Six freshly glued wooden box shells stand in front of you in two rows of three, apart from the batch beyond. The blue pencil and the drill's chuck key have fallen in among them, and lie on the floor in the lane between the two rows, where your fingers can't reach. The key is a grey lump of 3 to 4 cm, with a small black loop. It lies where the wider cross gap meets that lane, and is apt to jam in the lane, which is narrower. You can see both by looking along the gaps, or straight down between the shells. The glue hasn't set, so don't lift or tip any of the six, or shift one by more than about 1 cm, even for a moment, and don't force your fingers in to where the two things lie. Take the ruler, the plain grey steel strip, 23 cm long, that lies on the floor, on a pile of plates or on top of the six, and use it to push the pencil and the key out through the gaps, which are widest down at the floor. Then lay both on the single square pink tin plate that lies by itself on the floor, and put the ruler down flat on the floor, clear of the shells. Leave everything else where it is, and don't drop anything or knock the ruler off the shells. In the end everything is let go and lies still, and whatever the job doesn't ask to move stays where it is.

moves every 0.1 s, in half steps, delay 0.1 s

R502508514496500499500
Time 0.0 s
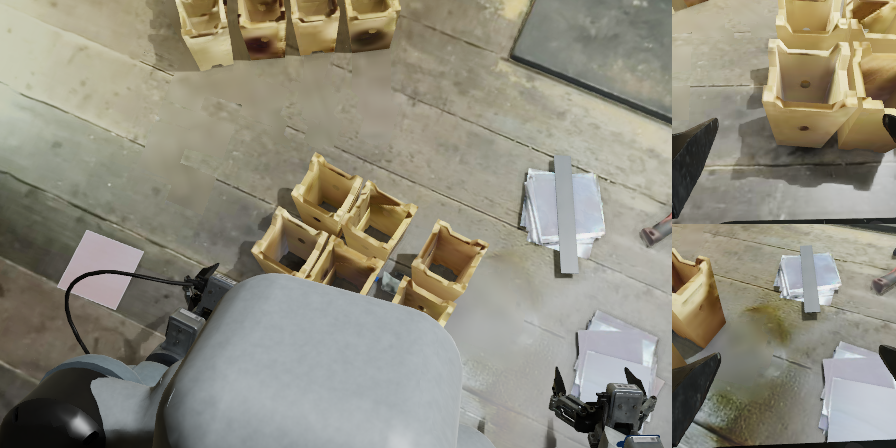C570 R594811310501559581600500499102e580721173 L467814344534560572591500458102e405735213

R505516530490500501500
R510522551485500500486
R513530561481500500486
R510526558483500499490
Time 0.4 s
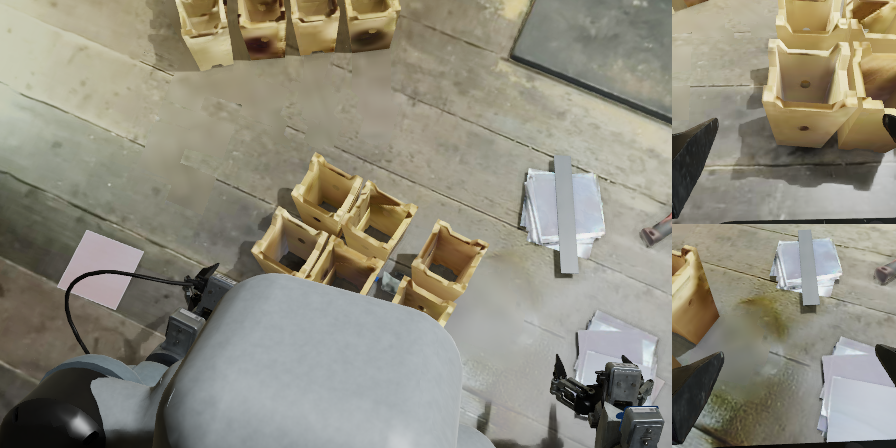C570 R595815316501566575600500498094e584727179 L467814344534560572591500458102e405735213

R512526559483500499487
R513534561482500502489
R514532565483500499492
R515538560481502500489e553532588
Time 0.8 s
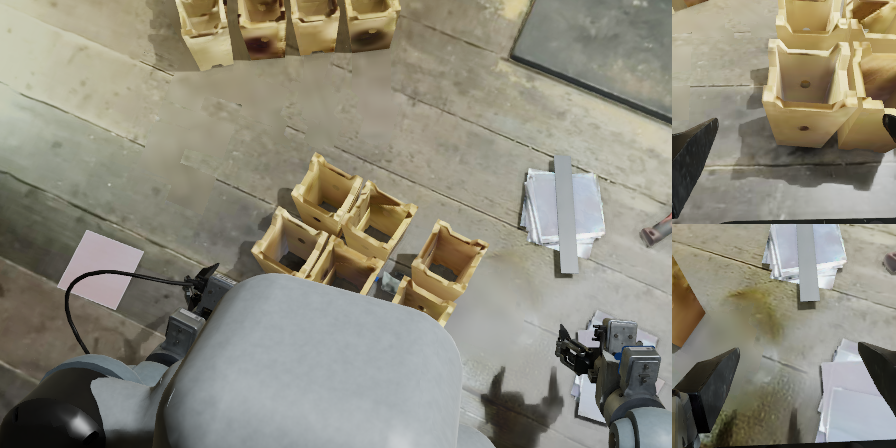C570 R597822328501576565600500498079e591737193 L467814344534560572591500458102e405735213

R513540561482502502491e557524595
R518540557480498498494
R513544555481500500491
R517546555483500499492
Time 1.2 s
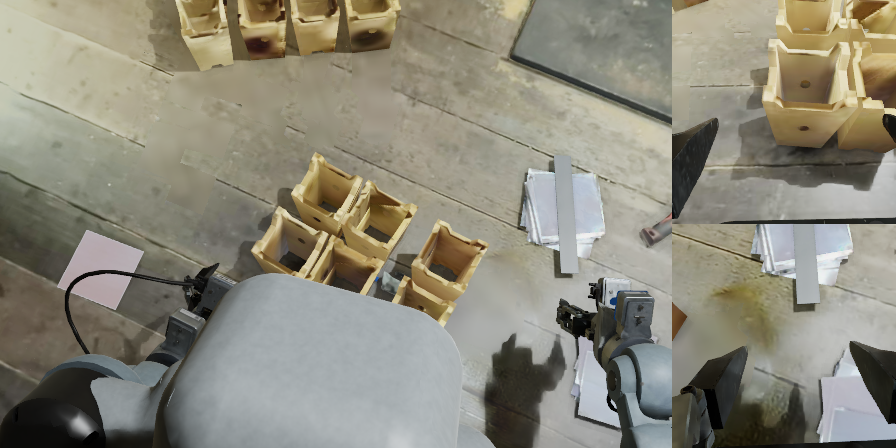C570 R599830340500584554600501497069e602742212 L467814344534560572591500458102e405735213

R518550551480500498494
R519552548480500498492e557470621
R522552550482498495493
R524550549482500495495
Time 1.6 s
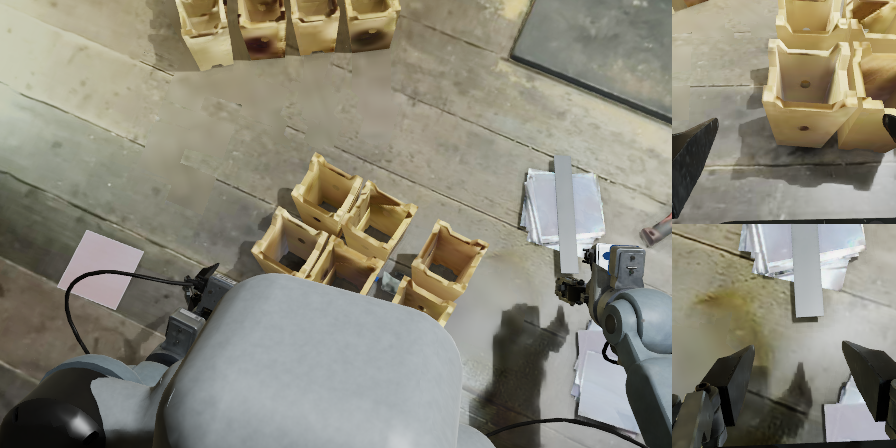C570 R600839351500590543600501497059e614737235 L467814344534560572591500458102e405735213

R516546545485500498493e515480607
R518538538487500498494
R517532528489500497500
R509526522491500499500
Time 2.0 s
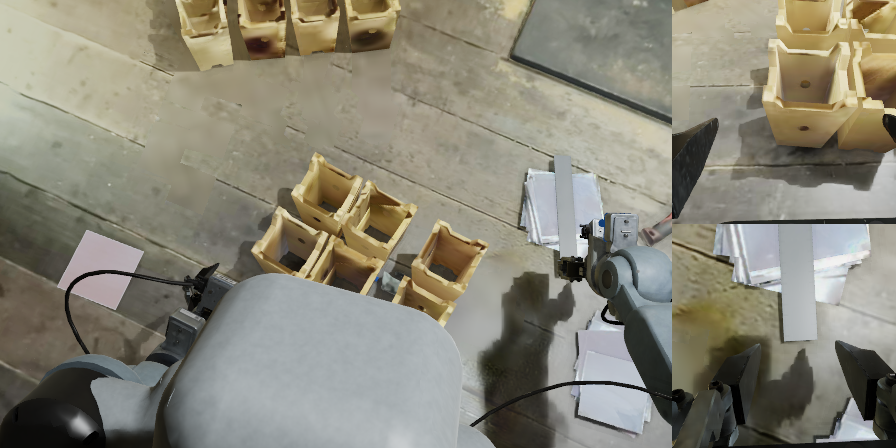C570 R603848359501594533600500497052e616734254 L467814344534560572591500458102e405735213

R509522516492500500500
R508514512
R507510510496502499500
R502512508e501484535
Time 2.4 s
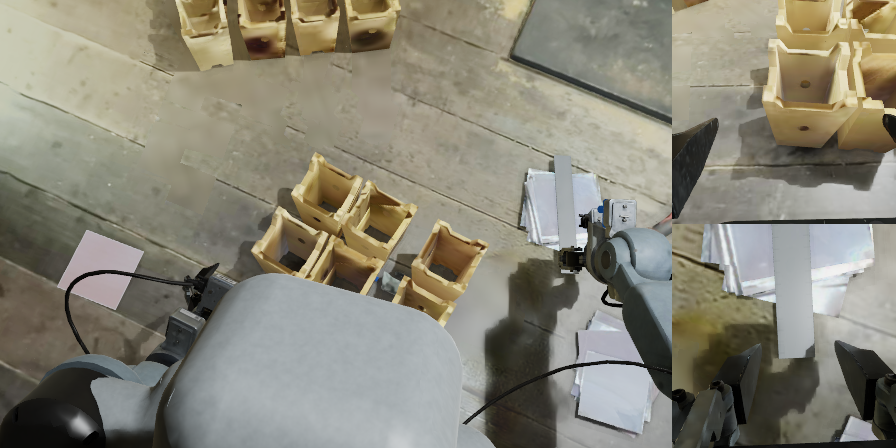C570 R604851363501596529600500497051e615733263 L467814344534560572591500458102e405735213

R504512511496500499500e501482537
R509512510
R504512511496500499500
R502510506e497486530
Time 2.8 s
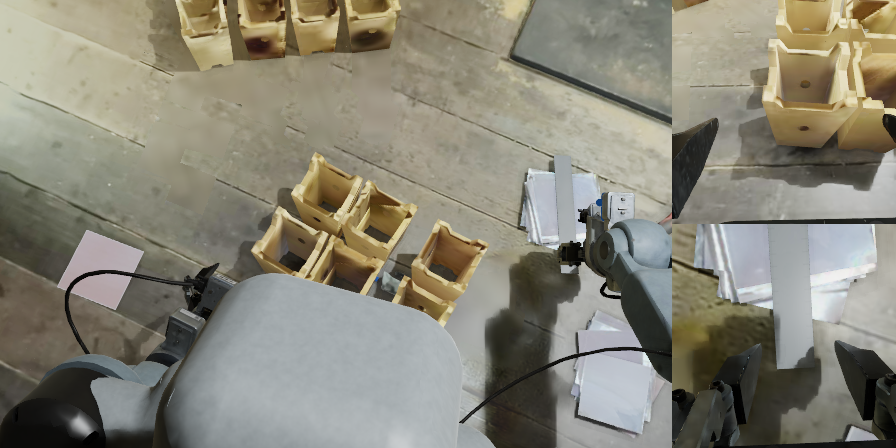C570 R604853365501596527600500496051e615731269 L467814344534560572591500458102e405735213

R502504506e503482522
R509500501
R506502498
hold
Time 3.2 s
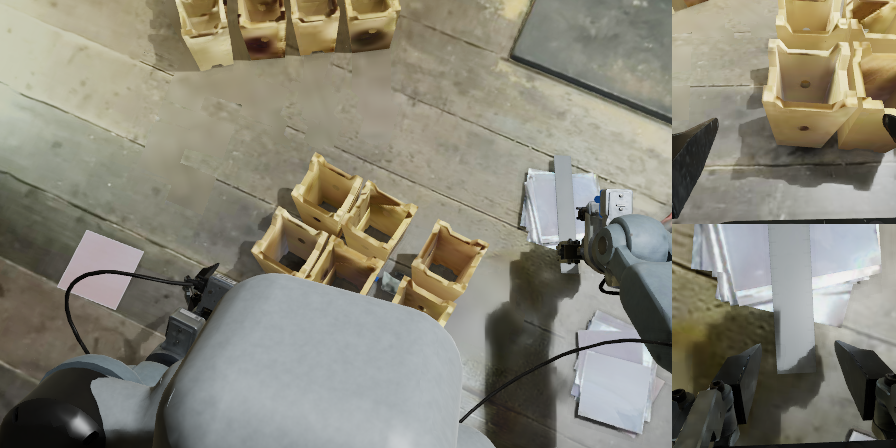C570 R604854365501597526600500496051e614729272 L467814344534560572591500458102e405735213

hold
R501510504499500498495
R500522506499498498495
R497526509500498500494
R500522506e493492530
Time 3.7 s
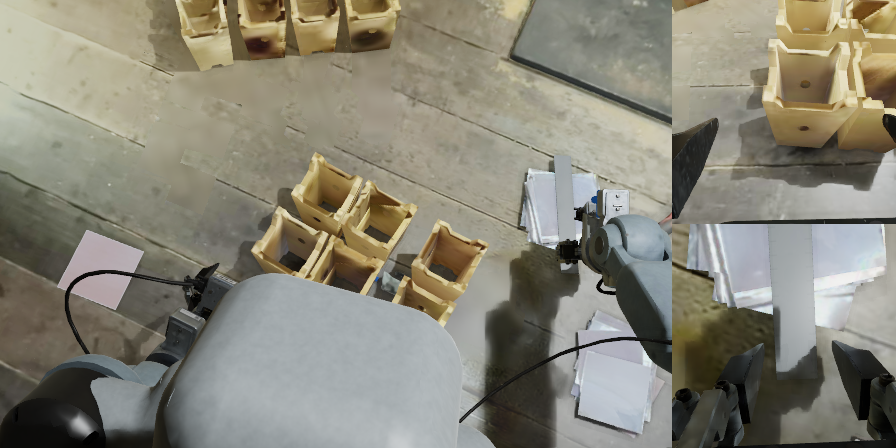C570 R604857366501597526600500497047e613730274 L467814344534560572591500458102e405735213

R504518505e494486529
R504514505
R501510504
R499510504
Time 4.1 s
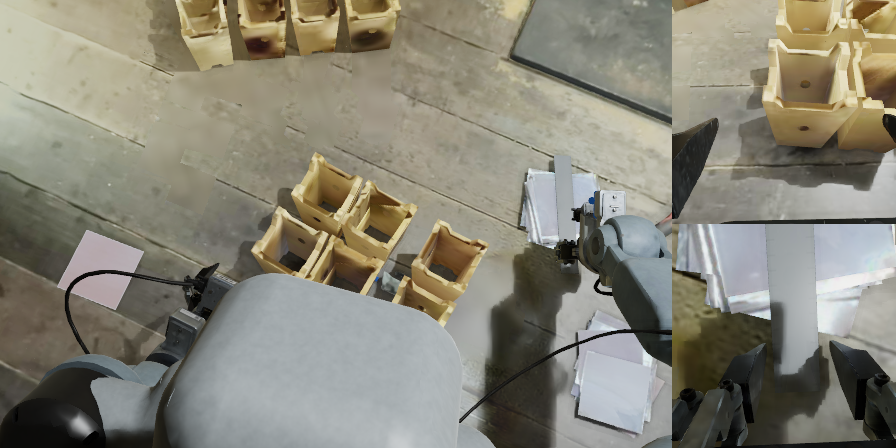C570 R604860367501597526600500497044e612729279 L467814344534560572591500458102e405735213

R501512504e494492521
R499516504e493492523
R503508503
R500504500499498498460
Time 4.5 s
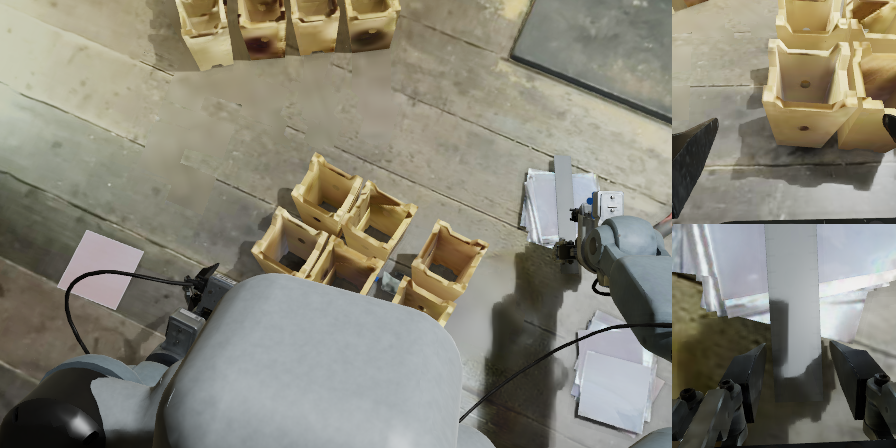C570 R604863368501597526600500497044e610729282 L467814344534560572591500458102e405735213

R500500500500500500460
R499500503500500500468
R499500503500500500469
R499500503500500500469
R498500501500500500469
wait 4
R498480501504500501490 L513490502499510498500
R498460501508500500490 L526478502501520497500
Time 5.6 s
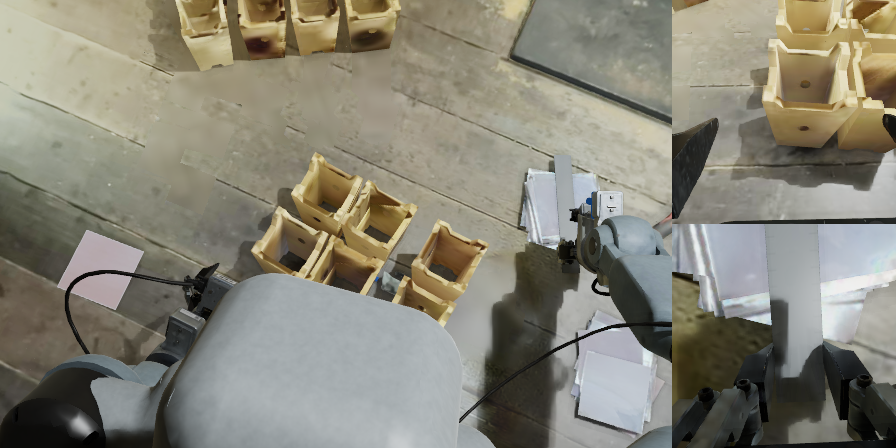C570 R604862368501597526600499497032e611728281 L468814344535560572590499457102e404735214

R498440501513496500490 L526468509503524497492
R488428502514492504490 L528470508503524497492e451496538
R487424500514492504490 L526472509503522497494e454498540
R480426496514484506490e541446462 L530470507503524497494
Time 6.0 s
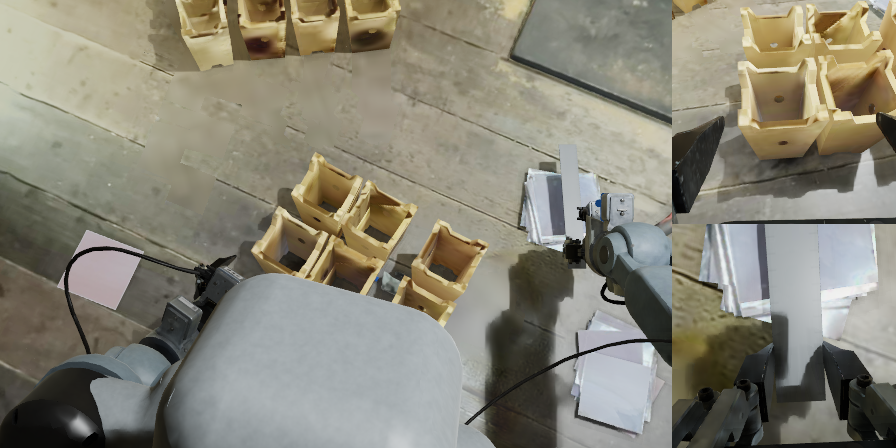C570 R604851367500594533600500500032e618722274 L473809345548559565582497442095e396735220

R470428491515476508490e539444463 L530468507503528497495
R476442489511478507490 L526472509503522497500
R472446484511476509490 L528470510503524497495
R467440483512470511490 L537466505503532495495
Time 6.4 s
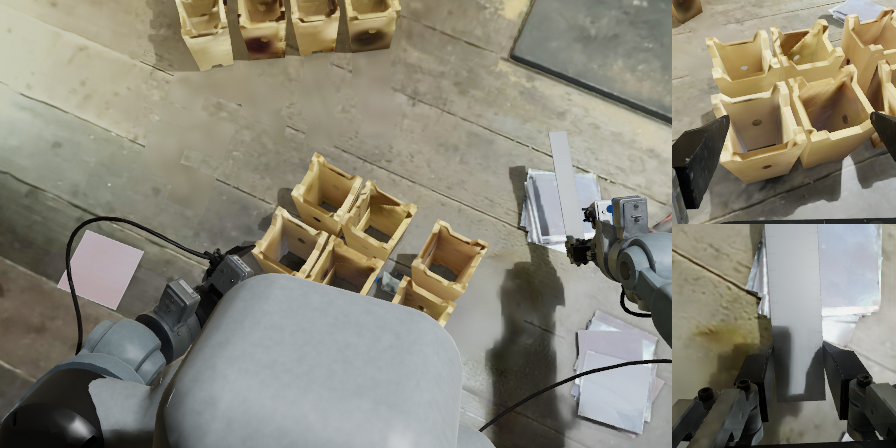C570 R600838366490590541599505515032e625713266 L480804345561556556570496428089e388735229

R483462485506480506490 L520476510504520499500
R477462488508480506490 L518480509502520499495
R464452480511470509490 L532472502501532496495
R462446474512466511490 L535464510503536495492
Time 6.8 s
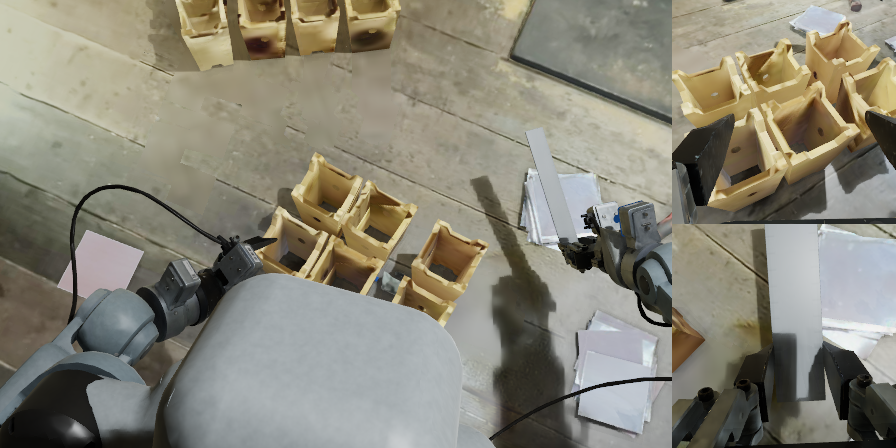C570 R594829363477587544594509533032e628707261 L486798345572554544554495416083e382736240

R458450473514466510490 L535466512503534497495
R452456469514468510490 L537466509503534497493
R449462466514468510490 L537466509503534495495
R444468463514468512490 L537468509505534494492
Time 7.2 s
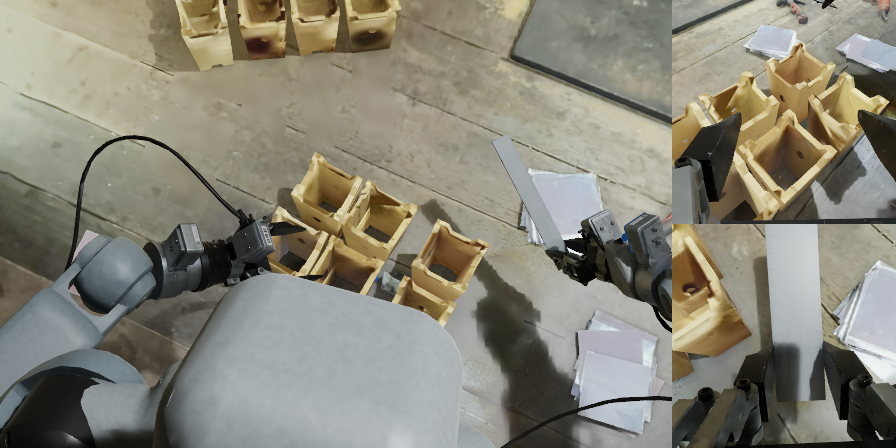C570 R585819357459580545582511556032e630702255 L494790346583551524531495405074e377737256

R444474461514468512490 L537468509505534494494
R468488472508480506490 L521482508501520497500
R466492471508482506490 L520482510501520497494
R449488464513474508490 L530476503501528497495
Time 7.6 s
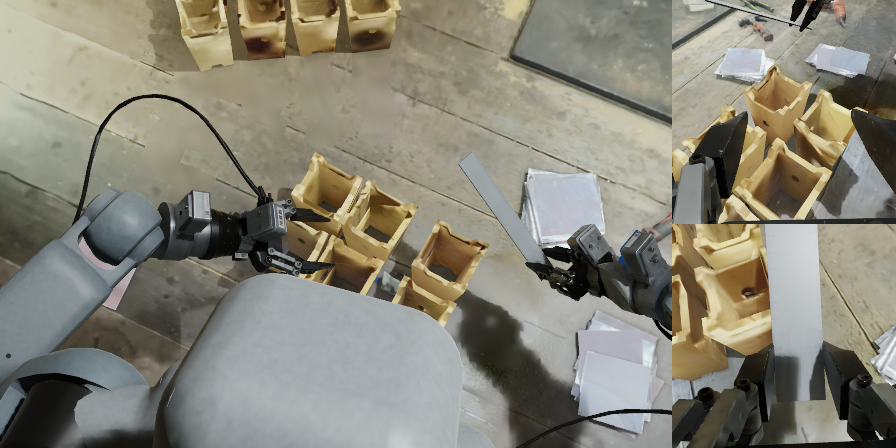C570 R576814351446572543569510571032e631701252 L500785347588547508511496401067e378740271

R458494467507482508490 L521478512503520497500
R461496468507482508490e499512490 L522478510501520497495
R449492464513476508490e497516490 L528476504501528497495
R459496469511482507490 L524476511503520497500
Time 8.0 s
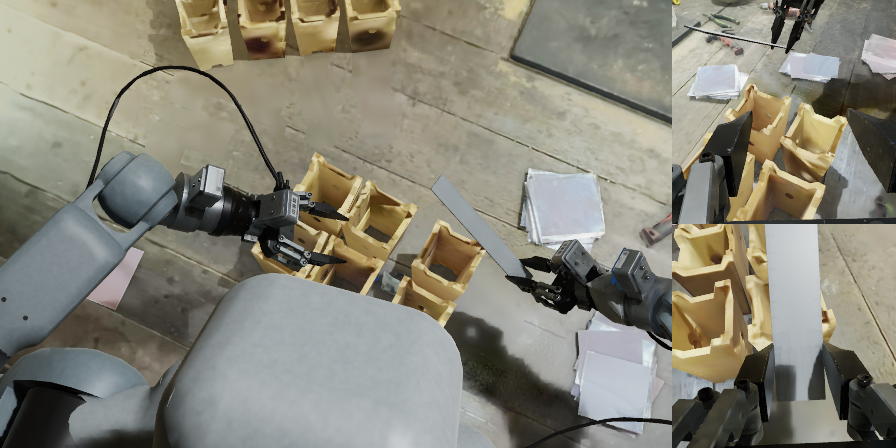C570 R566812345435566539557507582032e631702251 L506780347589546492492497400061e381742283

R462494474509484508490 L522482510501516497494
R463494476508482506490 L522484504501518497495
R465498475506484505490 L521482508501516497500
R473498479506488505490 L514488506501512497500
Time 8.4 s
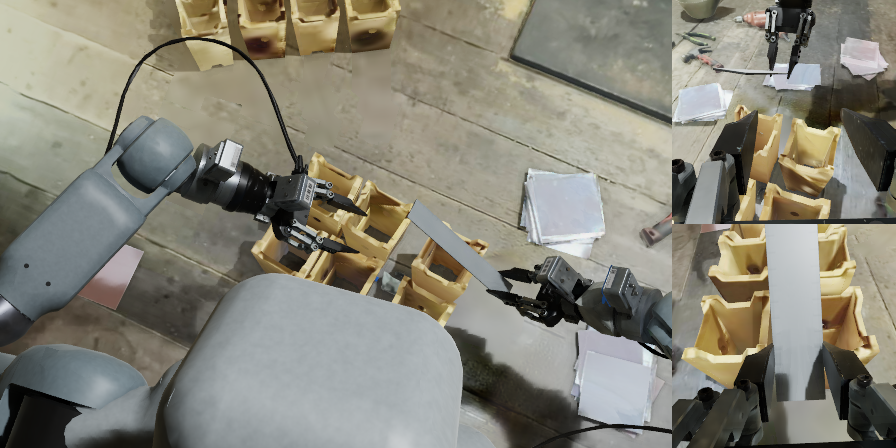C570 R558811340428560535546504589032e630704251 L510775348588544480479498402055e386744294

R480500483504490505490 L510492505501510497500
R483500485503492503490 L509494503500508500500
R488502487503494501490 L509492503500508500500e501488531
R486500488503494501490 L511492501500508500500e499484532
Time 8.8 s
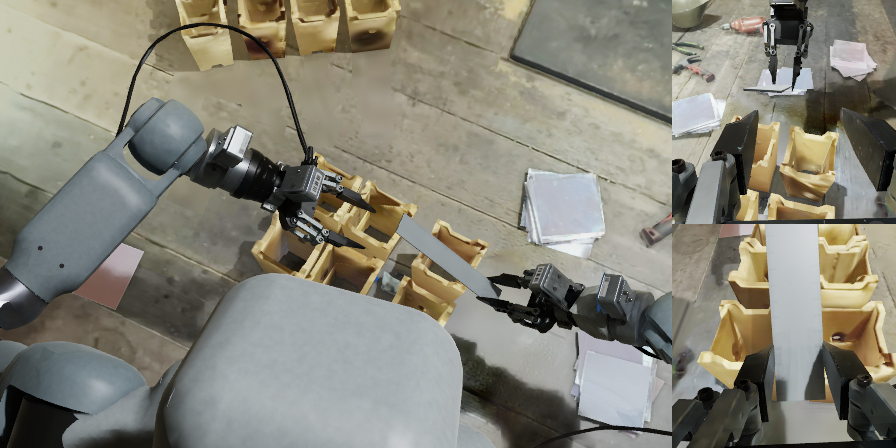C570 R554810338424557532540502592032e630705252 L513773348587543474472499404054e389745299

R484498488503494503490 L508496504502508499500
R484498488503492503490 L509492503501508497500
R485500486503492501490 L509492503499506498500
R493502492 L505496503e495484523
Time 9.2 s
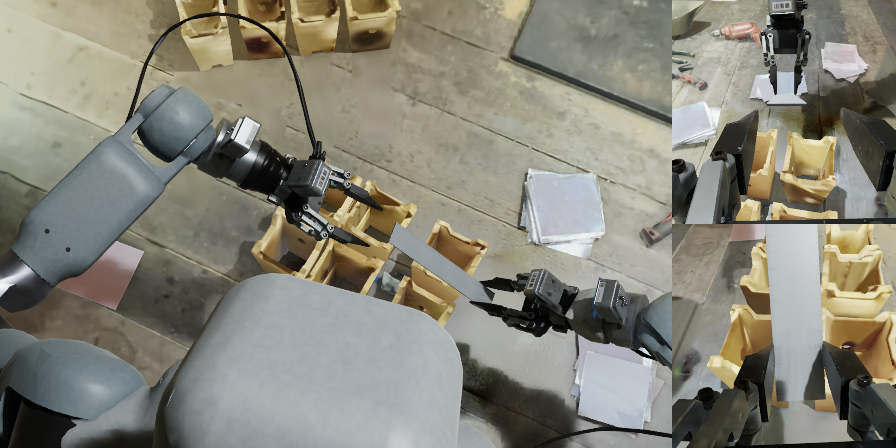C570 R552810336422555530536500593032e630705252 L514771349585542469466500406054e390743304

R496502495 Le490482516
R497500497 L498504501
hold
hold
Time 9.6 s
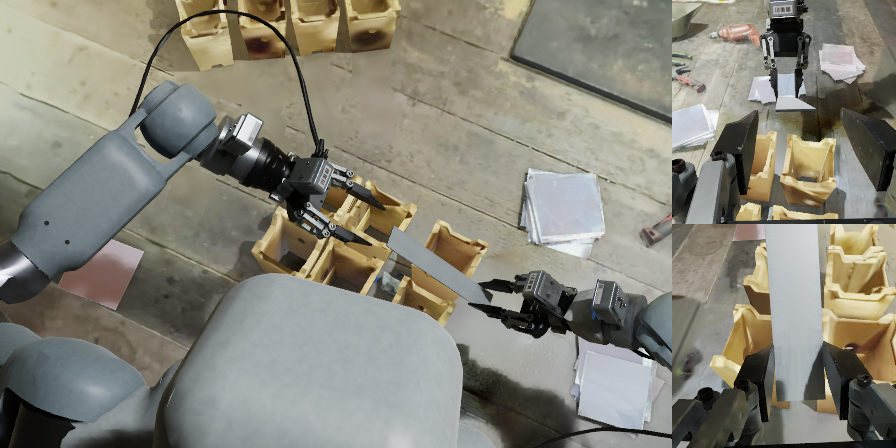C570 R551810335422555530535500594032e630706252 L515771349585542469466499406054e389742306

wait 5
L510508497
L517516495503502501500
L522522491500502500494
L521520493500500500494
L517520493e502498508
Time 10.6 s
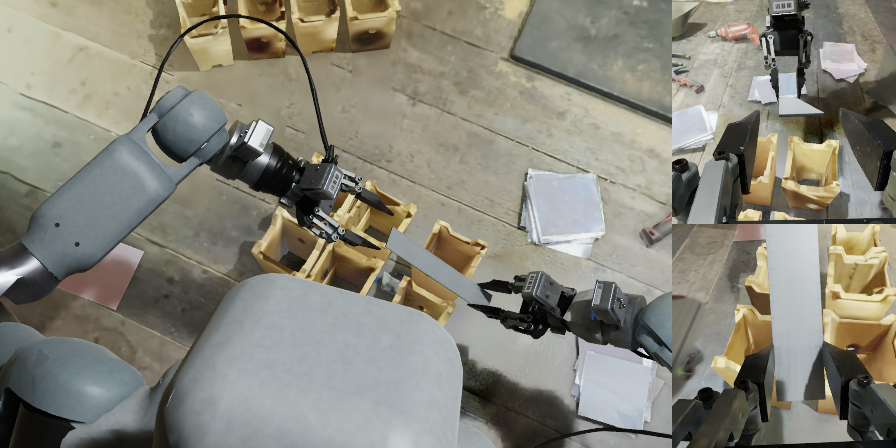C570 R551810335422555529535500594032e630706252 L518774348585542468465500406051e391743307

L515514493e499494509
L507510496
L508508498
L510510497
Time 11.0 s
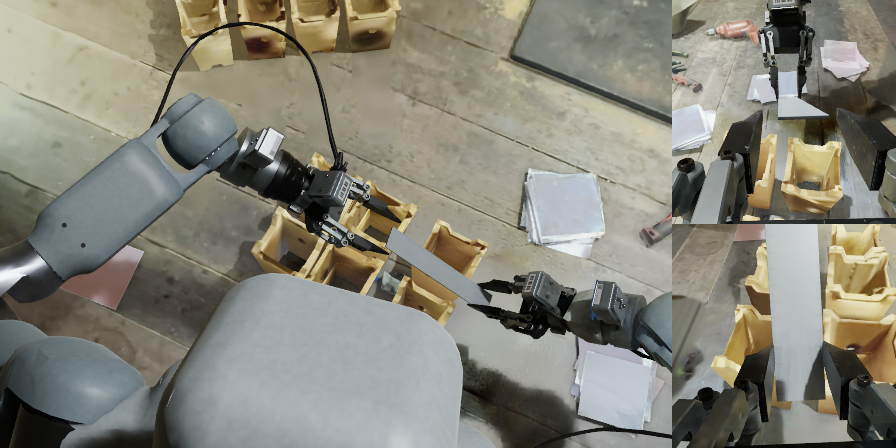C570 R551810335422555529535500594032e630706252 L521777347585543469465500406049e392743308

L511512496
L510512497
L506508498
L502504499500500500460
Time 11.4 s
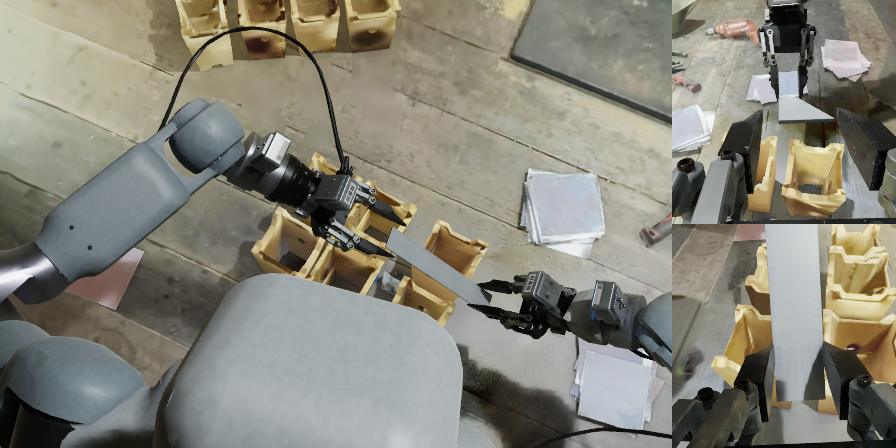C570 R551810335422555529535500594032e630706252 L523778346585543468465500406049e393744308

L500502500500500500460
L500502500500500500464
L500502500500500500469
L500500500500500500469
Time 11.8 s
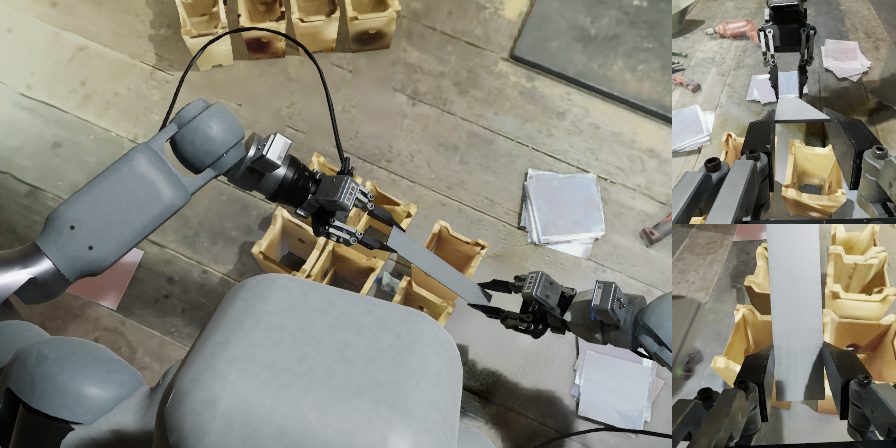C570 R551810335422555530535500594032e630706252 L523779346585543468465500406032e393744308

L500500500500500500469
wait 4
R500500500500500500524
R500500500500500500524
R500500500500500500521
R500502500500500500506
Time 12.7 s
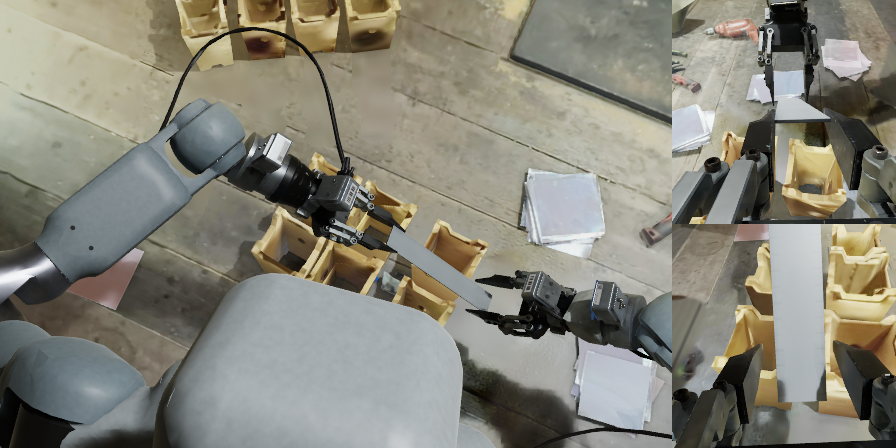C570 R551810335422555529535500594051e630705252 L523779346585543469465500406032e393744308

R500502500
R503502501
hold
R516492497
R529482491
R550472486499504498500
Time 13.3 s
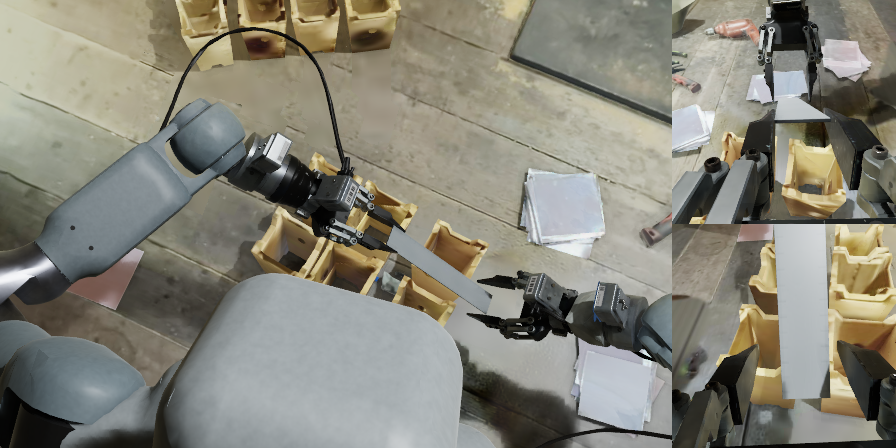C570 R552809334421555529534500594054e630704251 L523779346585543468465500406032e393744308

R558468484499506498500
R556470485499506498500
R555484476499512496500 L499498498499494504490
R560492471498520494500 L499496498498486507490
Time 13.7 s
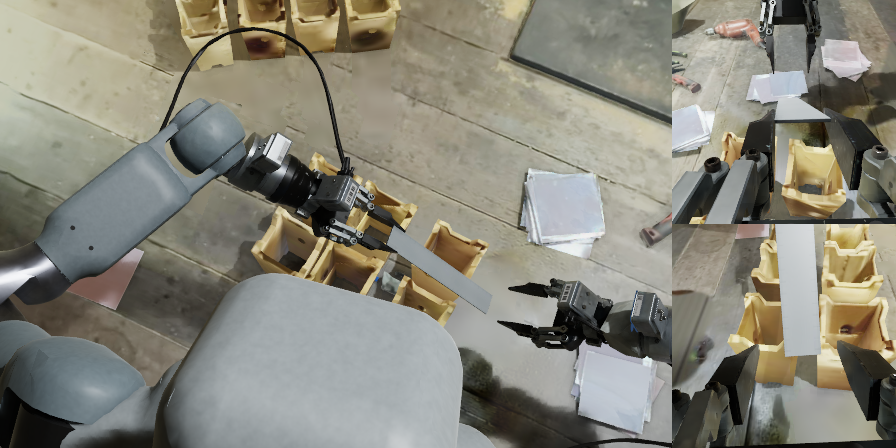C570 R563804330423556531538501593054e632698243 L523779346585543469466500406032e393744308

R558500465496522495500 L499492496500486506490
R556504464496522495500 L500492494499484509490
R559508461496524493500 L500490494498480513490
R552510465494522494500 L499488490499482511490
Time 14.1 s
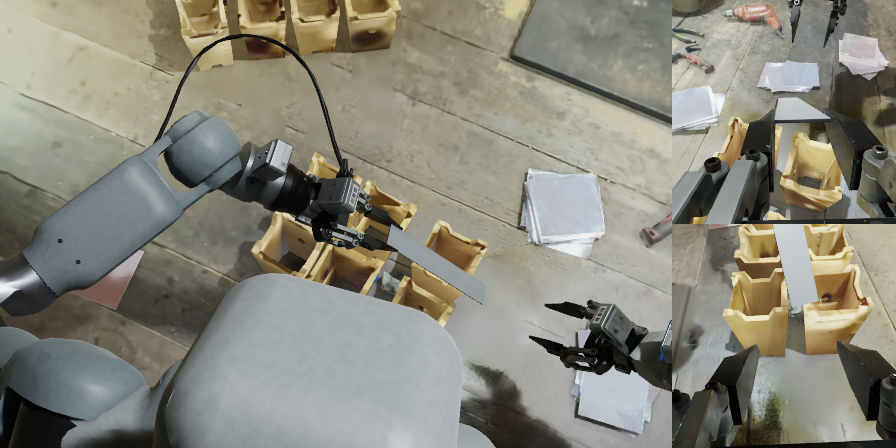C570 R575804323431560541552500586054e632692232 L523779347585549479479496402032e389743304

R550510465494522494500 L500486492499482509490
R552508465496524493500 L500490494497478511490
R549510464496522493500 L502490493499482511490
R537508472496518495500 L501486489499480511490e486488494
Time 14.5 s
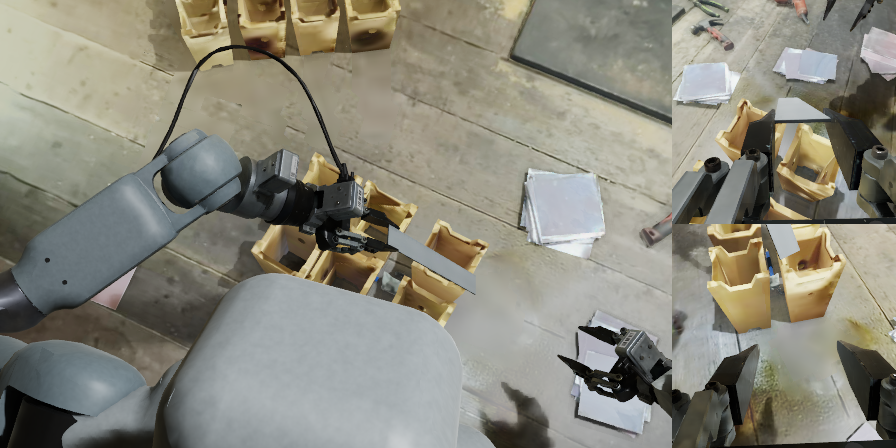C570 R586806316442564550565500576054e631685224 L522777346583556491494493400032e386742300

R533506477496516495500 L498486494498474513490e479474507
R522504485497510497500 L500492485499486511490
R509502495 L503490489499484511490
L499492496498474515490
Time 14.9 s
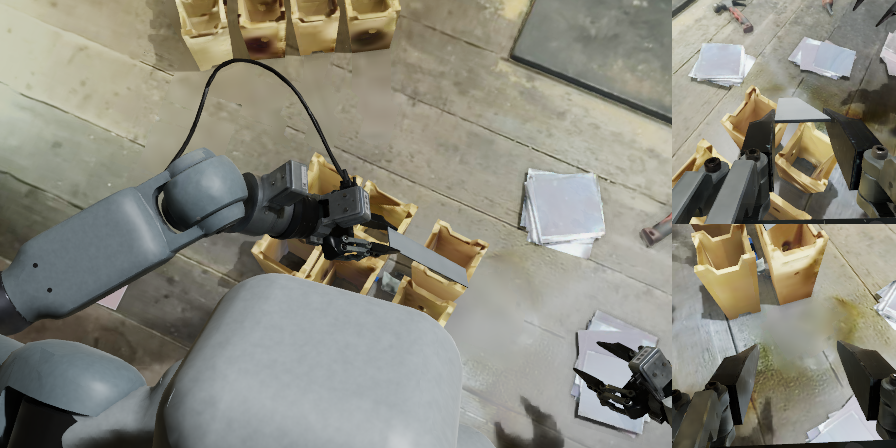C570 R591807312448567553571500570054e630682220 L522775346579562503511491401032e383736303

L493494490500472521490e479380601
L495492485498474521490e507412588
L498488488500474519490
L500486492499474517490
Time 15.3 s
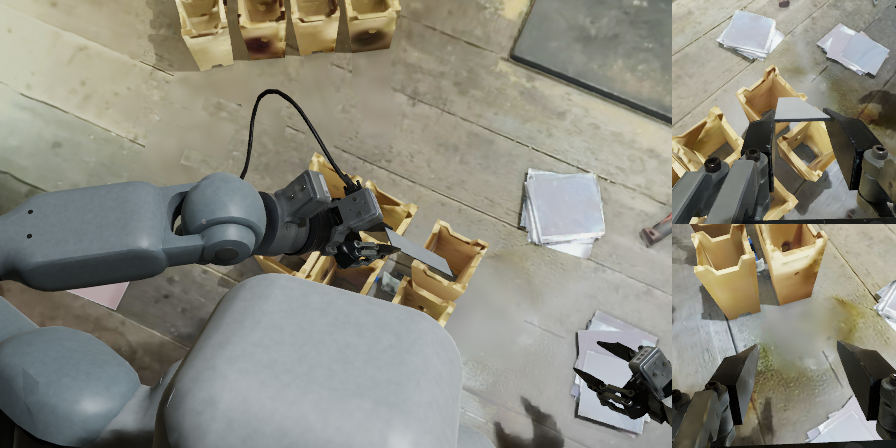C570 R591807312448567553571500570054e630682220 L521774346567572518535491407032e381718320

L502486487499474517490e549498556
L502484493499474517490
L503484491498474515490
L503482497498472515490
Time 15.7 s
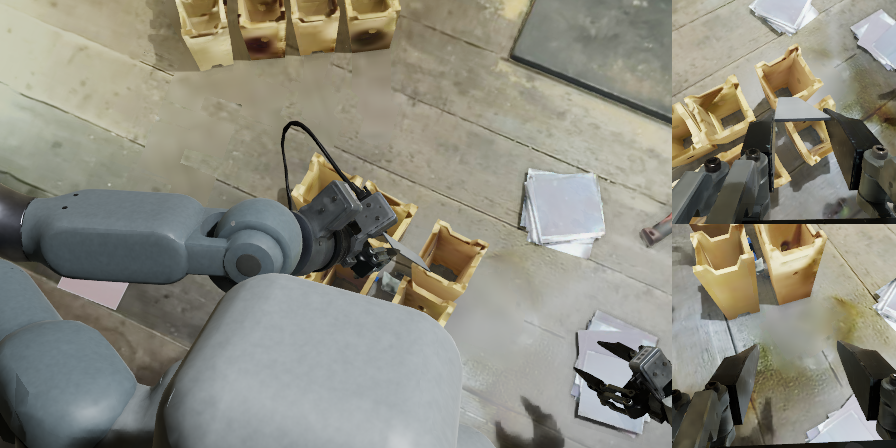C570 R592807312448567553571500570054e630682220 L519773344551581529556495417032e392718332

L503482495498472515490e586486567
L502482499500472515490e592468572
L498488501501476516490
L501490502500478513490
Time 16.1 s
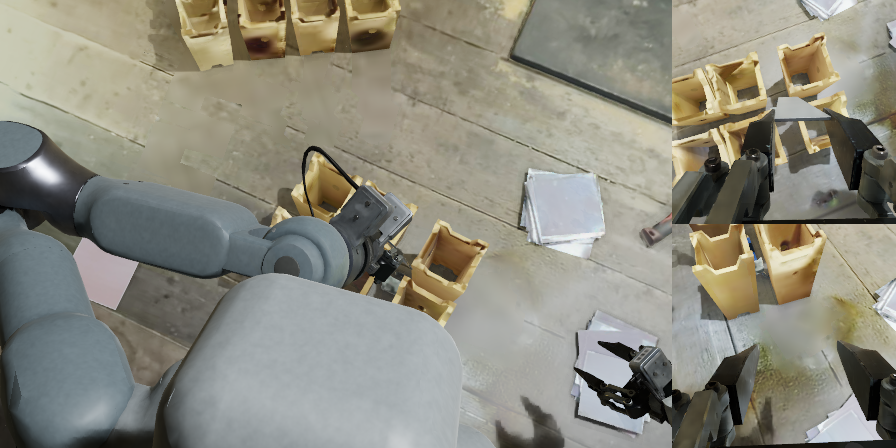C570 R592807312448567553571500570054e630682220 L519770342534587536572500431032e408717344

L500492506502488508490e547414548
L498494513504498505490e517456520
L499500504
hold
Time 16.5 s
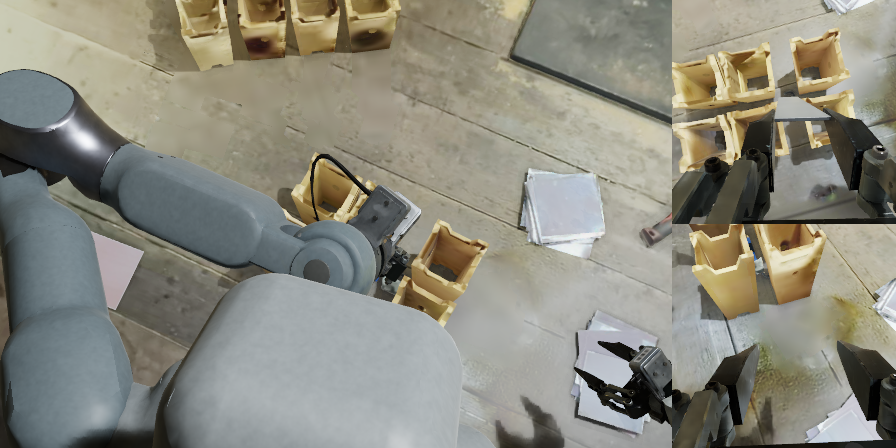C570 R592807312448567553571500570054e630682220 L519769343527589538577504437032e417705352

hold
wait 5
L501516504501496497490
L502532508501490496490
L499554504497488497490e505498503
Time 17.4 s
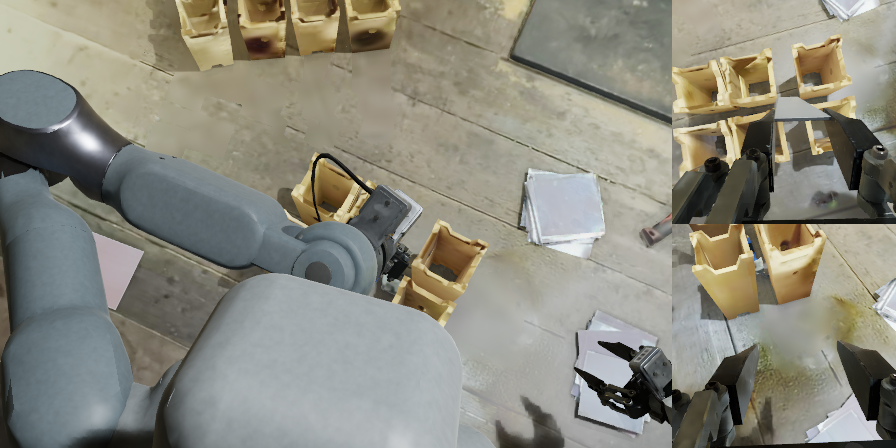C570 R592807312448567553571500570054e630682220 L520771344527587540579503438032e417706352

L502562506497488497490e508490506
L500568513498492501490
L502572512
L500560508
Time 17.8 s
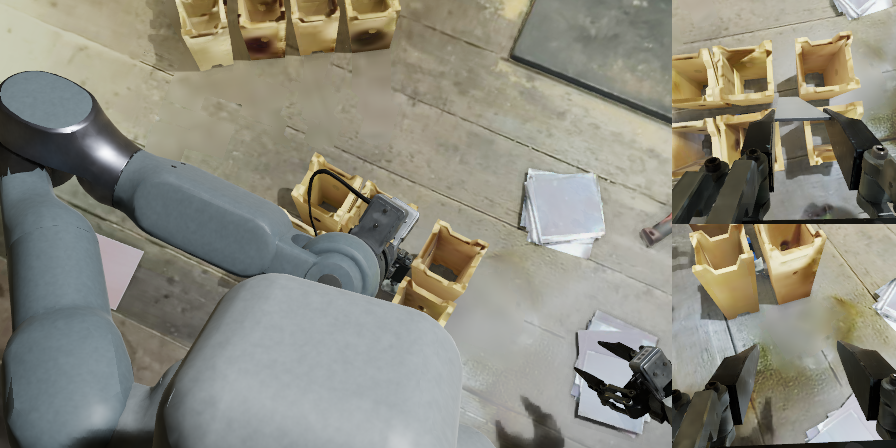C570 R592807312448567553571500570054e630682220 L521783346527587540582501443032e419707352

L500560506498496501490e511504503
L505568509e516506503
L500556513
L499558511500496500490
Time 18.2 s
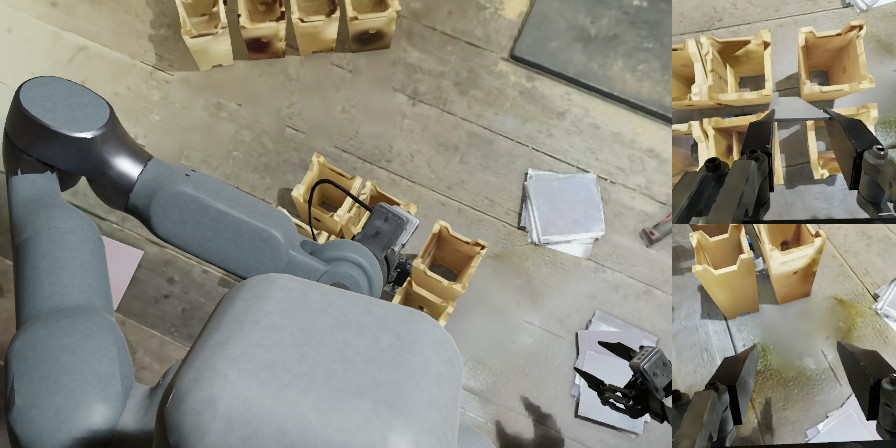C570 R592807312448567553571500570054e630682220 L522795348526588540583501444032e420710352

L505568509
L499562504
L500548508493504504490
L506544513492510507490
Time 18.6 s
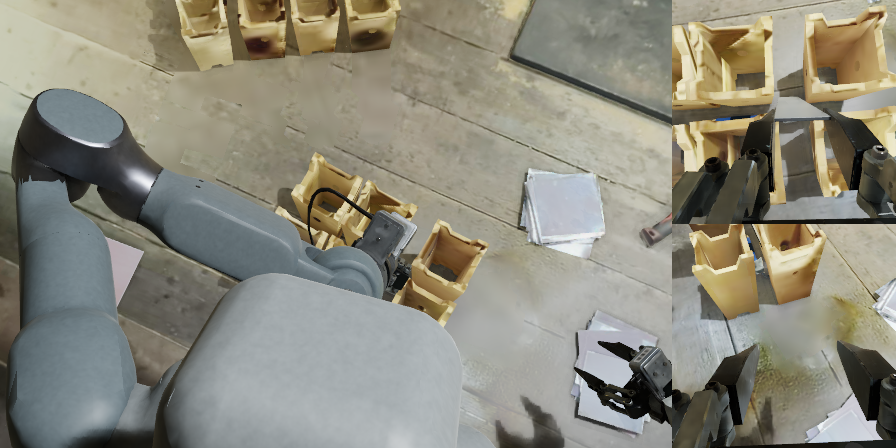C570 R592807312448567553571500570054e630682220 L523807350526588540583500444032e422713351

L504526520488518510490
L503506516485526513490
L501494516489530512490
L501494510492532509490
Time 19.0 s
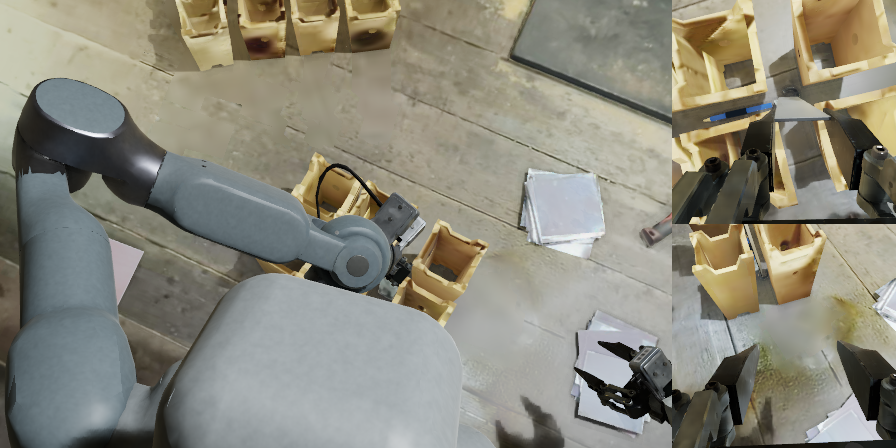C570 R592807312448567553571500570054e630682220 L524811351525593526573500431032e423710352

L492498494495532506490
L485500486499532503490
L480502469498524501490
L479500460498514501490e495470506
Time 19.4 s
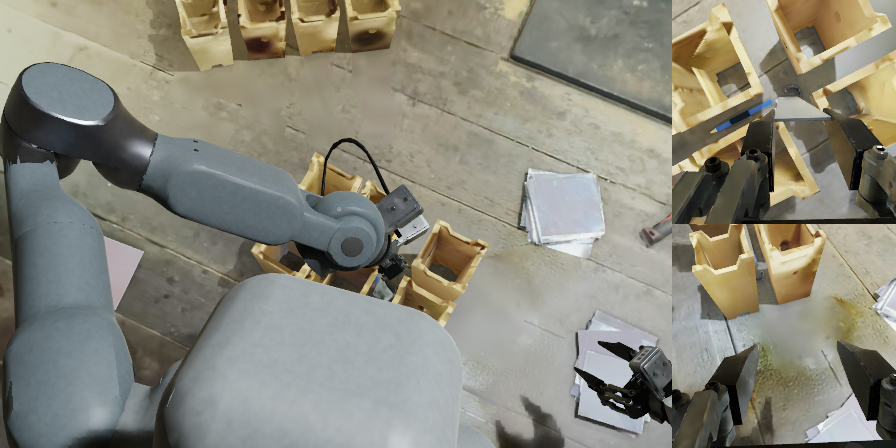C570 R592807312448567553571500570054e630682220 L522811350527595518555501416032e421704353

L479500454498508501490e500470506
L478498457
L477500455
L477500453498498501490
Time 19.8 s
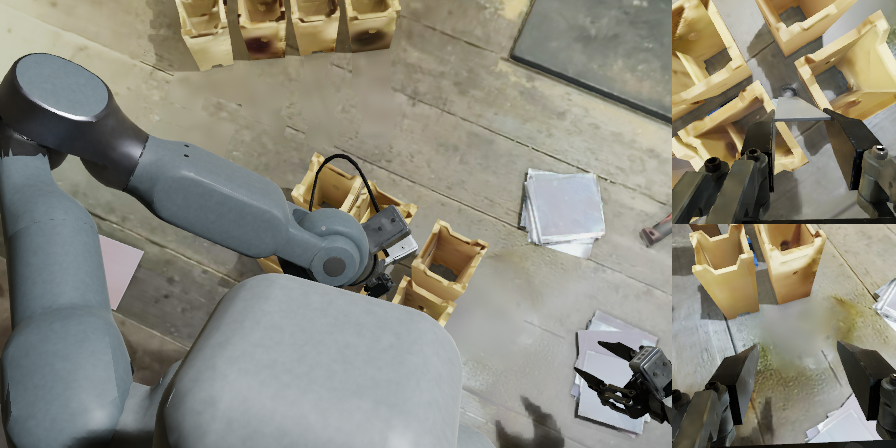C570 R592807312448567553571500570054e630682220 L518811342527595517551501414032e420700354

L476500449
L476500449496498501490e493502498
L476502451496496501490e493504498
L477500453
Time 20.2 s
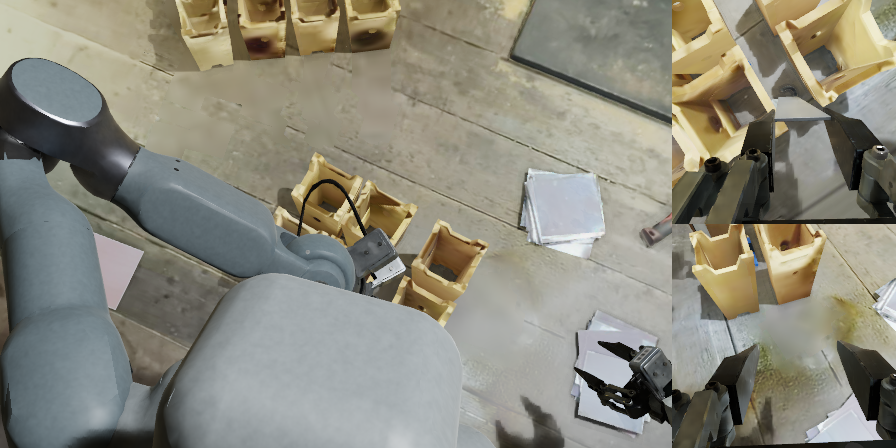C570 R592807312448567553571500570054e630682220 L513811334526595517553500415032e418701353

L485500467
L485500471496494501490
L482500476494490502490
L484500469494492502490
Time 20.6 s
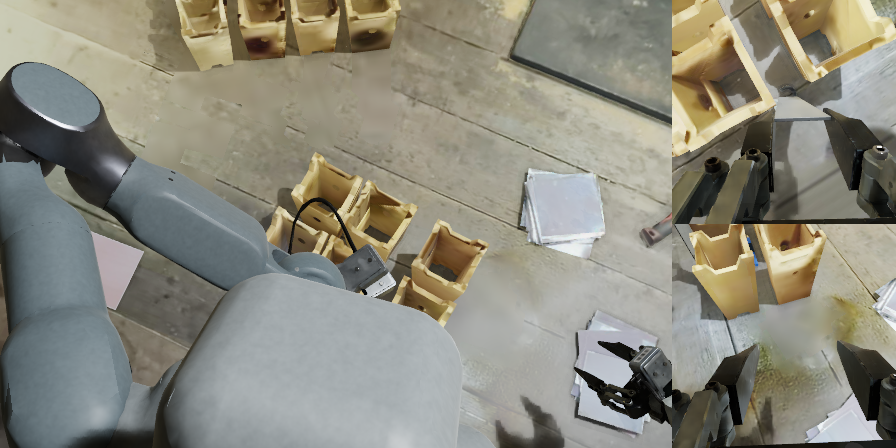C570 R592807312448567553571500570054e630682220 L509811328524596516555500417032e417702352

L490498480496494501490
L491498480496496501490
L491498486496494501490
L493500483496494501490
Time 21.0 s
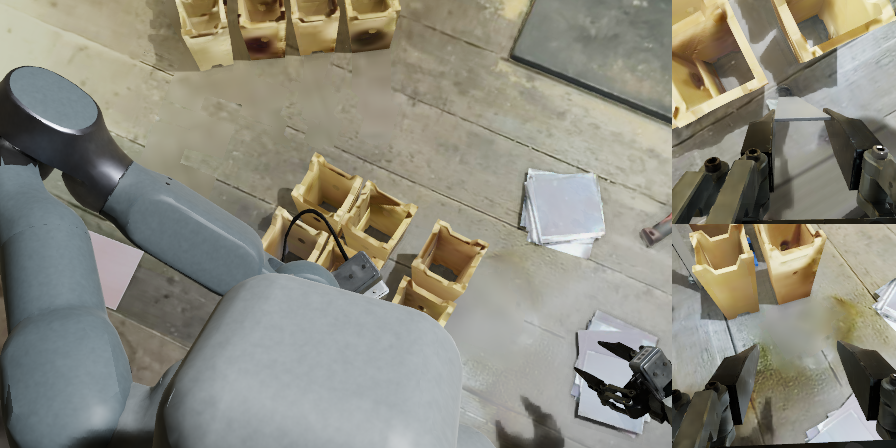C570 R592807312448567553571500570054e630682220 L507811325522596515559499419032e416704352

L493500485496494501490
L492500482496494501490e489512493
L494498487e489510493
L497498490
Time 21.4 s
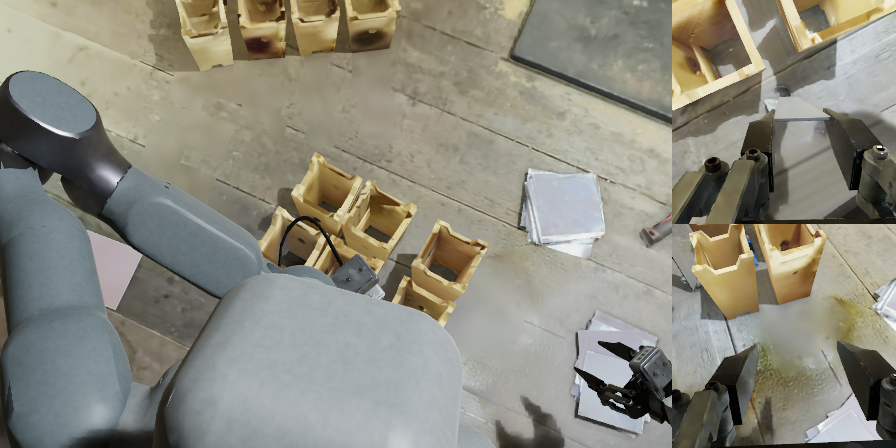C570 R592807312448567553571500570054e630682220 L505811322520597514562498422032e415705351

L501498496
L501498496
hold
hold
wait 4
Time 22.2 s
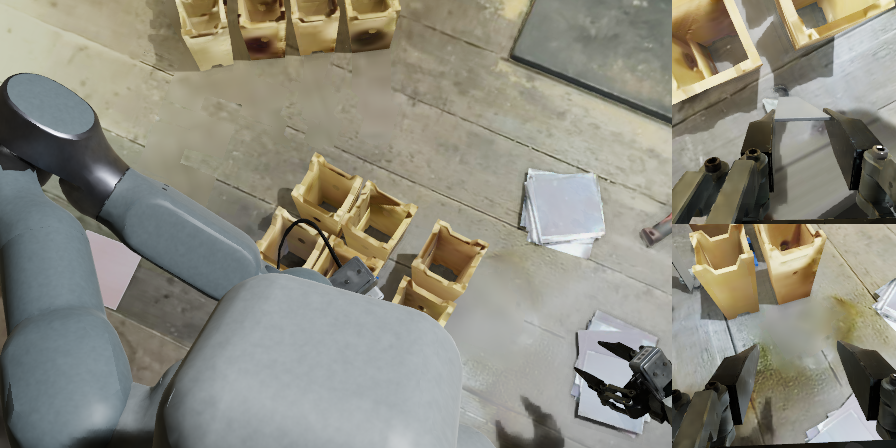C570 R592807312448567553571500570054e630682220 L505811322521597513562498422032e414705351

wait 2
L504498505499512498490
L509496508501522497490
L509494516505530496490
L511494515505536496490
L510494524506534498490
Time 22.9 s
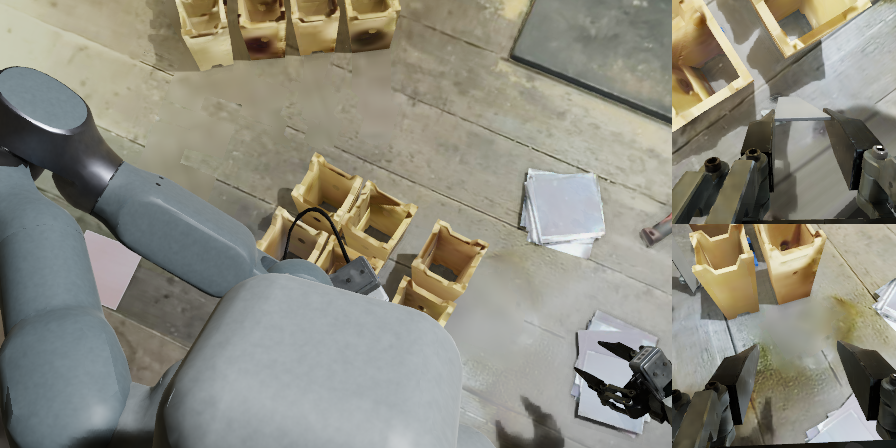C570 R592807312448567553571500570054e630682220 L508810322526596510547497412032e414702351

L513494529506534498490
L521498548506520498490e524448517
L527502565506506498490e536450520
L519502553
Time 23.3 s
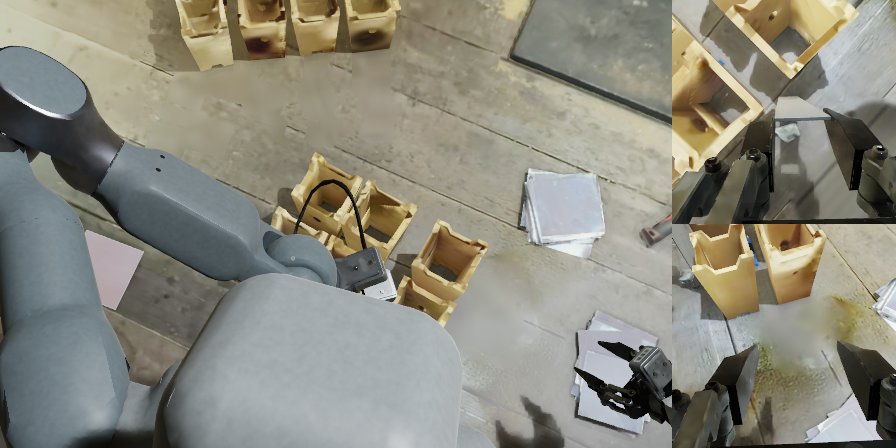C570 R592807312448567553571500570054e630682220 L512809328530595507529498404032e416694353

L519504553
L528506556502500499490e536472514
L523502552e538464513
L515504548503486501490
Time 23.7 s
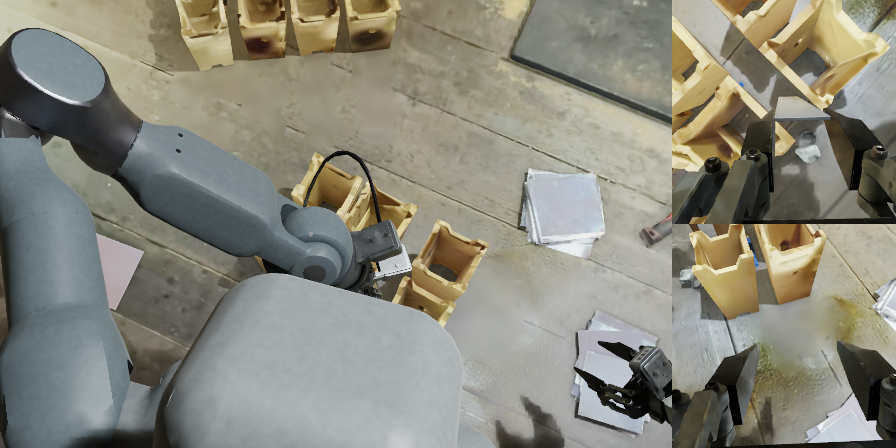C570 R592807312448567553571500570054e630682220 L517809337531595509529499404032e421690356

L518506543501478502490
L520502538502484499490
L516502531500480500490
L514504531498474501490e527498506
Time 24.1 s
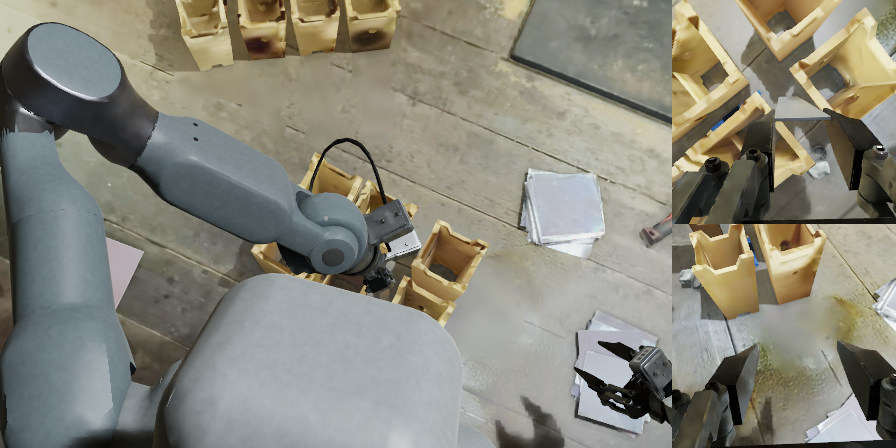C570 R592807312448567553571500570054e630682220 L520810344529595513541500409032e425689357

L517502528498478501490e529494506
L511500528501482502490
L510500524501484502490
L510502518500486500490
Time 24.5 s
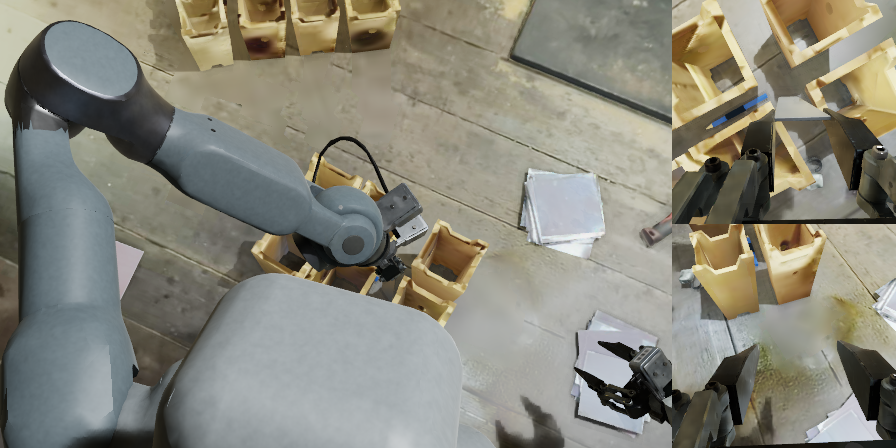C570 R592807312448567553571500570054e630682220 L522810349526595515555499416032e429689358

L510502518500486500490
L509502516500486500490
L508502512500476500490
L503502510500466500490
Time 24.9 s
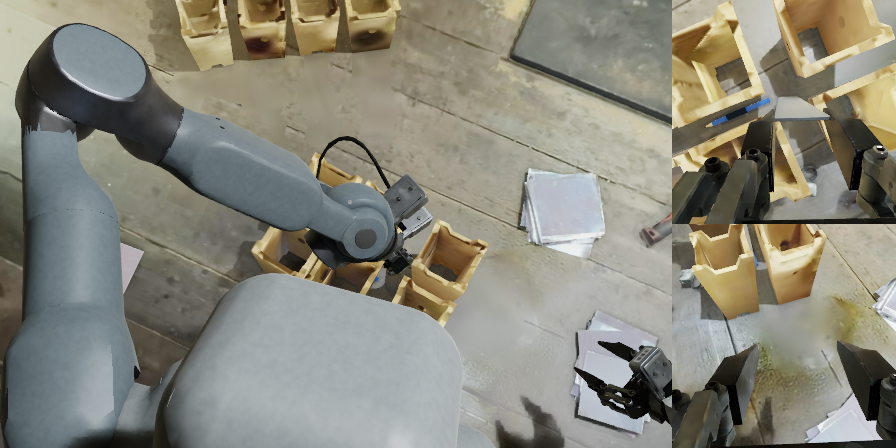C570 R592807312448567553571500570054e630682220 L524810352523596518565498424032e431691358

L505502503500464500490
L505502503500464500490
L504504501500468500490e509538495
L503504503500472500490e506538494
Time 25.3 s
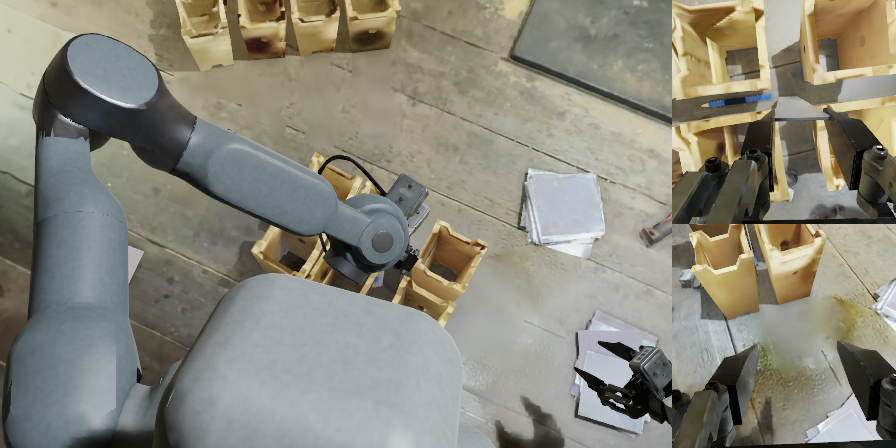C570 R592807312448567553571500570054e630682220 L524811352518596523582499443032e434696358

L504502501500486500490
L505500503
L503500503
hold
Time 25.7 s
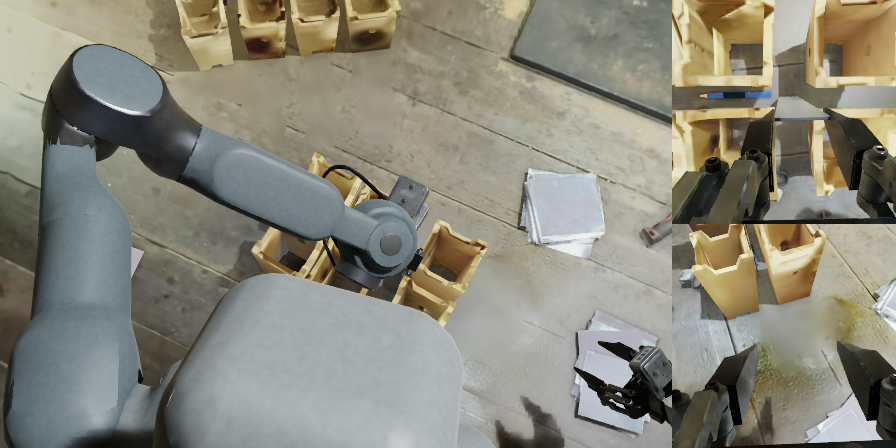C570 R592807312448567553571500570054e630682220 L524811352515596525587499451032e434700357

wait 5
L499504503
L497510505
L497512505
L496514501
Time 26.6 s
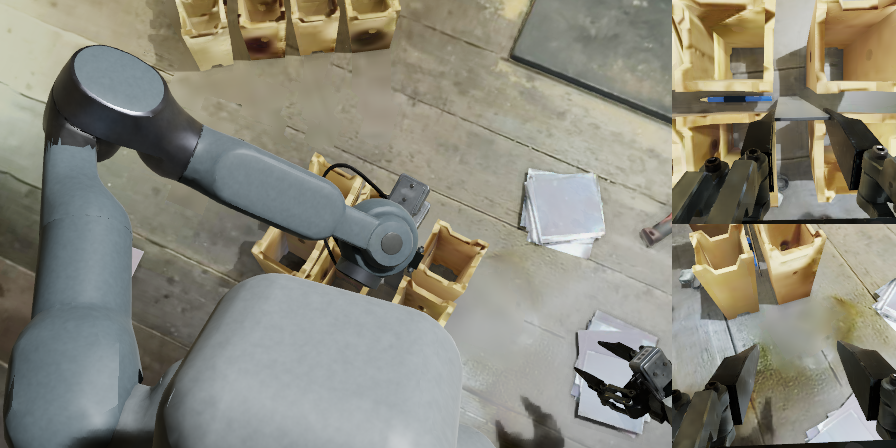C570 R592807312448567553571500570054e630682220 L524812353515595525587499451032e434700357

L497512499
L497512497
L497510499
L500500500
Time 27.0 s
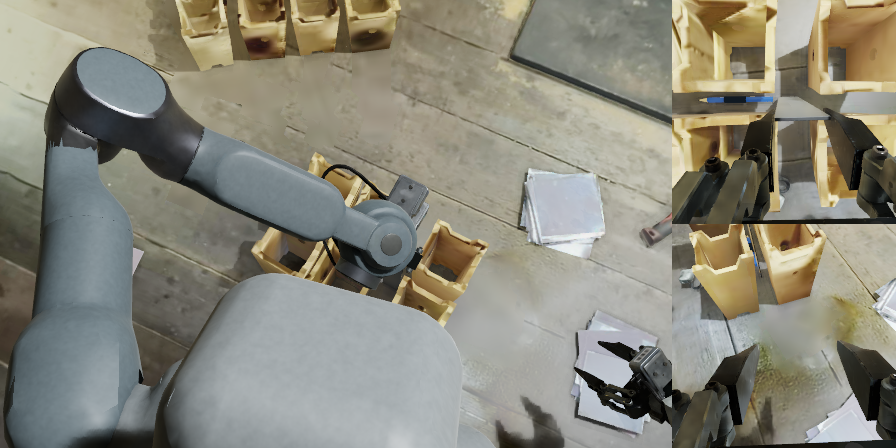C570 R592807312448567553572500570054e630682220 L524814354515595525587499451032e435701357

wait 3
L496498501
L494496502
L483496512
L473498515
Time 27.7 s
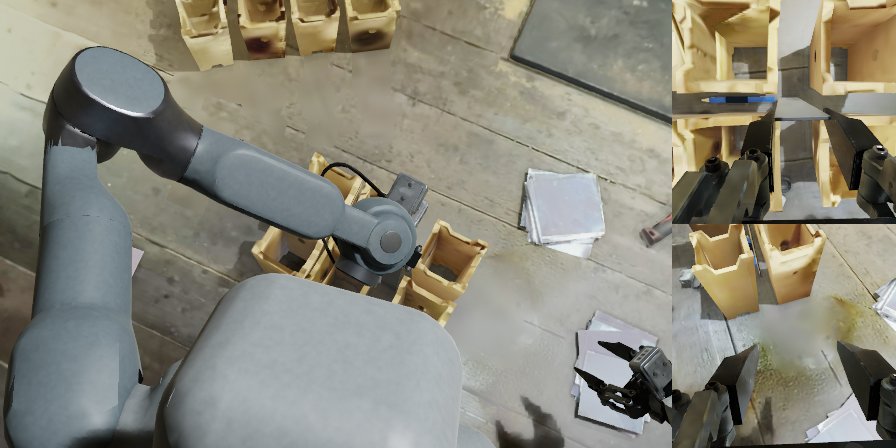C570 R592807312448567553572500570054e630682220 L523813354515596525587499451032e433700357

L455498525
L448498527
L439500534e434494485
L439500534e431496482
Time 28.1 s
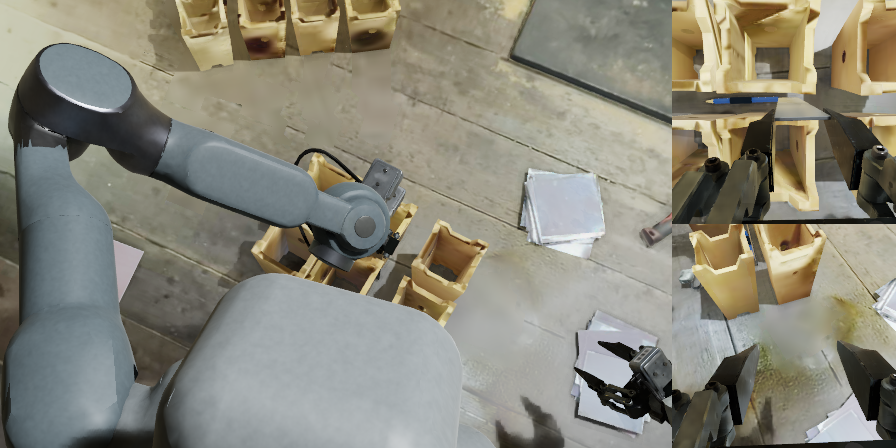C570 R592807312448567553572500570054e630682220 L514813360515596525587499451032e425698356

L457500522
L459498521
L446498528
L448500529
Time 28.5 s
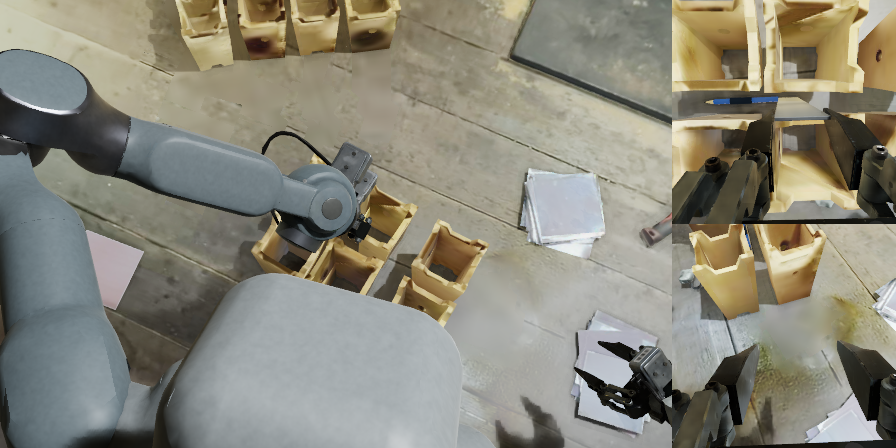C570 R592807312448567553572500570054e630682220 L504813366515596525587499451032e414697353

L451500526498500501490
L447498531e449496476
L446498534e453500477
L460500525
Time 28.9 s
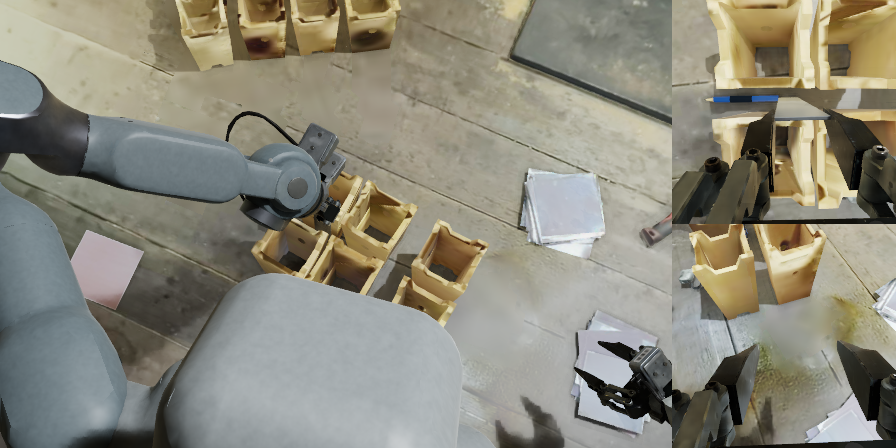C570 R592807312448567553572500570054e630682220 L493813372515596524587499450032e405694349

L466500519
L465500522
L472500517
L479500513
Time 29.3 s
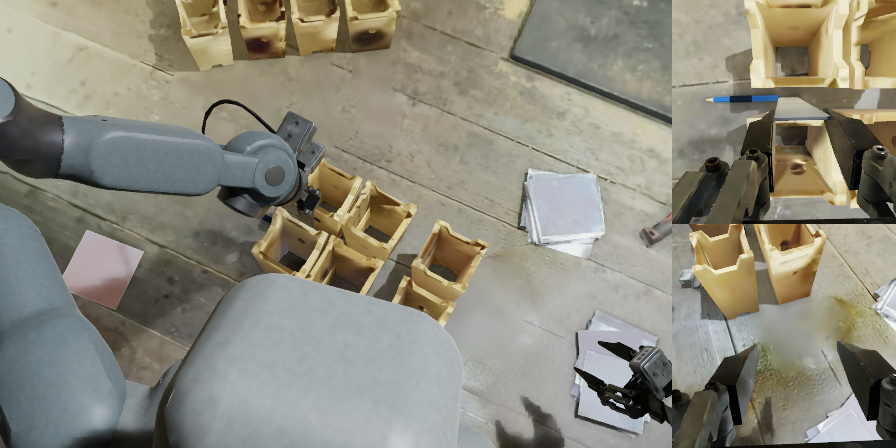C570 R592807312448567553572500570054e630682220 L487813376515596524587499451032e399693346

L483500512
L484500509
L484498509
L486498509499500503490
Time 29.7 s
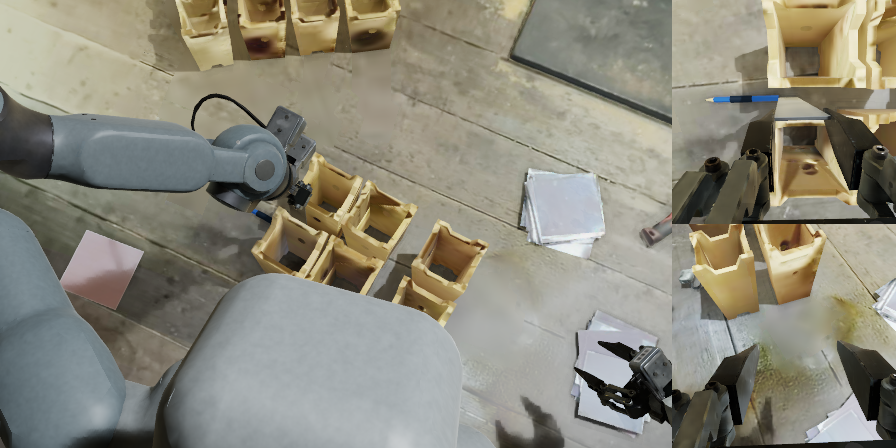C570 R592807312448567553572500570054e630682220 L483813377515596524587499451032e397692344

L487500511
L487500511
L489500506
L495500504
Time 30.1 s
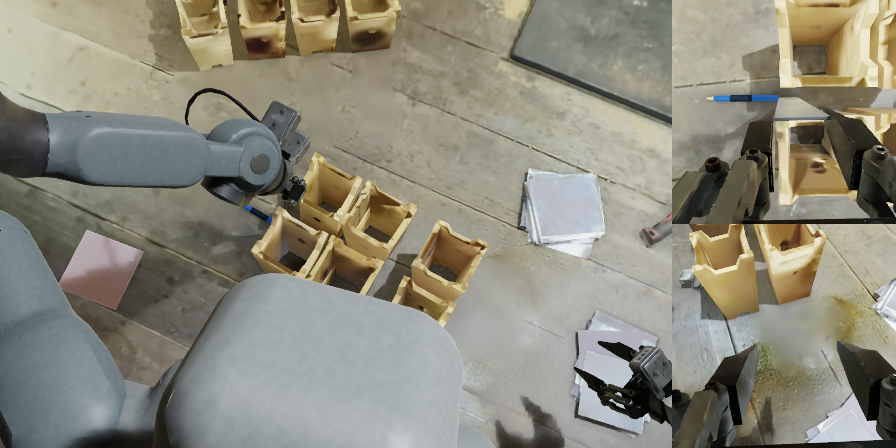C570 R592807312448567553572500570054e630682220 L481813379514596523587499451032e396692344

hold
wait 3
L497484497501500497490
L496468493503500497490
L479462500505502496490
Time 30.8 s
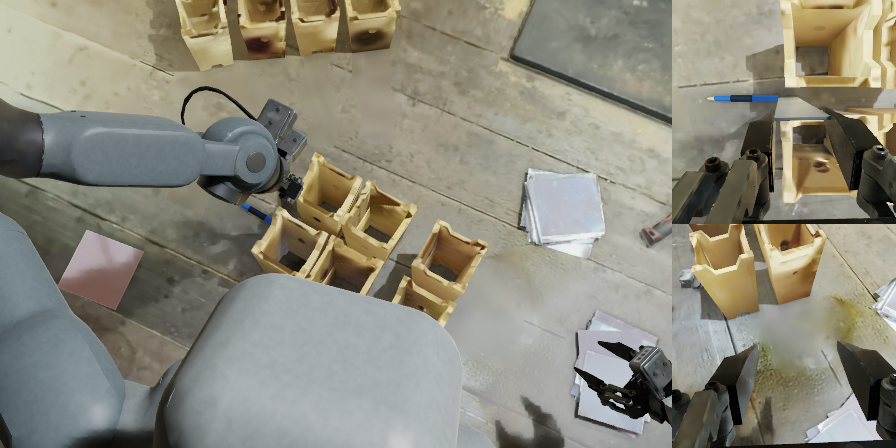C570 R592807312448567553572500570054e630682220 L480811379515596524587499451032e394691343

L466462511
L446474521
L441482527
L456492520
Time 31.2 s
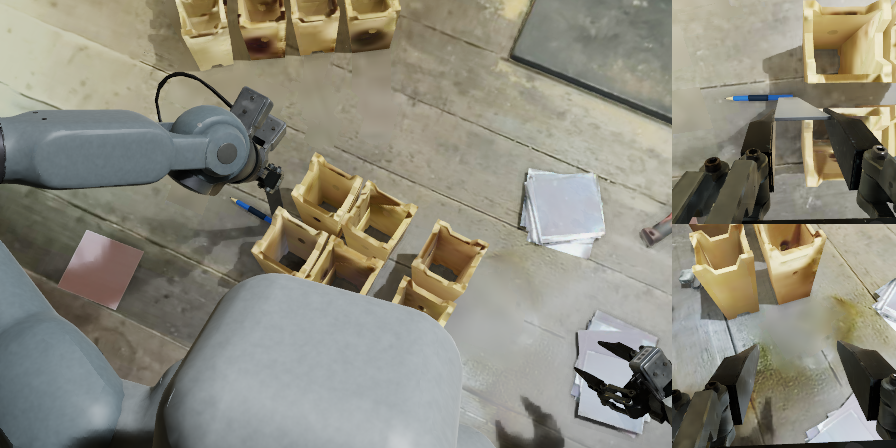C570 R592807312448567553572500570054e630682220 L472805382517595526586499449032e386687337

L460504492493490504490
L454512462487484504490e488488487
L451514457487484504490
L454514454485484507490
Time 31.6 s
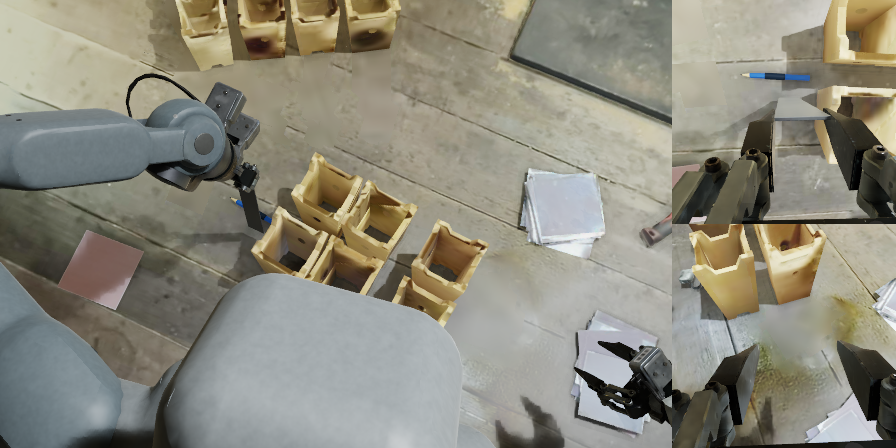C570 R592807312448567553572500570054e630682220 L462806379513597521590498457032e382685333

L455514449483484505490
L457516449485484505490
L455516449485484505490
L455518445483484505490
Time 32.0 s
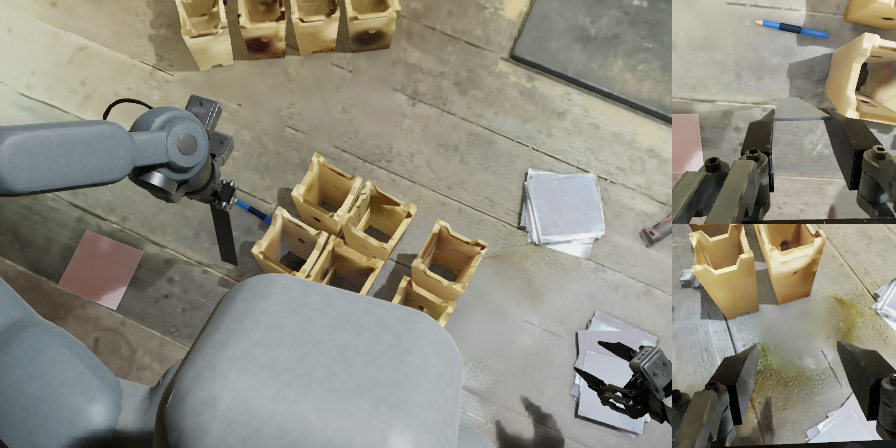C570 R592807312448567553572500570054e630682220 L453809370507599511595497468032e379685329

L453518445483484507490
L455518445483484505490
L453518444483482505490
L452518446483482507490
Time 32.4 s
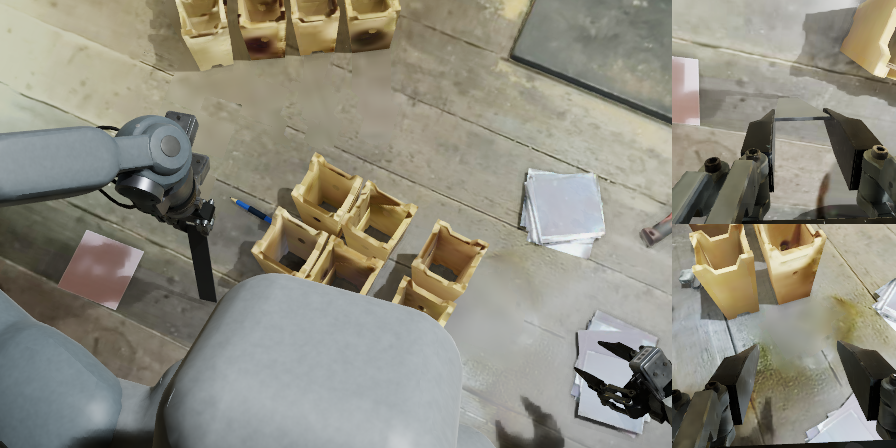C570 R592807312448567553572500570054e630682220 L444812359502600499598497480032e376685326

L460532473487486504490
L468546498489488504490
L481550525495492504490
L493550544
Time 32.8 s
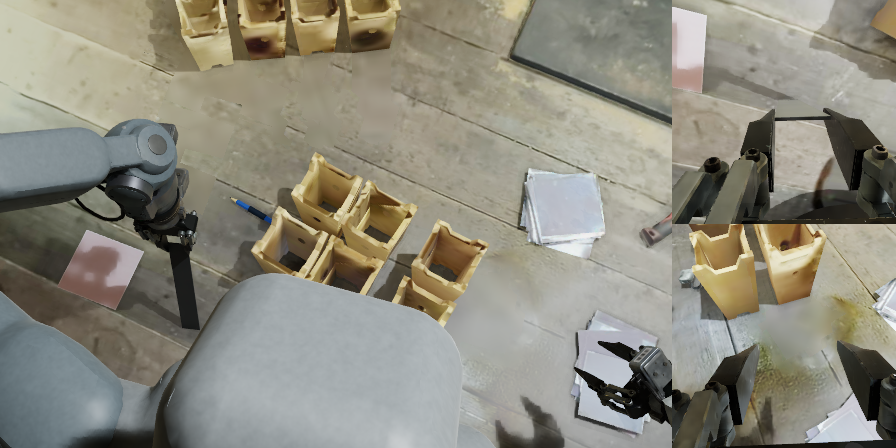C570 R592807312448567553572500570054e630682220 L437819356500600491599499490032e377687327

L495554545503498501490
L495554550
L497540537503498501490e533510532
L497542537504498501490e532512530
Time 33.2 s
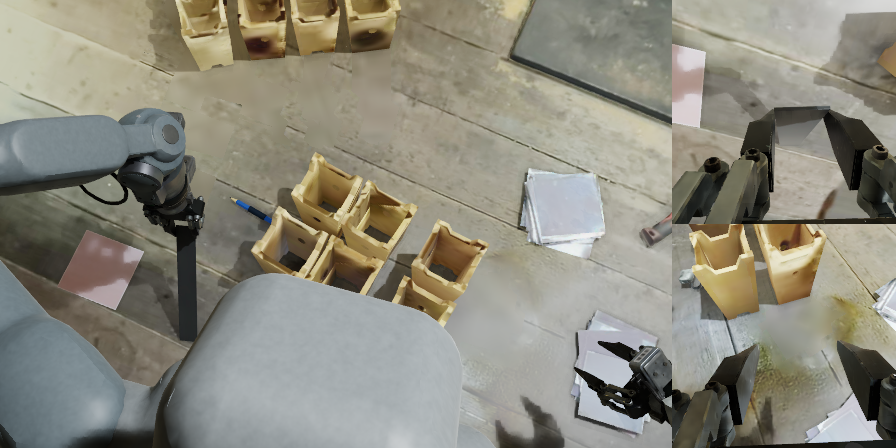C570 R592807312448567553572500570054e630682220 L438828365501600492600499491032e384690334

L496552541504500501490
L496544535
L495548531505498503490
L496558535507498502490
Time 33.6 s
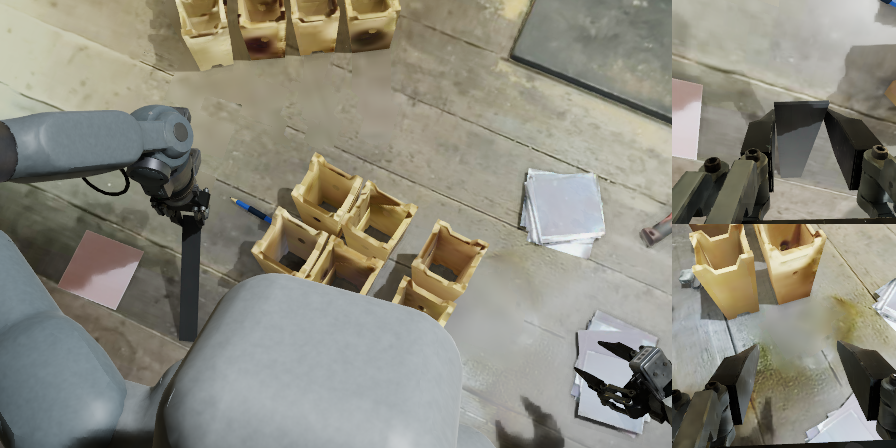C570 R592807312448567553572500570054e630682220 L439837372501600495600499490032e390694339

L498550526
L495552525503500501490
L498562528504500501490
L496552522
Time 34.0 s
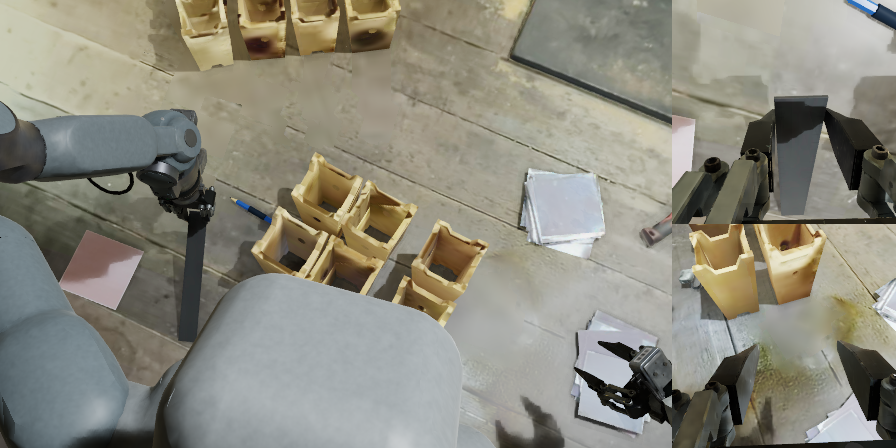C570 R592807312448567553572500570054e630682220 L439848378501600498600499490032e397700343

L495546516
L496544514504498499490
L495538512
L496532508
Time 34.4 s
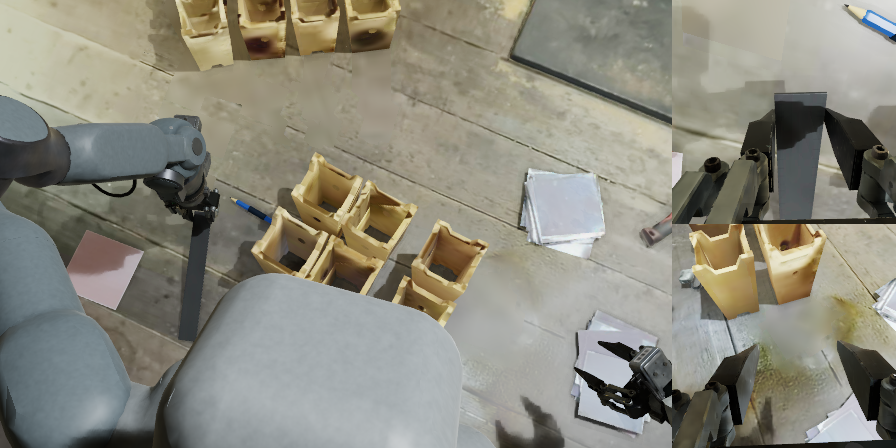C570 R592807312448567553572500570054e630682220 L439857381501600500600499491032e402707345

L498528507
L499524504
L499518503e519508507
L499514503e519506509
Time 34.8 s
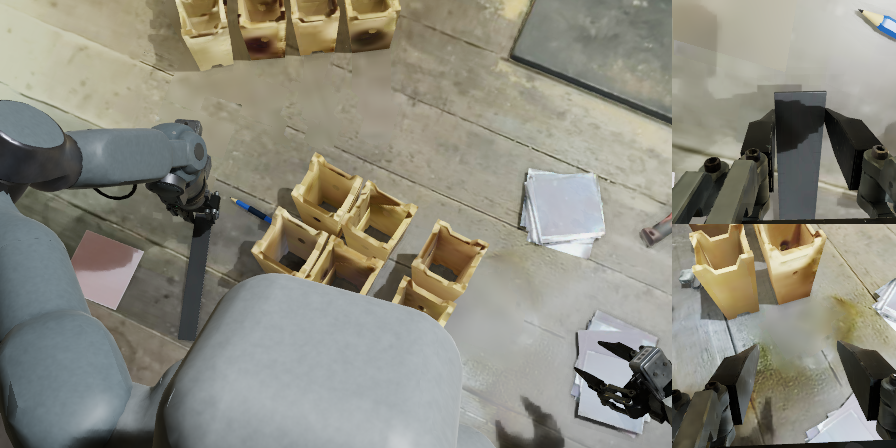C570 R592807312448567553572500570054e630682220 L439862382501600500600499491032e405710345

L497514505
L495516506
L496518501
L497514499
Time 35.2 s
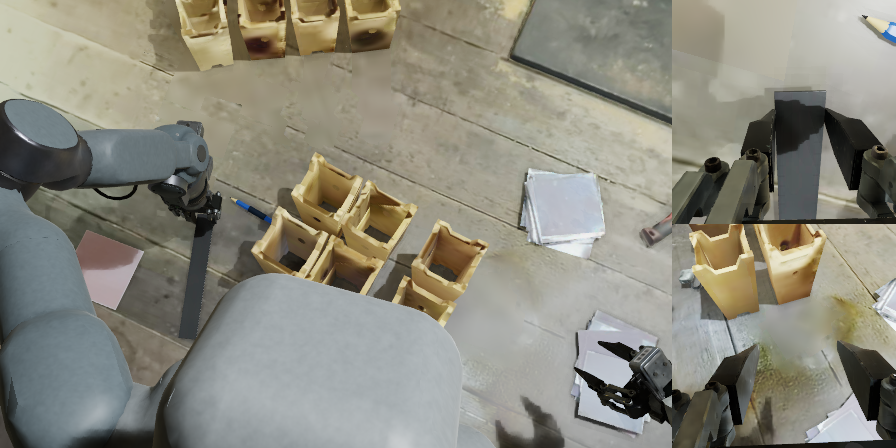C570 R592807312448567553572500570054e630682220 L439865383501600500600499491032e408712346

L497508499501500502514
L497504499501500502513
L497504499500500500512
hold
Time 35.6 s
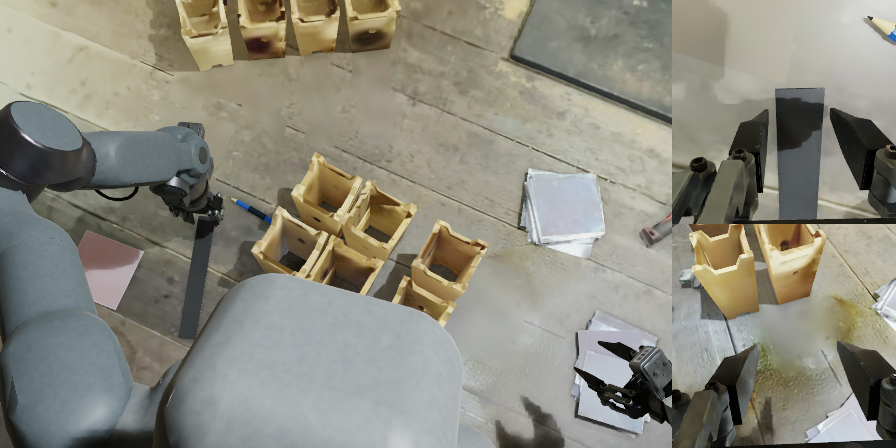C570 R592807312448567553572500570054e630682220 L439866383501600501600499491042e409713346

L497502497
L499502496
L499502496
L499502496
L499502496
L499502496
L499502496
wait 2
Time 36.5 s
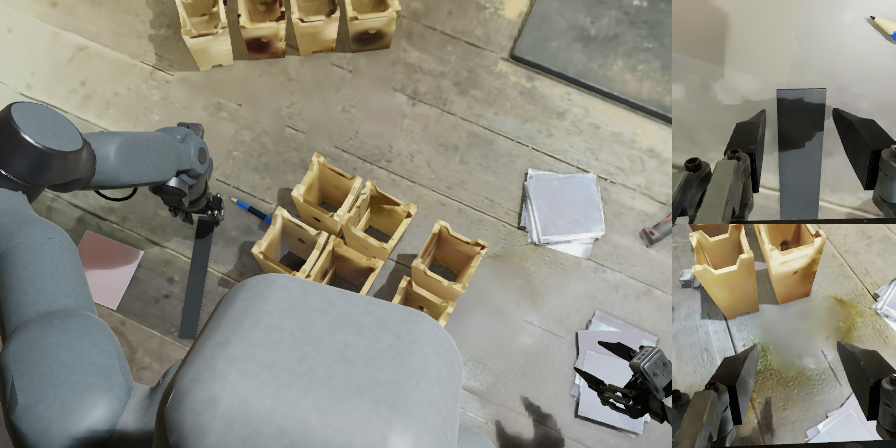C570 R592807312448567553572500570054e630682220 L439866383501600501600499491044e408712346

L499482498
L500464500
L512452505500490500500
L524450503499482498500
L536468508503474495500
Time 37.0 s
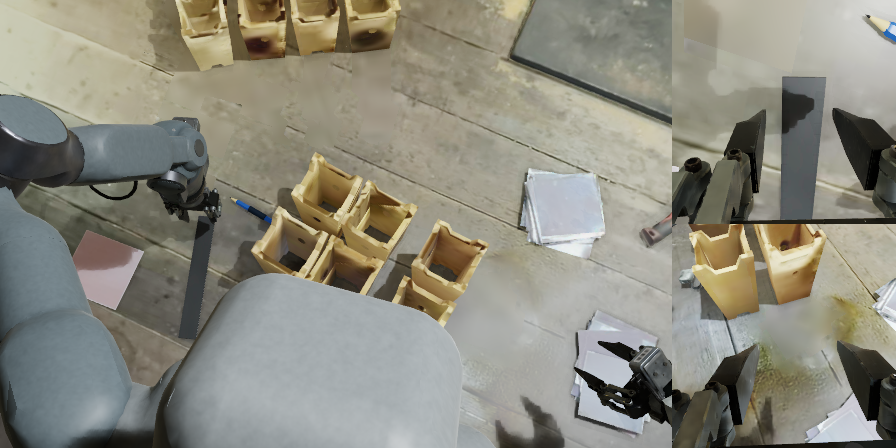C570 R592807312448567553572500570054e630682220 L439860382500600500600500496044e406709346

L537486509503466497500
L535498506501464497495
L535502506501466496495e488532483
L533502506503466495494e484540476
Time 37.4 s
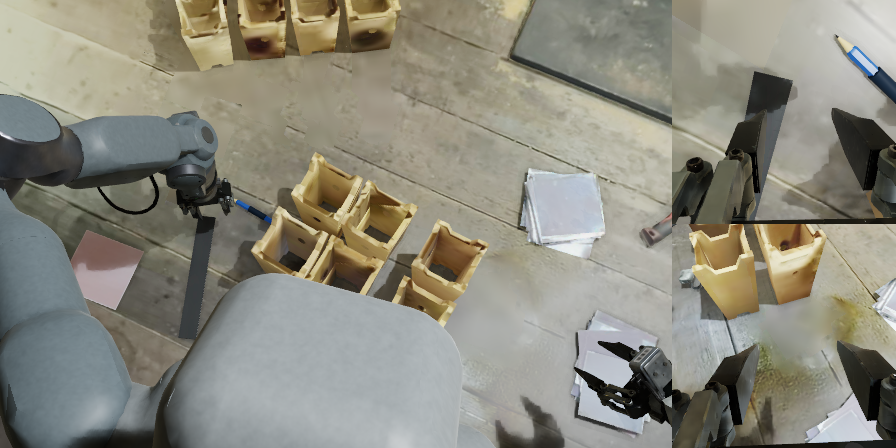C570 R592807312448567553572500570054e630682220 L445857384502600501598498520042e404709345

L530502509503462495500
L532500507501464497500
L534500508501466497500e495540478
L534502508501464497500e491548471
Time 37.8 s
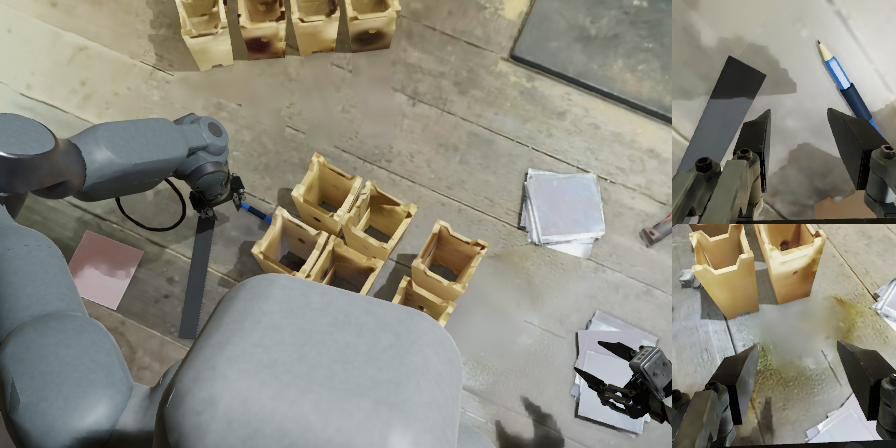C570 R592807312448567553572500570054e630682220 L451857385503600503589496545038e403715342

L531504505501462496500
L532502507501464496494
L530500507501466497494e501540477
L519500507501478497500e495540472
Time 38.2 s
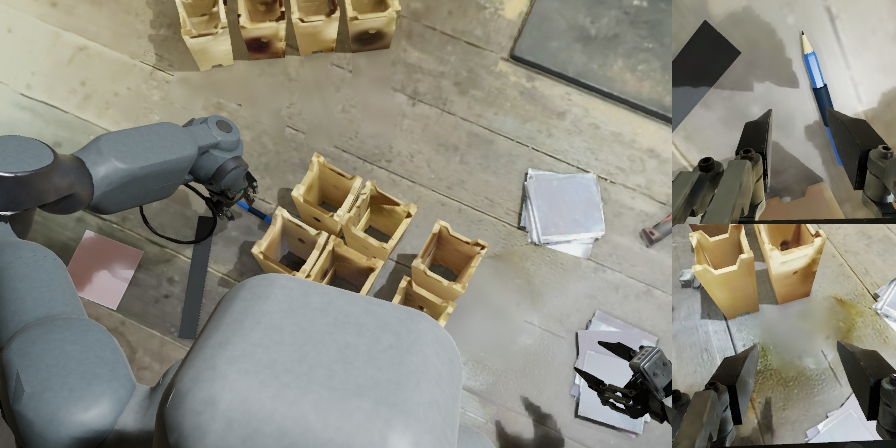C570 R592807312448567553572500570054e630682220 L457858386504600505575494566034e403722338

L520502502501480496500
L516500503501480497500
L520500504501482497500
L516500503500484500500e503536476
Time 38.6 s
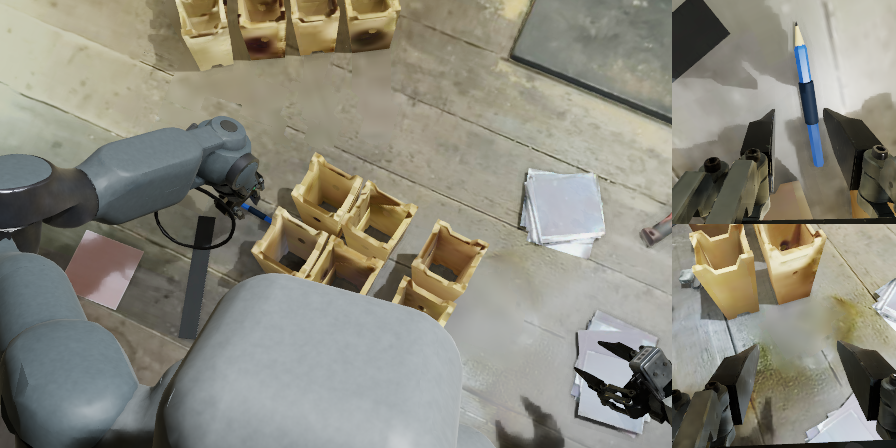C570 R592807312448567553572500570054e630682220 L461858387505600507564492576032e403728334

L516500503499484498500e503544470
L517502501501482496500
L514500504501482497500
L513500502499490498500
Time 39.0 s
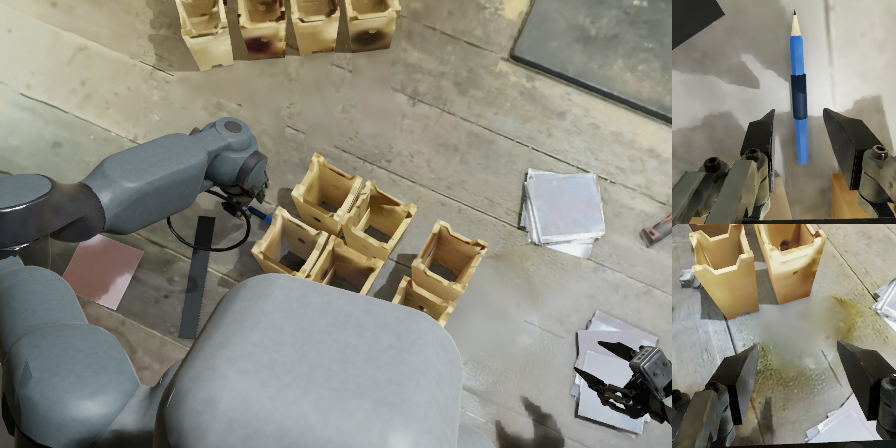C570 R592807312448567553572500570054e630682220 L463859387505600508555491583032e403734330

L508498504e505522482
Le501520483
hold
hold
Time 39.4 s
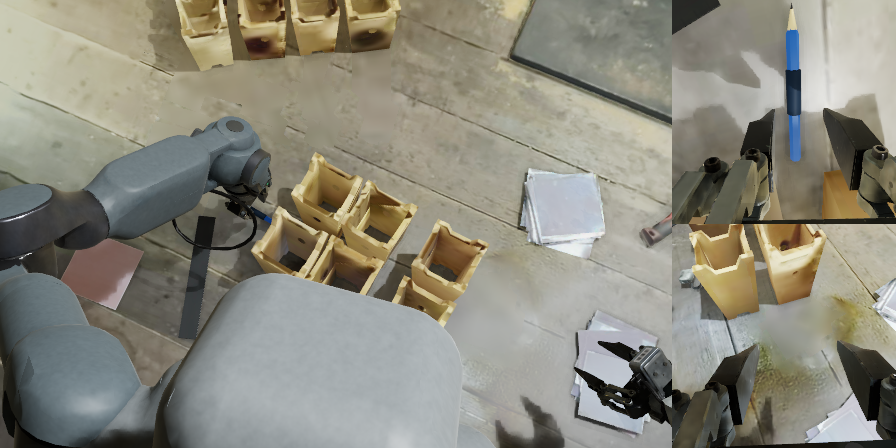C570 R592807312448567553572500570054e630682220 L464859388505600508553491585032e404737328

hold
L502506499
L502512499
L502510499
L501510502501498502495e509530476
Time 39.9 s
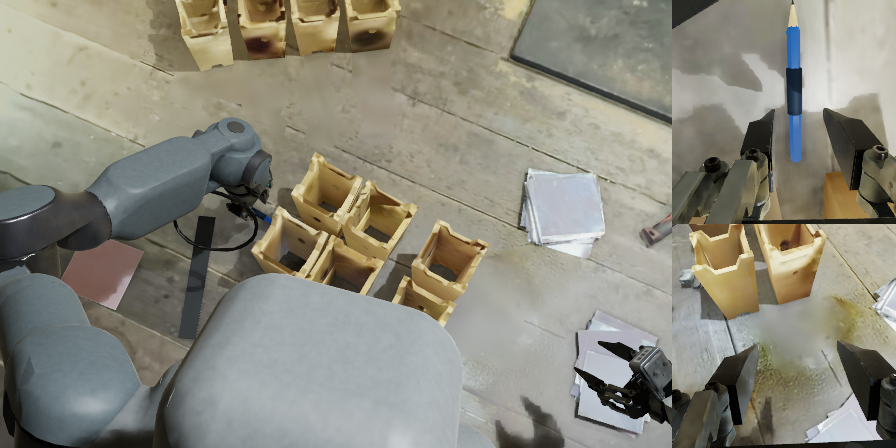C570 R592807312448567553572500570054e630682220 L465860388505600507552491585032e405738328

L501514502501498502495e514536471
L505514496
L498512501
L499512503
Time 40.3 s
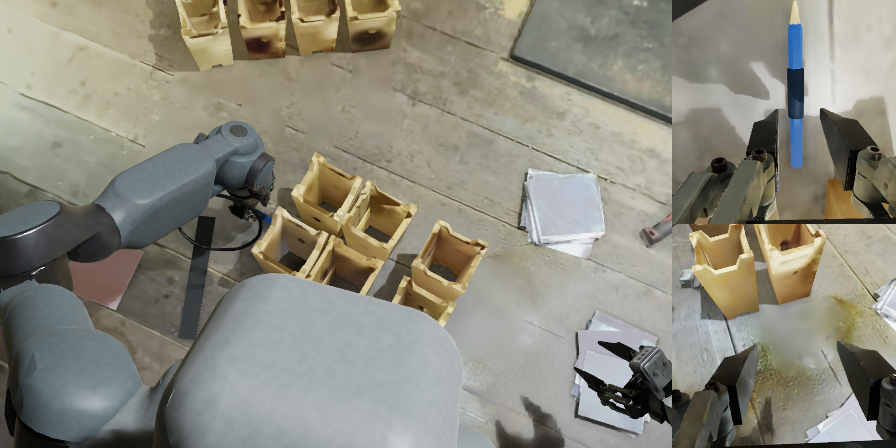C570 R592807312448567553572500570054e630682220 L465862388504600507552491585027e407742325

L503512501e510518484
L501512502e511522482
L502514499
L498510501
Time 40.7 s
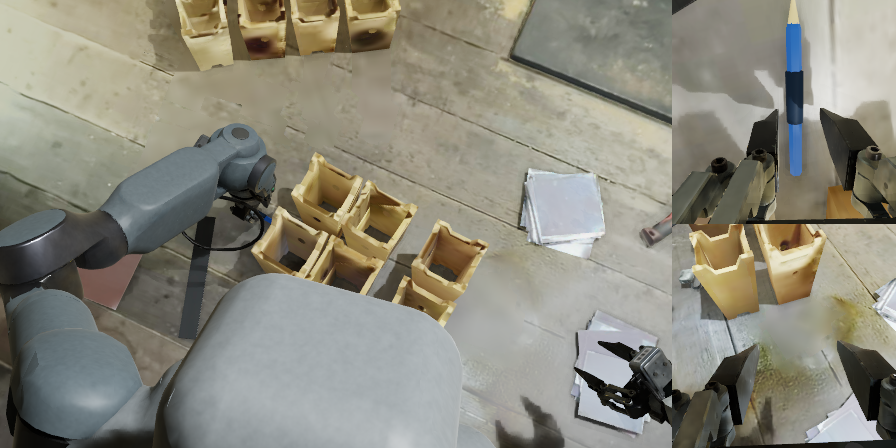C570 R592807312448567553572500570054e630682220 L465865388504600508552491585027e409745323

L499508503
L501508502
L501510502
L498510501
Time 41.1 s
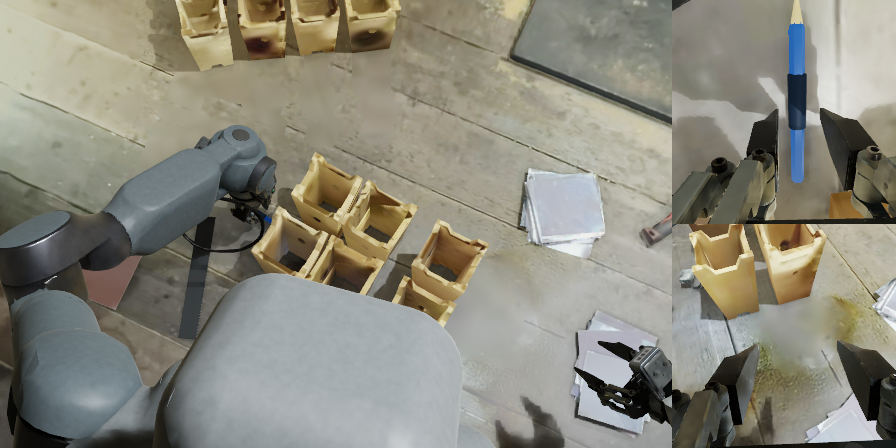C570 R592807312448567553572500570054e630682220 L465866388504600507552491585027e410746323

L500500500
L500500500
hold
hold
L500500500500500500473
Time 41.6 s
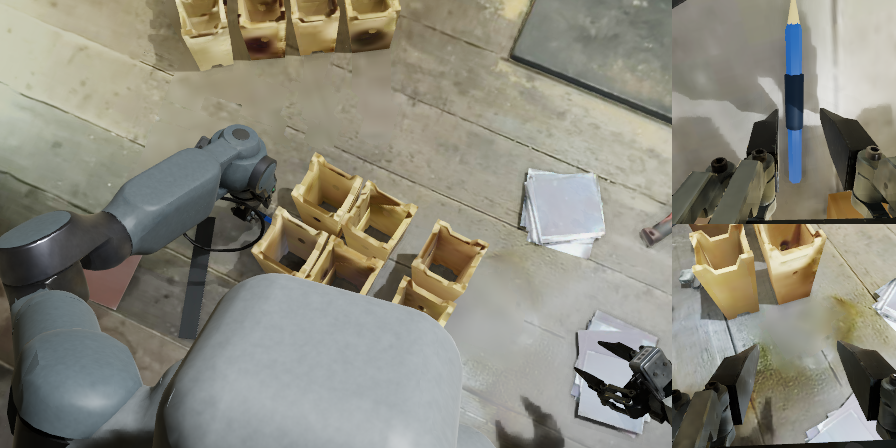C570 R592807312448567553572500570054e630682220 L465866388505600508552491585027e411746323

L500500500500500500473
L500500500500500500484
L500500500500500500493
L500500500500500500493
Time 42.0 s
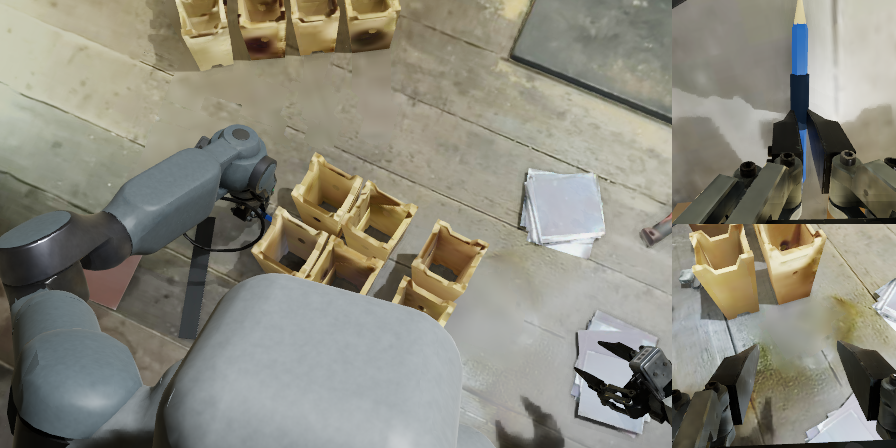C570 R592807312448567553572500570054e630682220 L465866388505600507552491585008e410746323

L500500500500500500493
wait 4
L494484502
L489468506
L469446508500504500493
L456428507502508499493
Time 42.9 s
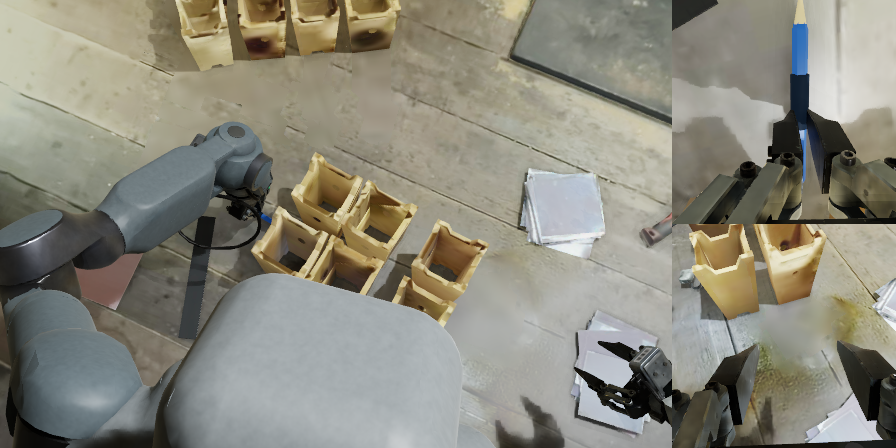C570 R592807312448567553572500570054e630682220 L463863388504600506552492585008e407744322

L442448497504512499493e439480471
L444478482501516497493e446488462
L441498466497514499493
L435496474500514500493
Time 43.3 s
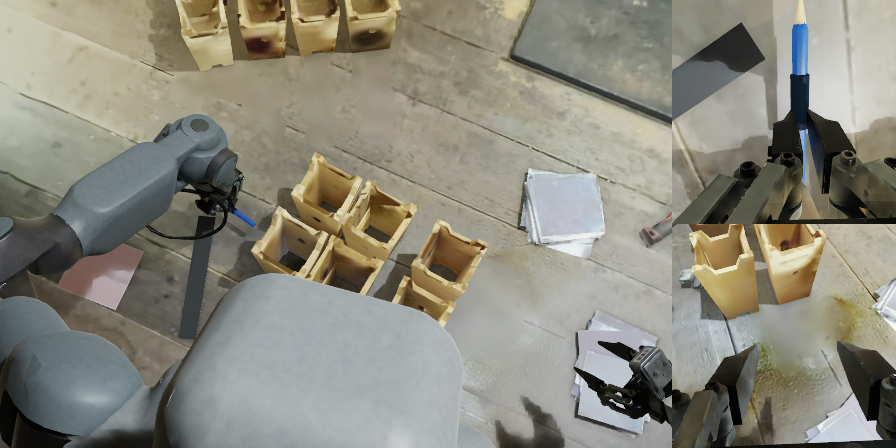C570 R592807312448567553572500570054e630682220 L451855386505600507559492580008e396739318

L438496476502516499493
L439498471500516500493
L438500469500516500493
L437500472500516500493e461478468
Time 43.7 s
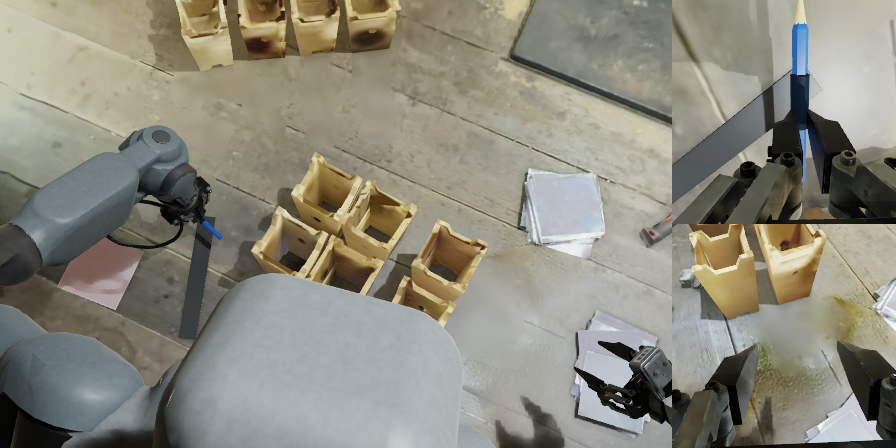C570 R592807312448567553572500570054e630682220 L437854381506600506568491573008e386734313

L436500470500516500493e463478470
L439498473500516500493
L435498472500516500493
L437500472500516500493
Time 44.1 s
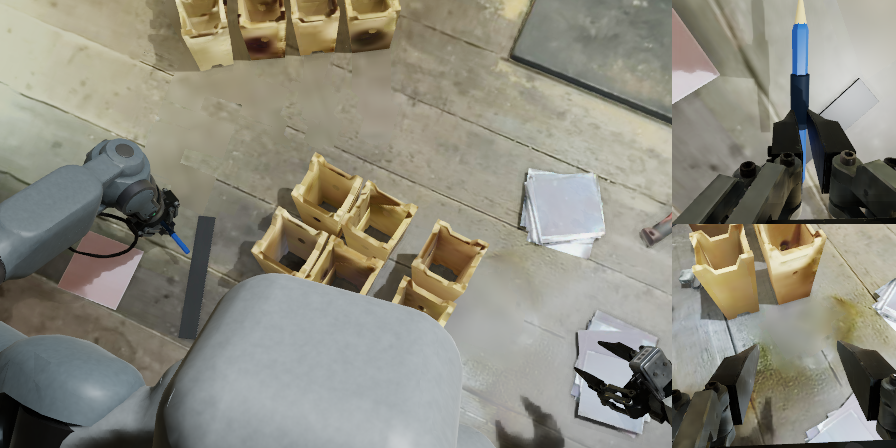C570 R592807312448567553572500570054e630682220 L424854375507600506576491564008e378728308

L433500468500516500493
L436500470500516500493
L432500469500516500493
L433502468500516500493
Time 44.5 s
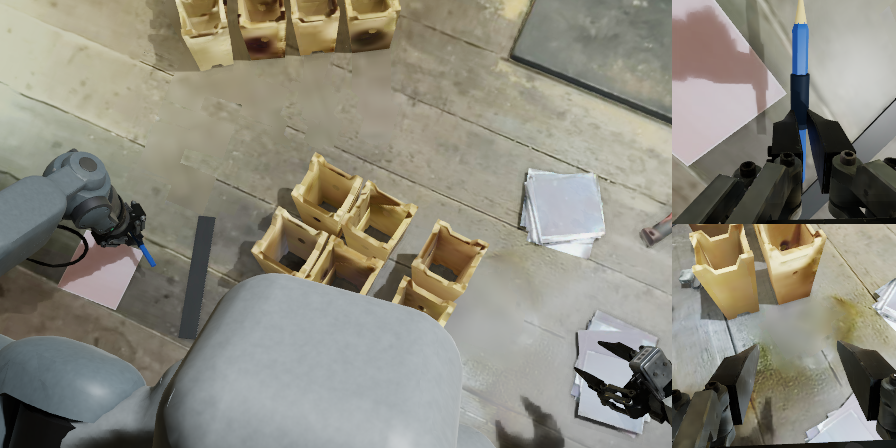C570 R592807312448567553572500570054e630682220 L411854369508600505583490555008e372721304

L427502468499514503493
L432502469499514503493
L437510474501512502493
L447518477498510501493
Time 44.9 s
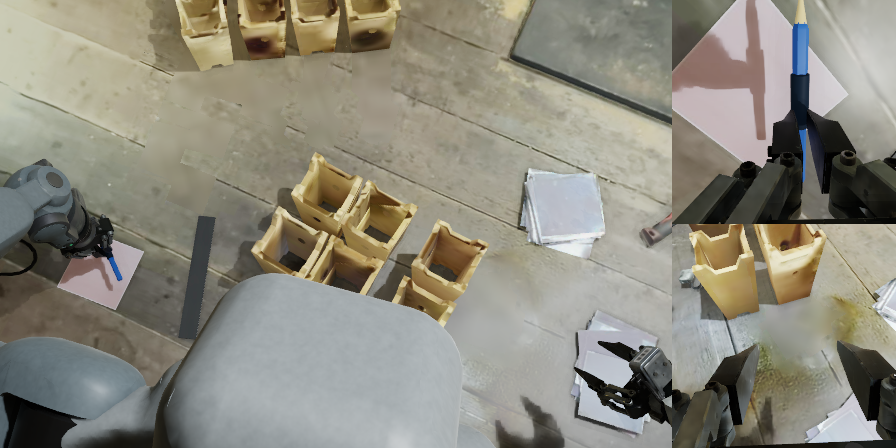C570 R592807312448567553572500570054e630682220 L398855364508600505589490545008e368715301

L458520480498508501493
L474512491
L487516492
L491520497
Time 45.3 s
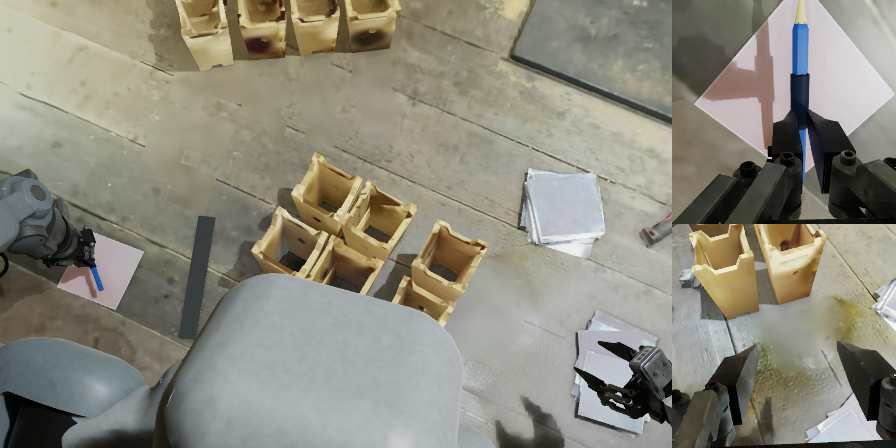C570 R592807312448567553572500570054e630682220 L391858361508600504591491541008e368715300

L492524494
L492518496
L493514498
L493514498
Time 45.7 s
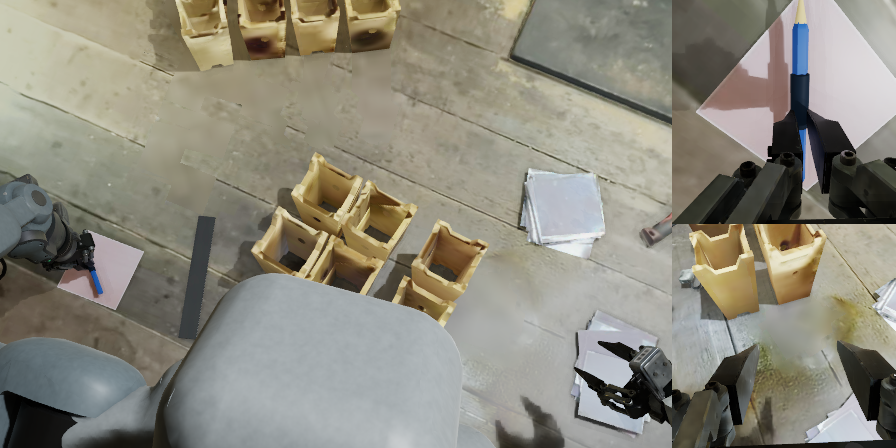C570 R592807312448567553572500570054e630682220 L390862360508600504591491541008e369717301

L495514497
L497514499
L497512499e506500513
L498506501500500500517e504496513
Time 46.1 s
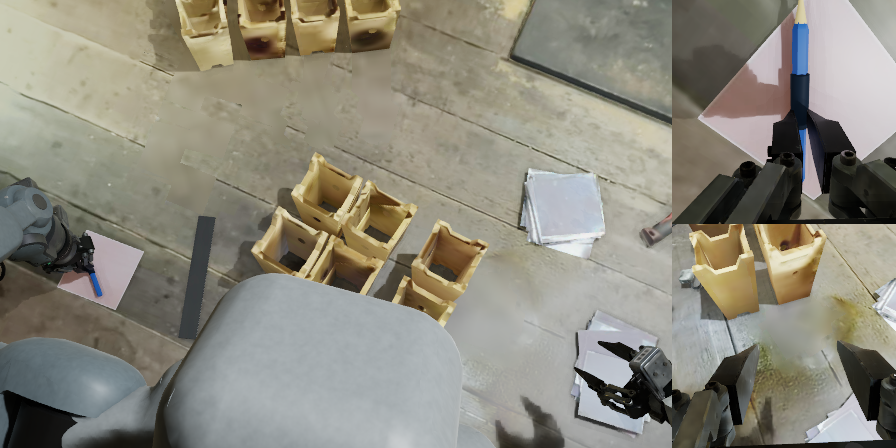C570 R592807312448567553572500570054e630682220 L389865360508600504591491541008e370719301

L495500504500502500517
L495498506500500500514
L497498503
hold
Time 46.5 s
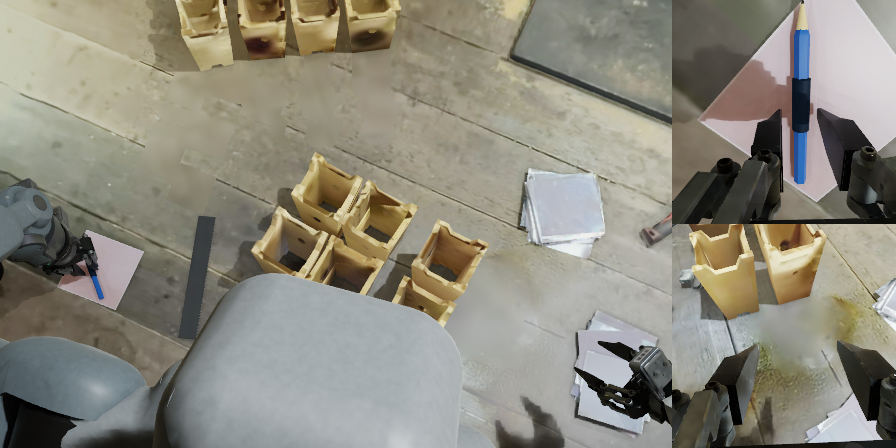C570 R592807312448567553572500570054e630682220 L389865360508600503591491541024e370718303

hold
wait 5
L500480500
L500462500
L517436495
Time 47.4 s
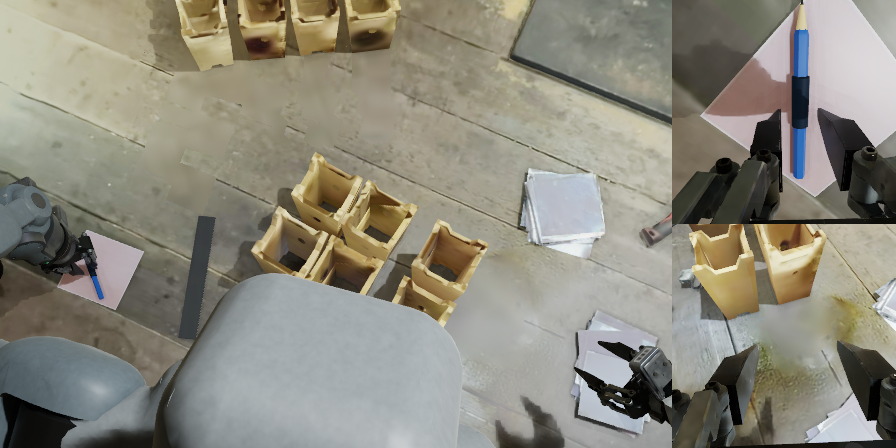C570 R592807312448567553572500570054e630682220 L388862360508600503591491541024e369716302

L539420484502500499500
L562446472503500497506
L575482464503500497506
L577498457501498497500
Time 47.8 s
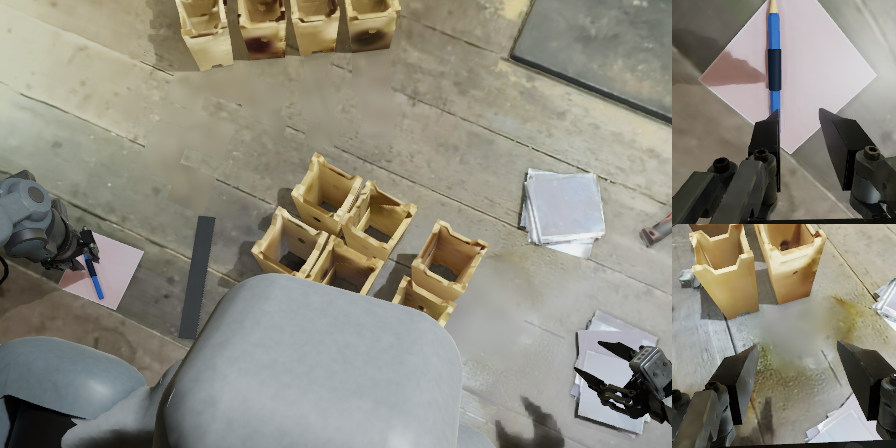C570 R592807312448567553572500570054e630682220 L395851357508600506590491543028e365706300

L547498470
L547500470
L554502466502498499500
L573502458501498497500
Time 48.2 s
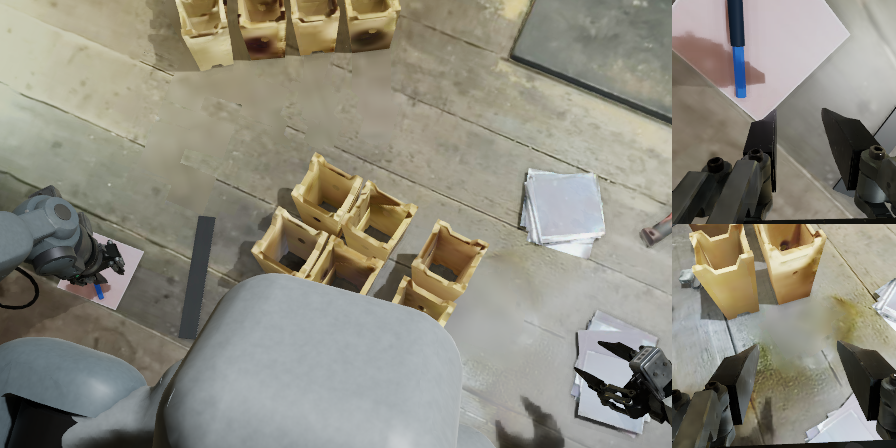C570 R592807312448567553572500570054e630682220 L406850352508599507589490544030e365706299

L551502467
L552500471499498498508
L555502468502496499508
L575502458501498497506
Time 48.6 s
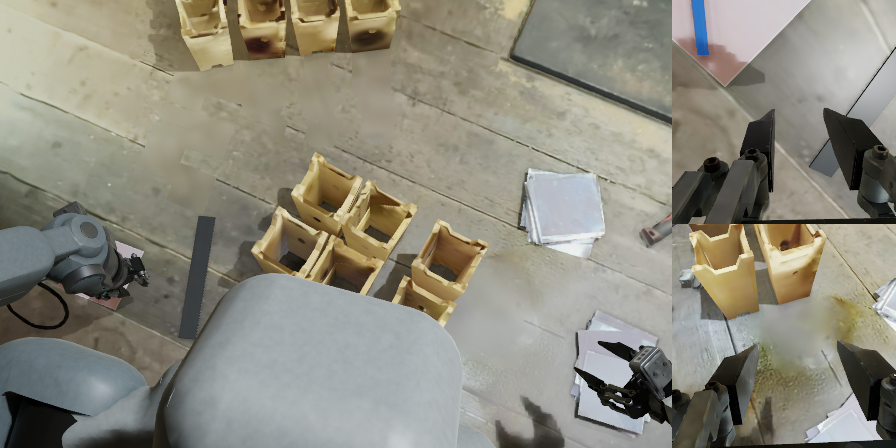C570 R592807312448567553572500570054e630682220 L416850347508599508588489546034e365708299

L549502468
L549500470499500498505
L553502469502496499500
L573502460e510538484
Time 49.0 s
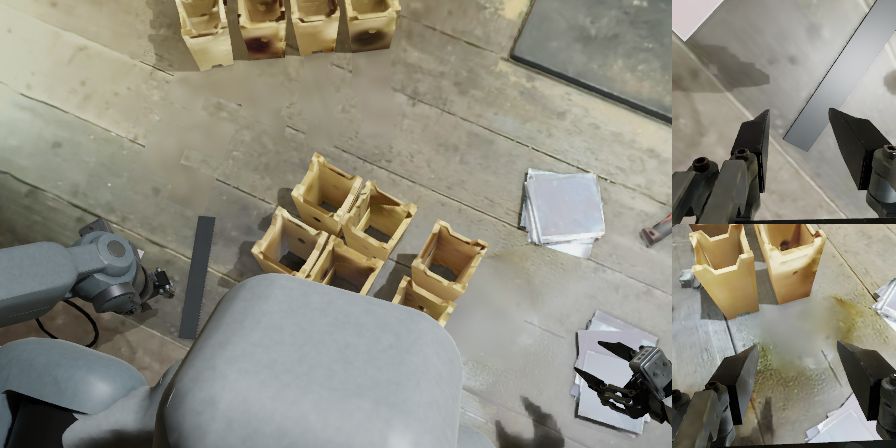C570 R592807312448567553572500570054e630682220 L427850341508599510587488548040e366712298

L549502470e506530486
L550498478501498497500
L555500476504496499500
L575500464501496497500
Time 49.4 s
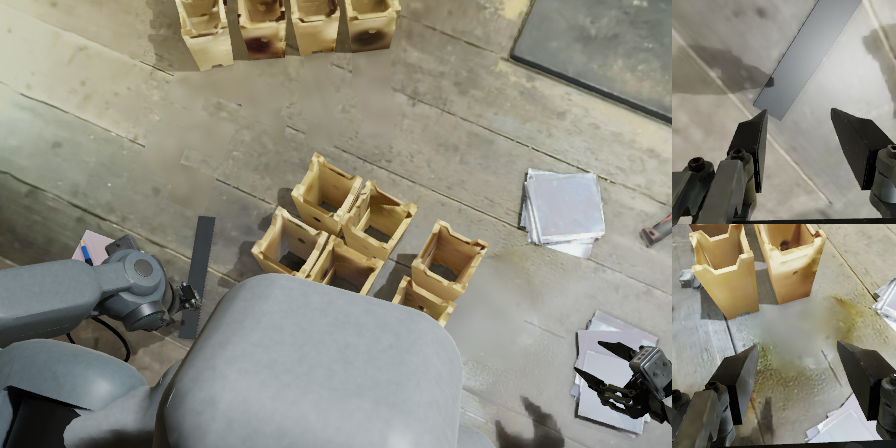C570 R592807312448567553572500570054e630682220 L438851336508599511586487549042e368718297

L549502470
L549500476501498497507
L555502476502498499507
L575502464501498497505
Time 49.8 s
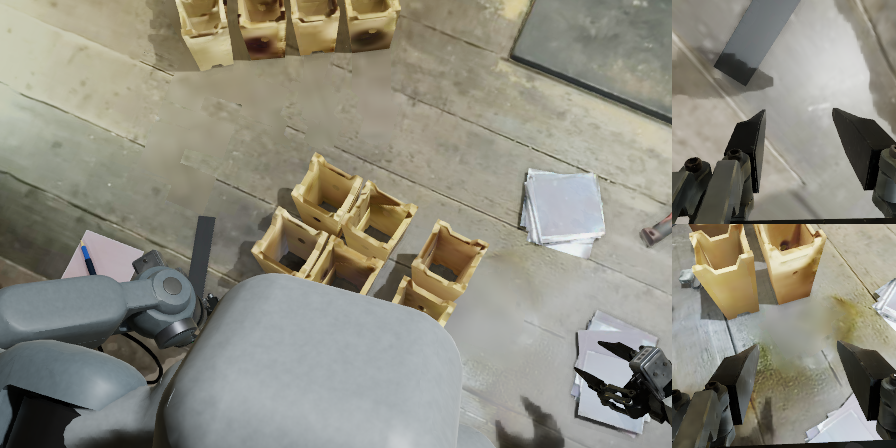C570 R592807312448567553572500570054e630682220 L449851331509599512585486551046e372725296

L550500478e519538488
L550500480e523540486
L559502481502496499500
L574502477
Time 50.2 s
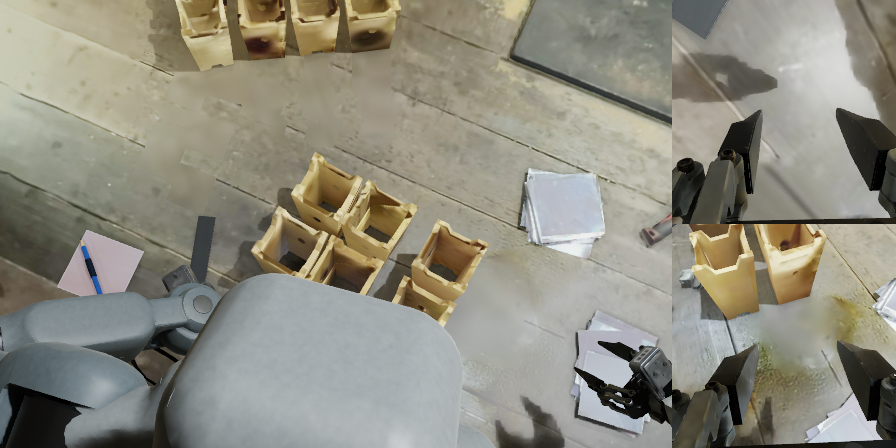C570 R592807312448567553572500570054e630682220 L460851327509599514584485552049e377733295

L546502479
L548502487502498499500
L560504490503496501500
L576506482501496497500
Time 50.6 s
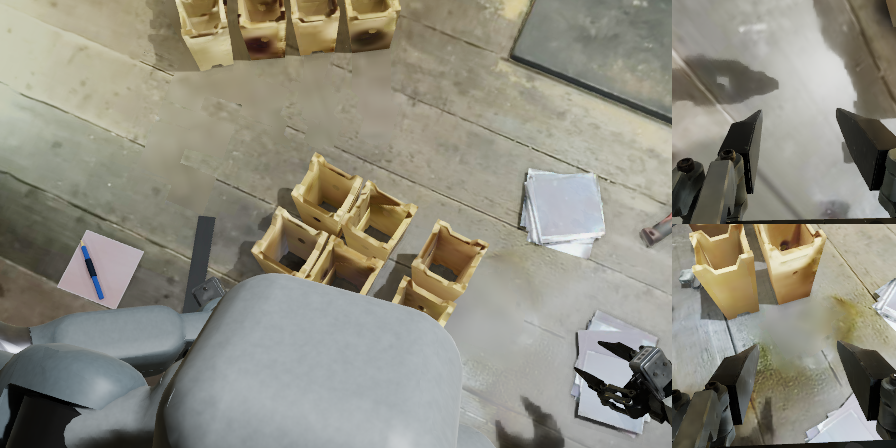C570 R592807312448567553572500570054e630682220 L472852323509599515583485553049e383742294

L546504492e532534488
L539506492502498499505e531532486
L543506491501496502505
L546504488
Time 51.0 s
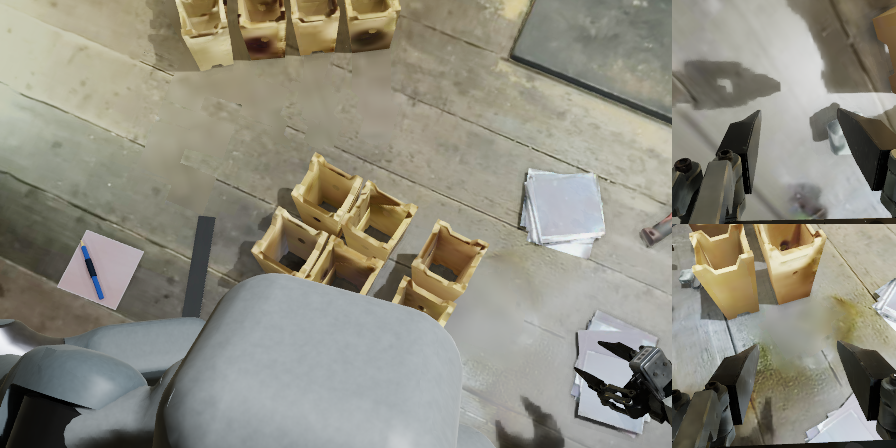C570 R592807312448567553572500570054e630682220 L483852321509598516582483554052e391750293

L536504495502498499500
L526504496
L517504495
L514504498
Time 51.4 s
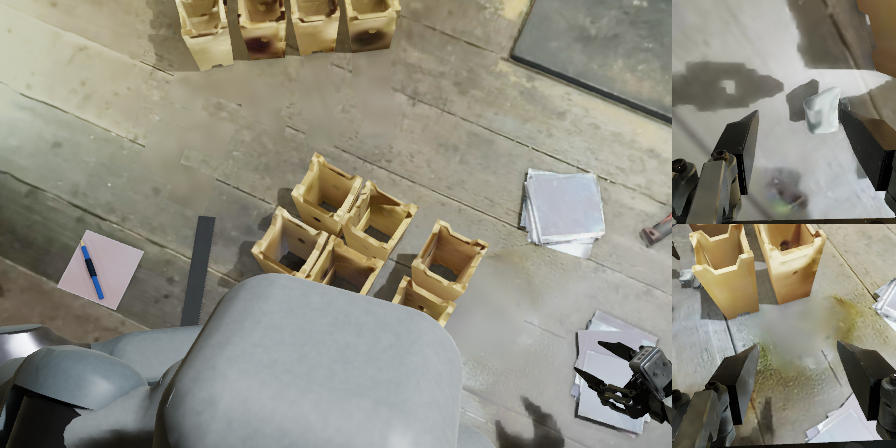C570 R592807312448567553572500570054e630682220 L490853319509598517582483555053e397754292

L513504500e513512488
L514502498e514512485
L513502496
L511504496
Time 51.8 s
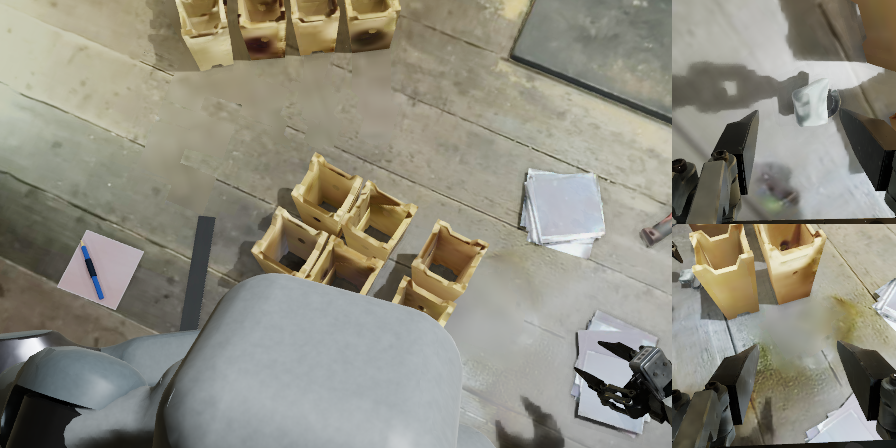C570 R592807312448567553572500570054e630682220 L494853319509598517582483555053e400756291

L511504496502498499500
L506502498
L503502497
hold
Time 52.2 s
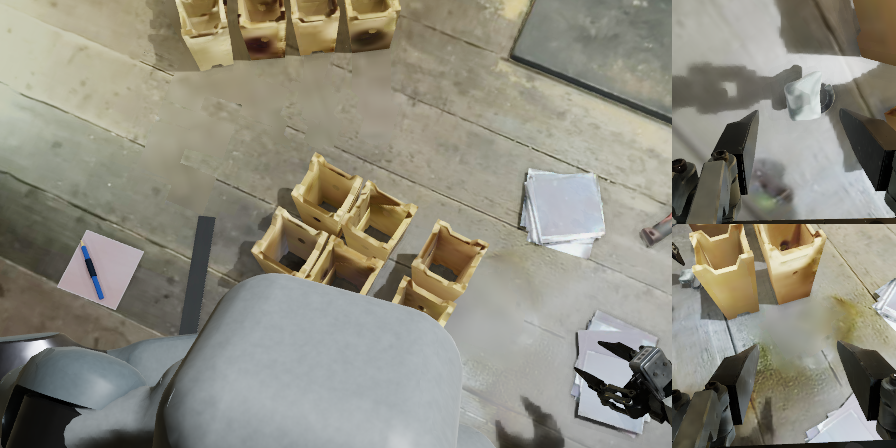C570 R592807312448567553572500570054e630682220 L495853319509598518581482556054e402758291

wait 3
L505516503
L511528507498498501500
L508534506
L506528511
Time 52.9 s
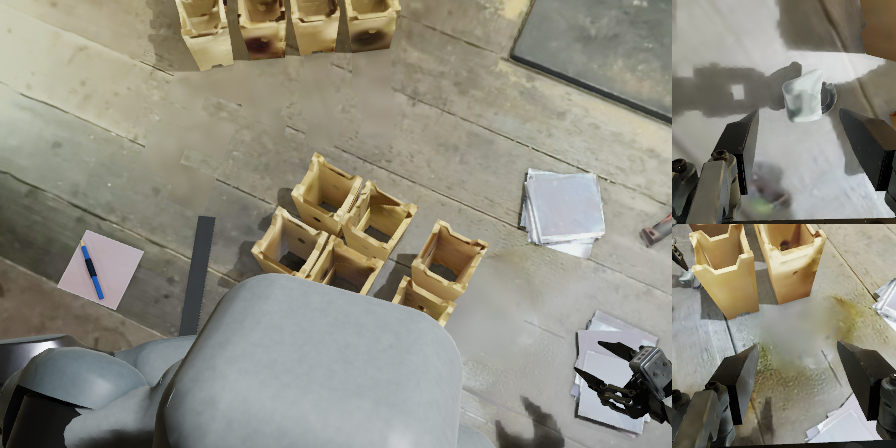C570 R592807312448567553572500570054e630682220 L497857319509598517581483556054e404759290

L500524508
L502518508
L502510506
L502508506
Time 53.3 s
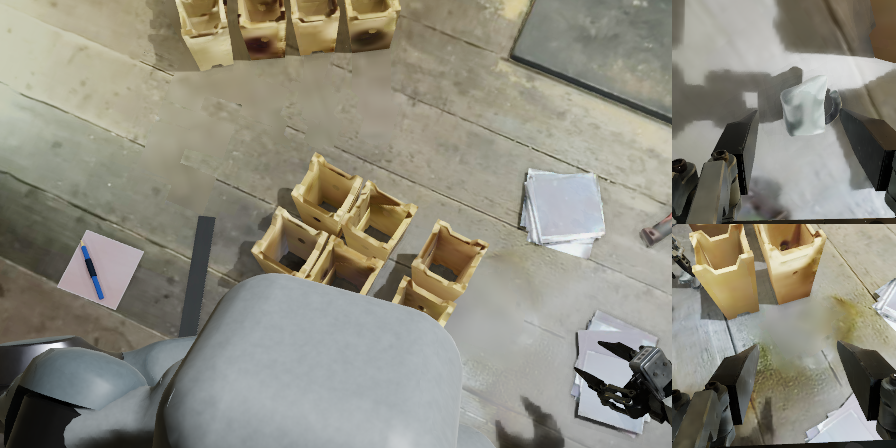C570 R592807312448567553572500570054e630682220 L498861320509598517581483557054e406760290

L502510506
L502514508
L502514508
L500510506e505504490
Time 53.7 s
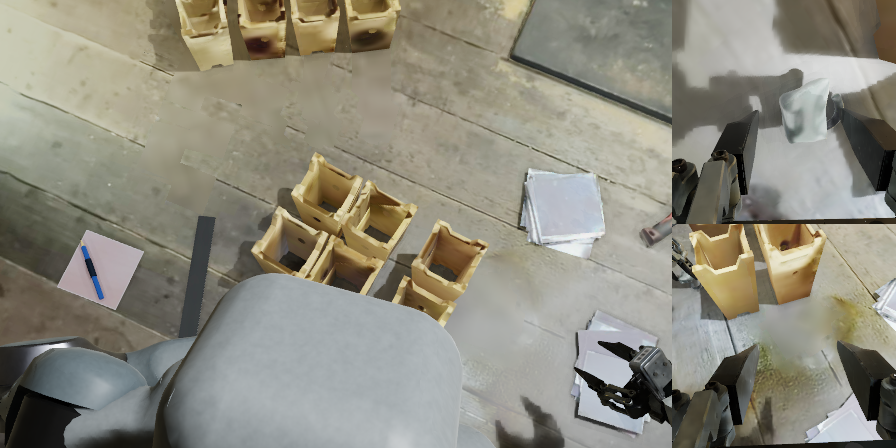C570 R592807312448567553572500570054e630682220 L498863321509598517581483556054e407761290

L499504504500500500460e501502491
L500500500500500500460
L500500500500500500460
L500500500500500500472
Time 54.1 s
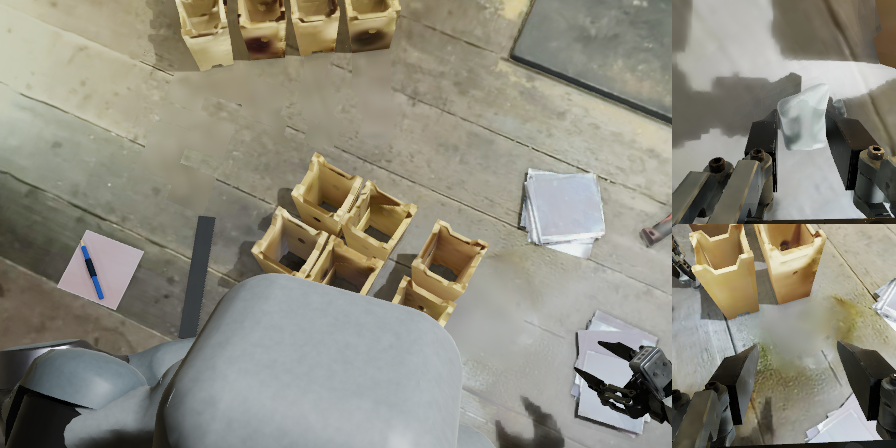C570 R592807312448567553572500570054e630682220 L498864321509598517581483556029e408761289

L500500500500500500472
L500500500500500500472
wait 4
L496482493
L494466487
L474442485
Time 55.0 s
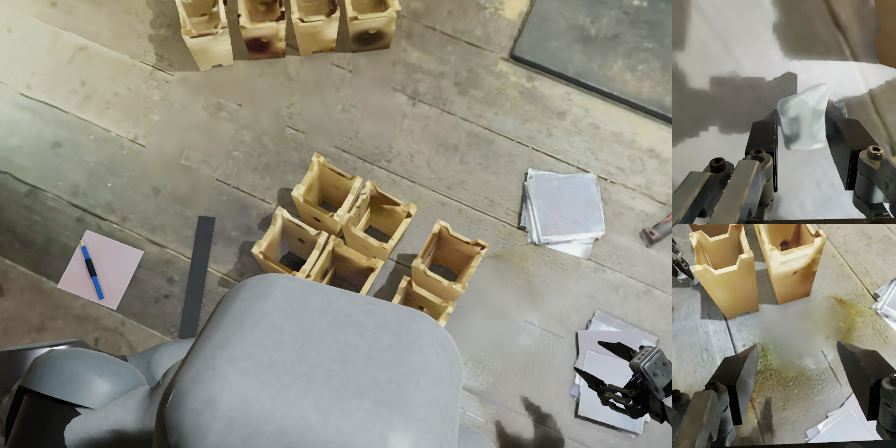C570 R592807312448567553572500570054e630682220 L497862321508598517581483557028e406760289

L453428485
L437450501
L438476511
L431492515e445464479
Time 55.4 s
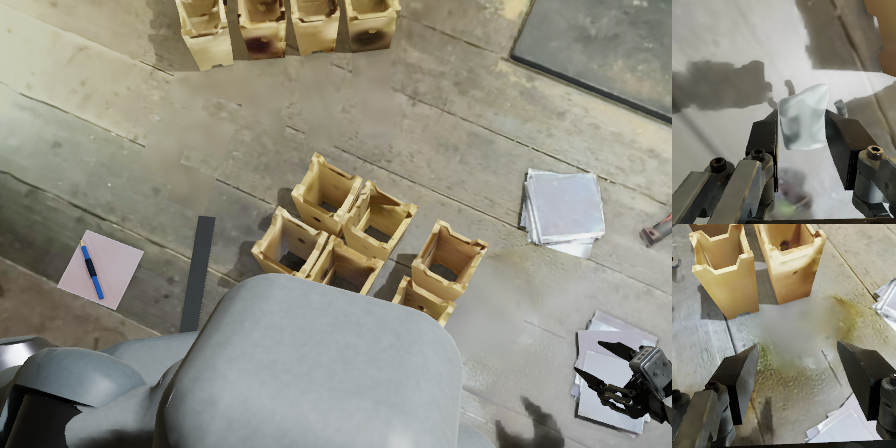C570 R592807312448567553572500570054e630682220 L487853319509598517581483556028e395754289

L457494509e467478481
L455494510
L444494515
L427496521
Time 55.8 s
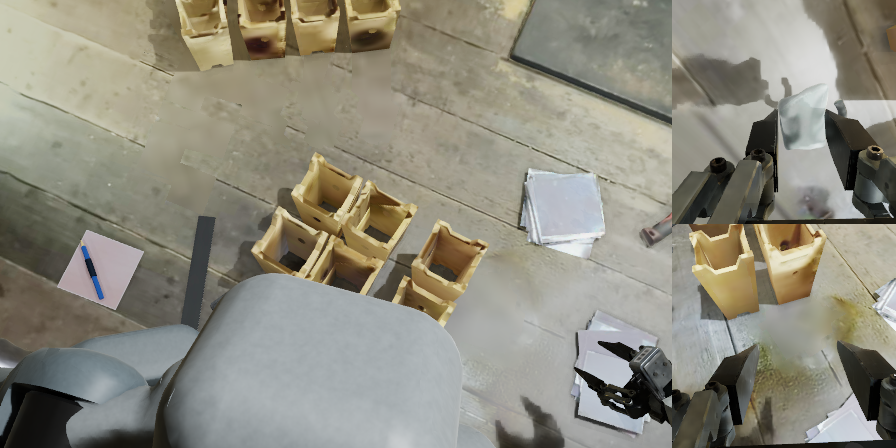C570 R592807312448567553572500570054e630682220 L475852322509598517581483556028e387748286

L456494512
L457496516
L448496521
L428496531
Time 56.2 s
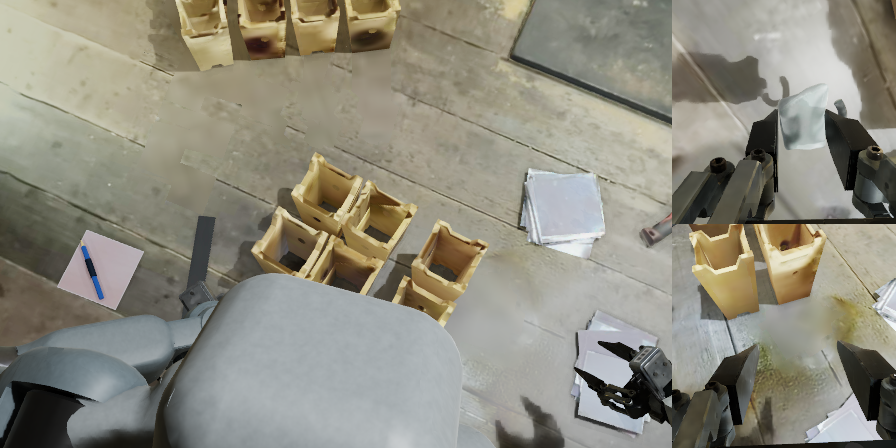C570 R592807312448567553572500570054e630682220 L464851325509598517581483556028e379740286

L454498521e478474490
L454500521e480476490
L445500524499502498490
L425500536
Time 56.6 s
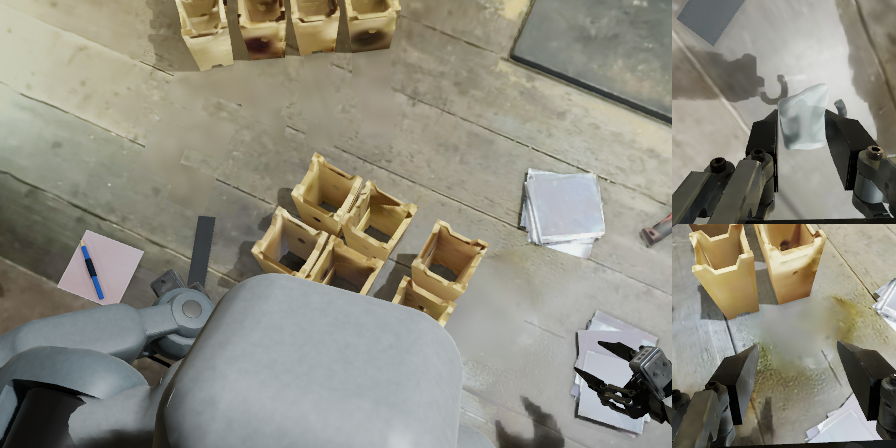C570 R592807312448567553572500570054e630682220 L454851329510598517581482556028e374733286

L451500526
L455500525
L446500529500502500490
L427500542
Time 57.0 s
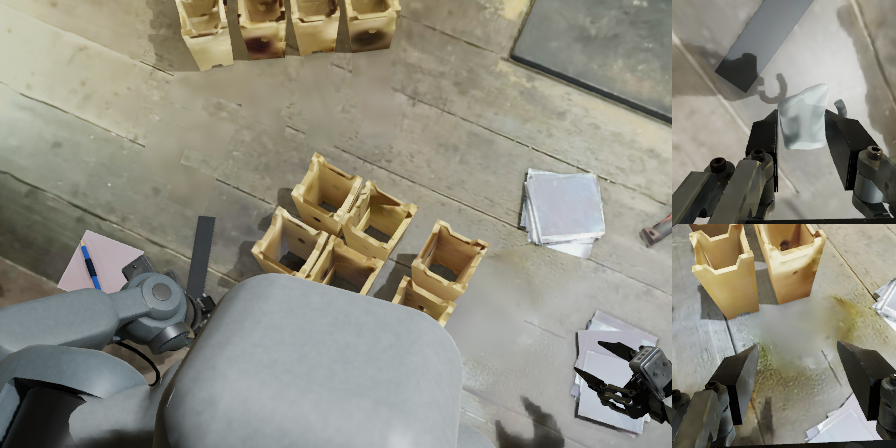C570 R592807312448567553572500570054e630682220 L444851334510598517581482555028e370726287

L452500528
L454500527501502502490e492486496
L449500531e491482497
L430502545
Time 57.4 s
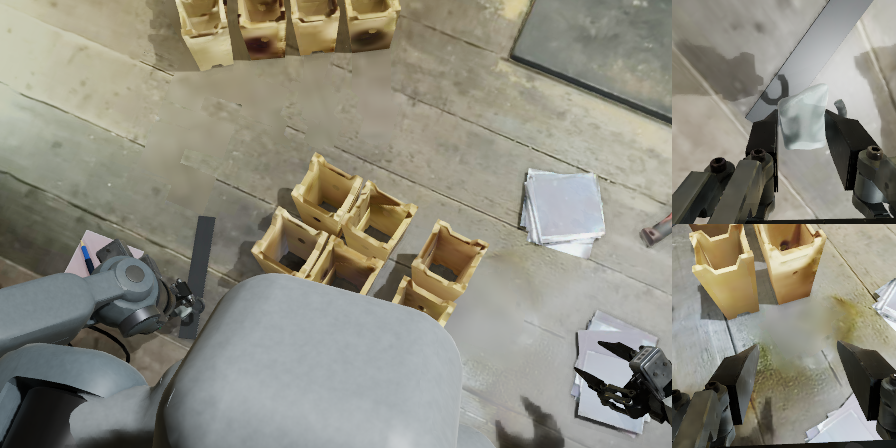C570 R592807312448567553572500570054e630682220 L433851340510598517582482554028e367721287

L453502530
L453500531500502500490
L449498539
L428498552
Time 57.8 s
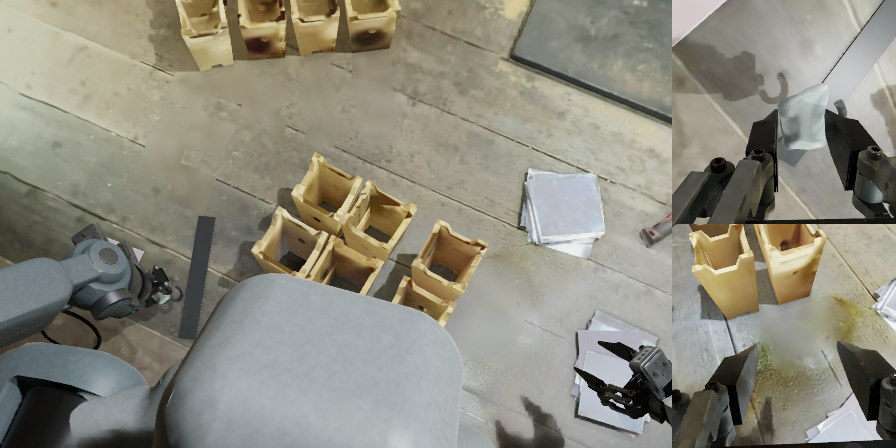C570 R592807312448567553572500570054e630682220 L423852346511598516583482553028e366717288

L454500533
L454500533501500502490
L449500537
L432498551503502501490
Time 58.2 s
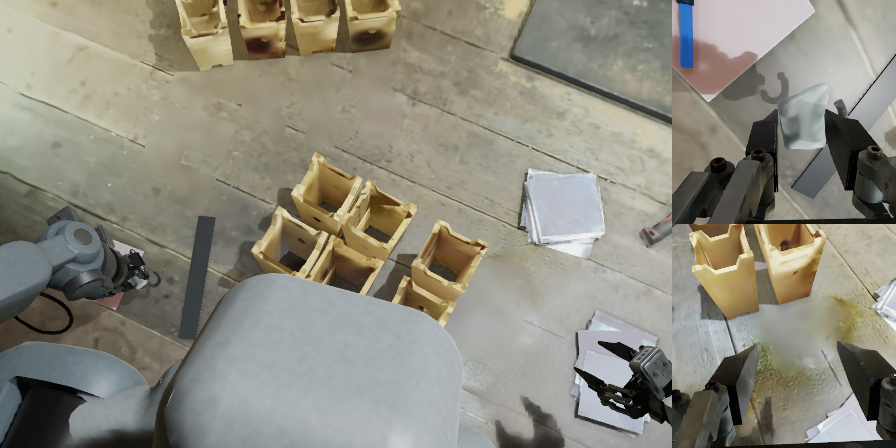C570 R592807312448567553572500570054e630682220 L413852353511598516583483552028e365715290

L453498536
L454504533
L456510533
L450512535e508520498
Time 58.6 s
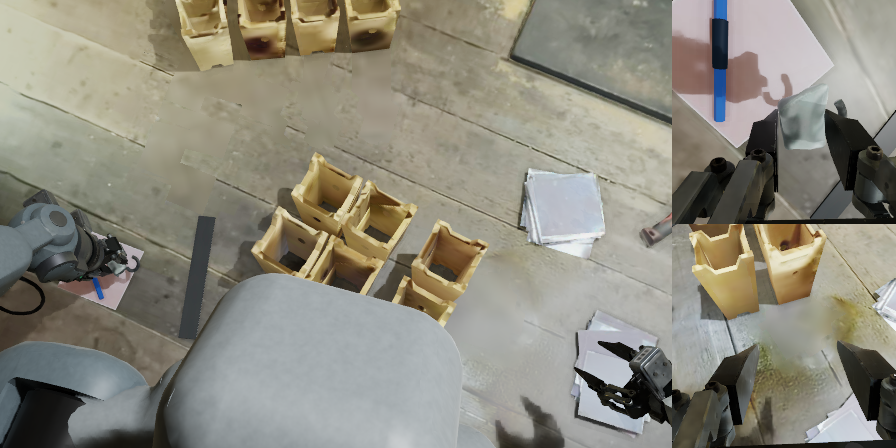C570 R592807312448567553572500570054e630682220 L404853359511598516584482551028e365715291

L468508525501500502490e507518496
L485516513
L494522506
L495522506
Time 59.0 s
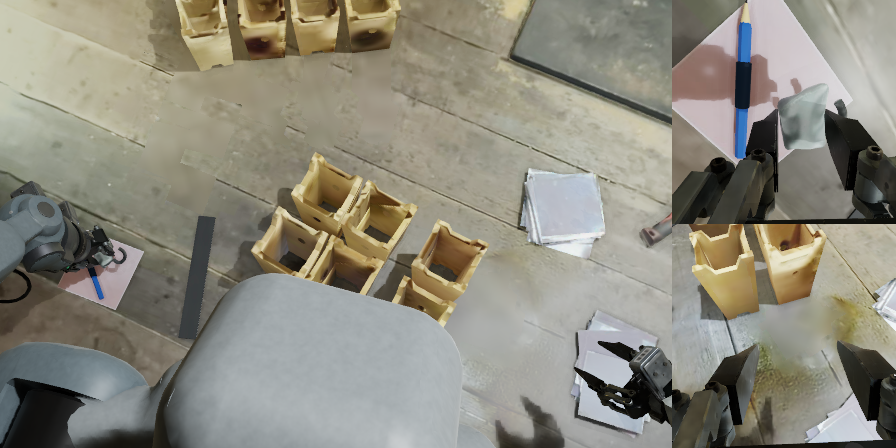C570 R592807312448567553572500570054e630682220 L398856363510598516584483551028e367718291

L495518504
L497516503
L501514502
L501514502
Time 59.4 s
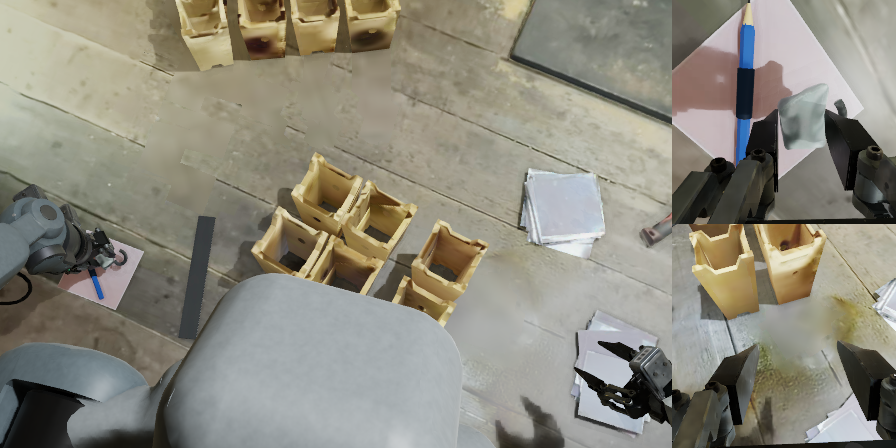C570 R592807312448567553572500570054e630682220 L397860363510598516584483551028e368722291

L501512502
L501512502
L501506502499500498517
L501502502499500498517
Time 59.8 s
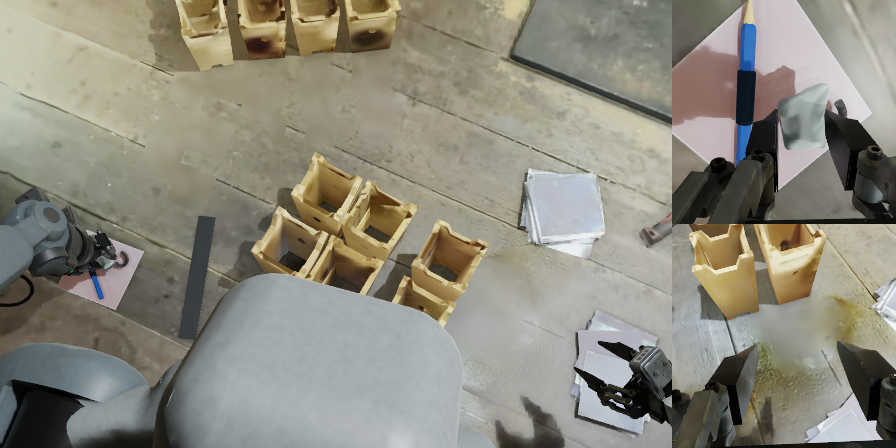C570 R592807312448567553572500570054e630682220 L397863363510598516584483551029e369724291

L499498503500500500515
L501498502500502500505
hold
hold
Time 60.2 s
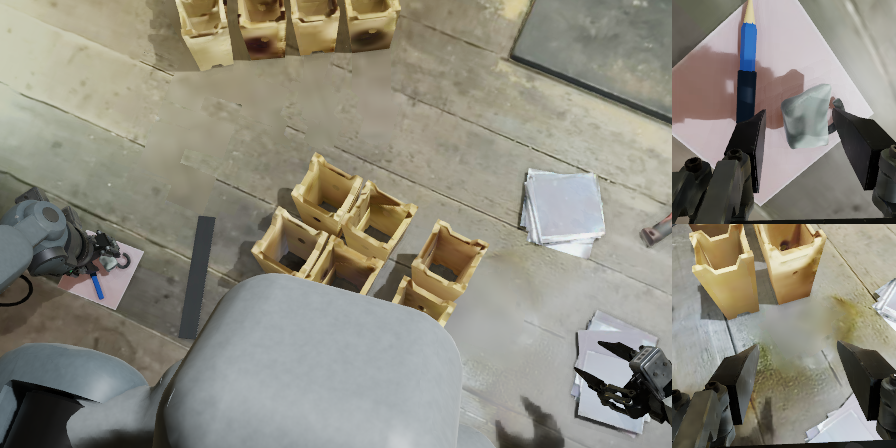C570 R592807312448567553572500570054e630682220 L397863363510598516584483551044e369724291

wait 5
L499484498
L496466495
L493436490
L495414485
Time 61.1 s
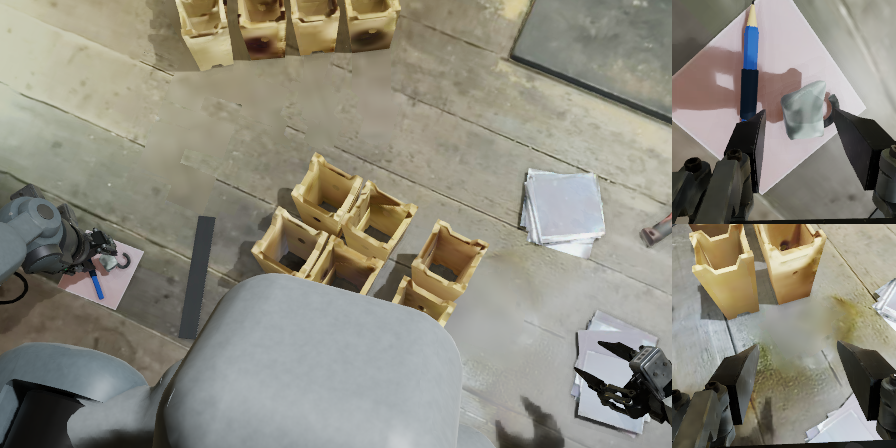C570 R592807312448567553572500570054e630682220 L396858363510598516584483551044e367718291

L497402484
L500404481
L502428485
L505452488
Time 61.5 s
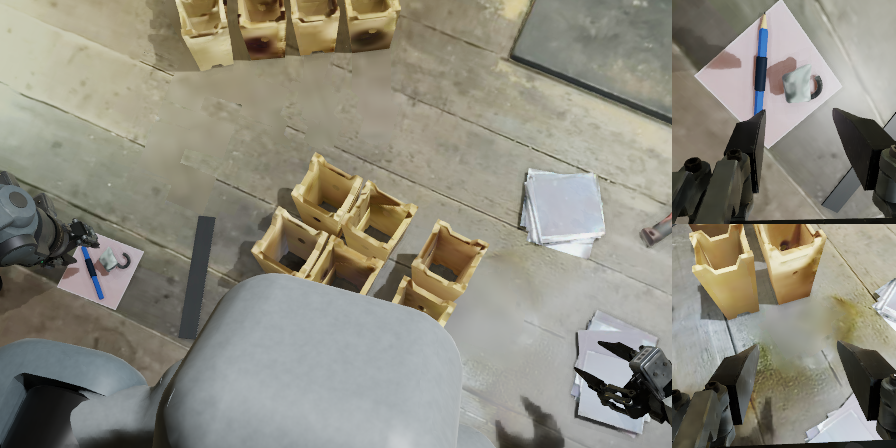C570 R592807312448567553572500570054e630682220 L394839360510598516584483551044e361699292

L505478490
L503494495
L503502497
hold
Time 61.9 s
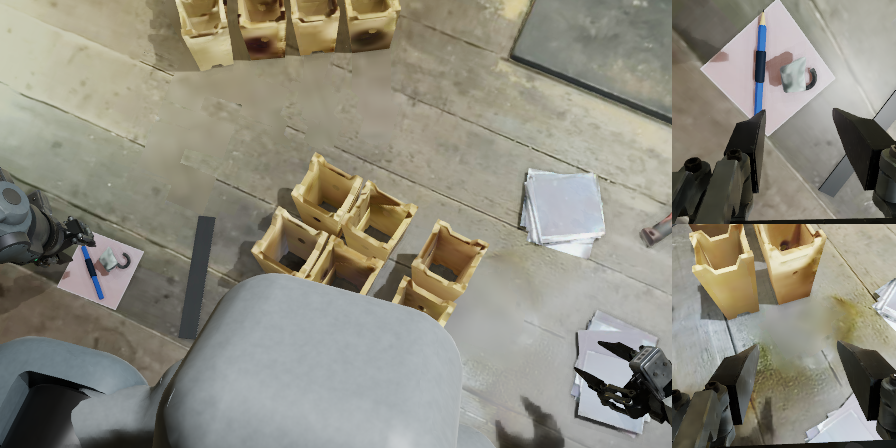C570 R592807312448567553572500570054e630682220 L394834359510598516585483550044e360692293

hold
hold
hold
hold
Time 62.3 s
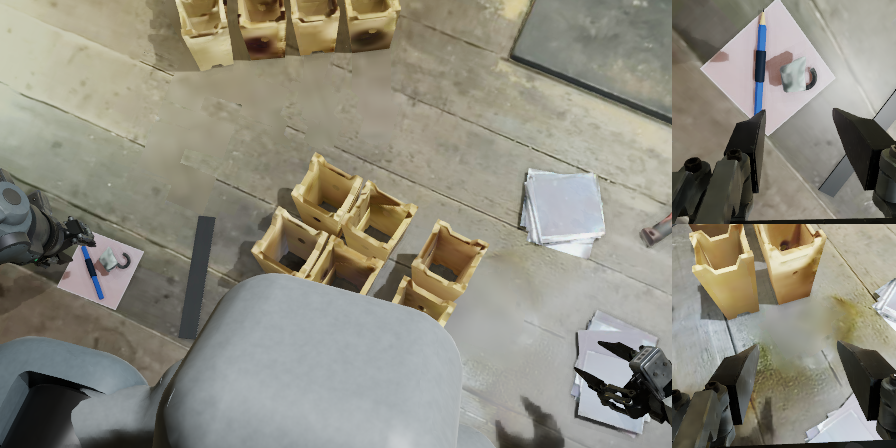C570 R592807312448567553572500570054e630682220 L394835359510598516585483550044e360692293

hold
hold
hold
hold
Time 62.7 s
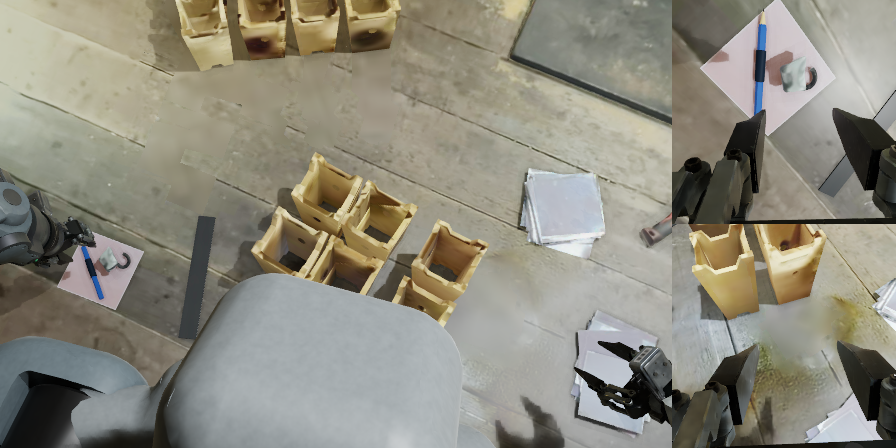C570 R592807312448567553572500570054e630682220 L394835359510598516585483550044e360692293

hold
hold
hold
hold
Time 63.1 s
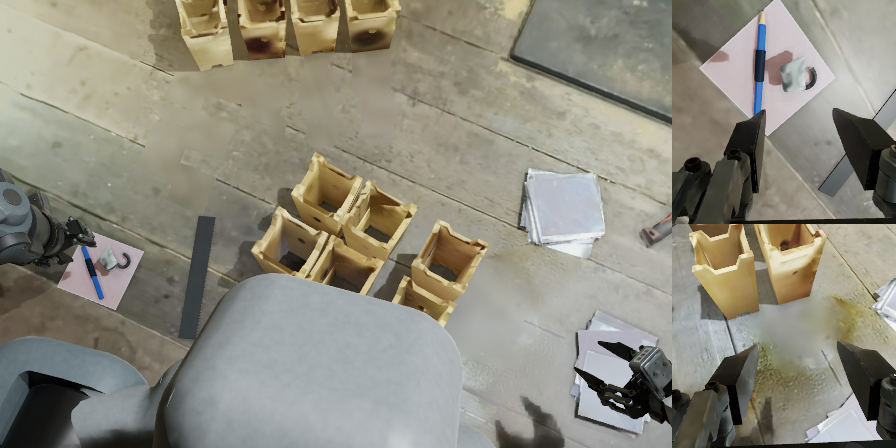C570 R592807312448567553572500570054e630682220 L394835359510598516585483550044e360692293

done
